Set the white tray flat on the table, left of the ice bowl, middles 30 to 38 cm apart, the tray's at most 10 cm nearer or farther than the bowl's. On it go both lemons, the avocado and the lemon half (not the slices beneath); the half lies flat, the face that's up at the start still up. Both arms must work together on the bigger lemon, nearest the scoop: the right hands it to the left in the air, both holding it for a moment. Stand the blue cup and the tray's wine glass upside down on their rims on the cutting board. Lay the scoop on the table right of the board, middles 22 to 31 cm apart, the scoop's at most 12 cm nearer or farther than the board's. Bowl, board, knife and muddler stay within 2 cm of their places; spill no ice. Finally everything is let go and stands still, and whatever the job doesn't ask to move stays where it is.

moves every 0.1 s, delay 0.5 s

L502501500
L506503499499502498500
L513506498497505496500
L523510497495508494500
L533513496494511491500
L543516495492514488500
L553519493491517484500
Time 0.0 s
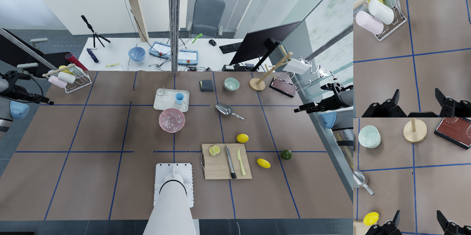C570 R705649309490599506599510496088 L299644323500600504599501489087

L563520491490520481500
L572521490490522478500
L580520489490524475500
L587519489491525472500
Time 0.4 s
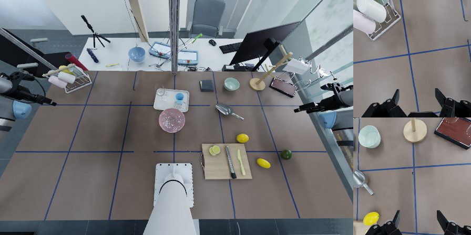C570 R705649309490599506599510496088 L303647322504600501599496484087

L594516489492525469500
L599513489493525466500
L604510491495524463500
L608506493497523461500
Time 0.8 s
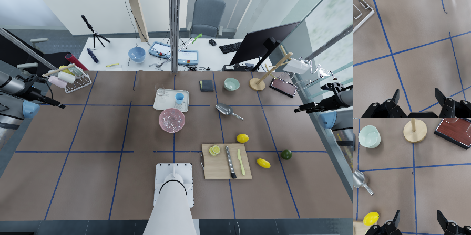C570 R705649309490599506599510496088 L317651320519598491593480470087

L611503496500520459500
L612500500503518457500
L613497505505514456500
L612495510508511456500
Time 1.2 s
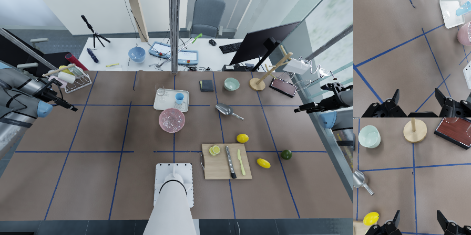C570 R705649309490599506599510496088 L339656317539589478577455454087

L610495515511506457500
L608495521513502458500
L605497526516498460500
L601499532518494462500
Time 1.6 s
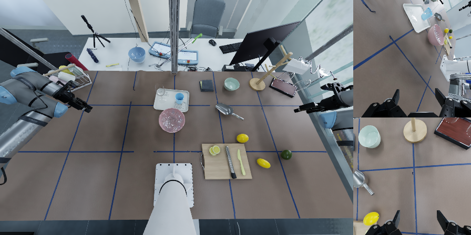C570 R705649309490599506599510496088 L366657315562572467548433443087

L596502536520490465500
L591506540522487469500
L585510542523484473500
L579515543524481477500
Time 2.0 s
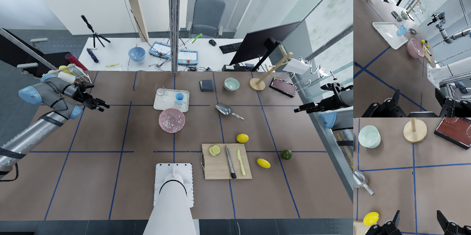C570 R705649309490599506599510496088 L392655318581548467517425436087

L572520544525479481500
L566524543525477485500
L559528542525476489500
L553531539525475492500
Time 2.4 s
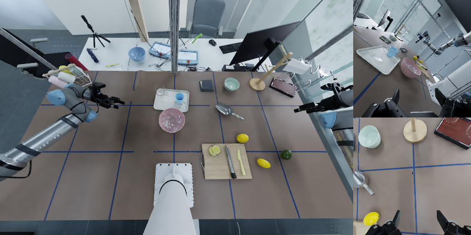C570 R705649309490599506599510496088 L416655326594525478500434425087

L547534536525475496500
L541535533524476499500
L535536529523477502500
L530536525521478504500
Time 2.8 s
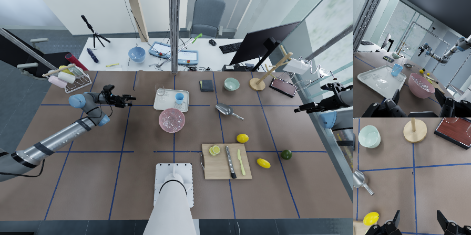C570 R705649309490599506599510496088 L434659336600510498503450413087

L525534522520480506500
L521532518518481507500
L517529514516483508500
L514526511513486507500
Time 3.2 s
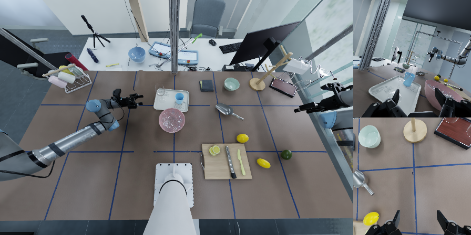C570 R705649309490599506599510496088 L446667345598503520520468407087

L511522508511488507500
L509518506509491506500
L507513504506493504500
L505508502504496503500
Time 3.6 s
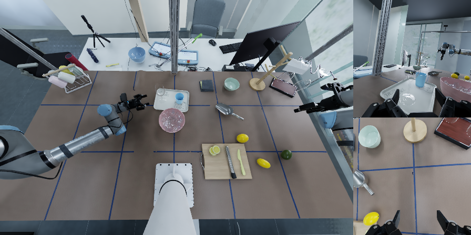C570 R705649309490599506599510496088 L452675351593502537537485408087

L503505501502498502500
L502503500
L502502500
hold
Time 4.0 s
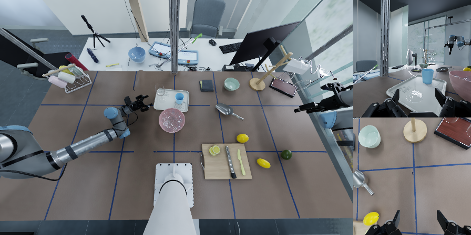C570 R705649309490599506599510496088 L454681354588503547547497412087

hold
hold
hold
hold
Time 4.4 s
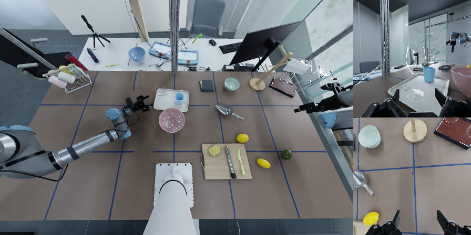C570 R705649309490599506599510496088 L455682354587503549549500413087

hold
hold
L504500503500500499460
L510502505500500499460
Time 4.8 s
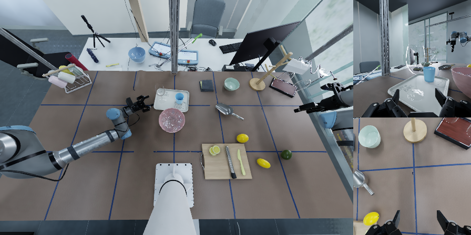C570 R705649309490599506599510496088 L456683354587503549549500413087

L515503508500500499460
L518503510
L517503509500500500468
L518503509500500500484
L519504509
L520504510
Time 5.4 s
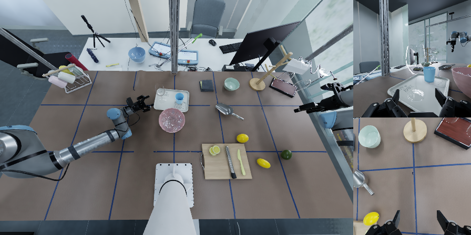C570 R705649309490599506599510496088 L456683354587503549549500413082

L521505511
L518504510
L518503510
L519502510
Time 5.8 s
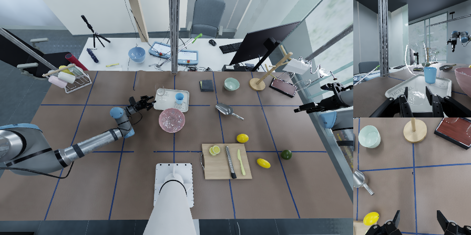C570 R705649309490599506599510496088 L461684357587503549549500413047

L520501511
L521500512
L521500512
L521500512
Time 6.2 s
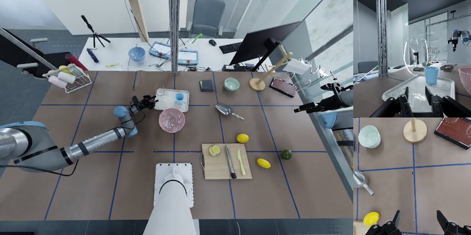C570 R705649309490599506599510496088 L465685359587503549549500413045

L521500512
L520500512
L515499509500500500460
L510499506500500500460
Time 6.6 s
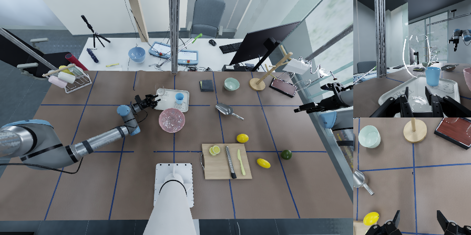C570 R705649309490599506599510496088 L470685362587503549549500413045

L505499504500500500460
L502499503
L500499502500500500466
L500499502500500500482
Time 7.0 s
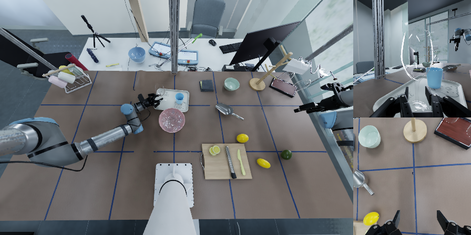C570 R705649309490599506599510496088 L475686364587503549549500413045

L499499501500500500490
L499499501500500500490
L499499501500500500490
hold
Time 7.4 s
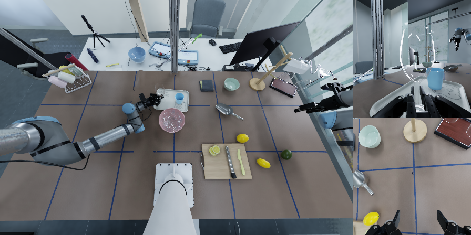C570 R705649309490599506599510496088 L477686365587503549549500413014

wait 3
L500476499
L500453499
L500455499
L499464499
L499478499
L499489500
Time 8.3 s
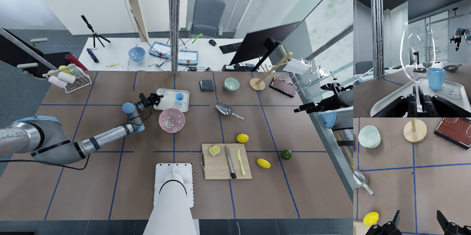C570 R705649309490599506599510496088 L477685366587503549549500413010

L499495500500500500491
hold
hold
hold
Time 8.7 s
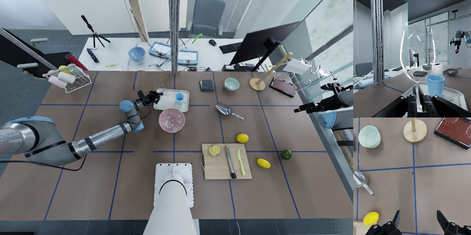C570 R705649309490599506599510496088 L477676366587503549549500413010

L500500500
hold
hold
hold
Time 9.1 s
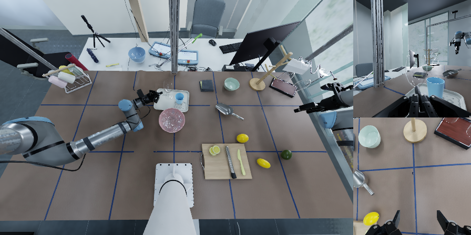C570 R705649309490599506599510496088 L477673366587503549549500413000

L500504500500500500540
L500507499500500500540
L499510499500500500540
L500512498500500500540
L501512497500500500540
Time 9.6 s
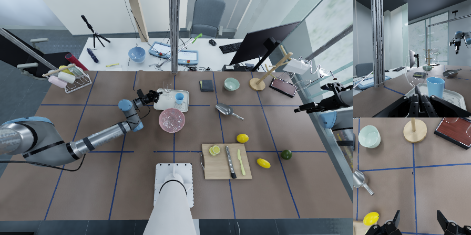C570 R705649309490599506599510496088 L477673365587503549549500413000

L502512497500500500540
L502511497500500500540
L502510497500500500540
L502510497500500500540
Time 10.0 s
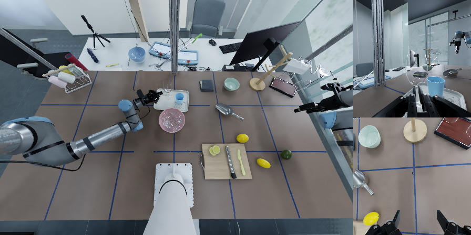C570 R705649309490599506599510496088 L476674366587503549549500413019

L502509497501500500527
L502508497501500500512
L502507498501500500507
L502506498
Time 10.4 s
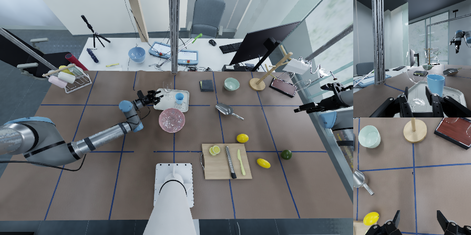C570 R705649309490599506599510496088 L476677365587503549549500413054

L502506498
L502506498
L502506497
L502506497
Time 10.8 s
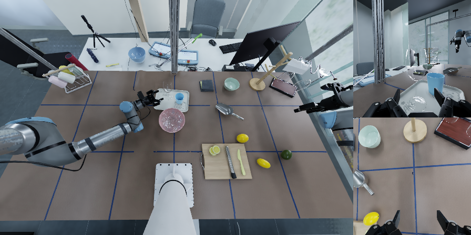C570 R705649309490599506599510496088 L476679365587503549549500413086

L502505497
L502505498
L502505498
L503505498
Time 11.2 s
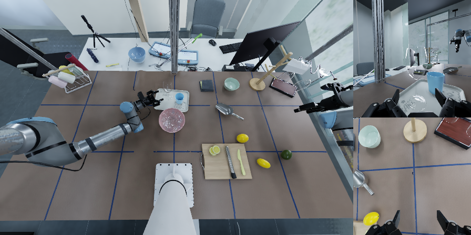C570 R705649309490599506599510496088 L476680365587503550550500413087

L503505498
L503505498
L502505498
L502504498
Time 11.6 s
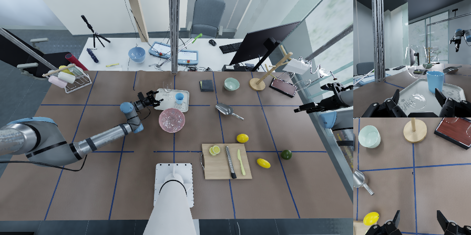C570 R705649309490599506599510496088 L476681365587503550550500413087

L502503498
L502502498
L503502498
L502501498
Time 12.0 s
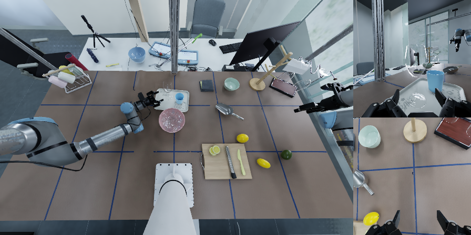C570 R705649309490599506599510496088 L476682365587503550550500413087

L502501498
hold
hold
hold
hold
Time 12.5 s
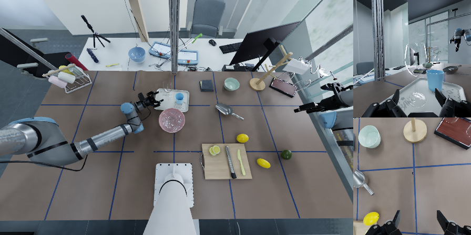C570 R705649309490599506599510496088 L476683365587503549549500413087

hold
L505501504500500500460
L509503507500500500460
L514505510500500500460
L516507511
L517507512500500500469
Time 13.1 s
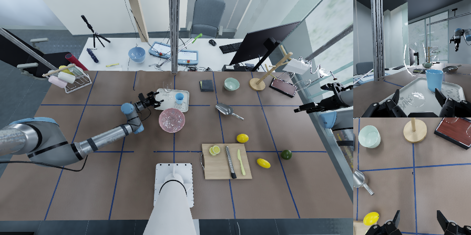C570 R705649309490599506599510496088 L476683364587503549549501413087

L518506512500500500485
L519504512
L520503512
L521502512
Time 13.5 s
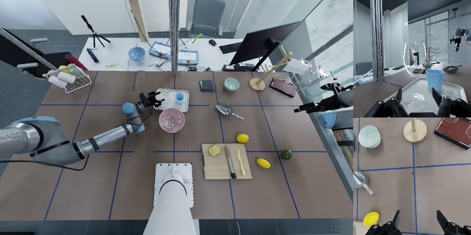C570 R705649309490599506599510496088 L478683365587503549549501413069

L521501512
L521501513
L521501513
L519501512
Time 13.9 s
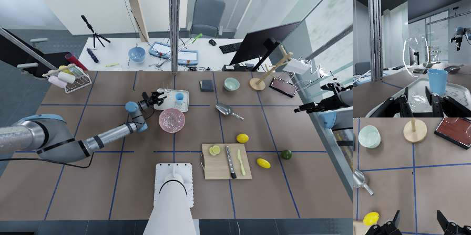C570 R705649309490599506599510496088 L483685368587503549549501413046

L514500509499500500460
L509500506499500500460
L504500504500500500460
L502500503
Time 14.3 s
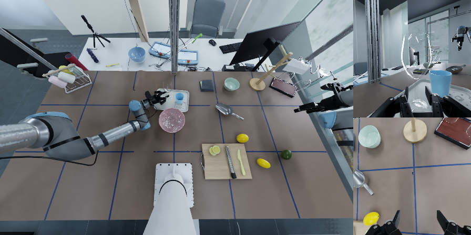C570 R705649309490599506599510496088 L488685371587503549549501413046

L500500502500500500466
L500499502500500500481
L499499501500500500490
L499499501500500500490
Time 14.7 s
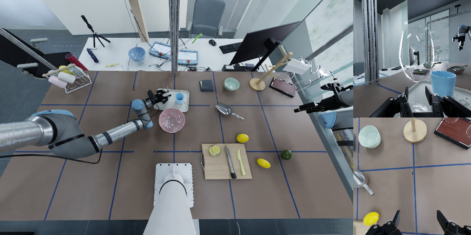C570 R705649309490599506599510496088 L492685373587503549549500413040

L499499501500500500490
L499500501
hold
hold
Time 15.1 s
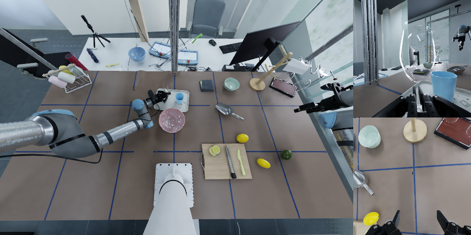C570 R705649309490599506599510496088 L492686373587503549549500413010

hold
L500476500
L500453500
L500431500493503499490
L499417499486505498490
L499410498479507497490
L498429498482506497490
L498428497480507497490
L498449497485505498490
L499465498489503499490
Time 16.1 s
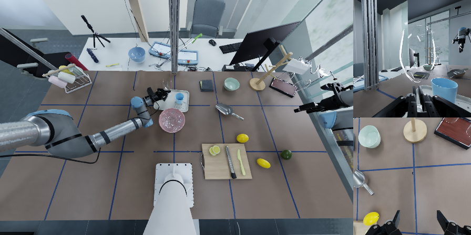C570 R705649309490599506599510496088 L493676374587503549549499413010

L499480498494502500490
L499491499497501500490
L499496499
hold
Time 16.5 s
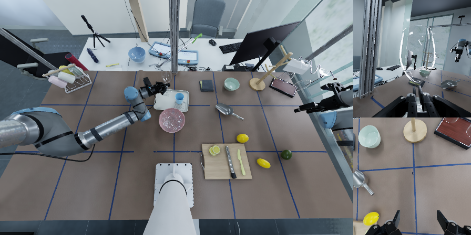C570 R705649309490599506599510496088 L493657374590508543543484411010

hold
hold
hold
hold
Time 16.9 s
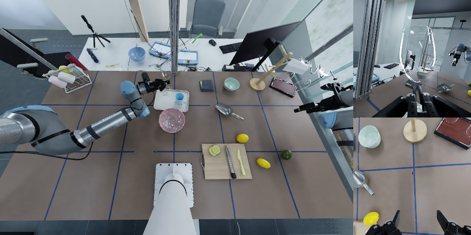C570 R705649309490599506599510496088 L492651374591511540541477412010

L501501499
L504501497498501499490
L509501494496502498490
L514502489492503497490
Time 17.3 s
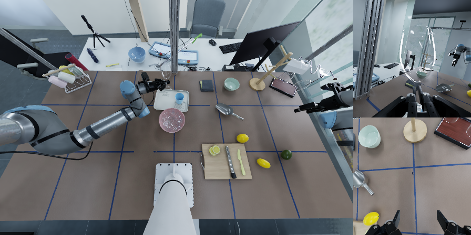C570 R705649309490599506599510496088 L492650373591511540541477412010

L521503483489504496490
L529504477485506494490
L534504471482507493490
L539504466479509492490
L544504461476510492490
L548504456473511492490
L551504451470512492490
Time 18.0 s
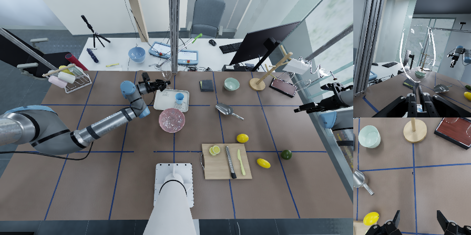C570 R705649309490599506599510496088 L494650371592511538539471412010

L554504446467513492490
L556503441464514492490
L558503436462515493490
L559502432460515494490
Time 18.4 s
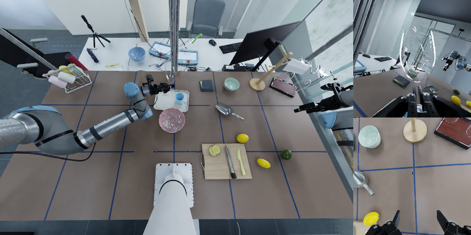C570 R705649309490599506599510496088 L503651364595511530531455416010

L559500428458516496490
L558499425457517497490
L558498422456517499490
L556497419455518501490
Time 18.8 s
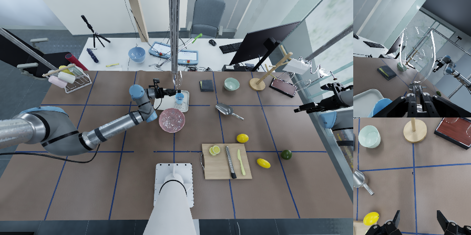C570 R705649309490599506599510496088 L515652352598510517519432429010

L555496417454519502490
L553494415454519504490
L551493413454520506490
L548492412454520508490
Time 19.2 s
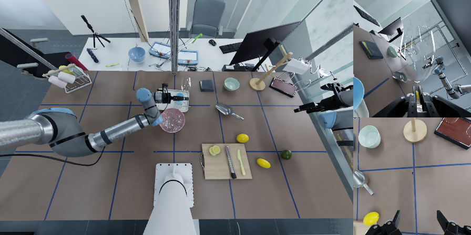C570 R705649309490599506599510496088 L528652335600509500508411454010

L545491411455520511490
L542490411456520513490
L539489412457520515490
L536488413458520516490
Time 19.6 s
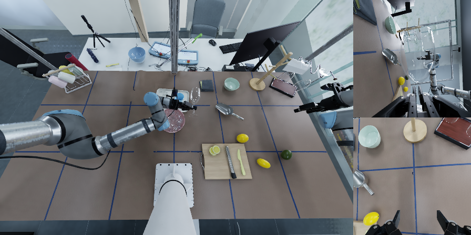C570 R705649309490599506599510496088 L541651316598507482505401490010

L533487415459520517490
L530487416461520518490
L528486419463520520490
L525486421466520521490
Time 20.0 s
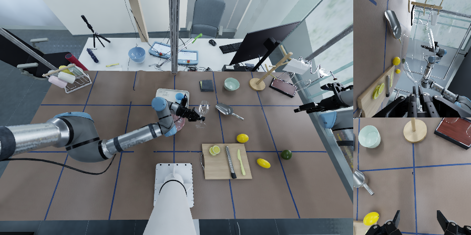C570 R705649309490599506599510496088 L552649295593505464515404526010

L522486424468520521490
L519486427470519522490
L517486431472518522490
L515486435475517522490
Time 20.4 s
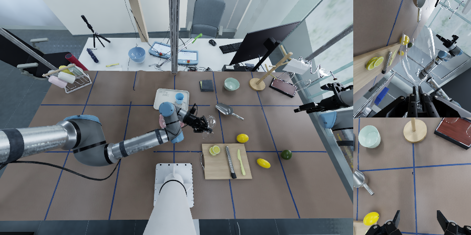C570 R705649309490599506599510496088 L559647275585502448533421552010

L513487439477516521490
L511487443479515520490
L510488447481514519490
L508489452484513518490
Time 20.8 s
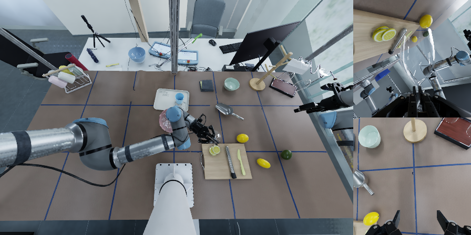C570 R705649309490599506599510496088 L565643257576500434555446563010

L507490457486512517490
L506491462488511515490
L505492467490509513490
L504493472492508511490
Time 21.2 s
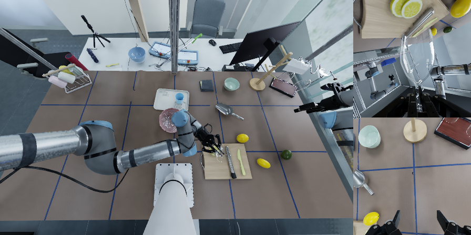C570 R705649309490599506599510496088 L567640243566498425571470563010

L504494478493506509490
L503496483495504506490
L502497489497503504490
L502498492498502502490
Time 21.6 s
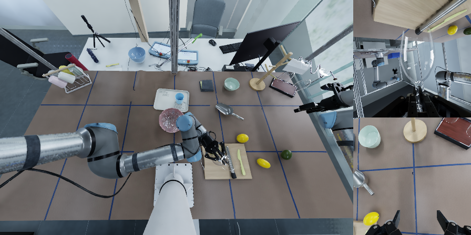C570 R705649309490599506599510496088 L569638232559498419580488559010

L502498495
L502498496
L502499497
L502499497
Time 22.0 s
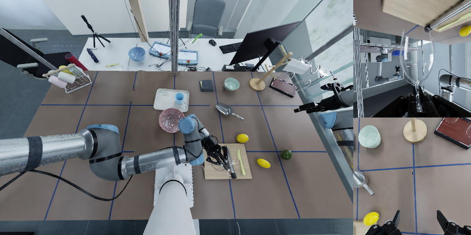C570 R705649309490599506599510496088 L569637227555497416584498555010

L501499498
L501499498
hold
hold
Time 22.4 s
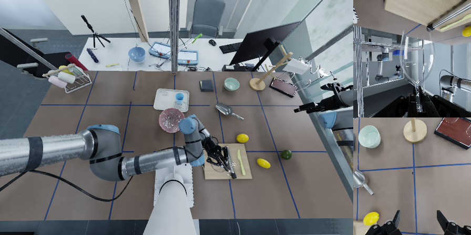C570 R705649309490599506599510496088 L569637226554497416584500554010

hold
hold
hold
L501514501
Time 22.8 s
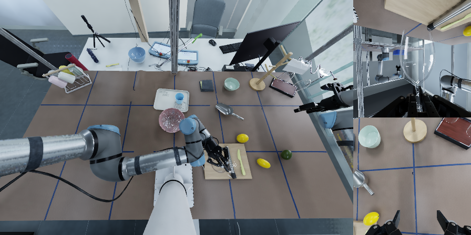C570 R705649309490599506599510496088 L570637226553497416585500553010

L502545502
L501574501
L499581500
L498564500
L498542499
L499523500
L499511500
L500505500
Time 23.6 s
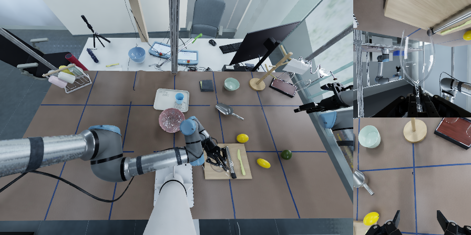C570 R705649309490599506599510496088 L570645226553497415585500553010

hold
hold
hold
hold
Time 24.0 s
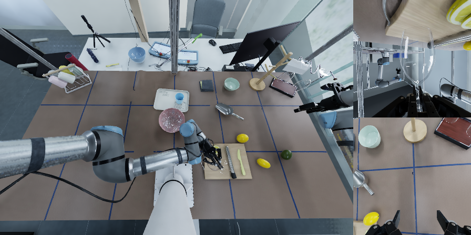C570 R705649309490599506599510496088 L570658226553497415585500553010

hold
L500500500
L500501500
hold
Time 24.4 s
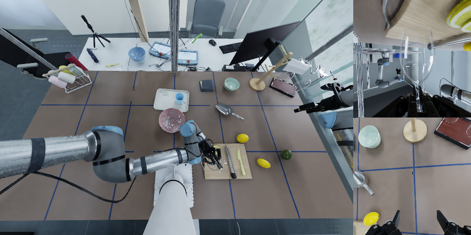C570 R705649309490599506599510496088 L570659226553497416585500553010

L500502500
L500503500
L500503500
L500503500
L500503500
L500503500
L500503500
L500504500
L500503500
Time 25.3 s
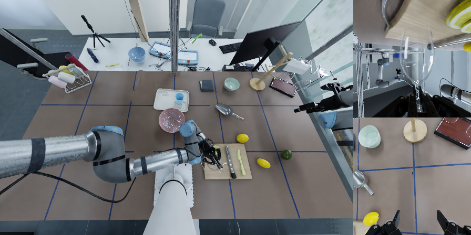C570 R705649309490599506599510496087 L570659226553497416585500553010

L500503500
L500503500
L500503500
L499503500
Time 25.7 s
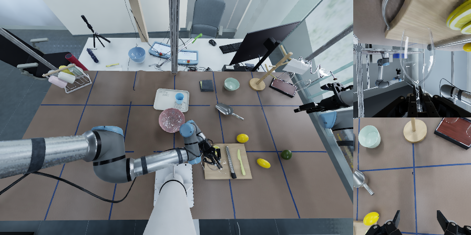C570 R705649309490599506599510496087 L570660226553497416585500553010

L499504500
L499503500
L500504500
L500504500
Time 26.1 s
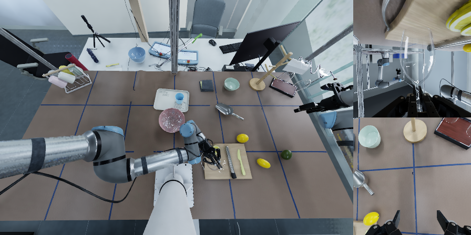C570 R705649309490599506599510496087 L570661226553497416585500553010

L500503500
L500503500
L500503500
L500500500
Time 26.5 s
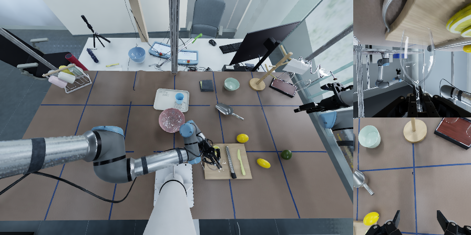C570 R705649309490599506599510496087 L570661226553497416585500553010

hold
L499499500
hold
L499499500500500500540
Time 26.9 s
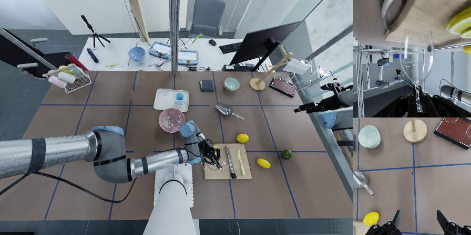C570 R705649309490599506599510496087 L570662226553497416585500553010

L499500500500500500540
L499501500500500500540
L498502500500500500540
L498502500500500500540
L499502500500500500540
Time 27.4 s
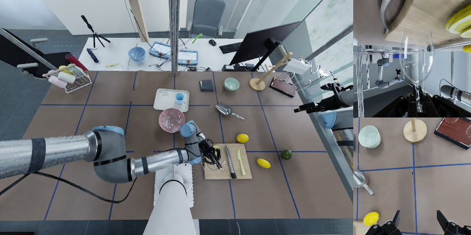C570 R705649309490599506599510496087 L570661226553497416584500553010

L499501500500500500538
L500500500500500500537
L500500500500500500533
L500500500500500500520
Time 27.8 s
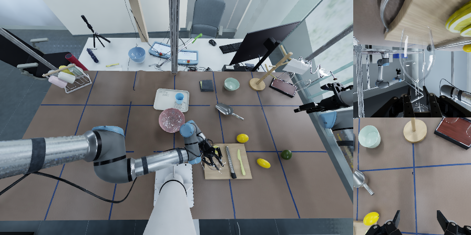C570 R705649309490599506599510496087 L570661226553497416585499553042

L500500500500500500505
hold
hold
hold
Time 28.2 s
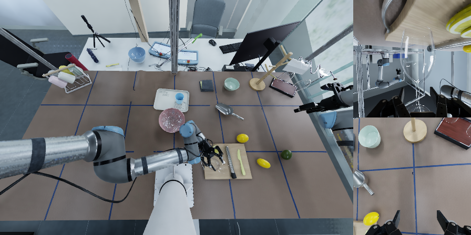C570 R705649309490599506599510496087 L570661226553497416585499553074

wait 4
L492488513
L484475526
L477464538
L471456547
L475442540505500494500
L480429531509500487500
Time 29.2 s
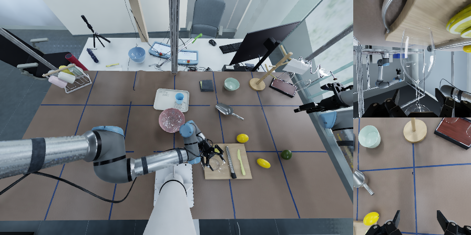C570 R705649309490599506599510496087 L570661226553497416585499553087

L486418522513499481500
L489411516515499476500
L493431511513499481500
L491431517515503486500
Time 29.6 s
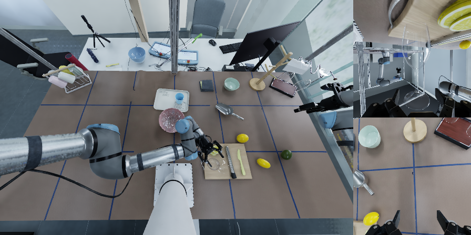C570 R705649309490599506599510496087 L565654233553497416585499553087

L488431524518507491500
L490447521515507495500
L493460516512506497500
L496476510507504498500
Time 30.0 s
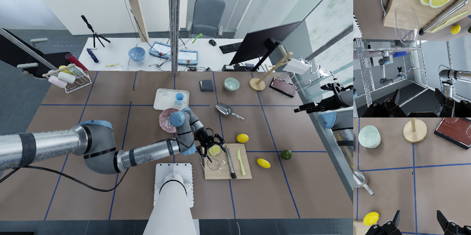C570 R705649309490599506599510496087 L562636239553497415583483553087

L498486506504502499500
L500492504
L501495502
L501496502
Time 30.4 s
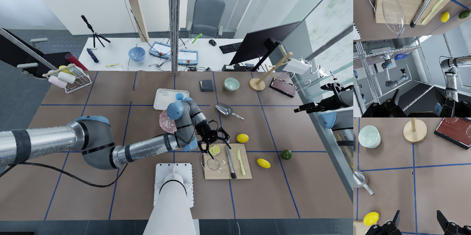C570 R705649309490599506599510496087 L559621243550503413583469547087

L501498501
hold
hold
hold
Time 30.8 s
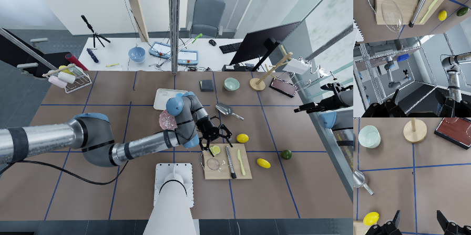C570 R705649309490599506599510496087 L558617245548506412584466543087

hold
L498503500501500500500
L494508502503502499500
L487517505508505499500
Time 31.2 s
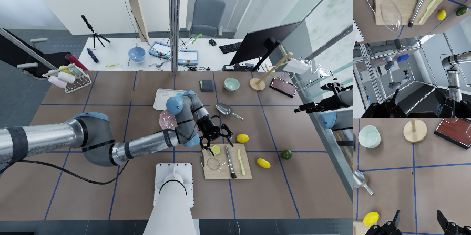C570 R705649309490599506599510496087 L559616245548506412584465543087

L478528511514509498500
L469541519521513497500
L461553529527516497500
L454564541533519496500
L449573555539520496500
L446580571543521496500
L445583589548522496500
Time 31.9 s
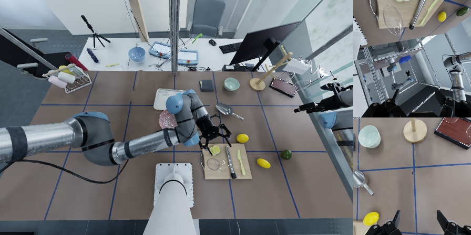C570 R705649309490599506599510496087 L556619246544511411585462538087

L458566574537516498500
L458566588540516498500
L459563602542515499500
L457562622548515499500
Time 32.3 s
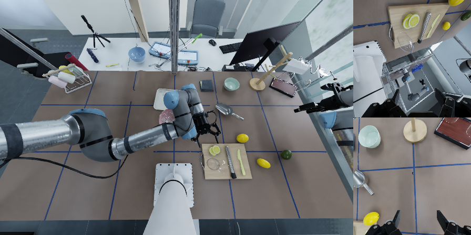C570 R705649309490599506599510496087 L546633255532533411587453514087

L467547601539512499500
L467541613541511499500
L468533621542510499500
L475524598533508499500
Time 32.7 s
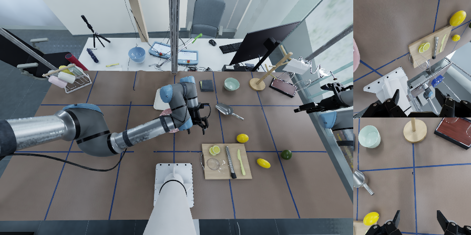C570 R705649309490599506599510496087 L535650274520562424586451483087

L474519608536507500500
L474512613537506500500
L473506619539505500500
L474499618538505500500
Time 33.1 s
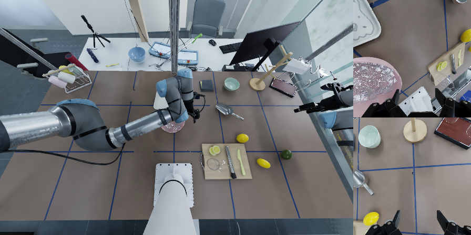C570 R705649309490599506599510496087 L526663300513585448582461458087

L476494607535504500500
L479492589529503501500
L483492566521501501500
L488495543513501501500
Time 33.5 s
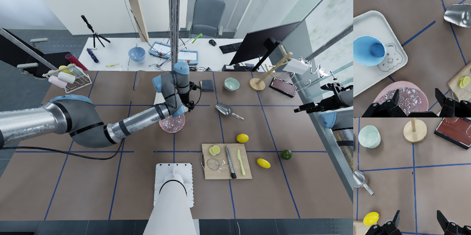C570 R705649309490599506599510496087 L520668326511596475578476443087

L492497525508500500500
L496499514504500500500
L498499507
L498500504
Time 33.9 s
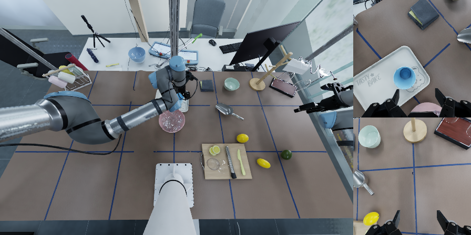C570 R705649309490599506599510496087 L515667352511599504576494436087

L498500502
L498501502
L499501501
hold
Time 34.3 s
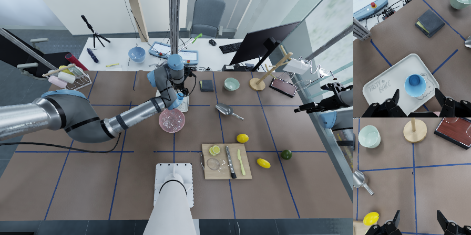C570 R705649309490599506599510496087 L513666360511599512576500435087

hold
hold
hold
hold
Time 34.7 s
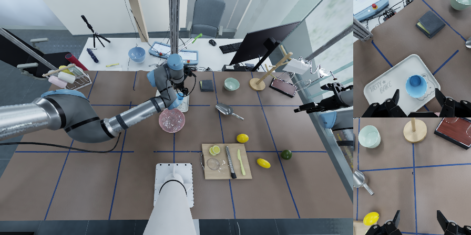C570 R705649309490599506599510496087 L513666360511599513576500435087

L500506499
L501512499
L502518499
L503522498
L505524497
L506524497
L507521497
L506519497
L506516497
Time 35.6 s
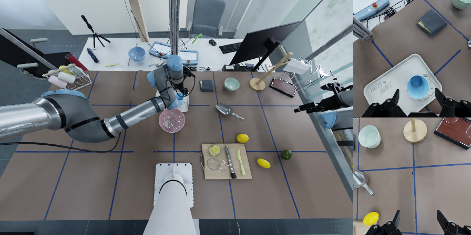C570 R705649309490599506599510496087 L512668361511599513576500435087

L505514497
L505513498
L505513498
L505512498
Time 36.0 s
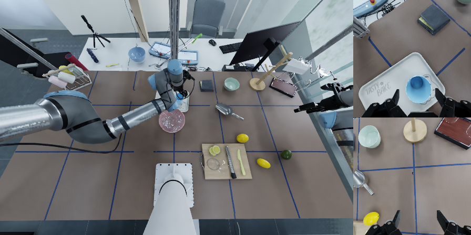C570 R705649309490599506599510496087 L512674361511599513576500435087

L505512497
L505512497
L505512497
L505512497
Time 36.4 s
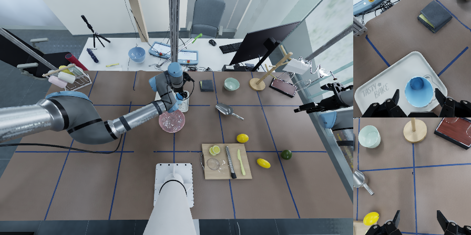C570 R705649309490599506599510496087 L512678361511599513576500435087

L504513498
L505513498
L505513498
L505513497
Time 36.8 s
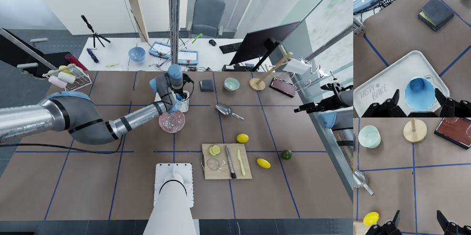C570 R705649309490599506599510496087 L512681361511599513576500435087

L505509497500501500460
L505506497500501500460
L505503497500501500460
L505501498
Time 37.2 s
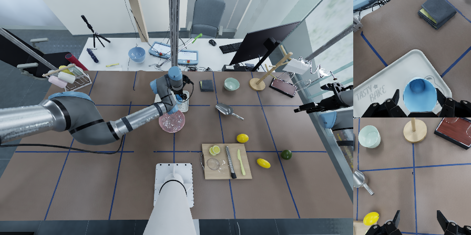C570 R705649309490599506599510496087 L512685361511599513576500435087

L505500498500500499460
L504497497500500499460
L504497497500500499460
L504497497
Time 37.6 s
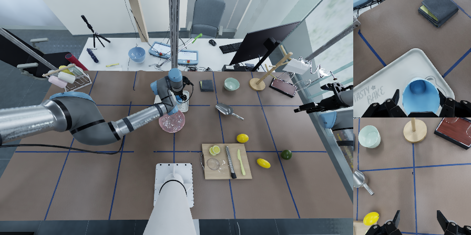C570 R705649309490599506599510496087 L512687361510599513576501435082

L503498497
L502499497
L502500498
L502477498
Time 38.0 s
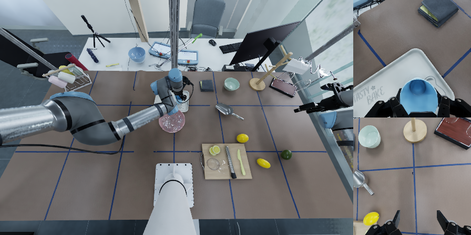C570 R705649309490599506599510496087 L512687361511599513576500435076

L502453498
L501455499
L499462502
L498477502
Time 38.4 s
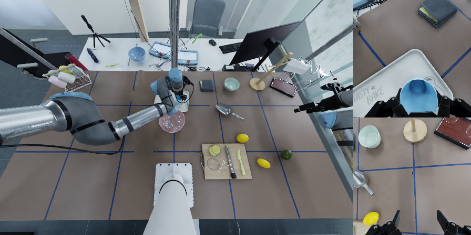C570 R705649309490599506599510496087 L513687361511598513576500435076

L498488502
L498494502
L499497502
L499499502
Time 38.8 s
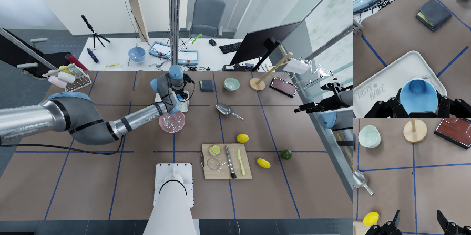C570 R705649309490599506599510496087 L514680360511599513576500435076

hold
hold
hold
L501502500
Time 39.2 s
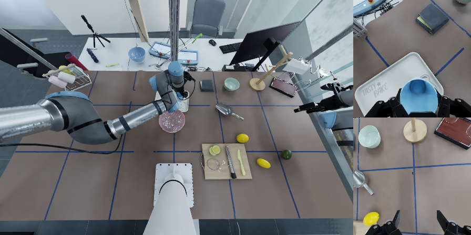C570 R705649309490599506599510496087 L513675360511599513576500435076

hold
hold
L502500499
L502499499
L502499499
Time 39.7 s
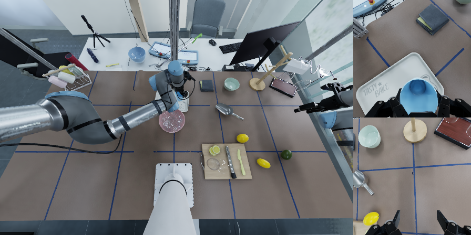C570 R705649309490599506599510496087 L513675360511598513576500435076

hold
hold
hold
hold
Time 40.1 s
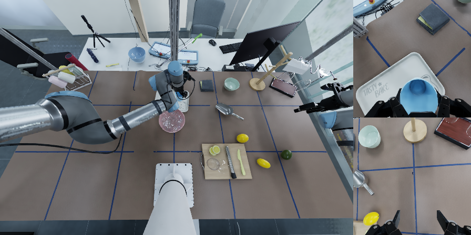C570 R705649309490599506599510496087 L513675360511598513576500435076

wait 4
L500500500
L504500499501499498490
L510500497502497495490
L517500495503494491490
L523500492504491487490
L530499488504488483490
L536496484504486479490
L541493479503484474490
L544488474502483470490
L546482468499481466490
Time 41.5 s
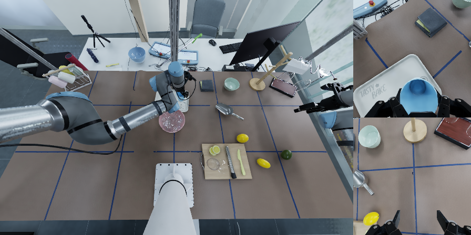C570 R705649309490599506599510496087 L516674360515598515578498437076

L546476463497480463490
L544470457494480460490
L541463451490480457490
L537457446487481455490
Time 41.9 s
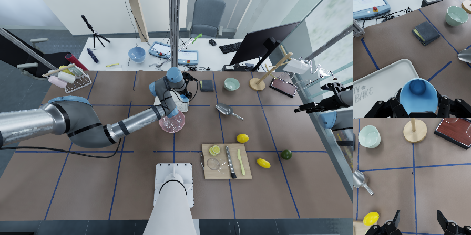C570 R705649309490599506599510496087 L525673356529593521583486446076

L531451441483483454490
L524446438480485453490
L516443436477487453490
L507440435475490454490
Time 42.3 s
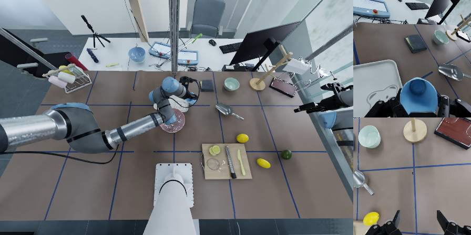C570 R705649309490599506599510496087 L536668348552582526583460460076

L499440435473492455490
L492440436472495457490
L486442439472497460490
L481445443473499463490
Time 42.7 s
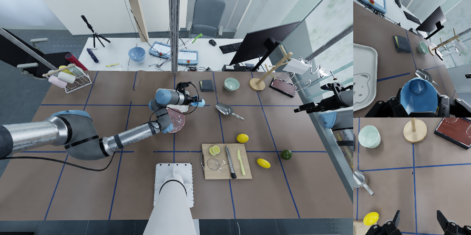C570 R705649309490599506599510496087 L545656334575560527566428479076

L478450449474501467490
L477456455477502471490
L478463462480503475490
L480471470484503480490
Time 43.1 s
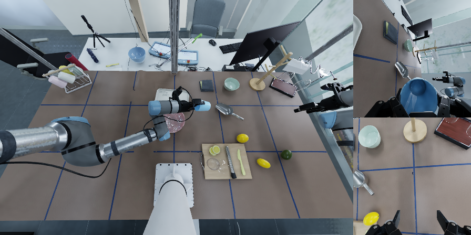C570 R705649309490599506599510496087 L546642318591533523534406501076

L485480479488502486490
L489488487492502491490
L493494493496501495490
L496497496498500497490
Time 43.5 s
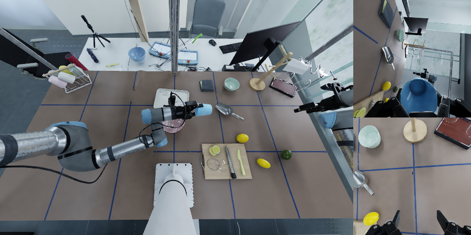C570 R705649309490599506599510496087 L542629306598510518506403522076

L497499498
L498500499
hold
hold
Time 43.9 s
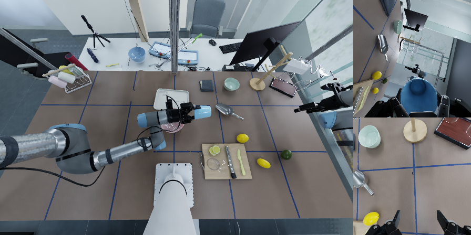C570 R705649309490599506599510496087 L538623300599499516494406533076

hold
hold
hold
R499500501500499500500
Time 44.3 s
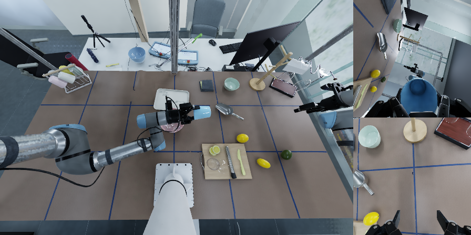C570 R705649309490599506599510496087 L538622299599497516492406534076

R495501506502496499500
R488501513503491498500
R479502521506484497500
R468502530509477496500
R457503537512471495500
R444503544514465494500
R430502548517459494500
R416501550520455494500
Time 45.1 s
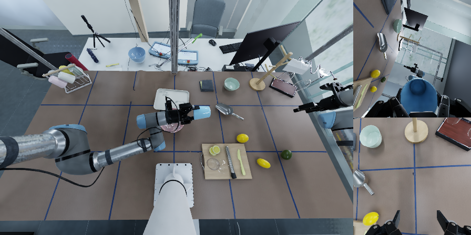C570 R704649310491599506600509499087 L537623299599497516492406534076

R401500550522451496500
R387498546525448497500
R374496540527445499500
R399496527521458500500
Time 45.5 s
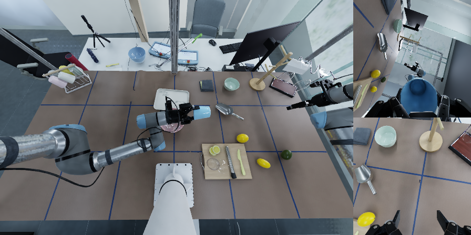C570 R695650319493599513598504522087 L537623299599497516492406534076

R391493519522457502500
R382490510524456504500
R367486502527452506500
R392487498522462506500
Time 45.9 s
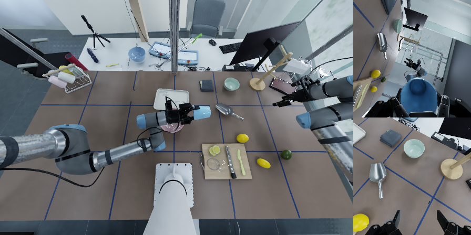C570 R673650331489596527581493558087 L537623299599497516492406534076

R385483488524461508500
R381478478525460511500
R372472466527458514500
R399476470522466512500
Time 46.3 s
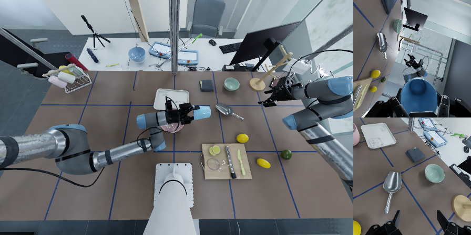C570 R646649337475589538554480582087 L537623299599497516492406534076

R399472460522466514500
R403469452522467517500
R401464443524467519500
R404460436524467522500
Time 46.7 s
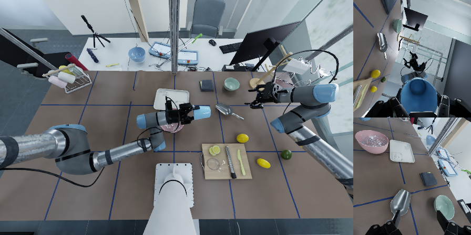C570 R618645335456578544526465590087 L537623299599497516492406534076

R413458433523469523500
R426458434520472522500
R439461438517476521500
R452465445514481518500
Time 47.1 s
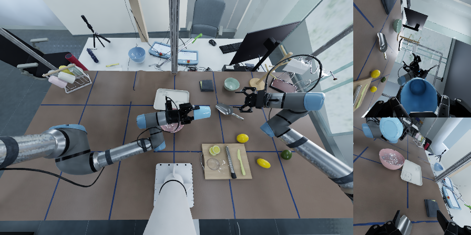C570 R592639326434563541504449586087 L537623299599497516492406534076

R464471455511485515500
R475478467508489511500
R485486479505493508500
R491491488503496505500
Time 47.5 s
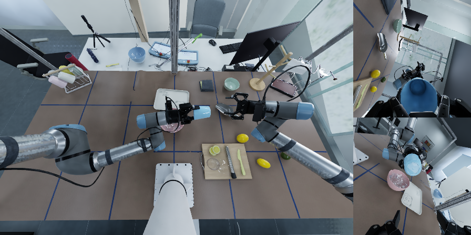C570 R570629311415543531494433574087 L537623299599497516492406534076

R495495494502498503500
R498498497
hold
hold
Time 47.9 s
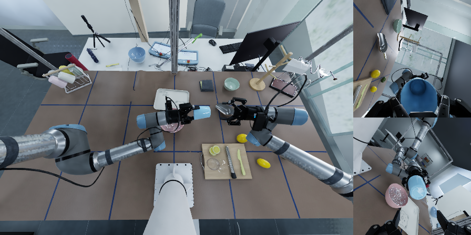C570 R561622300407529523493425566087 L537623299599497516492406534076

hold
hold
hold
R494501500
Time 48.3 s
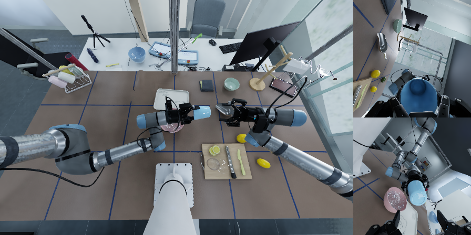C570 R559620298405525521494424564087 L537623299599497516492406534076

R488501500
R482502500
R479502500
R478501500
R479500500
R481500500
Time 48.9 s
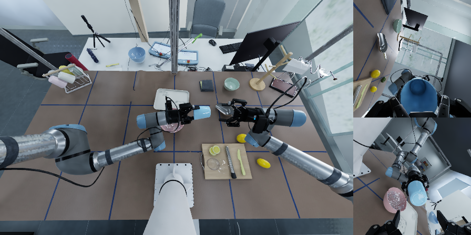C570 R559621298405525521494424564087 L537623299599497516492406534076

R483500500
R484500500
R486500500
R487500500
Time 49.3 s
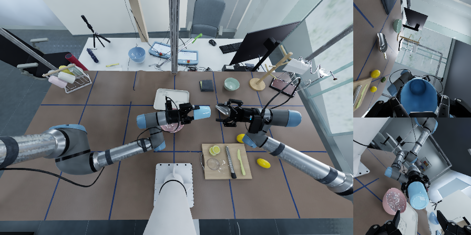C570 R554621298405525521494424564087 L537623299599497516492406534076

R488500500
R489499500
R490499500
R491499500
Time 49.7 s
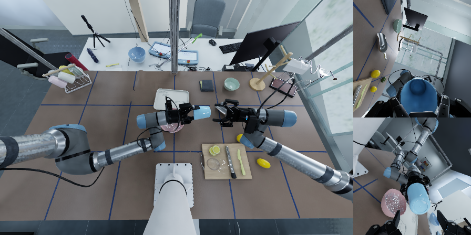C570 R550622298405525521494424564087 L537623299599497516492406534076

R491499500
R492499500
R493499500
R493499499
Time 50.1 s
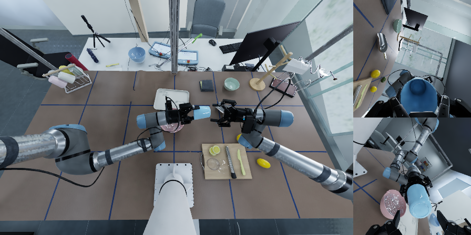C570 R548622298405525521494424564087 L537623299599497516492406534076

R494499499
R495499499
R495499500
R495499500
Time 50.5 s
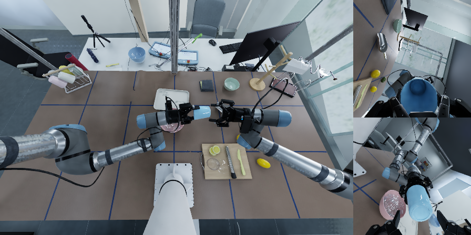C570 R546622298405525521494424564087 L537623299599497516492406534076

R495499500
R495499500
R496499500
R496499500
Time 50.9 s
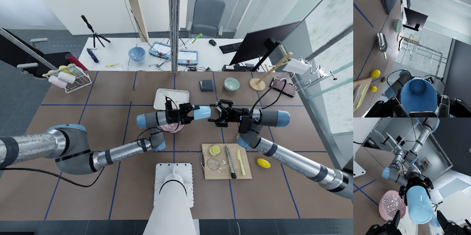C570 R544622298405525521494424564087 L537623299599497516492406534076

R496500500
R496500500
R497500500500500500460
R498500500500500500460
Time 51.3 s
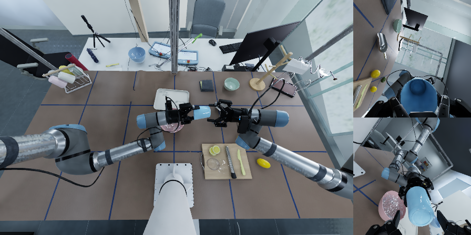C570 R543622298405525521494424564087 L537623299599497516492406534076

R499500500500500500460
hold
R500499500500500500460
R501499500499499499460 L500498501
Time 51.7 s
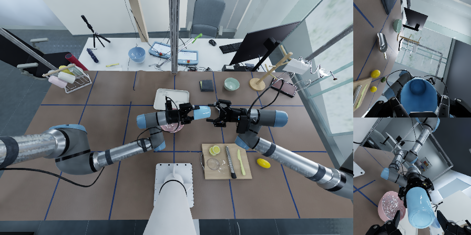C570 R542622298405525521494424564087 L537623299599497516492406534076

R501499500499499499460 L500498501
R501499500499500499460 L500498501
L500498501
hold
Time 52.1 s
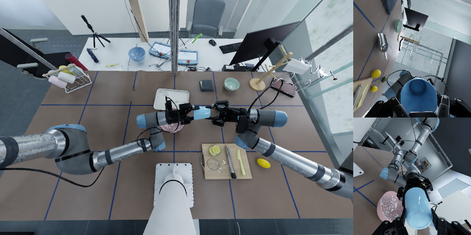C570 R542622298405524521495423564062 L537623299599498516492406534076

hold
hold
hold
hold
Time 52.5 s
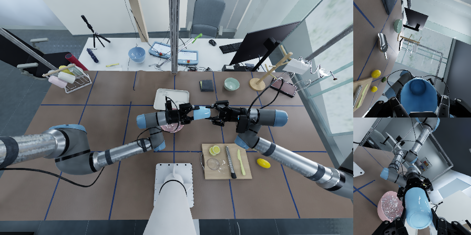C570 R542622298405525521494424564062 L537623299599497516492406534076

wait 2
L500499500500500500514
L500500500500500500512
L500500500500500500512
L500500500500500500512
L500500500500500500512
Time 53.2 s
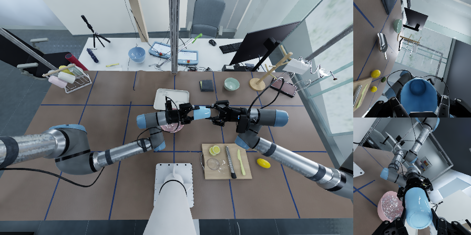C570 R542622298406525521494424565062 L537623299599497516492406534076

hold
hold
hold
hold
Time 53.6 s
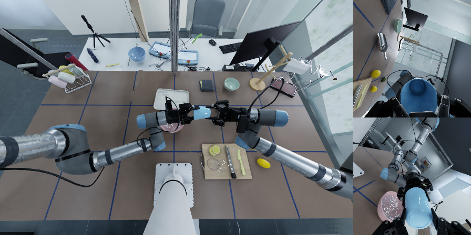C570 R542622298406525521494424565062 L537623299599497516492406534082

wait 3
R507491500 L492492500
R514481500 L483484500
R521472499 L475475500
R525465499 L468470502
R523469499 L471472502
R520474499 L476476502
R515480499 L482482502500500500460
R511485499 L487486502500500500460
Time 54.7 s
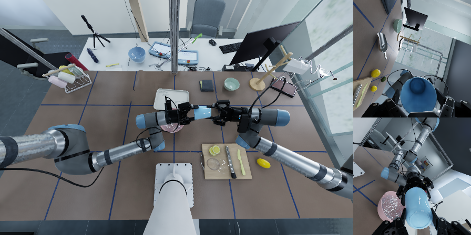C570 R543620298406525521494424564062 L536621298599497515492406534088

R507490499 L491490502500500500460
R504493500 L494493503
R503496500 L496496503500500500460
R501498500 L497497503500500500465
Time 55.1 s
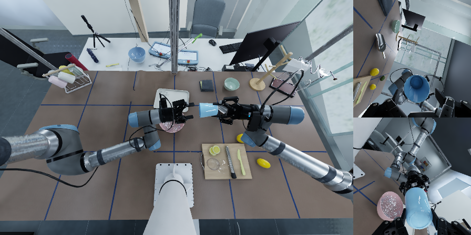C570 R549613298406525521494424564062 L530615298599497515492406534088

L498498502500500500479
L498498502500500500479
L498498502501500500485
L499499502
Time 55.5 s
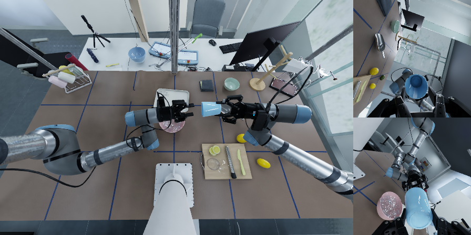C570 R551610298406525521494424564062 L528613298599497515492406535054

hold
hold
hold
hold
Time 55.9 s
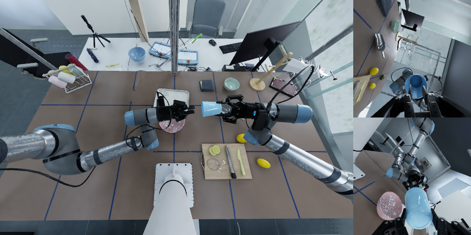C570 R551610298406525521494424565062 L527612299599498515492407535028

hold
hold
hold
hold
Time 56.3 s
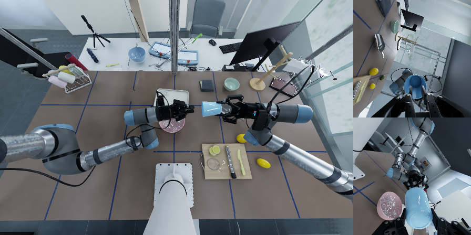C570 R551609298406525521494424565062 L527612299599497515492406534026

hold
R501502499
R502508495502500498490
R505516490503500495490
R508527482505501491490
R512537475507501486490
R517547467509500482490
R523555459511498477490
R530561452513496473490
R537564446515493468490
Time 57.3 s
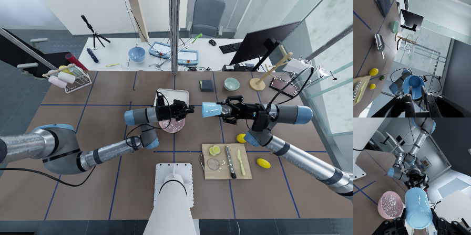C570 R551611297406527521493423564062 L527612299599497515492406534026

R544565442517490465490
R550563438518485462490
R556559436518481460490
R561553436518477459490
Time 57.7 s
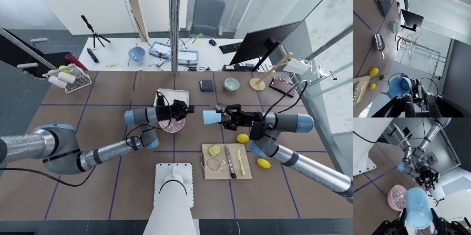C570 R555622290411538524482421558062 L527612299599497515492406534026

R564545438517473459490
R566537442516471459490
R565529448515469461490
R561521454513469464490
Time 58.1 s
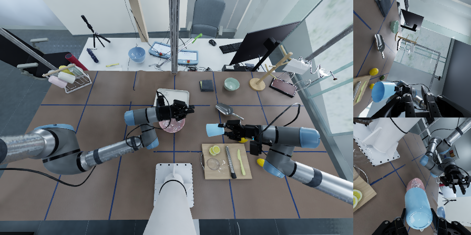C570 R565638276423558524456423546062 L527612299599497515492406534026

R556515461512469468490
R549509468509472473490
R540505475507476478490
R529502483505482484490
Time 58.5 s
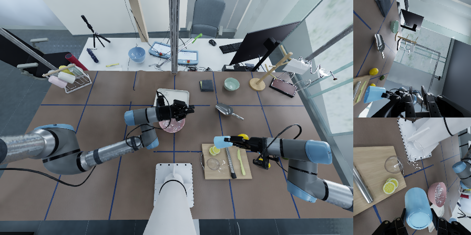C570 R579649261442579520425438523062 L527612299599497515492406534026

R518501489503489490490
R510500494502493494490
R505500497501497497490
R503500498
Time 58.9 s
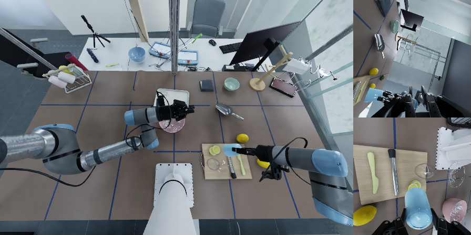C570 R593654251461591517408461497062 L527612299599497515492406534026

hold
hold
hold
hold
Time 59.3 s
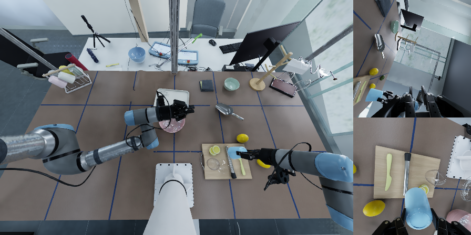C570 R598654248469594516406471485062 L527612299599497515492406534026

hold
hold
R498503498500499499490
R494510490501496496490
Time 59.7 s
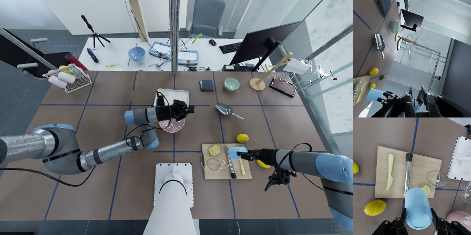C570 R599654248470594516405472484062 L527612299599497515492406534026

R488519478502490492490
R482526463504484488490
R476530449507477485490
R473529437509471484490
R471524430511467485490
R471516429511465487490
R473509435510468491490
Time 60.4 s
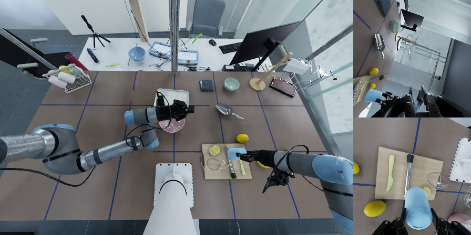C570 R598656245472595515405475480062 L527612299599497515492406534026

R478503448508474494490
R484500465505482497490
R490499479503489498490
R494499489502494499490
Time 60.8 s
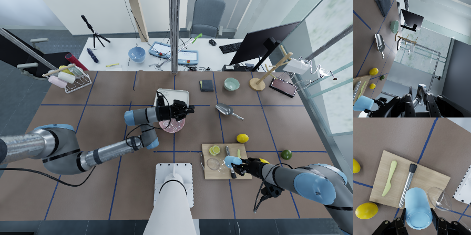C570 R592664232482597517409490459062 L527612299599497515492406534026

R497500495
R498500497
hold
hold
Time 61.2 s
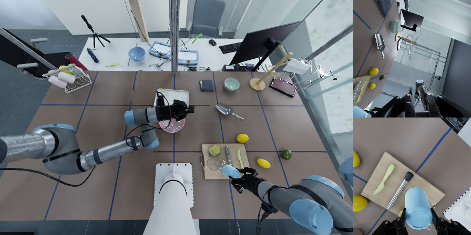C570 R587665219484597519421499439062 L527612299599497515492406534026

hold
hold
hold
hold
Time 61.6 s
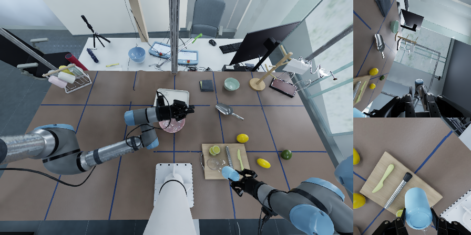C570 R586665217484597520423500436062 L527612299599497515492406534026

R500506500
R500512500
R500518500
R501522500
R500524499
R500523499
R500521500
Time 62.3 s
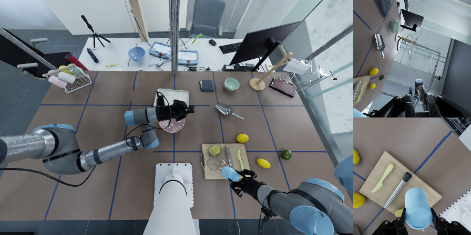C570 R585665216484597520423500436062 L527612299599497515492406534026

R501519500
R501517500
R501516500
R501515500
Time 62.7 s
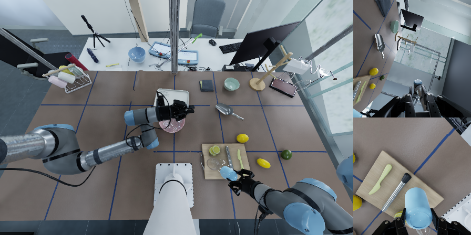C570 R585670216484597520423500436062 L527612299599497515492406534026

R501515500
R501515501
R501515501
R501515501
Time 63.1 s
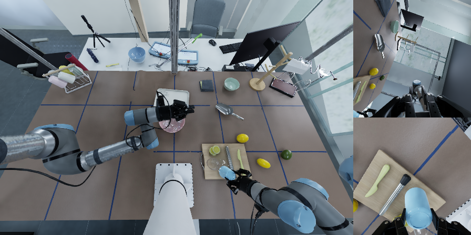C570 R585674216484597520423500436062 L527612299599497515492406534026

R501515500
R501512500500500500521
R501509500500500500521
R501506500500500500521
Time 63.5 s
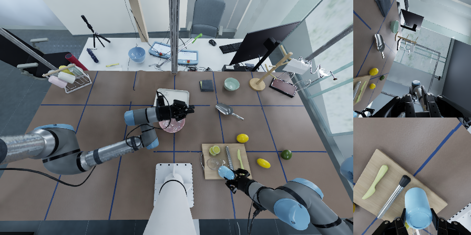C570 R585678216484597520423500436062 L527612299599497515492406534026

R501504501500500500521
R501502501500500500516
R501502501
R501477500
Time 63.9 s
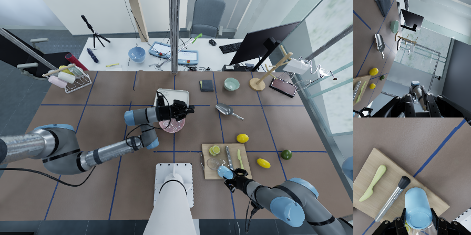C570 R585681216483597520423500436062 L527612299599497515492406534026

R501453500
R505433509500493497500
R509420519500486494500
R516422535499480492500
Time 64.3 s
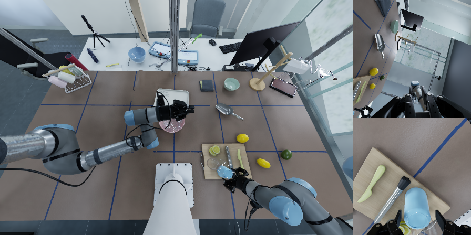C570 R585682216483597520423500436082 L527612299599497515492406534026

R522426548499475490500
R519445541499480492500
R513463529499486495500
R507478516500492497500
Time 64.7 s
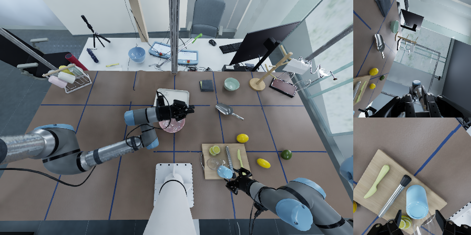C570 R586674217484597520424500435082 L527612299599497515492406534026

R503488508500496499500
R501494504
R500496502
R500498501
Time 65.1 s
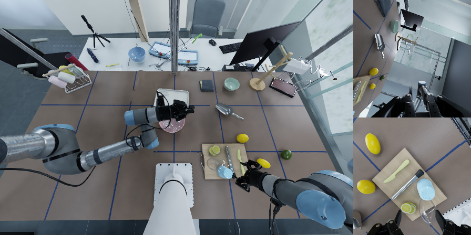C570 R590657226488598517436505423082 L527612299599497515492406534026

hold
hold
hold
hold
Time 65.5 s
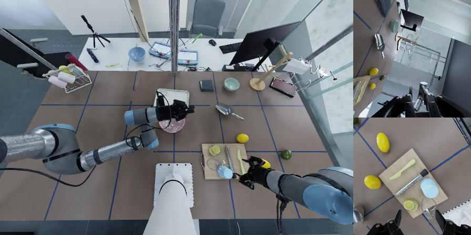C570 R592653229488598516441506420082 L527612299599497515492406534026

L497506504500499502500
L490523515501497509500
L476548532502493518500
L457576551502490529500
L434602568502487539500
L442586557502490533500
L421598564501488538500
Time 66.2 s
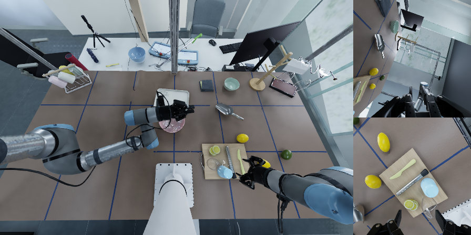C570 R592653229488598516441506420082 L527613299599498515493406534026

L438572547500492528500
L414585554499490534500
L391594557497488538500
L408576546498490531500
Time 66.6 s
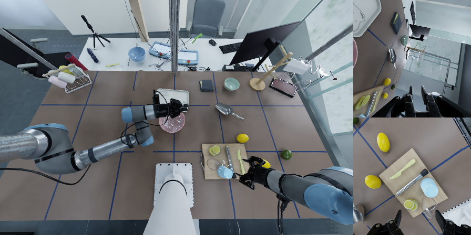C570 R592653229488598516441506420082 L519629310596518523510406532026

L391579546496489534500
L419556531497492524500
L409556530495492526500
L410551525495493524500
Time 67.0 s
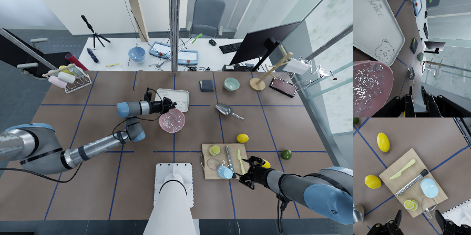C570 R592653229488598516441506420082 L501650324585544530533412534026

L421543520495494521500
L442530513496495515500
L464518508498497509500
L481509504499498505500
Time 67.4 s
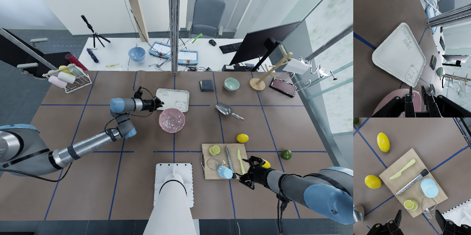C570 R592653229488598516441506420082 L477669335567565536552425540026

L491504502
L496501501
hold
hold
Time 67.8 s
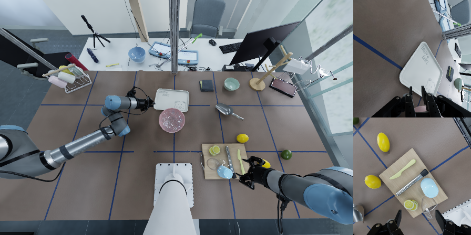C570 R592653229488598516441506420082 L459679340552577536562436545026

hold
hold
hold
L501515501500501499500
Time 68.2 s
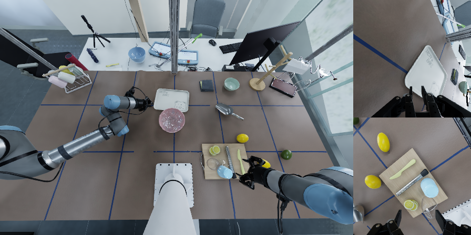C570 R592653229488598516441506420082 L455681341549579536564439547026

L502542503500503499500
L502556503500504500500
L503550501500504500500
L503536499
L502521498
L502512498
L502507498
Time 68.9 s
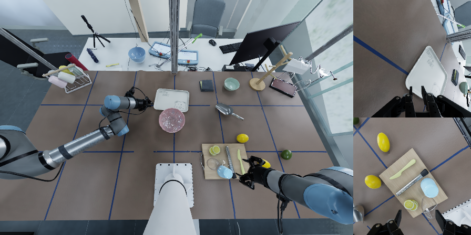C570 R592653229488598516441506420082 L455684342550579536564438546026

L502504498
L502502498
L501501498
hold
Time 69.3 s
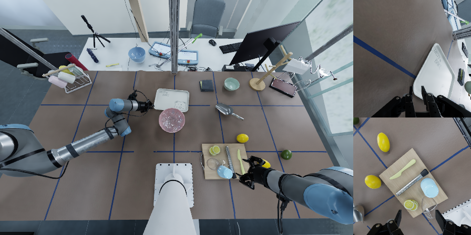C570 R592653229488598516441506420082 L455694342550579535565438544026

hold
hold
hold
hold
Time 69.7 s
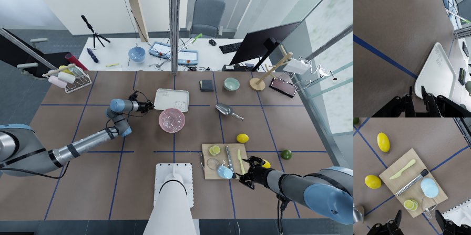C570 R592653229488598516441506420082 L455695342551579535565439544026

L500500501
L499501501
L500503501
L500503501
L500504501
L501504501
L501504500
L501504500
L501504500
L501504500
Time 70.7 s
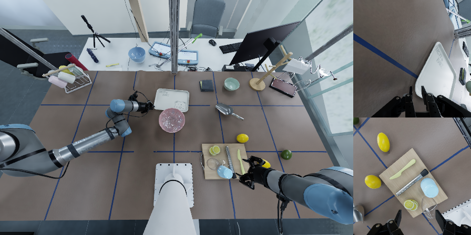C570 R592653229488598516441506420082 L455696342551579535565439544026

L501504500
L502504500
L502504500
L502504500
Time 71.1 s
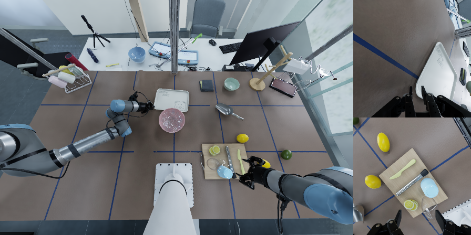C570 R592653229488598516441506420082 L455696342551579535565439544026

L502504499
L501504499
L501504499
L501505500
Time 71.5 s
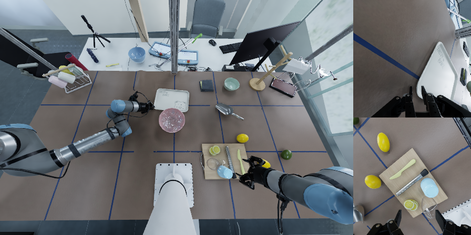C570 R592653229488598516441506420082 L455697342551579535566439544026

L500500500
hold
L499499500
L499498499
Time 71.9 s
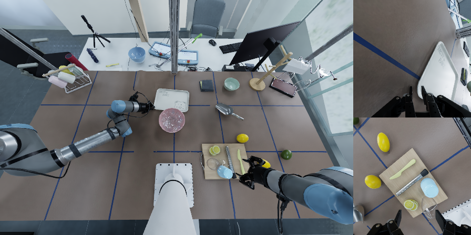C570 R592653229488598516441506420082 L456698342551579535565438544026

L499498500
L501498501
L503498503
L504498504
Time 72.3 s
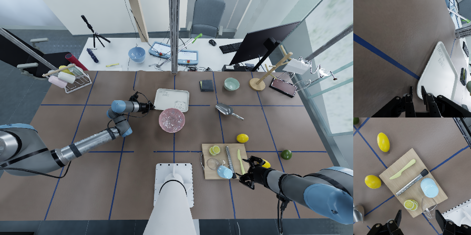C570 R592653229488598516441506420082 L456698342551579535565438544026

L506498505
L506499506
L505499506
L504499505
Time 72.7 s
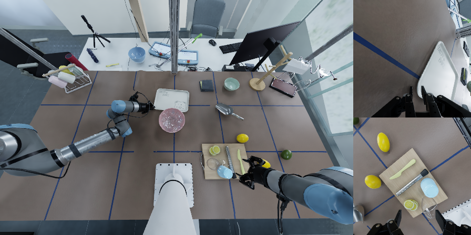C570 R592653229488598516441506420082 L456698342551579535566439544026

L504499505
L503499505
L503499505
L503500504
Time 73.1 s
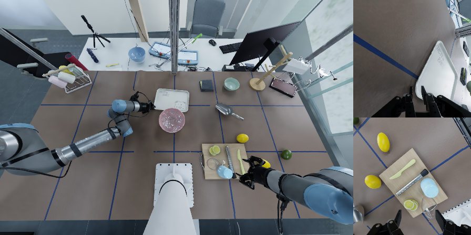C570 R592653229488598516441506420082 L457697342551579535566439544026

L503500504
L503500504
L503499504
L503499504
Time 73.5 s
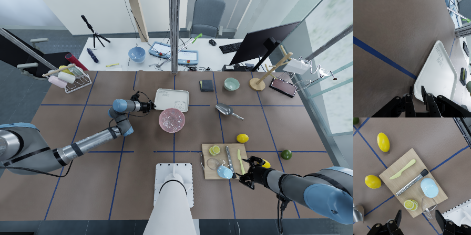C570 R592653229488598516441506420082 L458697343551579535566439544026

L503499504
L504499504
L503499504
L502499504501500500474
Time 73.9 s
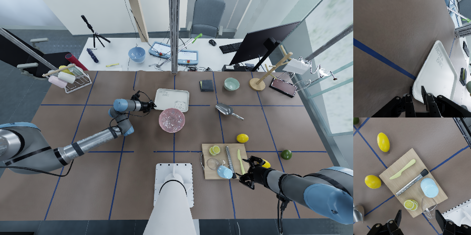C570 R592653229488598516441506420082 L459697344551579535566439544026

L501499503501500500474
L501499503501500500474
L501499503
L501499502500500500485
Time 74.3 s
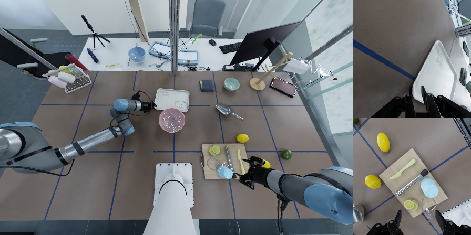C570 R592653229488598516441506420082 L460697344551579535566439544026

L500499502500500500495
L500499501500500500495
L500499501500500500495
L499500501
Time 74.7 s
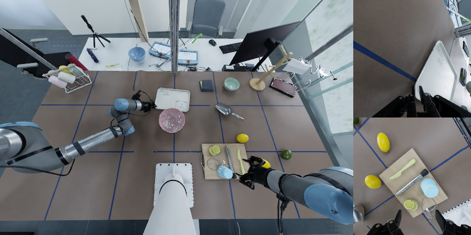C570 R592653229488598516441506420082 L460697345551579535566438544010

L499500500
hold
hold
hold
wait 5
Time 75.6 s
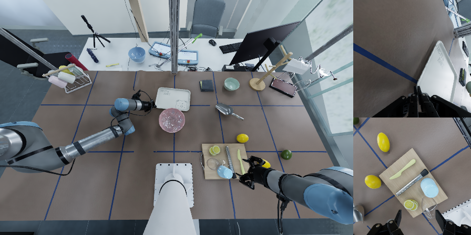C570 R592653229488598516441506420082 L460697345551579535566438544006

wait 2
L501495500
L501491500
L495491499
L489493499
L482496499
L479498498
L476499498
L476499498
L475499498
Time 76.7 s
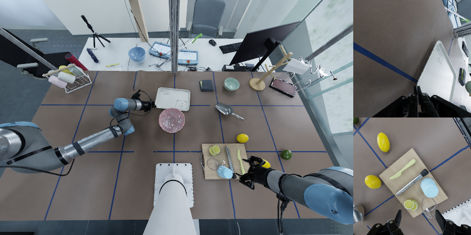C570 R592653229488598516441506420082 L460696345551579535566438544006

L475499498
L475499497
L475499497
L475499497
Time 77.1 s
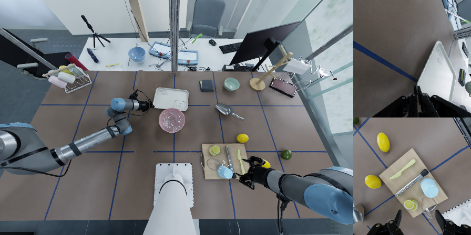C570 R592653229488598516441506420082 L455695344551579535565438544006

L475499497
L475500498
L475500498
L476500498
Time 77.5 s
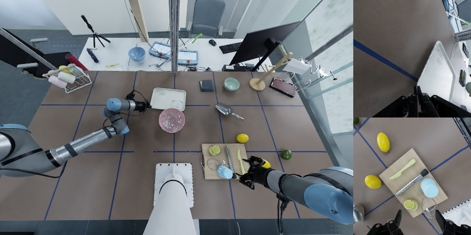C570 R592653229488598516441506420082 L449695344551579535565438544006

L475500498
L475499497
L475499497
L475499497
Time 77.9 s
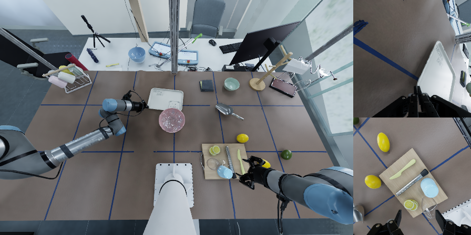C570 R592653229488598516441506420082 L443695343551579535565438544006

L475499497
L476499498
L476500497
L476500496
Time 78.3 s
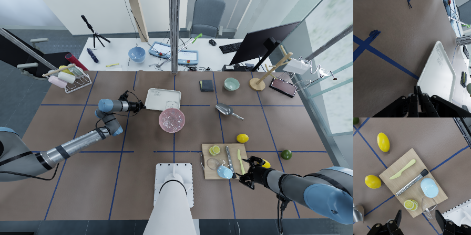C570 R592653229488598516441506420082 L437695342551579535565438544006

L476500495
L475500495
L475499495
L475499495
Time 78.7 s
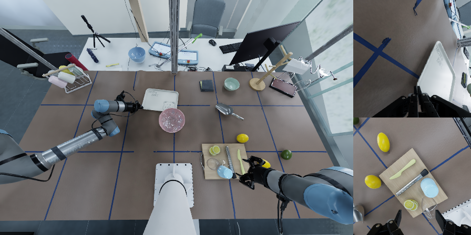C570 R592653229488598516441506420082 L431695341551579535565438544005

L476499495
L477499493
L478500491
L479500489
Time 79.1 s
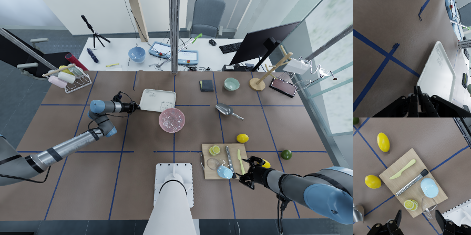C570 R592653229488598516441506420082 L426695340551579535565438544005

L479500488
L479499487
L479499487
L479499487
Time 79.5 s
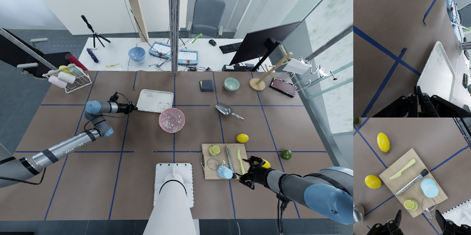C570 R592653229488598516441506420082 L420695339551579535565438544005

L480499486
L482500484
L483500483
L484500482
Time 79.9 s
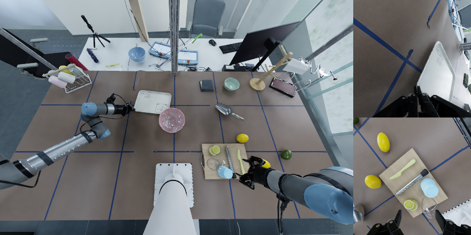C570 R592653229488598516441506420082 L415695336551579535565438544005

L485501480
L485501480
L486501480
L486501479
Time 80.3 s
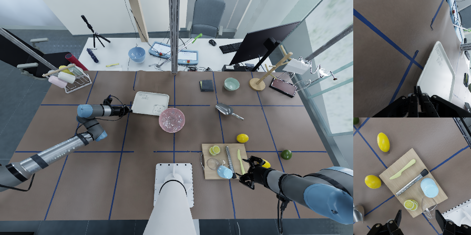C570 R592653229488598516441506420082 L410695333551579535565438544005

L486501479
L487500479
L487500479
L487500478
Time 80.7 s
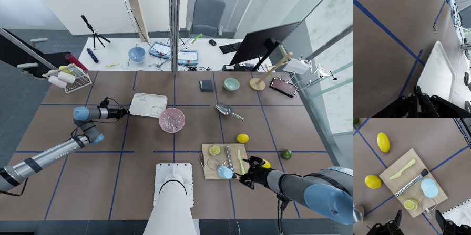C570 R592653229488598516441506420082 L406695328551579535566438544005

L487501478
L487501478
L487501478
L488501478
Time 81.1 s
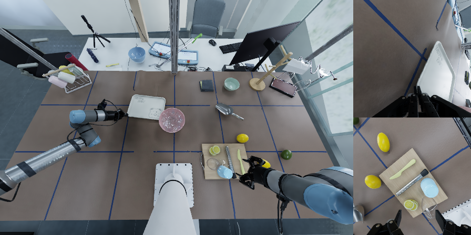C570 R592653229488598516441506420082 L402695324551579535566438544005

L488501478
L488501478
L488500478
L487500478
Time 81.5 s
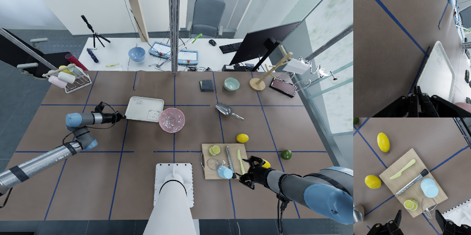C570 R592653229488598516441506420082 L399695319551579535566438543005

L487500478
L488501478
L488501478
L489501478
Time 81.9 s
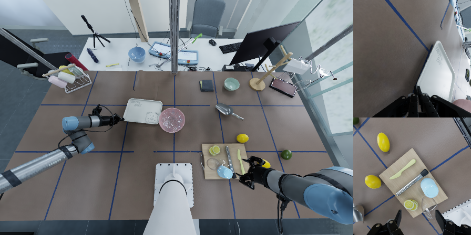C570 R592653229488598516441506420082 L396695314551579535566438543005

L489501477
L489501477
L488500477
L488500477
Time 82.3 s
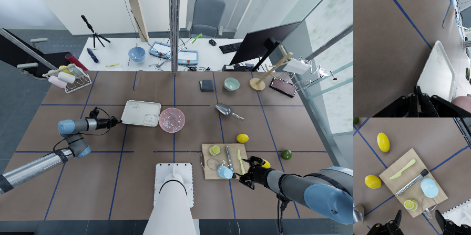C570 R592653229488598516441506420082 L393695308551579535566438543005

L488500477
L489500477
L489501477
L489501477
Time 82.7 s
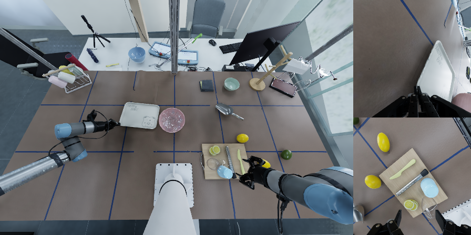C570 R592653229488598516441506420082 L390695303551579535566438543005

L489501477
L489501477
L490500477
L490500477
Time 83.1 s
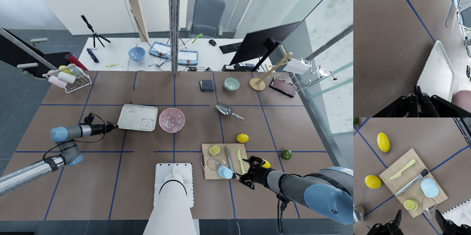C570 R592653229488598516441506420082 L387695298551579535566438543005

L490500477
L490500477
L490501477
L490501476
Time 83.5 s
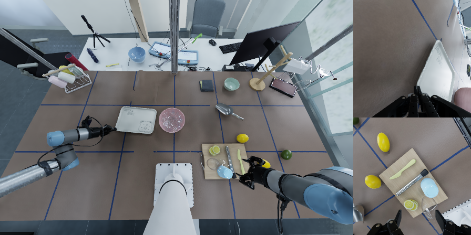C570 R592653229488598516441506420082 L385695293551579535566438543005

L489501476
L489500476
L492504482
L495508488
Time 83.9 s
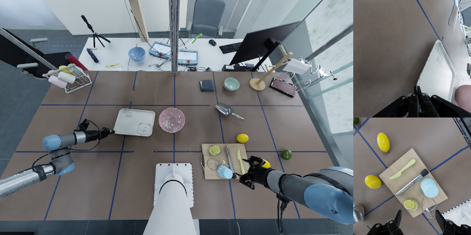C570 R592653229488598516441506420082 L382695287551579535566438543005

L497508493500500500521
L498507496500500500521
L498505498500500500521
L500504499499500500521
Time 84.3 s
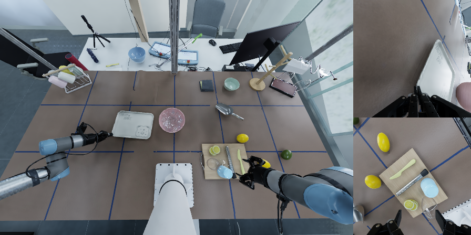C570 R592653229488598516441506420082 L380695282551579535566438543005

L500502499499500500514
L501502499
hold
hold
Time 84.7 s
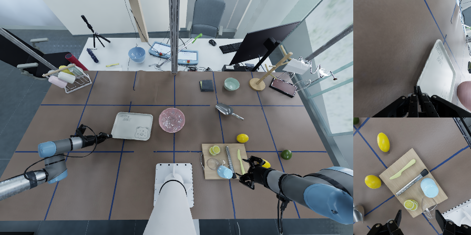C570 R592653229488598516441506420082 L379696280551579535566438543009

hold
hold
hold
hold
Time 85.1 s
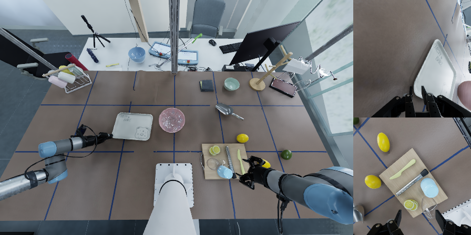C570 R592653229488598516441506420082 L379697279551579535566438544026

L495498497
L490497494
L485496490
L484496489
L484481488
L484465488
L476450490500500499540
L468440492500500499540
L461435493501500500540
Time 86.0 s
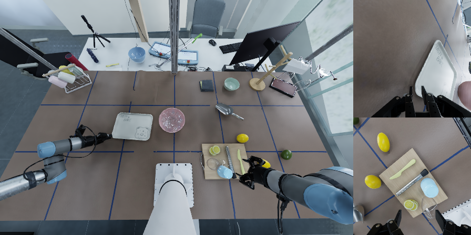C570 R592653229488598516441506420082 L377696279551579535566439544026

L457432494501500500540
L454431494501500500540
L453430494500501500534
L464447495500501500521
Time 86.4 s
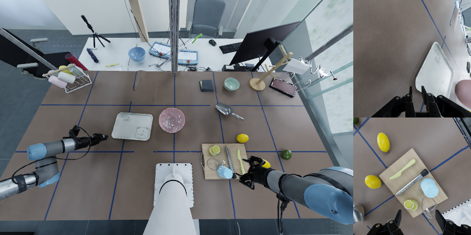C570 R592653229488598516441506420082 L373690276551579535565438544026

L476463496500501500522
L487479496500500500514
L494489497
L497494498
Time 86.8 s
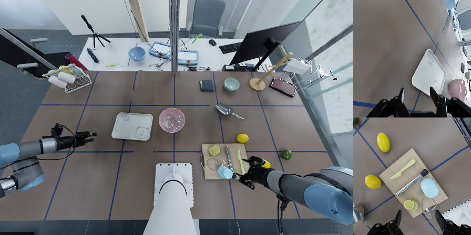C570 R592653229488598516441506420082 L362674275551579535565438544066

L498497499
L499498499
hold
hold
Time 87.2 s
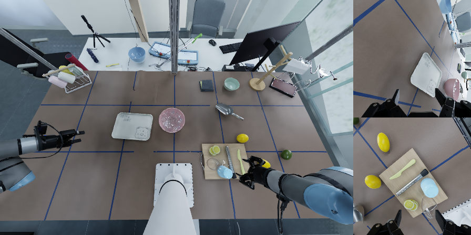C570 R592653229488598516441506420082 L355664274551579535565438544087

hold
hold
hold
R501501500500499500500
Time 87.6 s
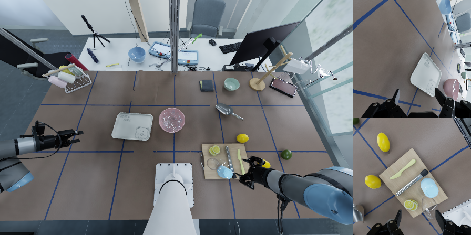C570 R592653229488598516441506420082 L355662274551579535565438544087

R502505502500497498500
R503511506500493497500
R505519510500490495500
R504525516500486493500
R503530521500482492500
R500533527499480491500
R496534534499478491500
R492533540498477492500
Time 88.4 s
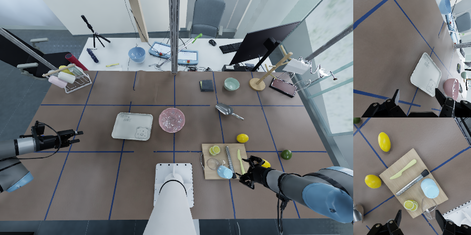C570 R592654230489598516443507418082 L355662274551579535565438544087

R487529545498476493500
R484524548497477494500
R482519549497478495500
R483514547497481497500
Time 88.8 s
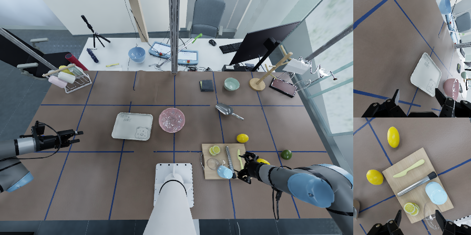C570 R593661234493599514455510411082 L355662274551579535565438544087

R484509542498484498500
R488505533498489499500
R492502522499493499500
R495501513500496499500
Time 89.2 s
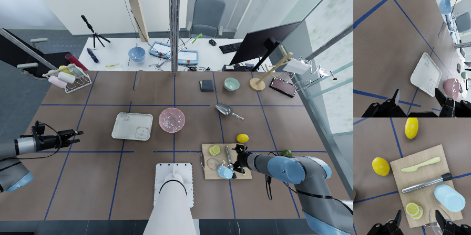C570 R590668244497599512474510404082 L355663274551579535565438544087

R498501507
R499500504
R500500502
hold
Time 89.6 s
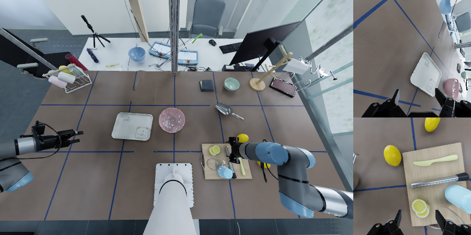C570 R587671254498600509488509401082 L355663274551579535565438544087

hold
hold
hold
R499503500499498500500
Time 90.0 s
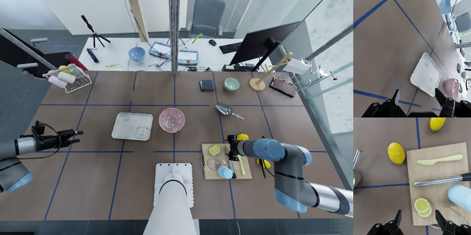C570 R586671256498600509491509401082 L355662274551579535565438544087

R497510498498492500500
R494520497497485499500
R490529495496476498500
R486537494495469497500
R484542493495465497500
R483543492494464497500
R484539492494467498500
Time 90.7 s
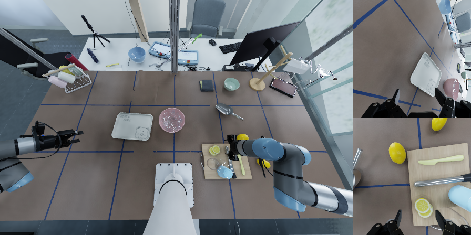C570 R586672256498600509493508401082 L355662274551579535565438544087

R487531493495474499500
R491521494497482499500
R494512496498489500500
R497506497499494500500
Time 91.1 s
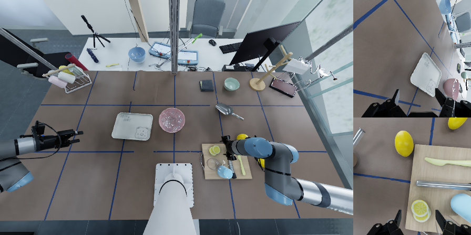C570 R583680256499600505516505401082 L355662274551579535565438544087

R498503497
R499501498
R499501498
R499500498
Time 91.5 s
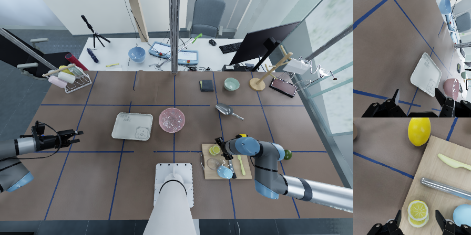C570 R580688254500600501538501408082 L355663274551579535565438544087

hold
hold
hold
hold
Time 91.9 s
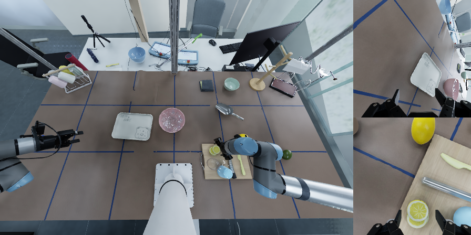C570 R580689254500600500542500409082 L355663274551579535565438544087

hold
R499500500500501500460
R498501500500500500460
R498501500500500500460
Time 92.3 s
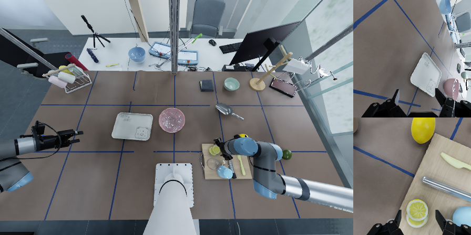C570 R579689253500600500542500409082 L355663274551579535565438544087

R497501499
R498501499500500500468
R498502499500500500483
R499502500500500500494
R500503500500500500494
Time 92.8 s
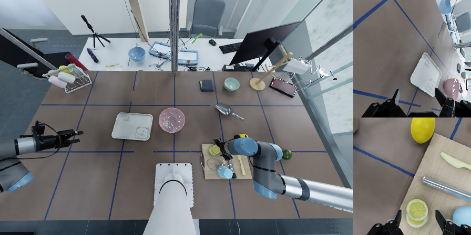C570 R579689253500600500542500409075 L355663274551579535565438544087

R500503500
R500503500
R500503500
R500503501
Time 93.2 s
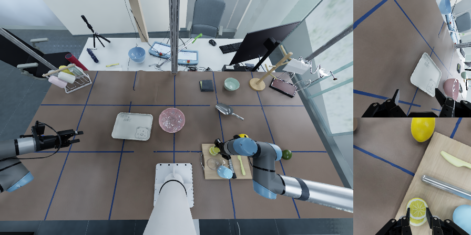C570 R578689253500600500542500409039 L355662274551579535565438544087

R500503501
R500503501
R500503501
R500503501
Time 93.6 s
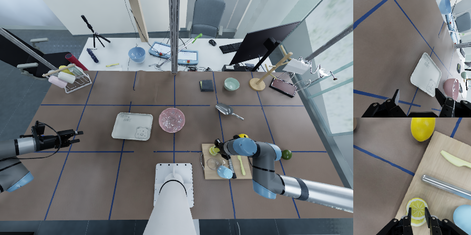C570 R578689253499600500542500409036 L355662274551579535565438544087

R500503500
R501503500
R501503500
R501503500
R501503501
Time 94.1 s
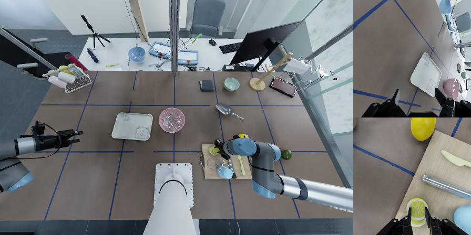C570 R578690253499600500542500409036 L355662274551579535565438544087

R500502501
R500502501
R500502500
R500502500
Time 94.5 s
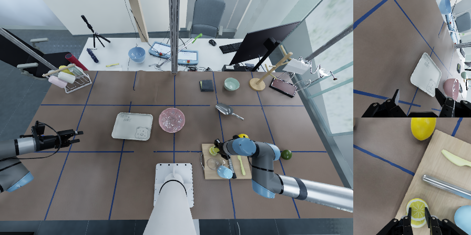C570 R578691253499600500542500409036 L355662274551579535565438544087

R500503500
R500503500
R500503500
R500502500
R500500500
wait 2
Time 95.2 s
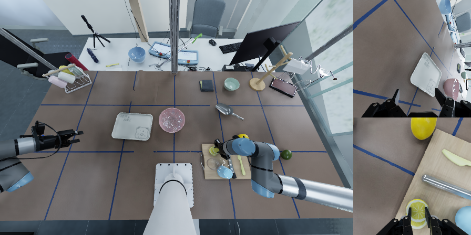C570 R578691253500600500542500409036 L355662274551579535565438544087

R501498500
R501497500
R501496500
R501496500
R502497500500500500540
R502498500500500500540
R502499500500500500540
R501499500500500500540
R500499500500500500526
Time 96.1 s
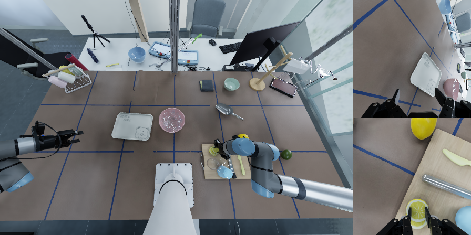C570 R578691253499600500542500409036 L355662274551579535565438544087

R500500500500500500512
hold
hold
hold
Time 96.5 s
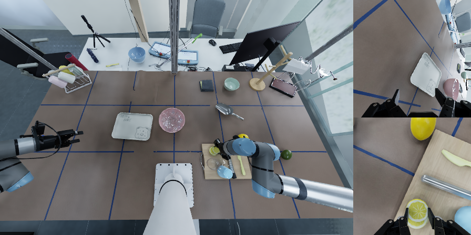C570 R579691253500600500542500409057 L355662274551579535565438544087

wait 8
R500505501
R502509503
R501509503
R501507502
R501504502
R500502501500500500470
R500501501500500500470
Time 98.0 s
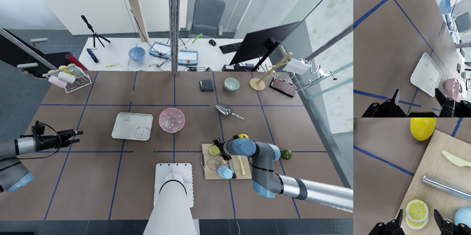C570 R579691253500600500542500409077 L355662274551579535565438544087

R500500501500500500470
hold
R500500500500500500484
R500500500500500500488
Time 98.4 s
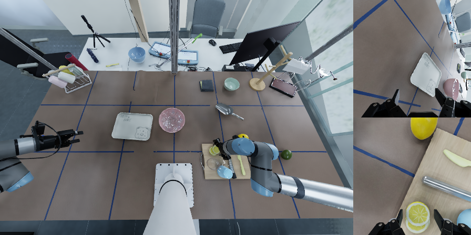C570 R579693253500600500542500409077 L355662274551579535565438544087

R500500500500500500488
R500500500500500500488
hold
hold
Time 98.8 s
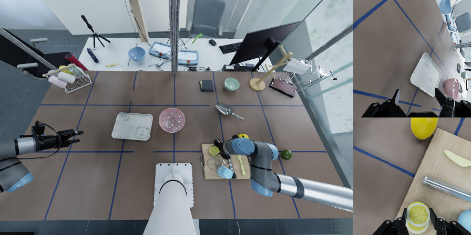C570 R579693254500600500542500409058 L355662274551579535565438544087

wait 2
R500476500
R500453500
R500454500
R501463499
R501477499
R501488499
R501494500
R501497500
hold
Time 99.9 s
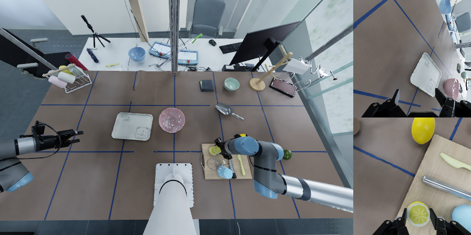C570 R579686254500600500542500409058 L355662274551579535565438544087

hold
hold
hold
hold
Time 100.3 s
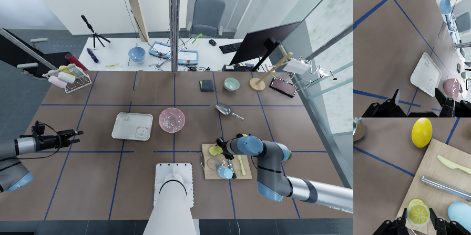C570 R579682254500600500542500409058 L355662274551579535565438544087

R495478501
R489455502
R479435504
R471422506
R461419509
R468437507
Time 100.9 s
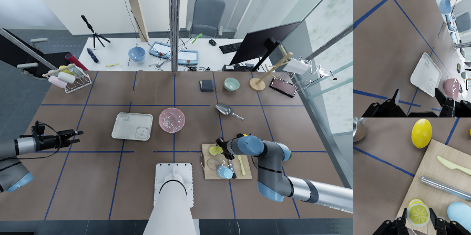C570 R579681254500600500542500409058 L355662274551579535565438544087

R462439509
R454443510
R443442513
R434441515
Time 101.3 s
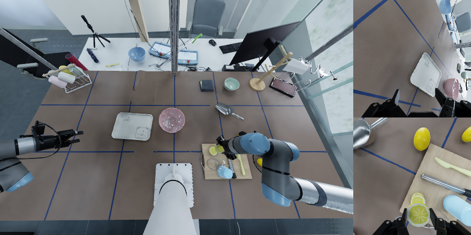C570 R575668255500600500542500409058 L355662274551579535565438544087

R447455512
R444455512
R441456513
R434453515
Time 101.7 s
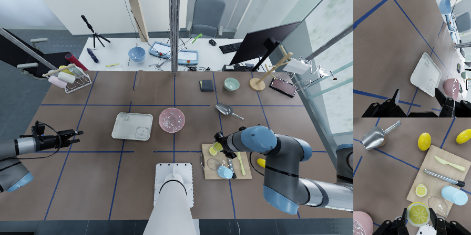C570 R566653257500600500542500409058 L355662274551579535565438544087

R447462512
R462473509
R478484505
R489492503
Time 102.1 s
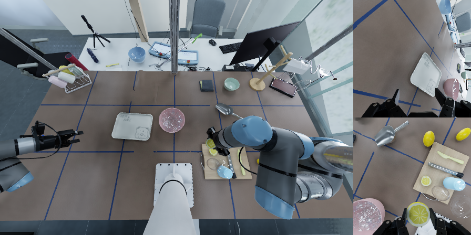C570 R551641260500600500542500409058 L355662274551579535565438544087

R495496501
R497498501
hold
hold
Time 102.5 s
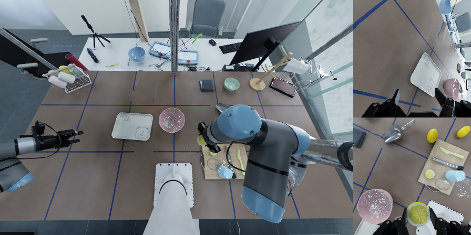C570 R539632263500600500542500409058 L355662274551579535565438544087

hold
hold
hold
R498502500
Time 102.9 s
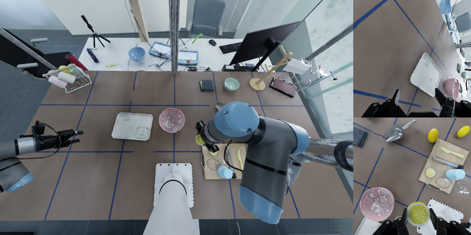C570 R537630264500600500542500409058 L355662274551579535565438544087

R491506503
R480512507500498500490
R466519511
R451527516500496500490
R437534520500495500490
R424541523500494500490
R414547526500493500490
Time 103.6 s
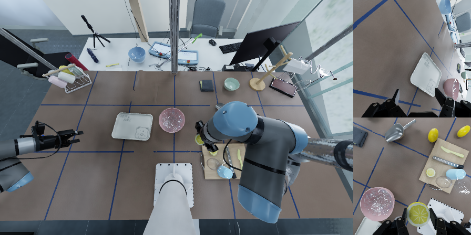C570 R536631264500600500542500409058 L355662274551579535565438544087

R406553527500492500490
R400557528500491500490
R396560528500491500490
R395561526500490500490
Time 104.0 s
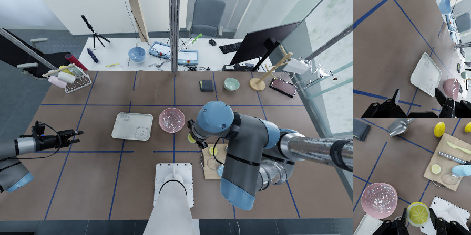C570 R525636268500600500544500410058 L355662274551579535565438544087

R395562525500490500490
R398561522500490500490
R402560520500490500490
R407557517500490500490
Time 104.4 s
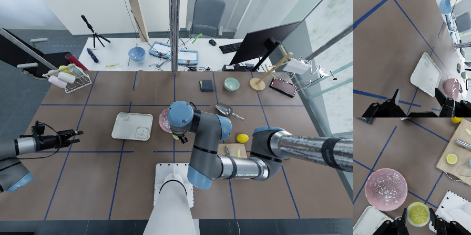C570 R504649275500600500550500413058 L355662274551579535565438544087

R414554514500491501490
R421550510500491501490
R429545507500491501490
R438540505500492500490
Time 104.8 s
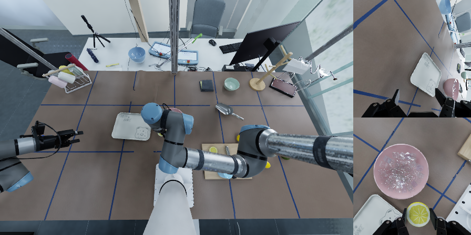C570 R479664281500600500557499417058 L355662274551579535565438544087

R446535503500492500490
R455529501501493500490
R463524500501494500490
R471518499500496500490
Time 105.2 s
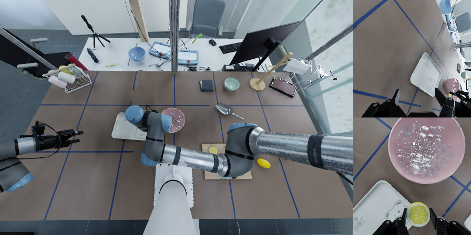C570 R458677286500600500563500422058 L355662274551579535565438544087

R479513498500497500490
R486508498
R492504498
R495502498
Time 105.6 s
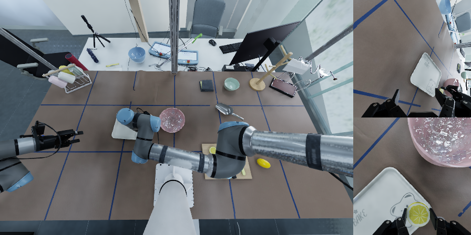C570 R444687287500600500568500426058 L355662274551579535565438544087

R497500498
R497499498
R498499499
hold
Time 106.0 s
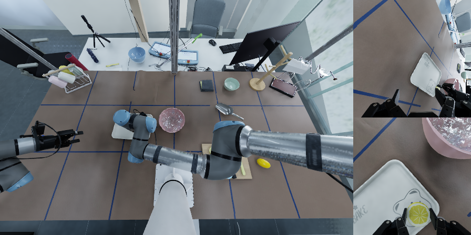C570 R439690287500600500570500428058 L355662274551579535565438544087

hold
hold
hold
hold
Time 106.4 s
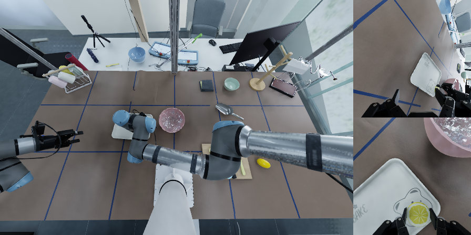C570 R438691287500600500570500428058 L355662274551579535565438544087

R500504500
R500507500
R500511500
R500513500
R500514500
R500514500
R500514500
R500514500
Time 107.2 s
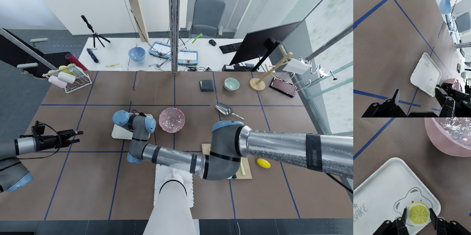C570 R438691287500600500570500429058 L355662274551579535565438544087

R500515500
R500515500
R500512500500500500515
R500508500500500500515
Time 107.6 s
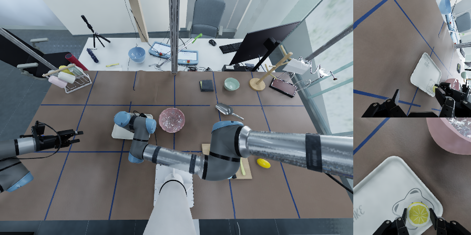C570 R438694287500600500570500429058 L355662274551579535565438544087

R500505500500500500515
R500503500500500500515
R500478500500500500508
R501454500
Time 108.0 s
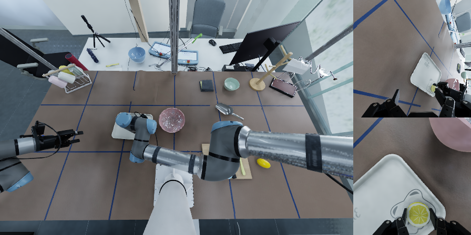C570 R438698287500600500570500429058 L355662274551579535565438544087

R510433504500500500515
R522423510500500500515
R538424519500500500515
R551428525500500500515
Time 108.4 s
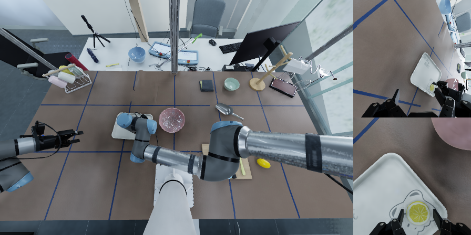C570 R438699287500600500570500429073 L355662274551579535565438544087

R544448521
R551453525
R556455527
R563453531
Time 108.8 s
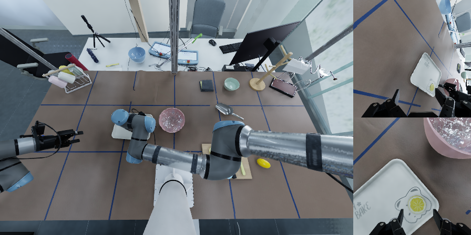C570 R439685287500600500570500429080 L355662274551579535565438544087

R569450534
R555461527
R557460527
R559458528
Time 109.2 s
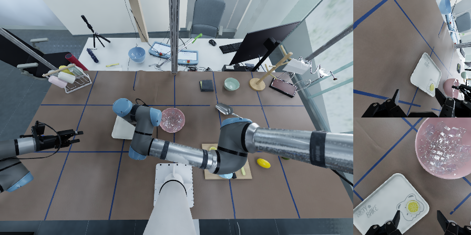C570 R449671293500600500571500429088 L355662274551579535565438544087

R564454531
R569450534
R555461527
R556460527
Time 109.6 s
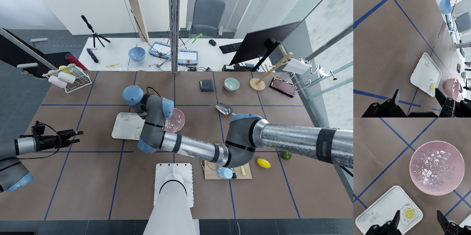C570 R464659300500600500571500429088 L355662274551579535565438544087

R558459528
R564454531
R569450534
R555461526
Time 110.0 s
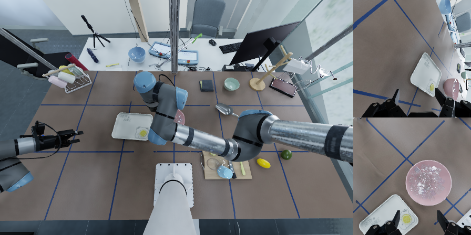C570 R478649307500600500571500429088 L355662274551579535565438544087

R556460527
R558458527
R564454531
R569450533
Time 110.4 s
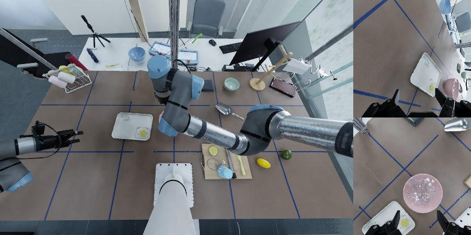C570 R491639314500600500571500429088 L355662274551579535565438544087

R555461526
R556459526
R558458527
R546467522
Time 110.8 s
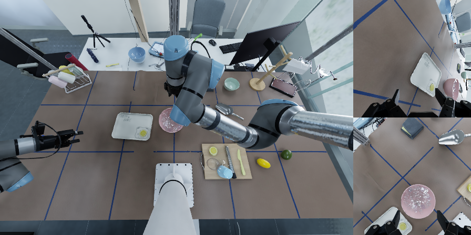C570 R505628320500600500571500429088 L355662274551579535565438544087

R534476516
R521486509
R512493504
R507497502
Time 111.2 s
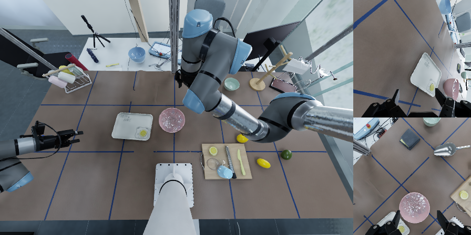C570 R519618327500600500571500429088 L355662274551579535565438544087

R504499501
hold
hold
R498501499
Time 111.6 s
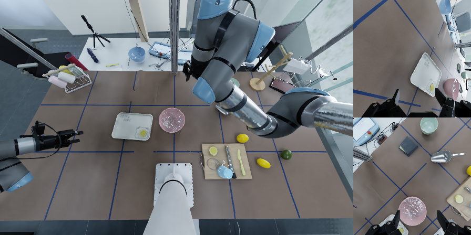C570 R528611332500600500571500429088 L355662274551579535565438544087

R498501499
R498501499
R498501499
R498501499
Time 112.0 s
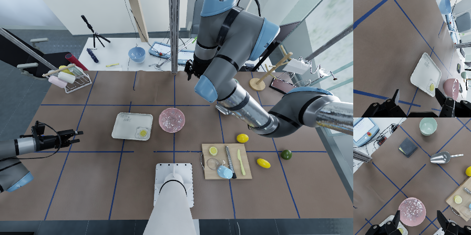C570 R530610332500600500570500429088 L355662274551579535565438544087

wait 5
R503502502
R513510506
R528522512499499499500
R548537518
R571552523498498499500
R593565526497498499500
R616576525496497499500
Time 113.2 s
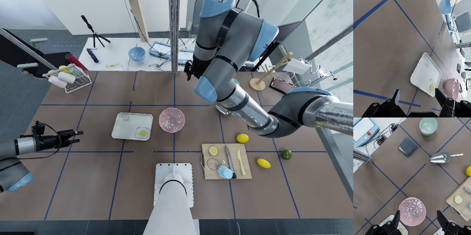C570 R529611332500600500570500429088 L355662274551579535565438544087

R596561518497498499500
R613566513497497499500
R631570506497497500500
R609556503497498500500
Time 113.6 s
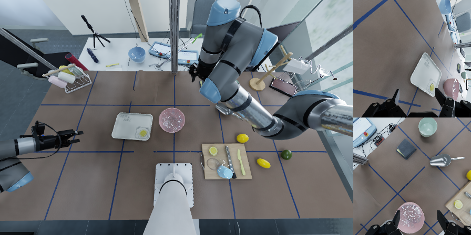C570 R539619336500600499571499430088 L355662274551579535565438544087

R631562494497497500500
R598545492497498500500
R623552481497497501500
R595539483498498501500
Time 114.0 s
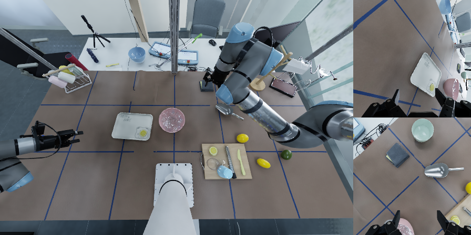C570 R564635341501600496573497432088 L355662274551579535565438544087

R622547469497498501500
R595535474
R622541457497498502500
R594530464498498502500
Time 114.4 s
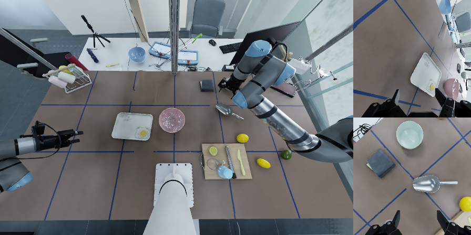C570 R592649340501600494575495434088 L355662274551579535565438544087

R619535444497498502500
R592526454498498502500
R613530433498498502500
R587522446
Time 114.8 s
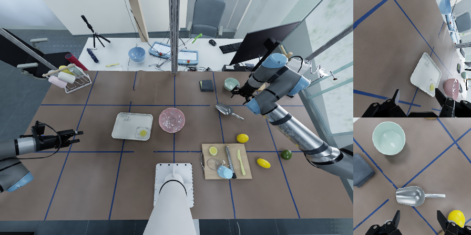C570 R618660335501600492576494435088 L355662274551579535565438544087

R605524425498498503500
R580517440498499502500
R594517418498498503500
R602516398498498504500
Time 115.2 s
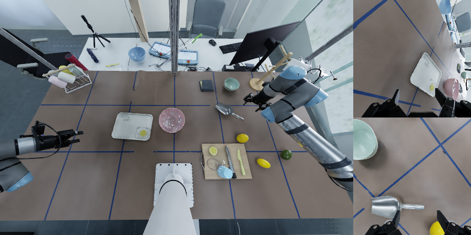C570 R643668324499599490577494437088 L355662274551579535565438544087

R582512414499499503500
R585510399499499504500
R579507391499499504500
R561504412499499504500
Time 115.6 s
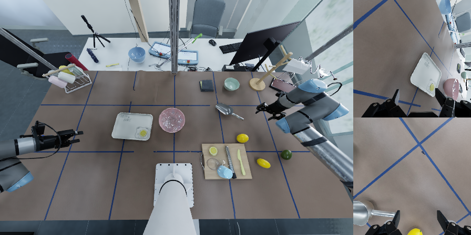C570 R666674308498599488578495438088 L355662274551579535565438544087

R557502406499499504500
R550500407499499504500
R545499408499499504500
R537498417499499503500
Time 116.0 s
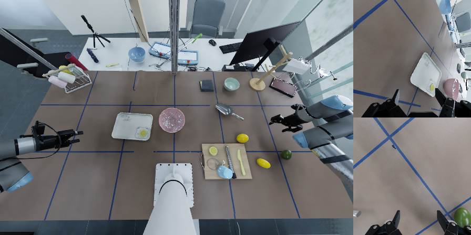C570 R687677287495599487579496439088 L355662274551579535565438544087

R527498435
R517498456
R509498474
R505499486
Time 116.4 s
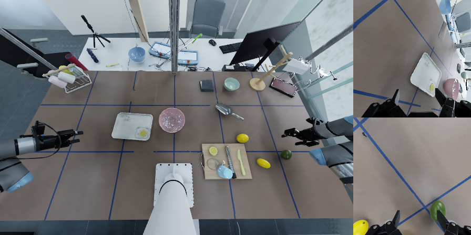C570 R702678264492599486580498440088 L355662274551579535565438544087

R502499492
R501499496
R500499497
hold
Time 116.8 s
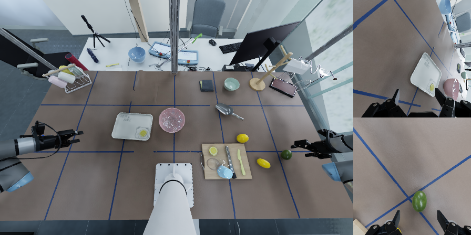C570 R709677248490599486581500441088 L355662274551579535565438544087

hold
hold
hold
hold
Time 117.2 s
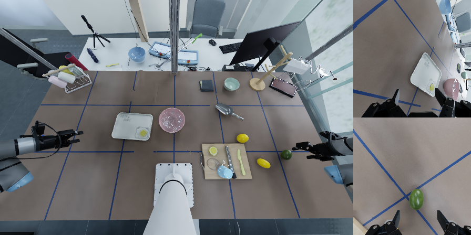C570 R710677245490598486581500441088 L355662274551579535565438544087

R500506501500502500500
R499512500500505500500
R499519499500508500500
R499523499500509500500
R499524499500510500500
R499523499500510500500
R499520499500507500500
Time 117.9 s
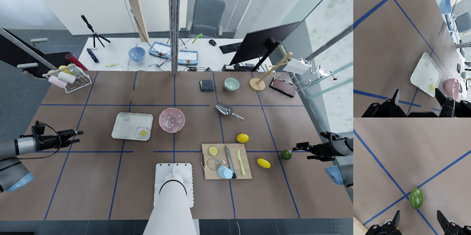C570 R710677245490598486580500440088 L355662274551579535565438544087

R499518499500505500500
R499516500
R500515500
R500515500
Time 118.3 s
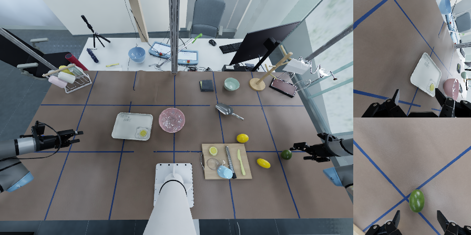C570 R709682245489598487576500435088 L355662274551579535565438544087

R500514500
R500514500
R500514500
R500514500
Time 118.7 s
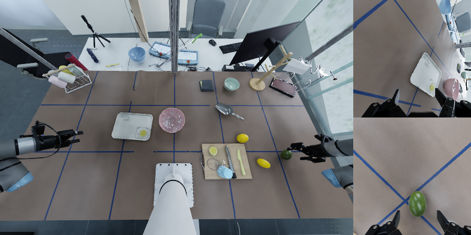C570 R709686244488598487573500431088 L355662274551579535565438544087

R500514500
R499514499
R499515499
R499515499
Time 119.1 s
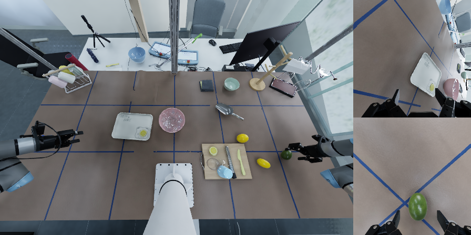C570 R709690244488598487572500431088 L355662274551579535565438544087

R500515500
R500511500500500500460
R500508501500500500460
R500505501500500500460
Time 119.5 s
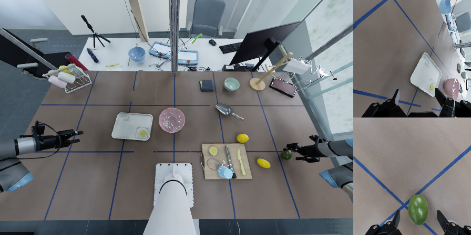C570 R709693244488598487572500431088 L355662274551579535565438544087

R500503501
R500502501500500500460
R500501500500500500460
R500501500500500500460
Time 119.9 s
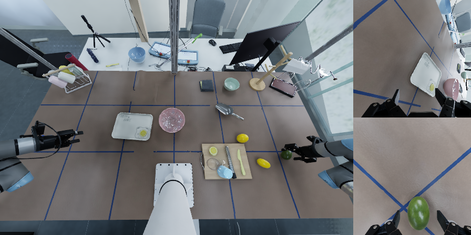C570 R708696244488598487572500431088 L355662274551579535565438544087

R500501500500500500460
R500501500500500500460
hold
hold
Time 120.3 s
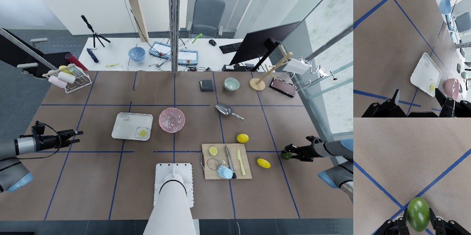C570 R708697244488598488572500431054 L355662274551579535565438544087

hold
hold
R500477500
R500453500
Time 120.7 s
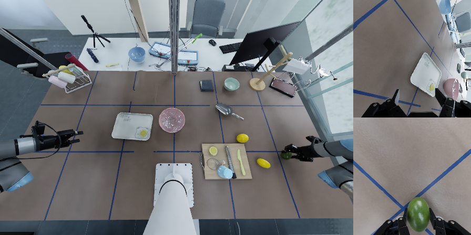C570 R708697244488598488572501431054 L355662274551579535565438544087

R500454500
R500463499
R500477498
R500488499
R500494499
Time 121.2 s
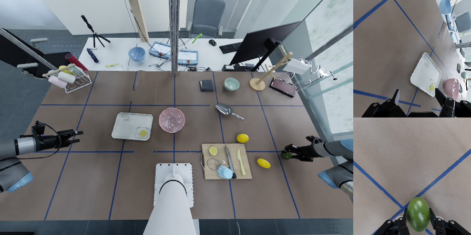C570 R708695244488598488572500431054 L355662274551579535565438544087

R500497499
R500498499
hold
hold
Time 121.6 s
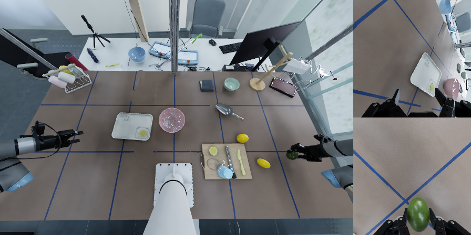C570 R708686244488598488572500431054 L355662274551579535565438544087

hold
hold
R493480508501507498490
R487459516501515496490
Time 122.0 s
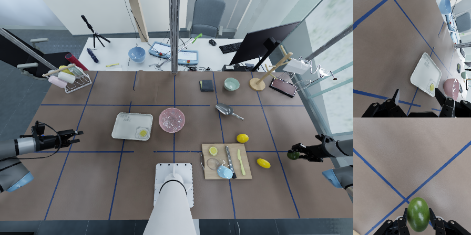C570 R708685244488598488572500431054 L355662274551579535565438544087

R475445530502521494490
R466438540502526493490
R458439549502528492490
R454440554502529492490
R463455543502522494490
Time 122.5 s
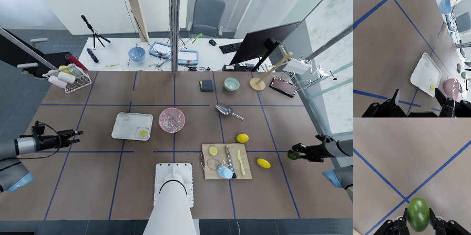C570 R708684244488599488571500430054 L355662274551579535565438544087

R462456545502523494490
R460456547502523494490
R456453553503525493490
R452449557503526493490
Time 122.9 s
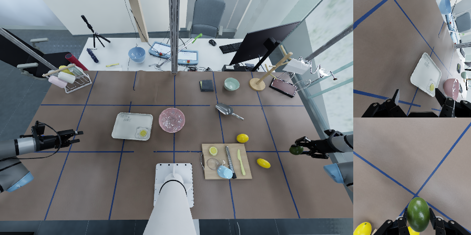C570 R701670253491599491556498417054 L355662274551579535565438544087

R462460544502520494490
R461459545502514496490
R459457547501508498490
R455453552501504499490
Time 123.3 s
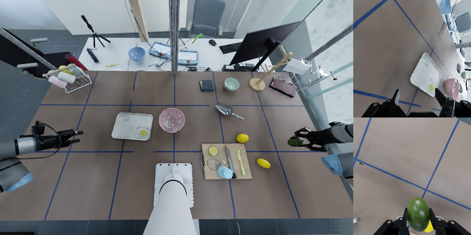C570 R691659264495600494538496408054 L355662274551579535565438544087

R451449557
R462460544
R461458545
R459457546
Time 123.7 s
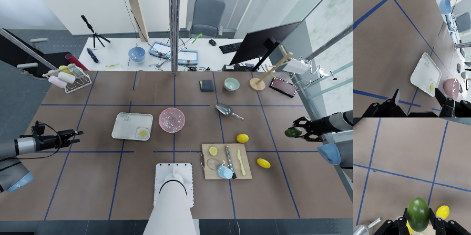C570 R681648276499600496521497402054 L355662274551579535565438544087

R455452552
R451448556
R461459544
R460458545
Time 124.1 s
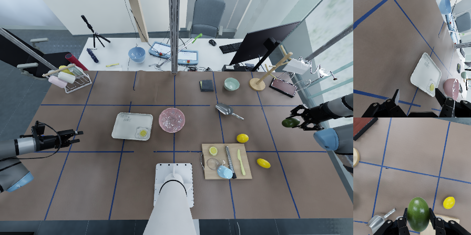C570 R670638289500600497518497402054 L355662274551579535565438544087

R459457547
R455453552
R451449556
R462460544
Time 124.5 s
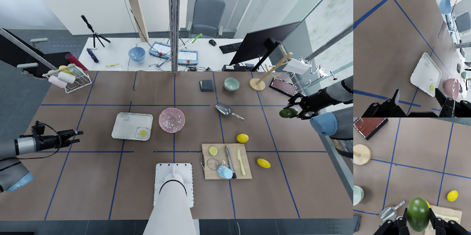C570 R660627301500600497518497402054 L355662274551579535565438544087

R473471530
R485483517
R493491509
R497496504
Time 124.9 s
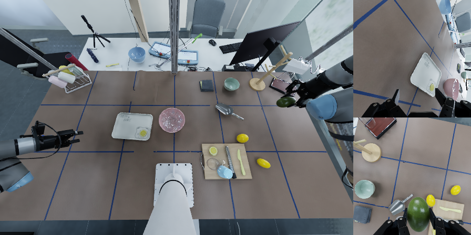C570 R650617312500600497518497402054 L355662274551579535565438544087

R499498502
R499499501
hold
hold
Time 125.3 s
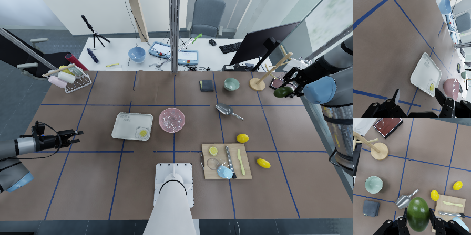C570 R643609321500600497518497402054 L355662274551579535565438544087

hold
hold
R499502502
R495505508499501499490
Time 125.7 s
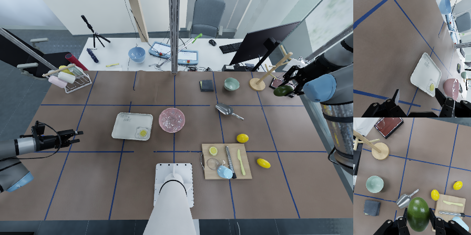C570 R642608322500600497518497402054 L355662274551579535565438544087

R487511518499502498490
R477518530499503497490
R465526542500505496490
R451534552501506495490
R436542561501508494490
R420550566502509494490
R403558569503510494490
R421547553502508496490
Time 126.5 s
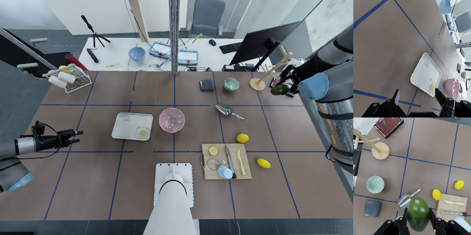C570 R640610325501600496517496401054 L355662274551579535565438544087

R407553551503509497490
R392559548504510497490
R411548537503508498490
R390556535504509499490
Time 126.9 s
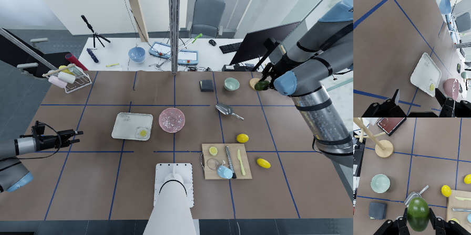C570 R626620339505600497510496401054 L355662274551579535565438544087

R371562529505510500490
R393550521504508500490
R372557515505510501490
R404542508504508501490
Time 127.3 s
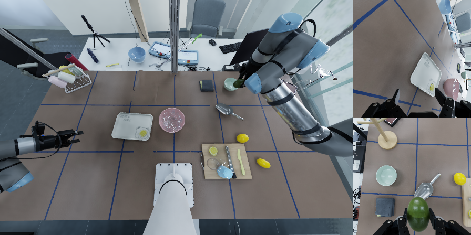C570 R604632353508600499503499400054 L355662274551579535565438544087

R380550501505510503490
R358557491505512504490
R381547489504510504490
R361551478504511505490
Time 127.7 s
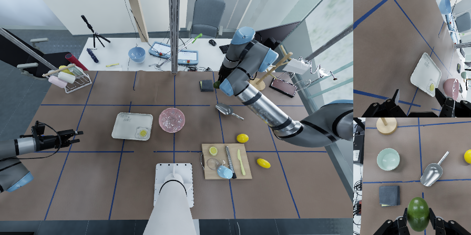C570 R577646361509600502495502400054 L355662274551579535565438544087

R397537480503508504490
R377541469503510506490
R407530474502508505490
R385535461502510507490
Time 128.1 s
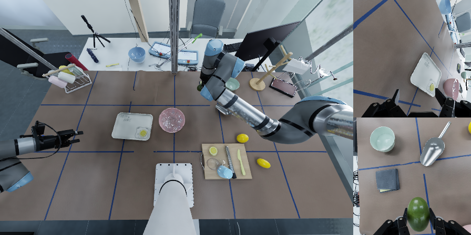C570 R549658362508600505486506401054 L355662274551579535565438544087

R369537448502512508490
R392529455502510507490
R380529443501512508490
R377527434500512510490
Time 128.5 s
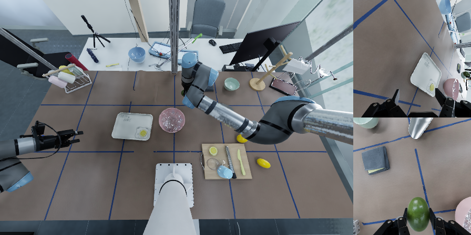C570 R521668358504600507478508403054 L355662274551579535565438544087

R402520445500510508490
R399518438500511509490
R402515434499511509490
R403513431499511509490
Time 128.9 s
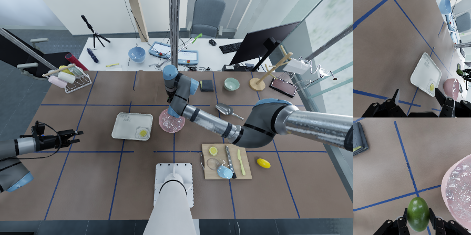C570 R493677348499600509469508405054 L355662274551579535565438544087

R410510433498510508490
R425507441498509507490
R444505455498507505490
R464503470499504504490
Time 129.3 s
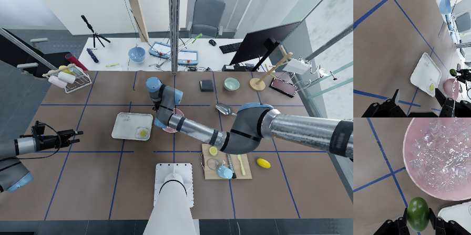C570 R467682334493599509460506409054 L355662274551579535565438544087

R479501482499502502490
R488500490
R493500494
R496500496
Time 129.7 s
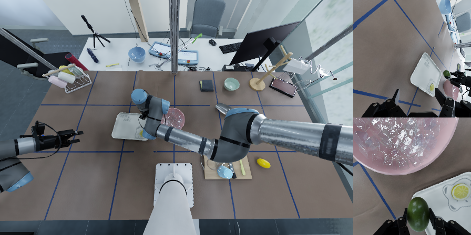C570 R446685319487599509452502412054 L355662274551579535565438544087

R497500497
R498500498
hold
hold
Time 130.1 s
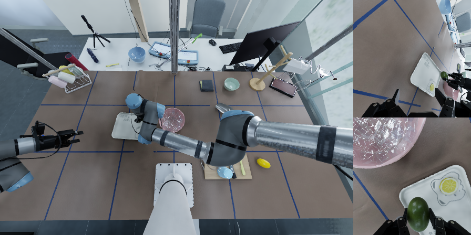C570 R440686314486599509449500414054 L355662274551579535565438544087

hold
hold
hold
R501503500
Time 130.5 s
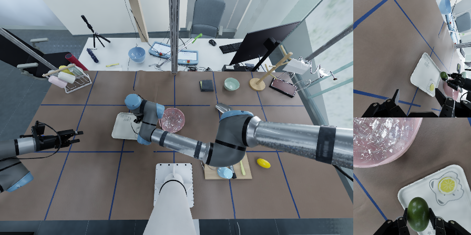C570 R439686313485599508449500414054 L355662274551579535565438544087

R501507500
R501510500
R500512500
R500513500
R500513500
R500514500
R500514500
R500514500
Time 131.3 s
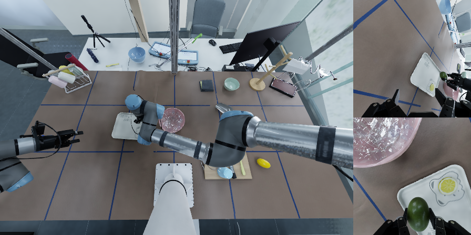C570 R439687313485599508449500414054 L355662274551579535565438544087

R500514500
R500514500
R500514500
R500511500500500500518
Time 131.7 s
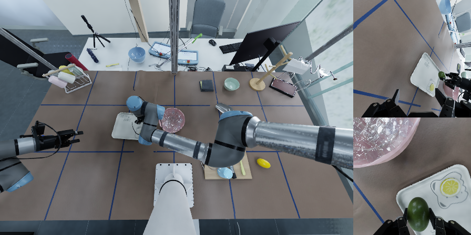C570 R439690313485599508449500414054 L355662274551579535565438544087

R500507500500500500518
R500504500500500500518
R500503500500500500518
R502479499500500500515
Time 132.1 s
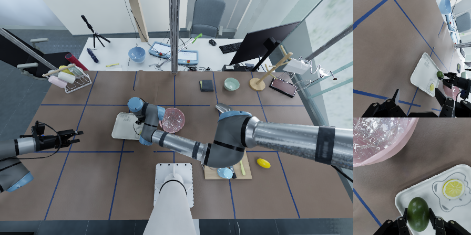C570 R439693313485599508449500414054 L355662274551579535565438544087

R503454498
R513434495500500500517
R524423493500500500517
R541424488500500500517
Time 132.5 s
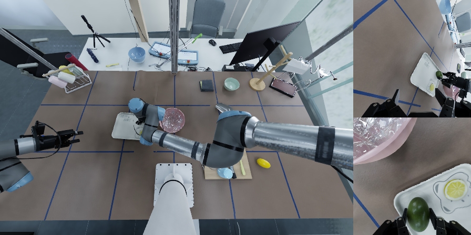C570 R439695313485599508450500414064 L355662274551579535565438544087

R554428482500500500516
R547447485
R554452482
R559454481
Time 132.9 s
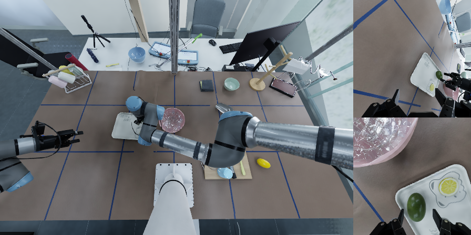C570 R439687313485598508450500414072 L355662274551579535565438544087

R567452478
R573449476
R558461481
R560460480
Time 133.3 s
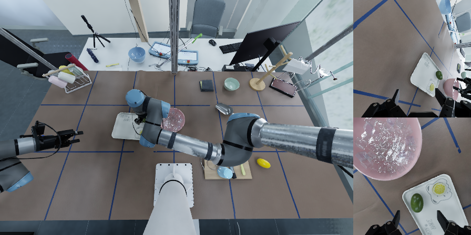C570 R449670309485598509450500414088 L355662274551579535565438544087

R561458479
R567454477
R573450475
R558461481
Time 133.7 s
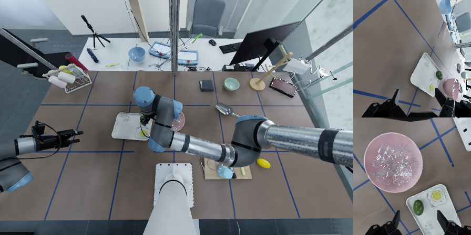C570 R463658304485598509450500414088 L355662274551579535565438544087

R559459480
R561458480
R567453477
R572450475
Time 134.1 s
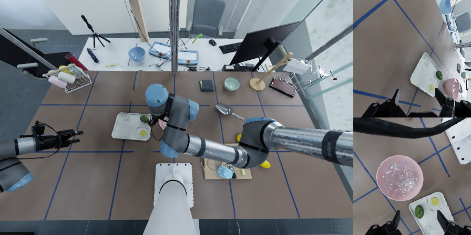C570 R477648299485598509450500414088 L355662274551579535565438544087

R557461480
R559460480
R561458479
R567454477
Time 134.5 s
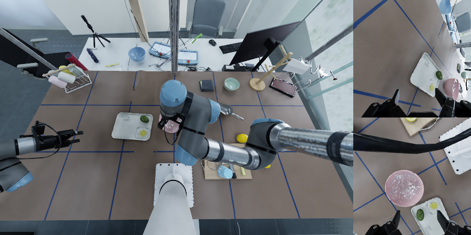C570 R491638293485598509450500414088 L355662274551579535565438544087

R573450475
R557461480
R541473486
R524485492
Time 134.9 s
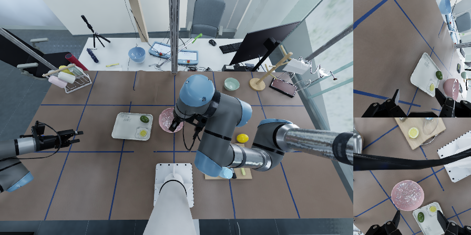C570 R506627288485598509450500414088 L355662274551579535565438544087

R513492496
R507496498
R504498499
R503499500
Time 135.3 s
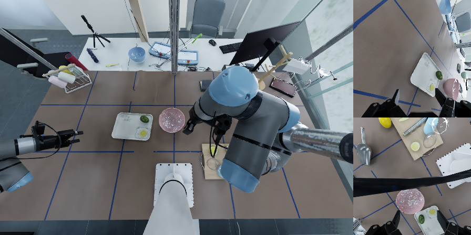C570 R521616283485598509450500414088 L355662274551579535565438544087

hold
hold
hold
hold
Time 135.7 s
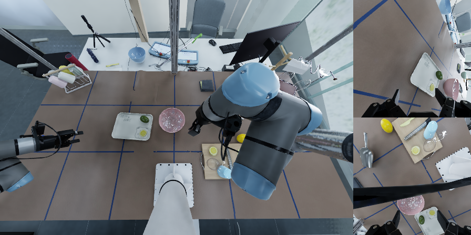C570 R525614281485598509450500414088 L355662274551579535565438544087

hold
R501504500
R506515498499501498500
R515531496498501496500
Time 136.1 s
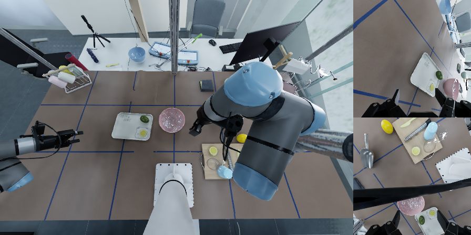C570 R526613281485598508450500414088 L355662274551579535565438544087

R528551492496501494500
R542571487494500491500
R558589482493500489500
R575603475491500487500
R562582478493500489500
R576588472492500488500
R592591465491500486500
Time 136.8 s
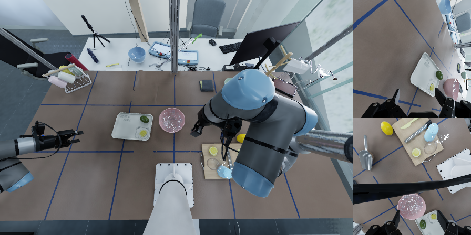C570 R529620280488599507449500414088 L355662274551579535565438544087

R576573470493500489500
R595578462492499487500
R613579455491499485500
R593562463493499488500
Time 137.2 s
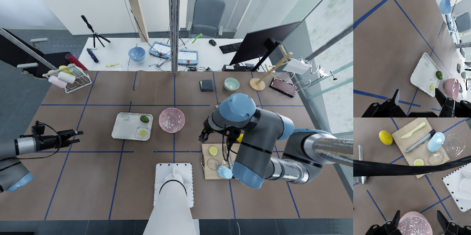C570 R544641276497600501449499414088 L355662274551579535565438544087

R612562455492499486500
R626557449492499485500
R603543458494499488500
R618539453493499486500
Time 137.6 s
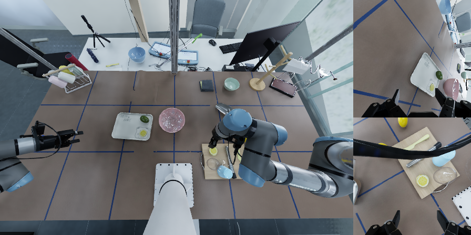C570 R564661268507600494449498414088 L355662274551579535565438544087

R627531450493499486500
R602522460494499489500
R611515458494499488500
R612508458494498488500
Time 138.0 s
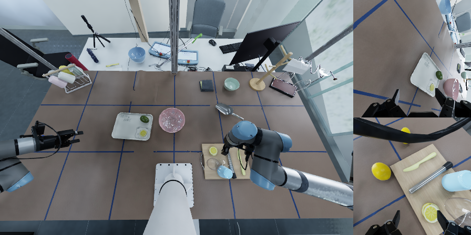C570 R591677257519597487449499414088 L355662274551579535565438544087

R615502458494498487500
R610496460494498488500
R594493466495498490500
R571492475496499492500
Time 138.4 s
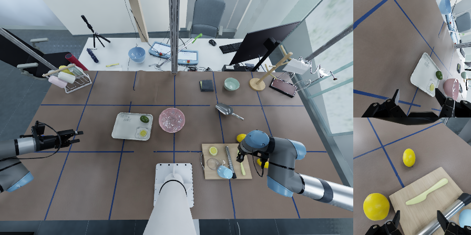C570 R619685246529594482450499414088 L355662274551579535565438544087

R546494484498499495500
R527496491499499497500
R514498495
R507499498
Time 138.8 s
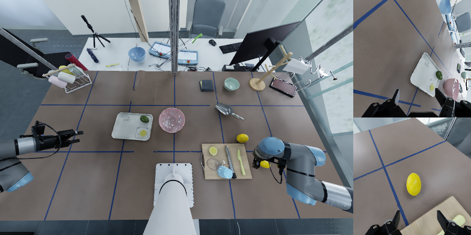C570 R645686236539590478451500413088 L355662274551579535565438544087

R503500499
hold
hold
hold
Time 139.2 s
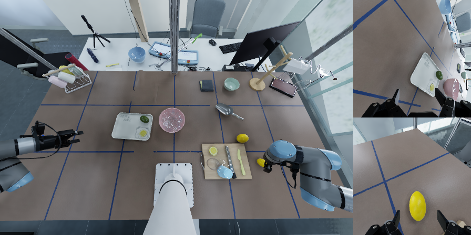C570 R658684231543587476452500412088 L355662274551579535565438544087

hold
R501504498
R502507497
R503510496500499500500
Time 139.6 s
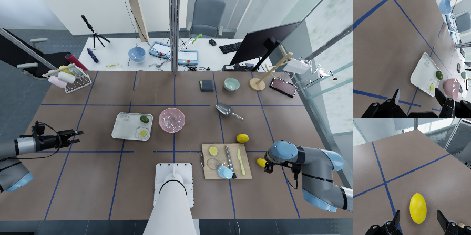C570 R660684231544587476452500412088 L355662274551579535565438544087

R503512495
R503513496
R503513497
R502513498
R501512499
R501512499
R501512499
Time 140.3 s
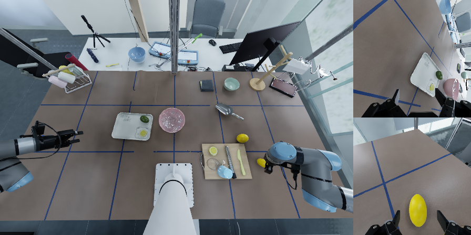C570 R661686230544587477452500412088 L355662274551579535565438544087

R501512499
R501513499
R501513499
R501513499
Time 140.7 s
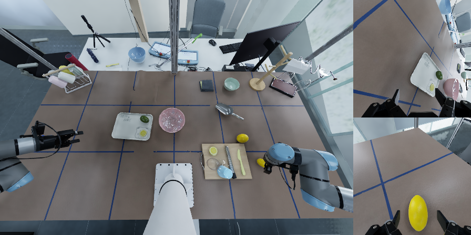C570 R662689229544587477453501412088 L355662274551579535565438544087

R500512499
R500512499
R500509499500499500460
R499507499500499500460
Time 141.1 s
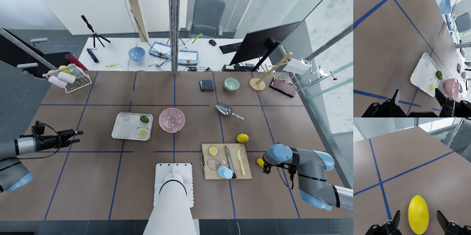C570 R662692229544587477453501412088 L355662274551579535565438544087

R499504500500499501460
R498502500
R498501500500500501460
R498501500500500500460
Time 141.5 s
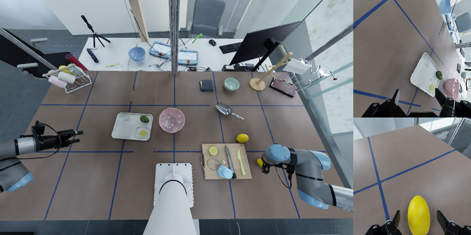C570 R663695229544587477453501412088 L355662274551579535565438544087

R499500500500500500460
R499500500500500500460
R499500500499500500460
hold
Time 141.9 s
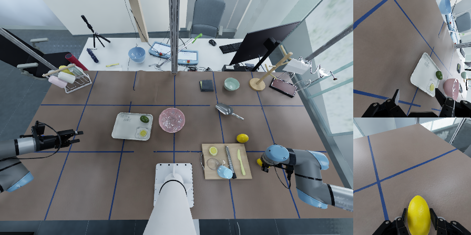C570 R663696229544587477453500411056 L355662274551579535565438544087

hold
hold
hold
R499477500
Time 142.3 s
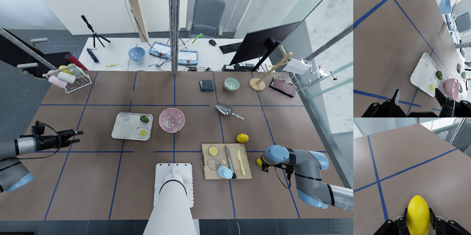C570 R663696229544587477454500411053 L355662274551579535565438544087

R499453500
R500454500
R501462500
R500477500
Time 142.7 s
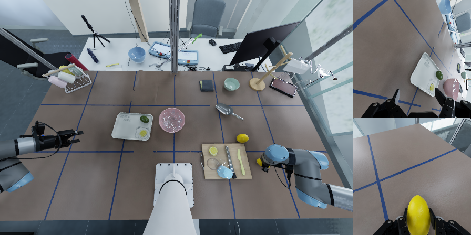C570 R663696229544587477454500411053 L355662274551579535565438544087

R500487500
R500493500
R500496500
R500498500
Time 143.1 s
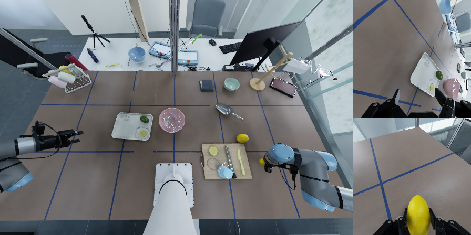C570 R663689229544587477454500411053 L355662274551579535565438544087

hold
hold
hold
hold
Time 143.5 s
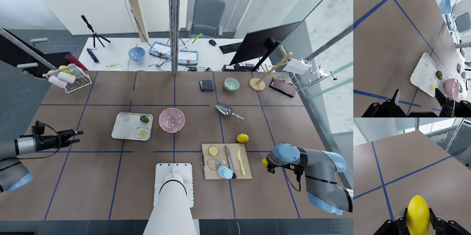C570 R663685229544587477454500411053 L355662274551579535565438544087

R493480508
R487459516
R475445530
R466438540
R458439549
R465454540
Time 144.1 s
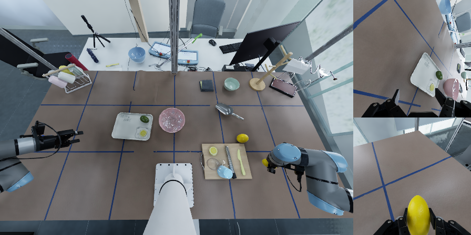C570 R663684229544587476453500411053 L355662274551579535565438544087

R463455544
R461455546
R456452552
R452448556
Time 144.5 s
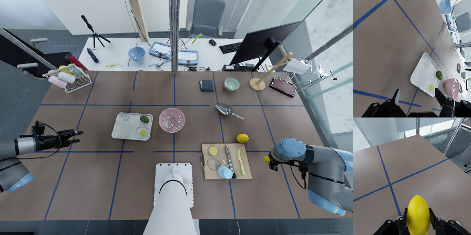C570 R658673235544586476453500411053 L355662274551579535565438544087

R462459544
R461458545
R459456547
R455452552
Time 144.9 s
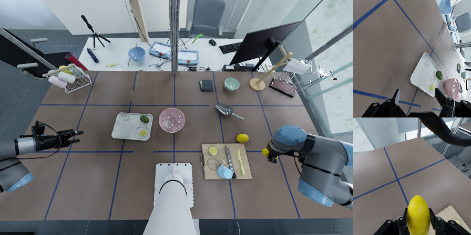C570 R649662246544586476453500411053 L355662274551579535565438544087

R451448557
R462459545
R462459546
R460457547
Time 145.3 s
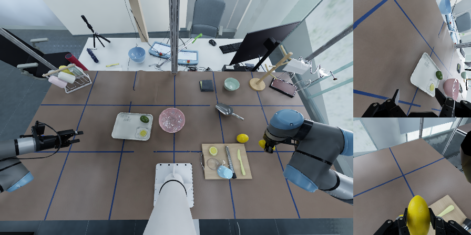C570 R639651258544586476453500412053 L355662274551579535565438544087

R456453552
R452449557
R462460544
R461458545
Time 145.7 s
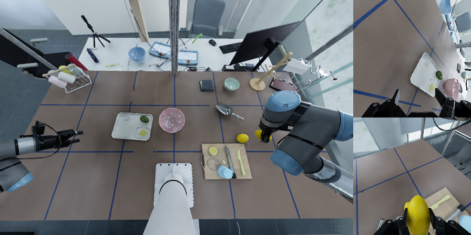C570 R628640270544587476454500411053 L355662274551579535565438544087

R459457547
R455453552
R451449557
R462459545
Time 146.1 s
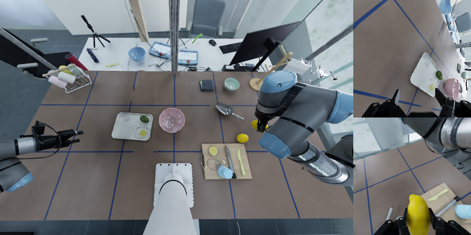C570 R618630282544587476454500411053 L355662274551579535565438544087

R461458546
R473469532
R481478523
R489487513
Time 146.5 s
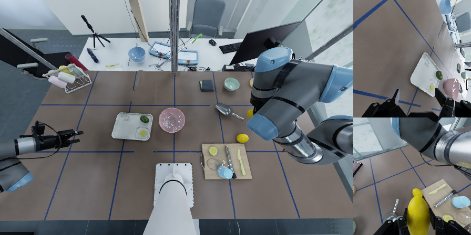C570 R608620293544587476453500411053 L355662274551579535565438544087

R494493507
R497497504
R499498502
hold
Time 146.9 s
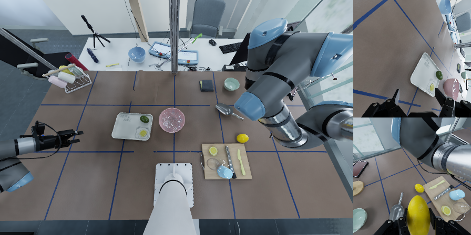C570 R599610304544587476453499412053 L355662274551579535565438544087

hold
hold
hold
hold
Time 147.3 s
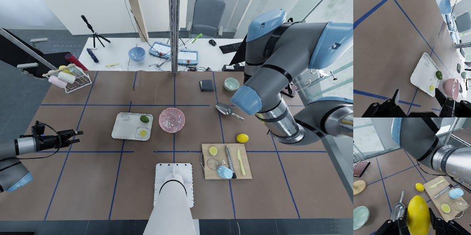C570 R597608306544587476453499412053 L355662274551579535565438544087

R499502501
R494504505500496501490
R486509511499491502490
R476515518498485504490
R465521525496478506490
R454527532495472507490
R442533537494466509490
R431538541494460509490
R420544543493455510490
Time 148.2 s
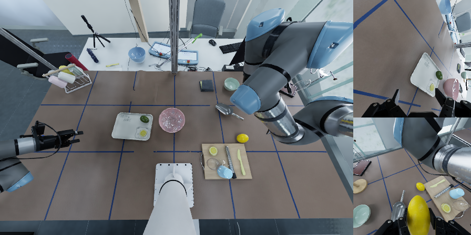C570 R596608308544587478456499410053 L355662274551579535565438544087

R409549544493450511490
R398553542492445511490
R388557539492442512490
R411545528494454509490
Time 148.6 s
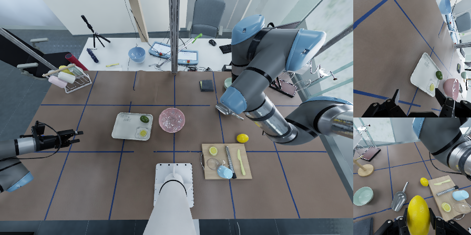C570 R586614315544589484477494403053 L355662274551579535565438544087

R405547524495452509490
R397550519495450509490
R382555516496443509490
R404544510497454507490
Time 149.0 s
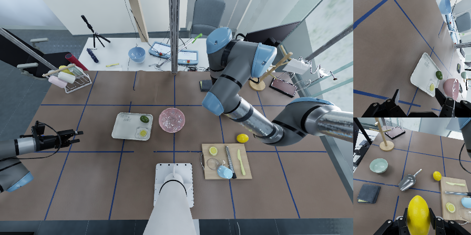C570 R566625326540592496517488402053 L355662274551579535565438544087

R395547505498451508490
R388548498499448508490
R374552491499443509490
R399541490500454507490
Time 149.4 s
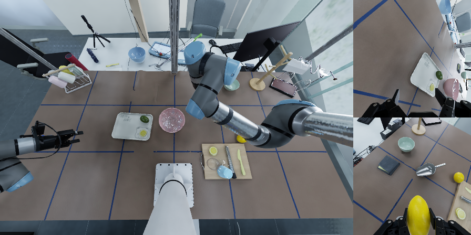C570 R542637333532595506557486419053 L355662274551579535565438544087

R393542483501452507490
R389542475503450507490
R379543467504446508490
R404534471504457507490
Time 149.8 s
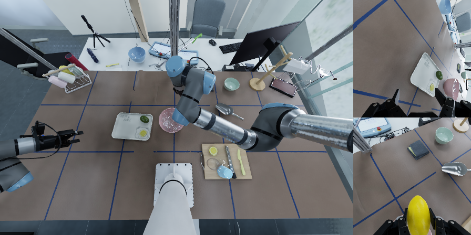C570 R517649336521597515586490450053 L355662274551579535565438544087

R402532465505456507490
R402530459506456507490
R396530451508454508490
R394528444510453509490
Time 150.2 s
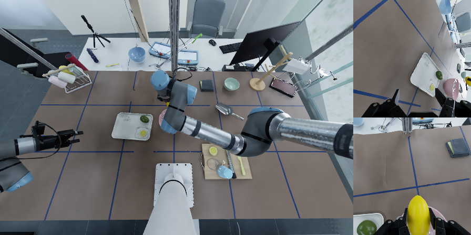C570 R490660333507597522599496490053 L355662274551579535565438544087

R397525440511454509490
R405521439511457509490
R414517440511461509490
R425513443510465508490
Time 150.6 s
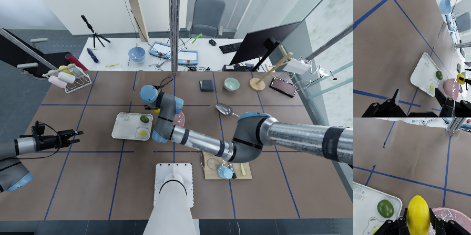C570 R466668325492596526596501528053 L355662274551579535565438544087

R436510448510470507490
R447507455508475506490
R458505463507481505490
R470503472505486504490
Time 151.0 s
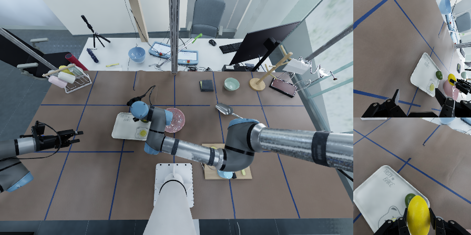C570 R441674312474593527578503562053 L355662274551579535565438544087

R481502481503491503490
R489501488502495502490
R494501493
R496500496
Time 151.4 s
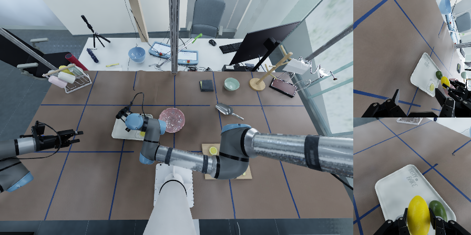C570 R425677300462589526559501581053 L355662274551579535565438544087

R497500497
R498500497
R498500497
R499500498
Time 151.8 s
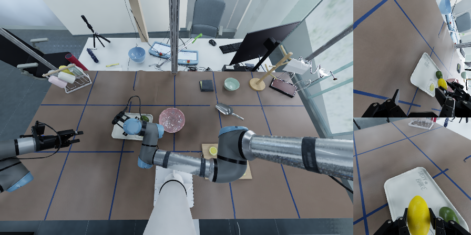C570 R420678295457587526551500586053 L355662274551579535565438544087

hold
hold
hold
hold
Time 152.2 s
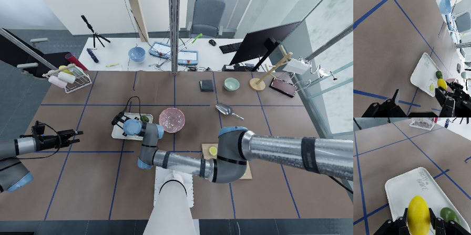C570 R419678295457587526551500586053 L355662274551579535565438544087

R500506501
R500512501
R500517500
R500521500
R500523500
R500522500
R500520500
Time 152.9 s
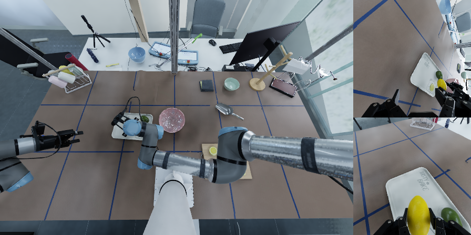C570 R419678294457586525551500586053 L355662274551579535565438544087

R500518500
R500517500
R500516500
R500515500
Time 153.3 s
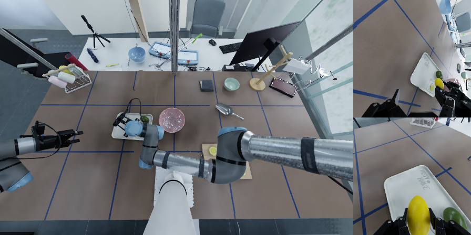C570 R419683294457587525551500586053 L355662274551579535565438544087

R500515500
R500515500
R500515500
R500515500
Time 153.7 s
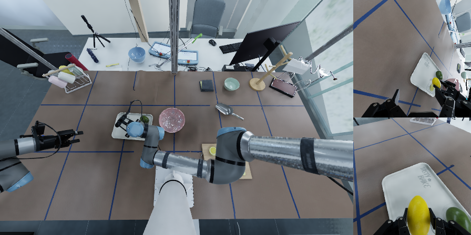C570 R419688294457587525551500586053 L355662274551579535565438544087

R500515500
R500512500500500500518
R500508500500500500518
R500505500500500500518
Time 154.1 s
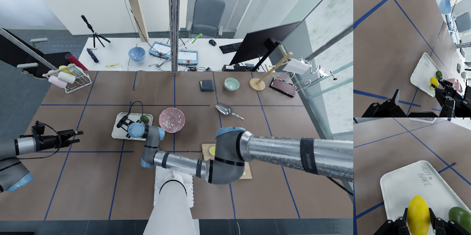C570 R419691294457587525551500586053 L355662274551579535565438544087

R500502500500500500518
R504479498500500499514
R507454496
R518435496496507500517
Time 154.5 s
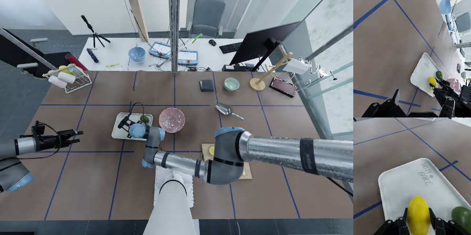C570 R419695294457587525551500586053 L355662274551579535565438544087

R529424496491513501517
R546424497487519502517
R541443498489516502517
R551448497488518502500
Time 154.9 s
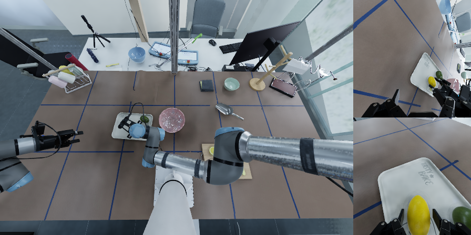C570 R419694294457586525551500586071 L355662274551579535565438544087

R559452497487519502500
R568451496486522502500
R576449496484524502500
R561460497488519501500
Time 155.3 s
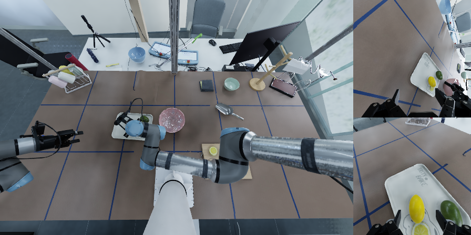C570 R424677293458588524558505582086 L355662274551579535565438544087

R563460496487519501500
R565458496487520502500
R571454495485522502500
R577450495484524502500
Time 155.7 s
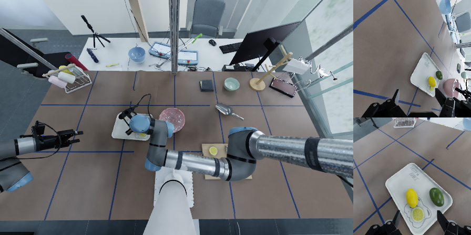C570 R437665292460589521569515570088 L355662274551579535565438544087

R561461496488519502500
R563460496487520502500
R545472497491514501500
R532480498494510501500
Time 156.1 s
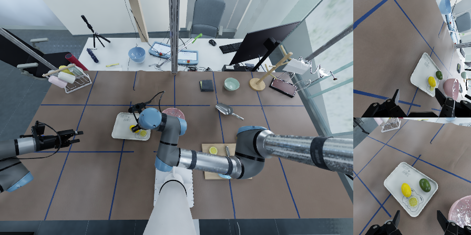C570 R452654290462591517580523556088 L355662274551579535565438544087

R520489499496506500500
R511494500498503500500
R507498501
R504499501
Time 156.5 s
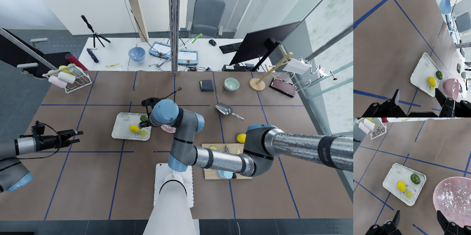C570 R468644289463592513587530538088 L355662274551579535565438544087

R503500501
hold
hold
hold
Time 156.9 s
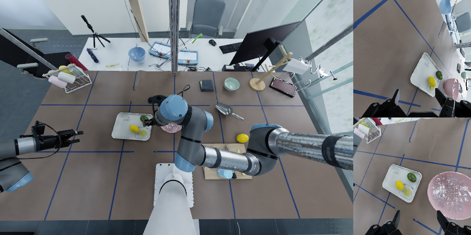C570 R473640289463592512589532531088 L355662274551579535565438544087

hold
hold
R503504502500501500500
R514514508497504500500
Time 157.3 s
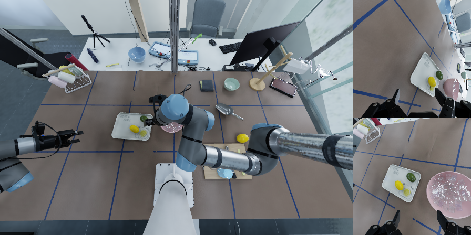C570 R474640289463592512590532530088 L355662274551579535565438544087

R532529517494510501500
R555546527489517501500
R582561536485524501500
R610573543481531502500
R593558534484525501500
R615561535481530502500
R587543524486522501500
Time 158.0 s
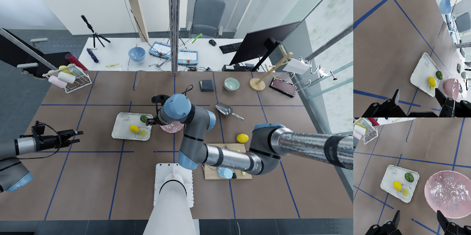C570 R478643290463592511591533527088 L355662274551579535565438544087

R615548524483528502500
R644550520479534502500
R622540515482528501500
R649539508479534502500
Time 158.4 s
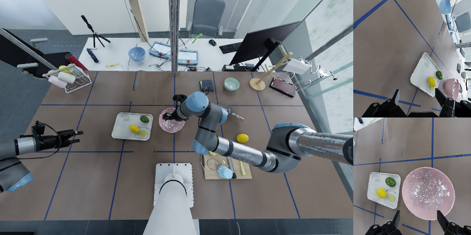C570 R499658299464593506593536502088 L355662274551579535565438544087

R612526503484525501500
R638525493481531502500
R605517492485523501500
R632514480481529501500
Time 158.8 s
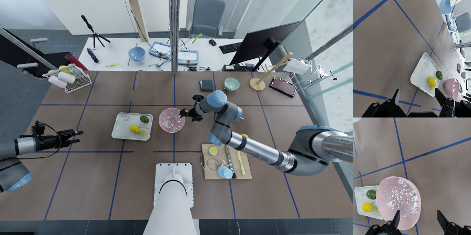C570 R526670306463593501590536476088 L355662274551579535565438544087

R601509482486522501500
R625505469482528501500
R639500455480532502500
R614499460483526501500
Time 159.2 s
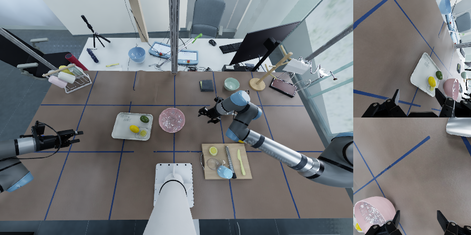C570 R557678307462592496580531449088 L355662274551579535565438544087

R620494448481528502500
R615490441481528502500
R589491452485521501500
R584488448486521501500
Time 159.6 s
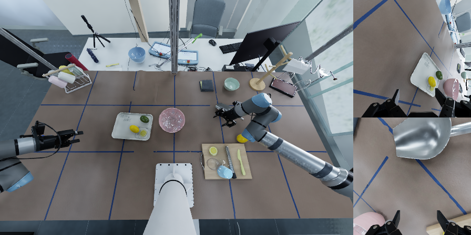C570 R586680302460591492567523429088 L355662274551579535565438544087

R570488452488518501500
R556490459490514501500
R538493471493510501500
R523496482496506501500
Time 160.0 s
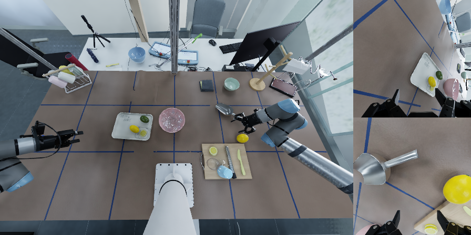C570 R615679290456589488548512413088 L355662274551579535565438544087

R512498490498503500500
R506499495
R503500497
hold
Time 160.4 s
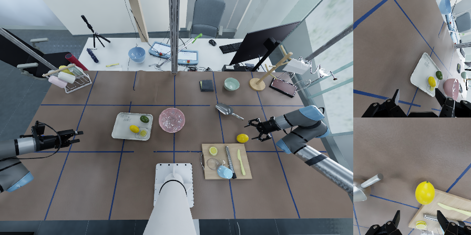C570 R633677279453587486534503406088 L355662274551579535565438544087

hold
hold
hold
hold
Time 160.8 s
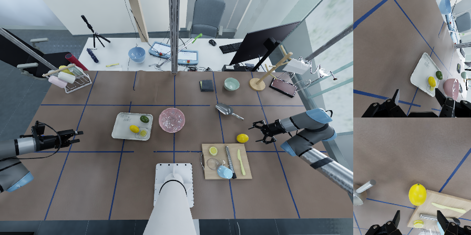C570 R637676276452587485530500405088 L355662274551579535565438544087

R499506500500501500500
R498512499500503500500
R498517499500504500500
R497521499500505500500
R497521499500504500500
R497520499
R496518499
R496517499
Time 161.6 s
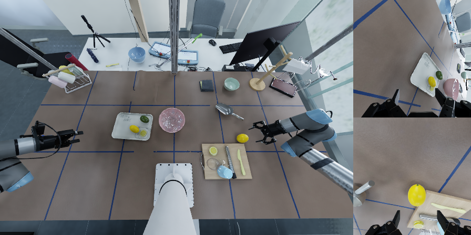C570 R637677275452587486529500404088 L355662274551579535565438544087

R496516499
R496515499
R496515499
R496514500
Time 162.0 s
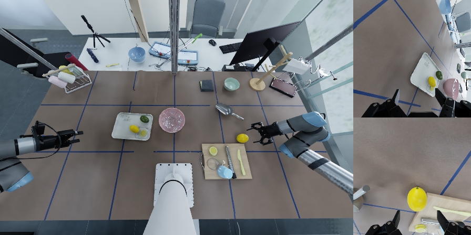C570 R636682275452587487525500403088 L355662274551579535565438544087

R496514500
R496514500
R496514499
R496514499
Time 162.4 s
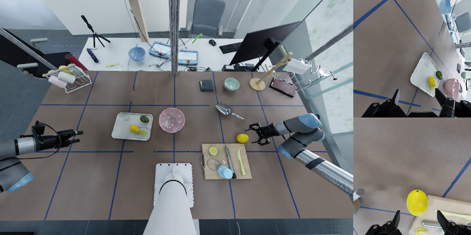C570 R635685275452587488525500403088 L355662274551579535565438544087

R496514499
R496514499
R496514500
R496514500
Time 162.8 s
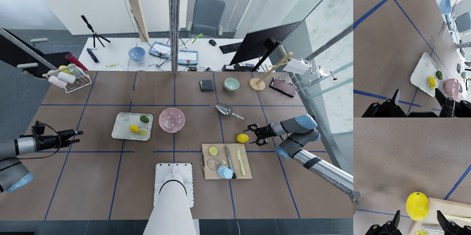C570 R634689274452587488525500403088 L355662274551579535565438544087

R497511500500499501460
R498508500500499501460
R499505500500499500460
R499503500
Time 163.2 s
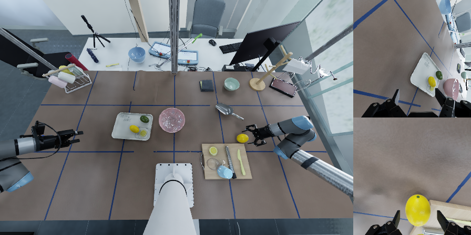C570 R634692274452587488525500403088 L355662274551579535565438544087

R499502500500500500460
R499501500500500500460
R499501500500500500460
R500501500500500500460
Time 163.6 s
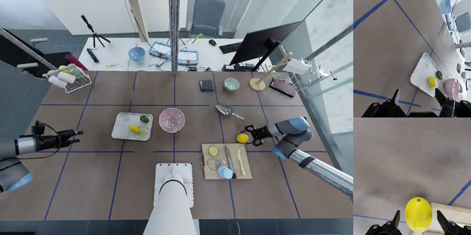C570 R633695274452587487525500403080 L355662274551579535565438544087

hold
hold
hold
hold
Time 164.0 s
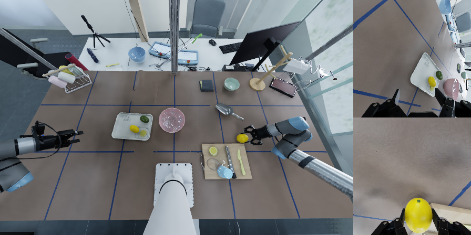C570 R633695274452587487526500403065 L355662274551579535565438544087

R500477500
R500454500
R500454500
R501462500
R501476500
R501487500
R501493500
R500496500
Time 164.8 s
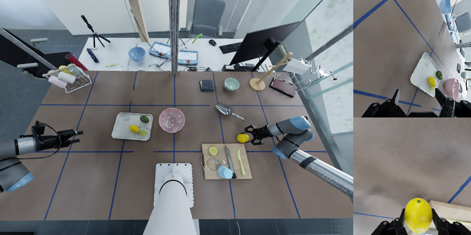C570 R633691274452587487526500403065 L355662274551579535565438544087

R500498500
hold
hold
hold
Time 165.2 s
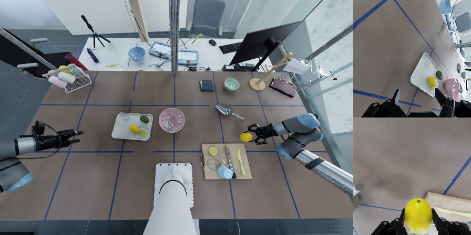C570 R633684274452587487526500403065 L355662274551579535565438544087

hold
R491501504501499500490
R465502515504495500490
R424502529508489501490
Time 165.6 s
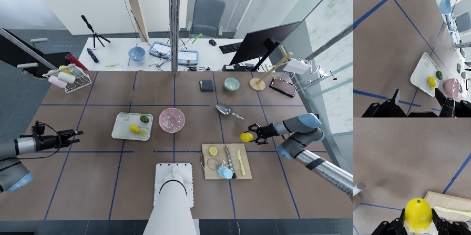C570 R633683274452587487526500403065 L355662274551579535565438544087

R375499541513483502490
R389499534512485502490
R353492533515480503490
R387492521512485502490
R350481515516481503490
R384483508512485503490
R348469498516481504490
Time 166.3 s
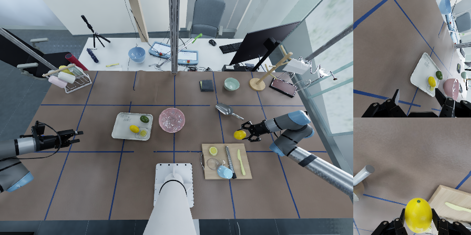C570 R618684280452587489533506406065 L355662274551579535565438544087

R382474495512485504490
R352458482516481505490
R387465483512485504490
R365449470515482506490
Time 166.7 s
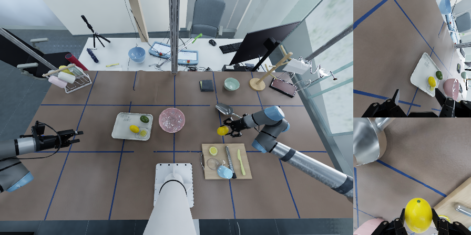C570 R586682287452587492546517413065 L355662274551579535565438544087

R399459475511487505490
R385445464513485506490
R385437457514485507490
R409447464511488505490
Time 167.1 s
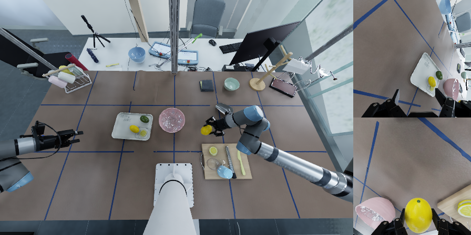C570 R554675286450586495557528423065 L355662274551579535565438544087

R418447463511489505490
R439457470508491504490
R459469479506494503490
R474480486504496502490
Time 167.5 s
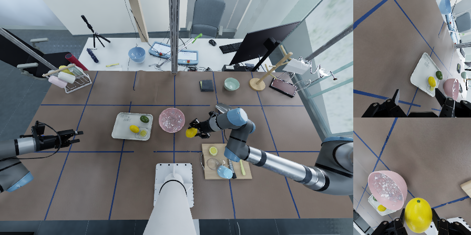C570 R526664280447585498565539434065 L355662274551579535565438544087

R486489492502498501490
R493494496
R496497498
R498498499
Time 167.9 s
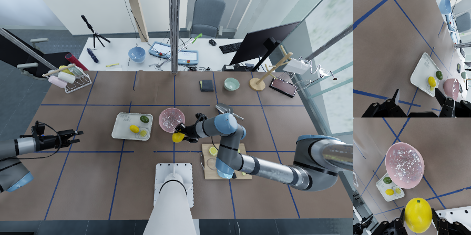C570 R506652272443582500569547444065 L355662274551579535565438544087

R498499499
hold
hold
hold
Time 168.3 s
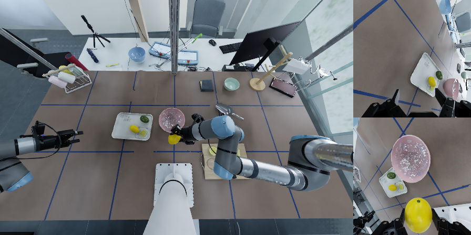C570 R501648269443582501569549447065 L355662274551579535565438544087

hold
hold
L509502503501502499500
L533505510503508498500
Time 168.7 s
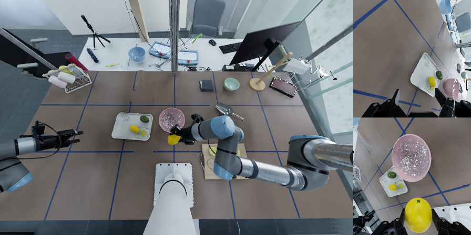C570 R500648269442582501569549447065 L355662274551579535565438544087

L570508519506516495500
L614510526511525491500
L601508521509522492500
L635505521513528489500
L604502514510522492500
L640496511513528488500
L609495506510521491500
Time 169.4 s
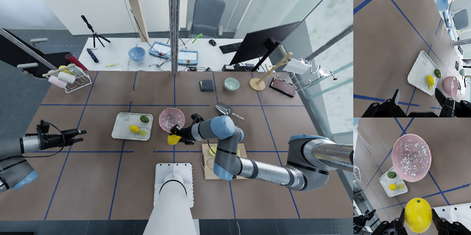C570 R500648269442582501569549447065 L362663276554577534566436539087

L646486500514527487500
L613487498511520489500
L646475490516526485500
L613479490512520488500
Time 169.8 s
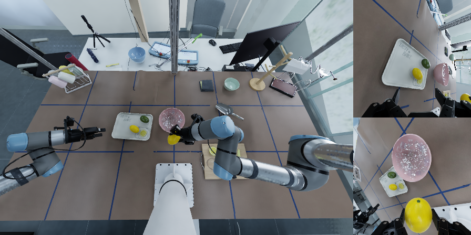C570 R500648269442582501569549448065 L391665281567569528567428518087

L639466481516523485500
L606472484512517488500
L624460476514520485500
L629451470515520484500
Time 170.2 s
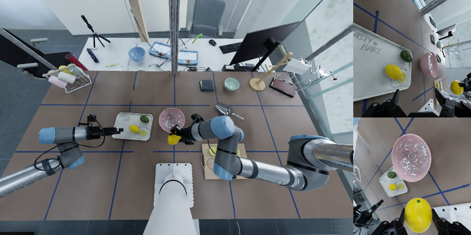C570 R500648269442582501569549447065 L421663282578560520561421497087

L603459474512516487500
L596458472512515487500
L573466477509511490500
L550475483506508493500
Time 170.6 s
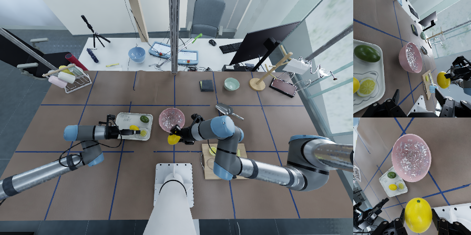C570 R500648269442582501569549447065 L452656279587548511550416478087

L531485489504505496500
L516492494502503498500
L508497497
L504499498
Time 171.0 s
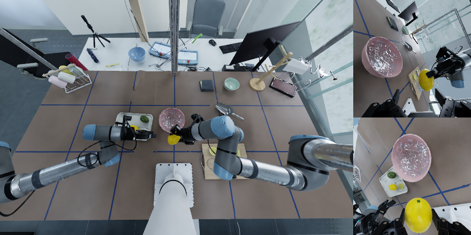C570 R500648269442582501569549447065 L478646272593537503535414463087

L502500499
hold
hold
hold
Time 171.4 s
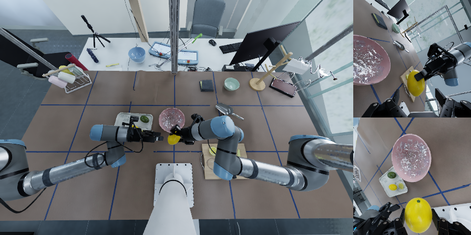C570 R500648269442582501569549447065 L488641269595533499529414457087

hold
L505503500
L510505499
L515507499
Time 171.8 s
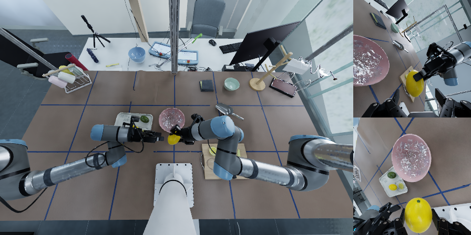C570 R500648269442582501569549447065 L489641269595532499529414457087

L518508499
L519508499
L518508499
L516507499
L515506500
L513505500
L513504500
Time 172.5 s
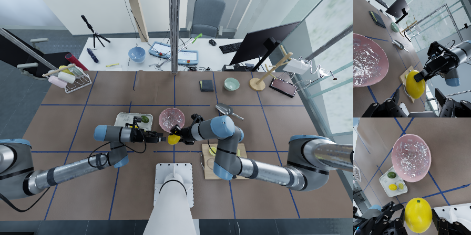C570 R500648269442582501569549447065 L492642269595532499529414457087

L512504500
L511503500
L510503501
L509503501
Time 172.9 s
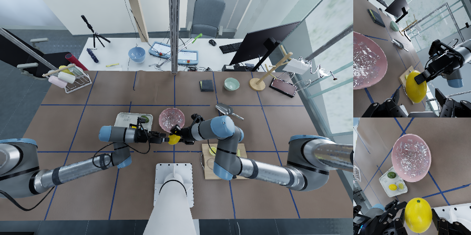C570 R500648269442582501569549447065 L496644268595533499529414457087

L508502501
L507502501
L506502500
L506502500
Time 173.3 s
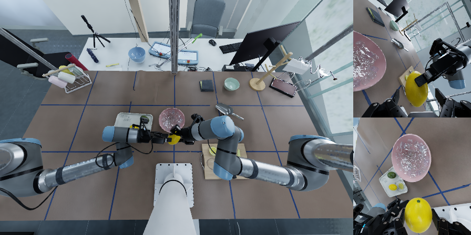C570 R500648269442582501569549447065 L499645268595533499529414457087

L505501500
L505501501
L505501501
L504501501
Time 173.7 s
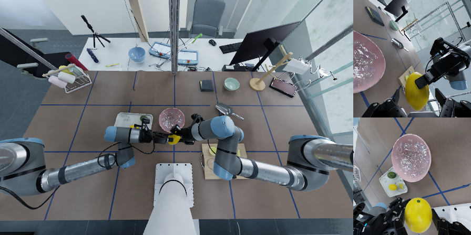C570 R500648269442582501569549447065 L501646268595533499529414457087

L504501501
L504501500
L504501500
L504501500
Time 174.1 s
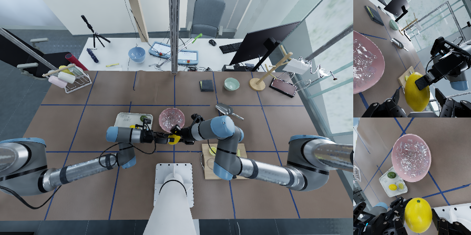C570 R500648269442582501569549447065 L502646268595533499529414457087

L504501500
L504501501
L504501501
L503501501500500500460
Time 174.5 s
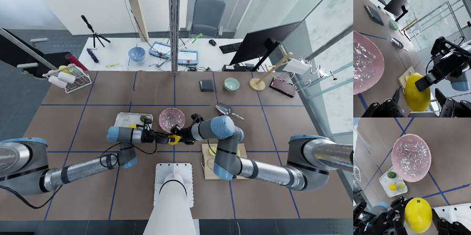C570 R500648269442582501569549447065 L503647268595533499529414457087

L502500501500500500460
L501500500500500500460
hold
L500500500500499500460
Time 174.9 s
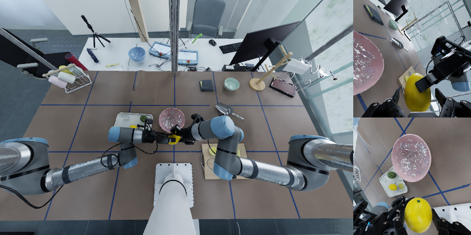C570 R500648269442582501569549447065 L504647268595533499529414457087

L500500500500499500460
L500500500500499500460
L500500500500500500460
hold
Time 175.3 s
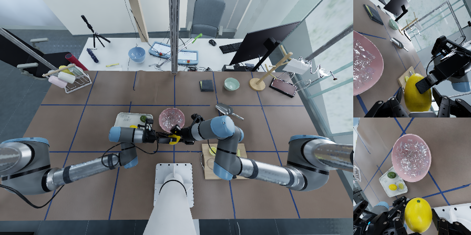C570 R500648269443582501569549447065 L504647268595533499529414457070

hold
hold
hold
hold
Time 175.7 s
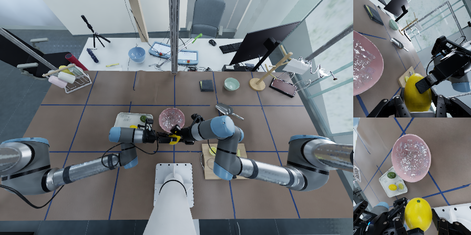C570 R501648269443582501569549447065 L504647268595532499529414457064

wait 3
R500499500500500501523
R500499500500500501523
R500499500500500501523
R500499500500500501523
R500500500500500500518
hold
hold
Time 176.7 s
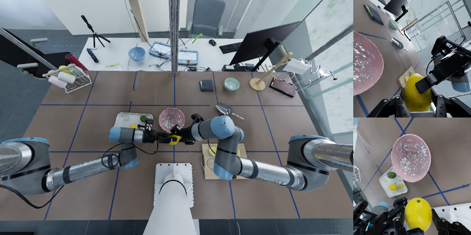C570 R501648269443582500569549447065 L504647268595532499529414457064

hold
hold
hold
hold
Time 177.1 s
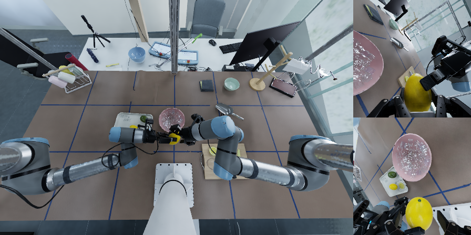C570 R500648269442581500569550447088 L504647268595533499529414457064

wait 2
R506476500 L500486500
R511452500 L500472500
R517428500 L500459500
R520414500 L500452500
R516430500 L500461500
R519428499 L492458499
R522427499 L485455499
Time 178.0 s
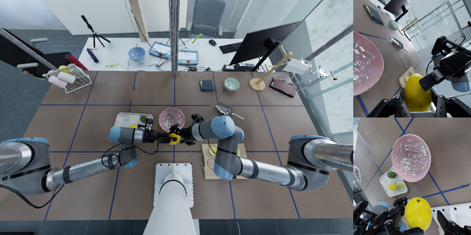C570 R501647269442582500569549447088 L504646268595532499529414457064

R518442499 L485464499
R513458499 L488474499
R508475499 L493485499
R504487499 L496493500
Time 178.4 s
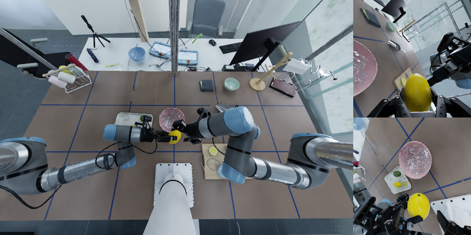C570 R505629269442582500569549447088 L505636268595532499529414457064

R501494499 L498497500
hold
R498503500 L501502500
R498505500 L502503500
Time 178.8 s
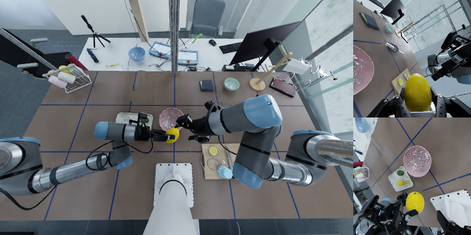C570 R509615269442582500569549447088 L501628268595532499529414457064

R498505500 L502503500
R498505500 L502503500
R499504500 L501502500
R500503500
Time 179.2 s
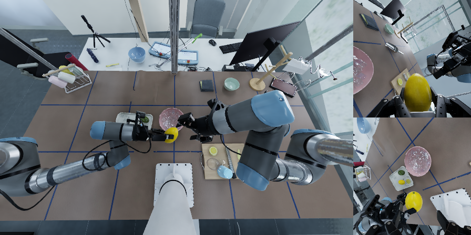C570 R511612269442582500569549447088 L500626268595532499529414457064

hold
hold
hold
hold
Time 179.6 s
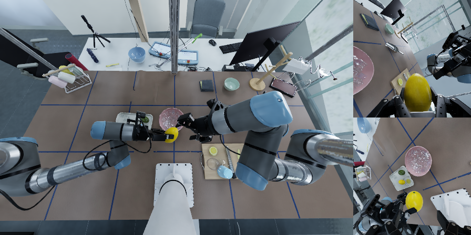C570 R510612269442581501569550448088 L501626268595533499529414457064

hold
L497503502502500501490
L488513509505500503490
L473527520510500507490
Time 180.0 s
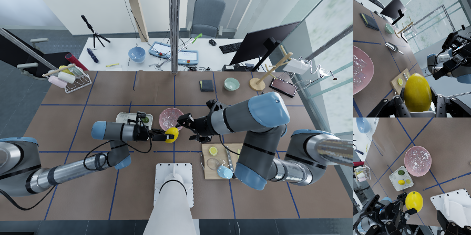C570 R510613269442582500569549447088 L501626268595532499529414457064

L455544534517500512490
L433560548523500518490
L412573558528501523490
L426560547522501519490
L410564551524502522490
L394567553525504525490
L412554543520503520490
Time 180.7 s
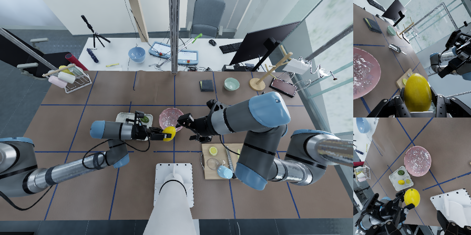C570 R510613269442582500569549447088 L495632272593537501533419451064

L394558545522505524490
L380559545522506526490
L402546535518505521490
L388547534518506524490
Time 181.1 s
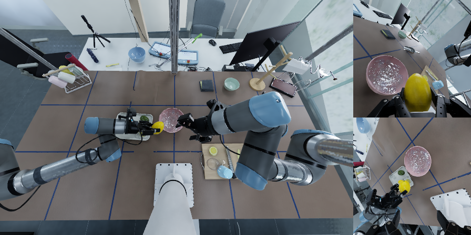C570 R510613269442582500569549447088 L476648284585551510544438435064

L382544531517507525490
L405534523513505520490
L400533520512506520490
L403529516510506519490
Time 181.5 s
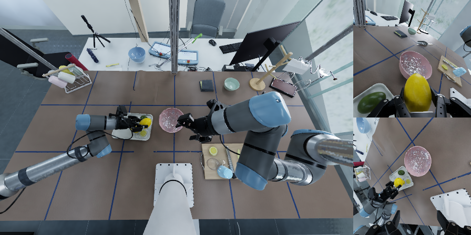C570 R510613269442582500569549447088 L452662295575564518551461423064

L409525513509505518490
L426519509507504514490
L449513506505503510490
L469508503503502506490
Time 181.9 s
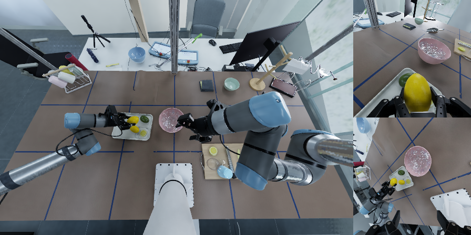C570 R510613269442582500569549447088 L426672303563574524552483417064

L482504502501501503490
L490502501
L494501501
L496501501
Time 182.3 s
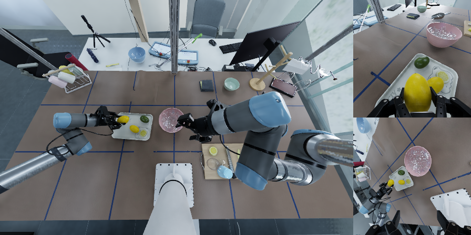C570 R510613269442582500569549447088 L406678306553580527550497413064

L497500501
hold
hold
hold
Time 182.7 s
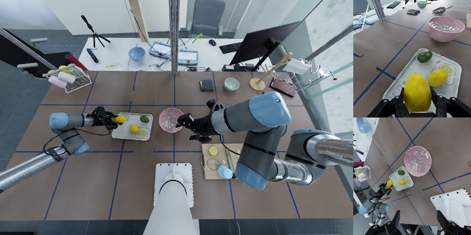C570 R510613269442582500569549447088 L401680307550582528549500413064

hold
hold
L501506500
L501512500
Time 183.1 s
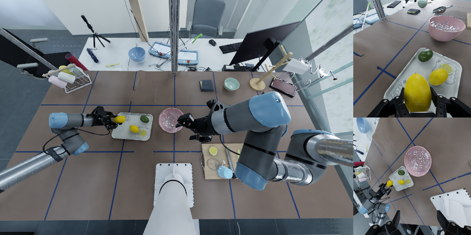C570 R510613269442582500569549447088 L400680307550582528549500413064

L501518500
L503517499
L502517499
L502515499
L502515500
L502515500
L502515500
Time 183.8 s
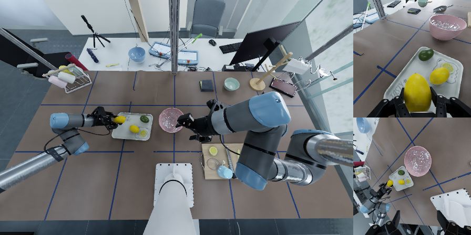C570 R510613269442582500569549447088 L399682307550582528549500413064

L502515499
L502515499
L502516499
L502516499
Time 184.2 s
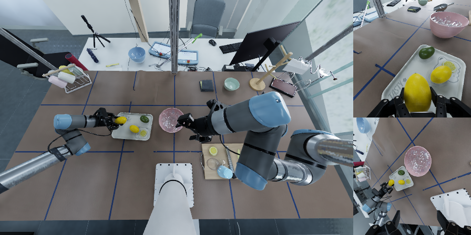C570 R510613269442582500569549447088 L399685307550582528549500413064

L502516500
L502512500500500500518
L503509500500500500518
L503505499500500500518
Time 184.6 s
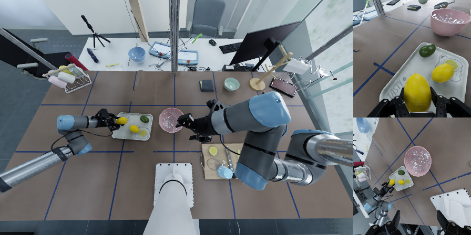C570 R510613269442582500569549447088 L399689307550582528549500413064

L503503499500500500518
L498479497500500500518
L494455495
L494432495500500500506
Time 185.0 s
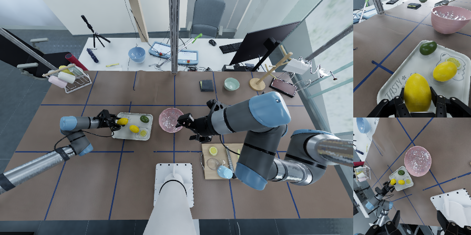C570 R510613269442582500569549447088 L399692307550582528549500413064

L494417496500500500506
L496409497500500500506
L498428498500500500506
L499426499
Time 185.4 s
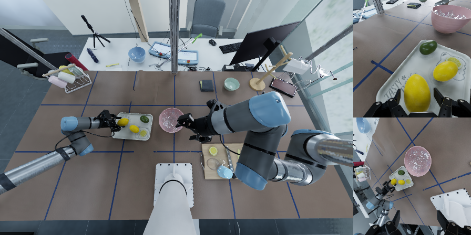C570 R510613269442582500569549447088 L399692307550582528549500413082

L499447499
L500463499
L500478499
L500489500
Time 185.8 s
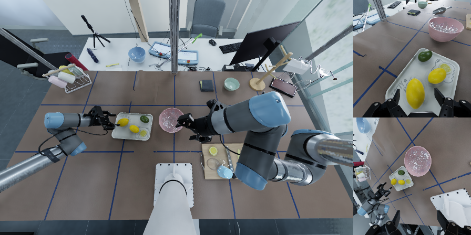C570 R510613269442582500569549447088 L398674306550582528549500413086

L500494500
L500497500
hold
hold
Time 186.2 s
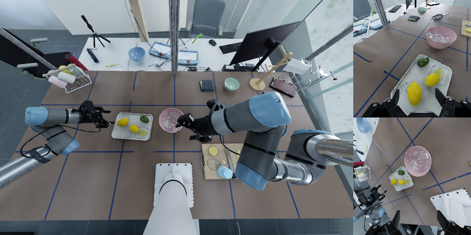C570 R510613269442582500569549447088 L398661306550582528549500413087

hold
hold
hold
R503505504499502499500
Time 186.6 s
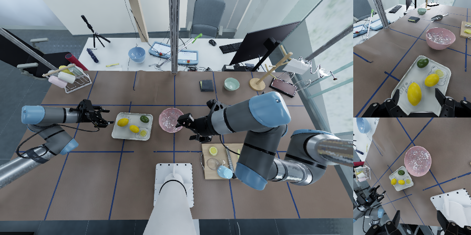C570 R510613269442582500569549447088 L398659306550582528549500413087

R512518516497507496500
R526537535493516491500
R546560557489527486500
R571581577484539482500
R562568565487533485500
R585579576485541483500
R566558556489531488500
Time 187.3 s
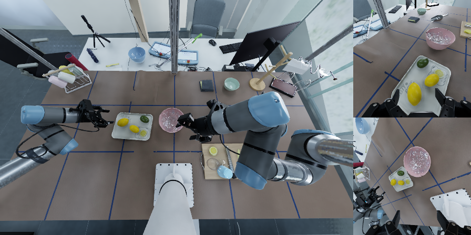C570 R511614270443582501569548446088 L398658306550582528549500413087

R593570568487541485500
R574553551490532489500
R605565562487543486500
R583550547491533489500
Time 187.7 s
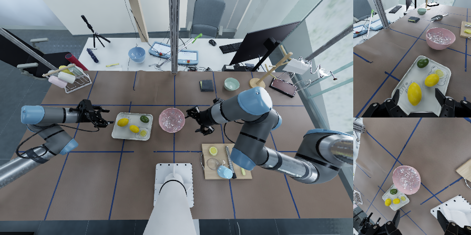C570 R524630285455589505557533425088 L398658306550582528549500413087

R615560555488544487500
R590545541491534490500
R620554545490544488500
R593540532492534491500
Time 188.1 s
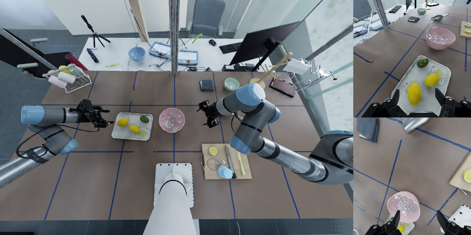C570 R543646300467594507535519408088 L398659306550582528549500413087

R618546533491542489500
R633547529491546488500
R610537522493538491500
R614535517493539491500
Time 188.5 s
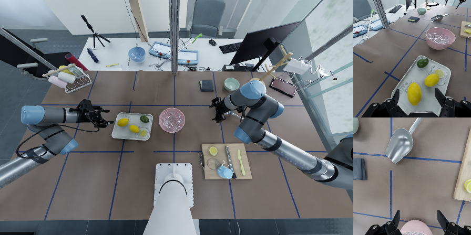C570 R567659312479598507505508400088 L398659306550582528549500413087

R603529511494535492500
R585523506496529494500
R560516503497520495500
R537509502498512497500
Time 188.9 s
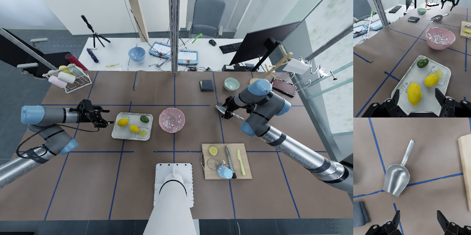C570 R594671320490599504472502404088 L398659306550582528549500413087

R520505501499507499500
R510502501500503499500
R505501500
R503500501
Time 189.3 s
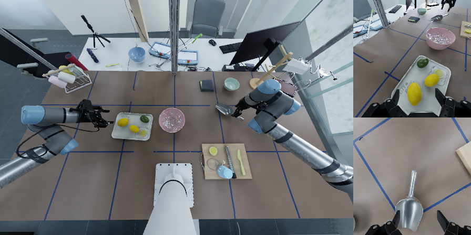C570 R618678323498600501445500416088 L398659306550582528549500413087

R502500501
hold
hold
hold
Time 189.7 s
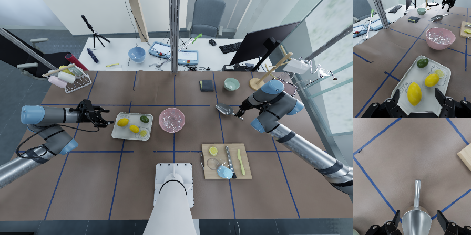C570 R625680323500600500439500421088 L398659306550582528549500413087

hold
R500503499500500500463
R501507498500500500463
R501510496500500500463
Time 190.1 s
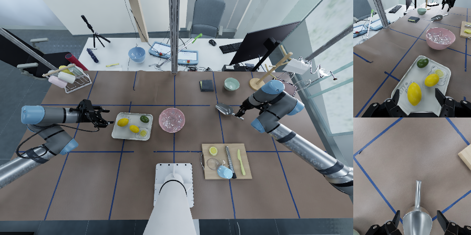C570 R626680323500600500439500421088 L398659306550582528549500413087

R501513495
R501514496499500500477
R500515497499500500492
R500515498
R499515498
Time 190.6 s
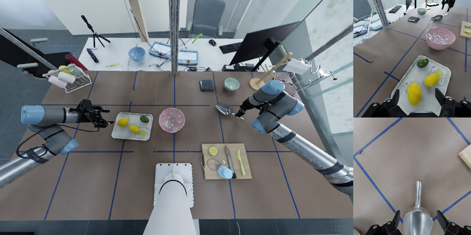C570 R626680323500600501439501421081 L398658306550582528549500413087

R498515499
R498515499
R498515499
R498515499
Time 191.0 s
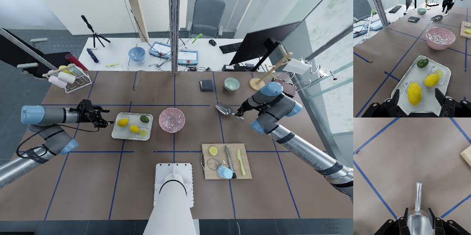C570 R627683322500600500438500421051 L398658306550582528549500413087

R498514499
R498514500
R498511500500500501460
R498508500500500501460
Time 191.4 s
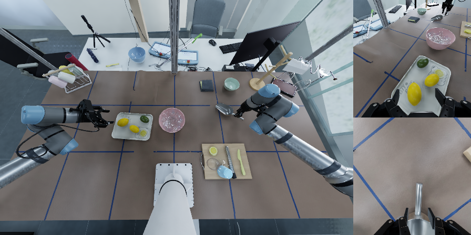C570 R627687322500600500438500421051 L398658306550582528549500413087

R498505500500500500460
R498503499
R498501499500500500464
R498501499500500500479
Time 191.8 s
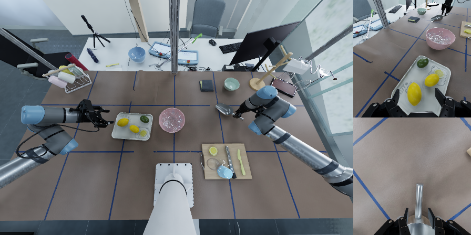C570 R627690322500600500438500421051 L398658306550582528549500413087

R499500499500500500484
R499500499500500500484
R499500499500500500484
hold
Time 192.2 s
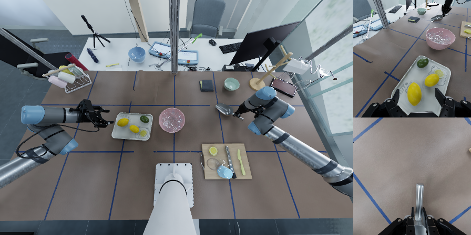C570 R627692322500600500438500421019 L398658306550582528549500413087

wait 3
R499476500
R499452500
R500453500
R501462500
R501476500
R501487500
R501493500
R501496500
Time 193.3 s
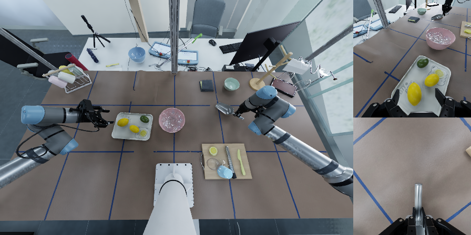C570 R626688322500600500438500421017 L398658306550582528549500413087

R501498500
hold
hold
hold
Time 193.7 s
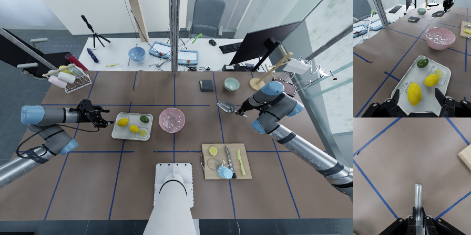C570 R626681322500600500438500421017 L398658306550582528549500413087

hold
R504480491500507499490
R508459481500514498490
R516445465500522497490
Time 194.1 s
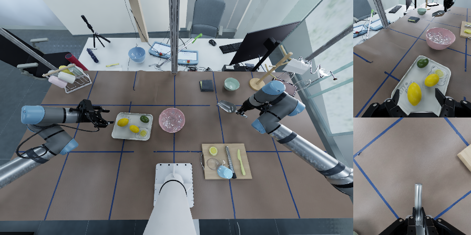C570 R626680322500600500438500421017 L398658306550582528549500413087

R522438451500526497490
R527439440500522497490
R522454451500516498490
R524456448500510499490
R525456445500506499490
R528453438500503500490
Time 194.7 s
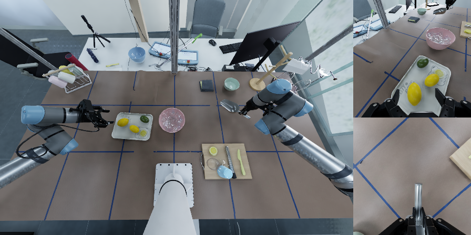C570 R628672318502600500431501428017 L398658306550582528549500413087

R522463450
R515474465
R508485480
R504492490
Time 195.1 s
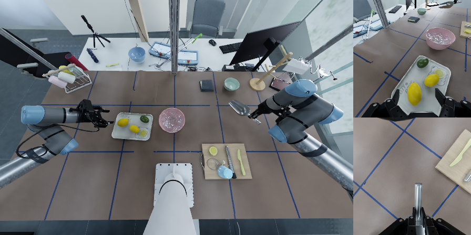C570 R634660305503600500421503439017 L398658306550582528549500413087

R502496495
R501498498
hold
hold
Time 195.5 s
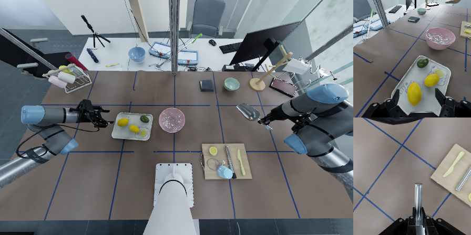C570 R640651293503600500420503440017 L398658306550582528549500413087

hold
hold
R500503499
R501510495500501499490
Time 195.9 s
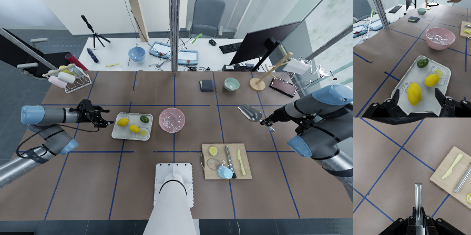C570 R640649291503600500420502440017 L398658306550582528549500413087

R503522488500502498490
R506535479500504498490
R509547469500505497490
R513556459500507497490
R516561450501508497490
R521562441501509498490
R525560434502509499490
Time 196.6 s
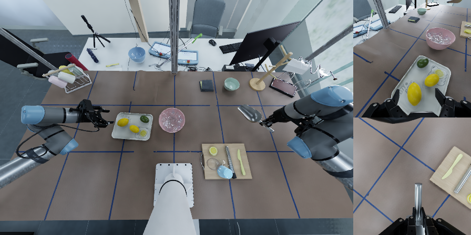C570 R640651290504600500419503441017 L398658306550582528549500413087

R529554429502510500490
R532546427502511501490
R535536427501511503490
R537526430501512504490
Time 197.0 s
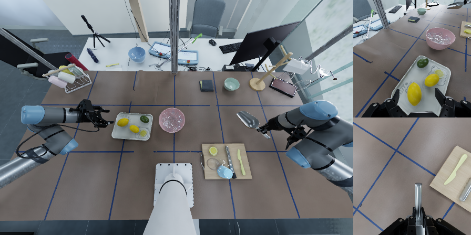C570 R643664281506600500417505445017 L398658306550582528549500413087

R537516436500511505490
R535507443500511505490
R532501453500510504490
R527497463499508504490
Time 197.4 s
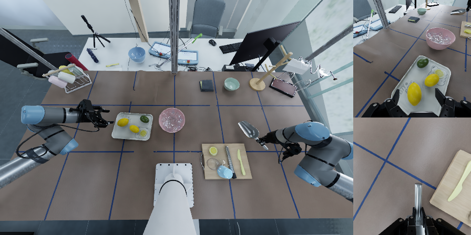C570 R649677265507600501412506452017 L398658306550582528549500413087

R520496474499506503490
R514497484500504502490
R508498491
R505499495
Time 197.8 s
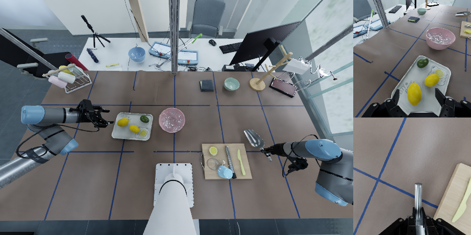C570 R657682249503600501408503461017 L398658306550582528549500413087

R503500497
R502500498
hold
hold
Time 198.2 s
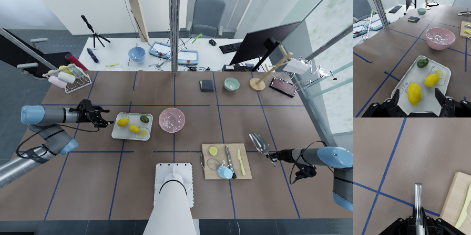C570 R662682242500600500406500466017 L398658306550582528549500413087

hold
hold
hold
R500506501
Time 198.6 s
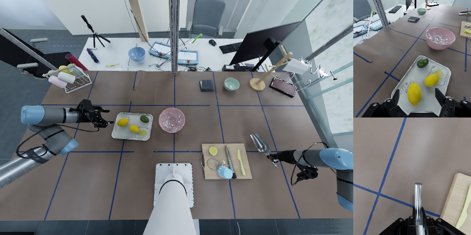C570 R663681241500600500406500467017 L398658306550582528549500413087

R500512501
R500518501
R498516501
R498515500
R498513500
R498512500
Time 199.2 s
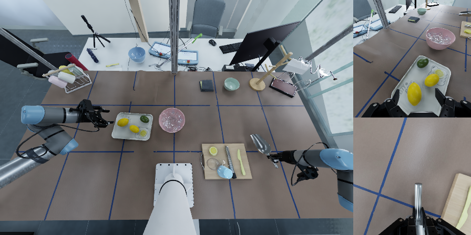C570 R663682241500600501406500467017 L398658306550582528549500413087

R498512500
R498512501
R498512501
R497512501
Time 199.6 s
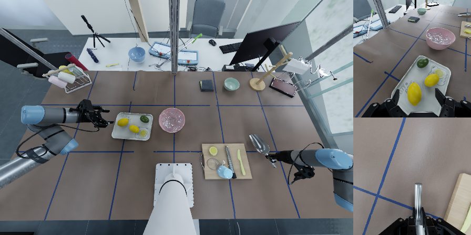C570 R664685241500600500406500467017 L398658306550582528549500413087

R497512500
R497509500500500500534
R498507500500500500534
R498504500500500500534
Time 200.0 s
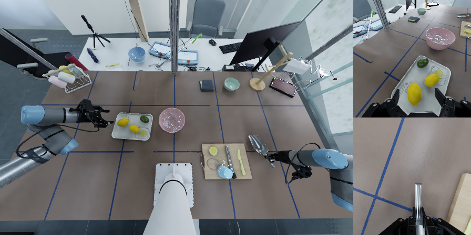C570 R664688241500600500406500467017 L398658306550582528549500413087

R498502501500500500534
R498501501500500500523
R498501501500500500509
R498477500
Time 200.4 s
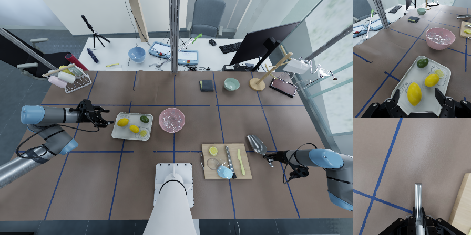C570 R664691241500600500406500467017 L398658306550582528549500413087

R499453500
R499437500500500501538
R501428500500500500537
R500426499500500500537
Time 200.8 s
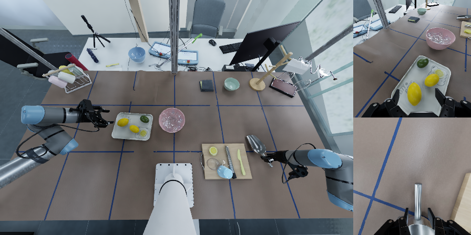C570 R663692241500600500406501467050 L398658306550582528549500413087

R500426499500500500537
R500443499500500500523
R500461499499500500508
R500478499
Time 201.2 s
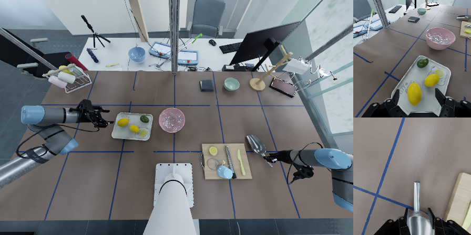C570 R663683241500600500406500467050 L398658306550582528549500413087

R500488499
R500494499
R501497499
hold
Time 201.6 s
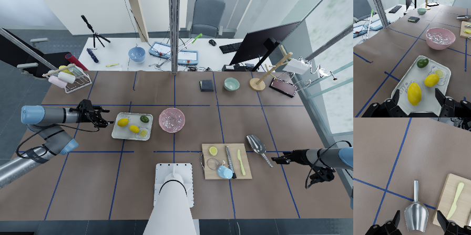C570 R663667241500600501406500467088 L398658306550582528549500413087

hold
hold
hold
hold
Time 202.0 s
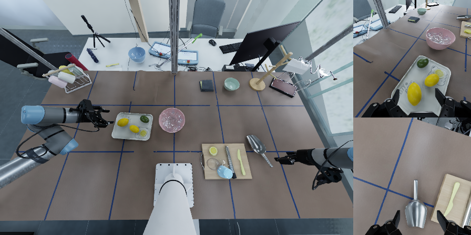C570 R663663241500600500406500467088 L398658306550582528549500413087

hold
hold
hold
hold
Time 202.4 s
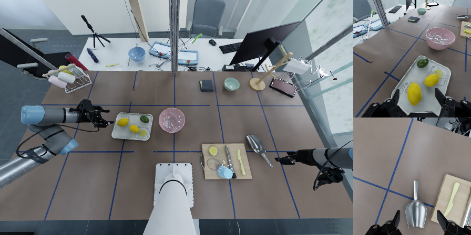C570 R663662241500600500406500467088 L398658306550582528549500413087

hold
hold
hold
hold
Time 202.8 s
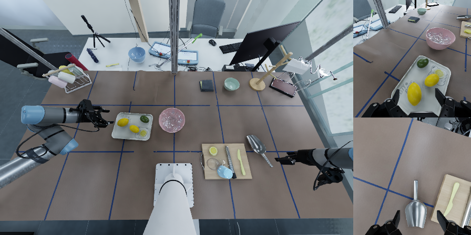C570 R663662241500600500406500467088 L398658306550582528549500413087

hold
hold
hold
hold
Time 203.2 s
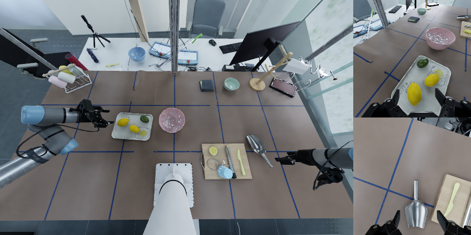C570 R663663241500600500406500467088 L398658306550582528549500413087

done
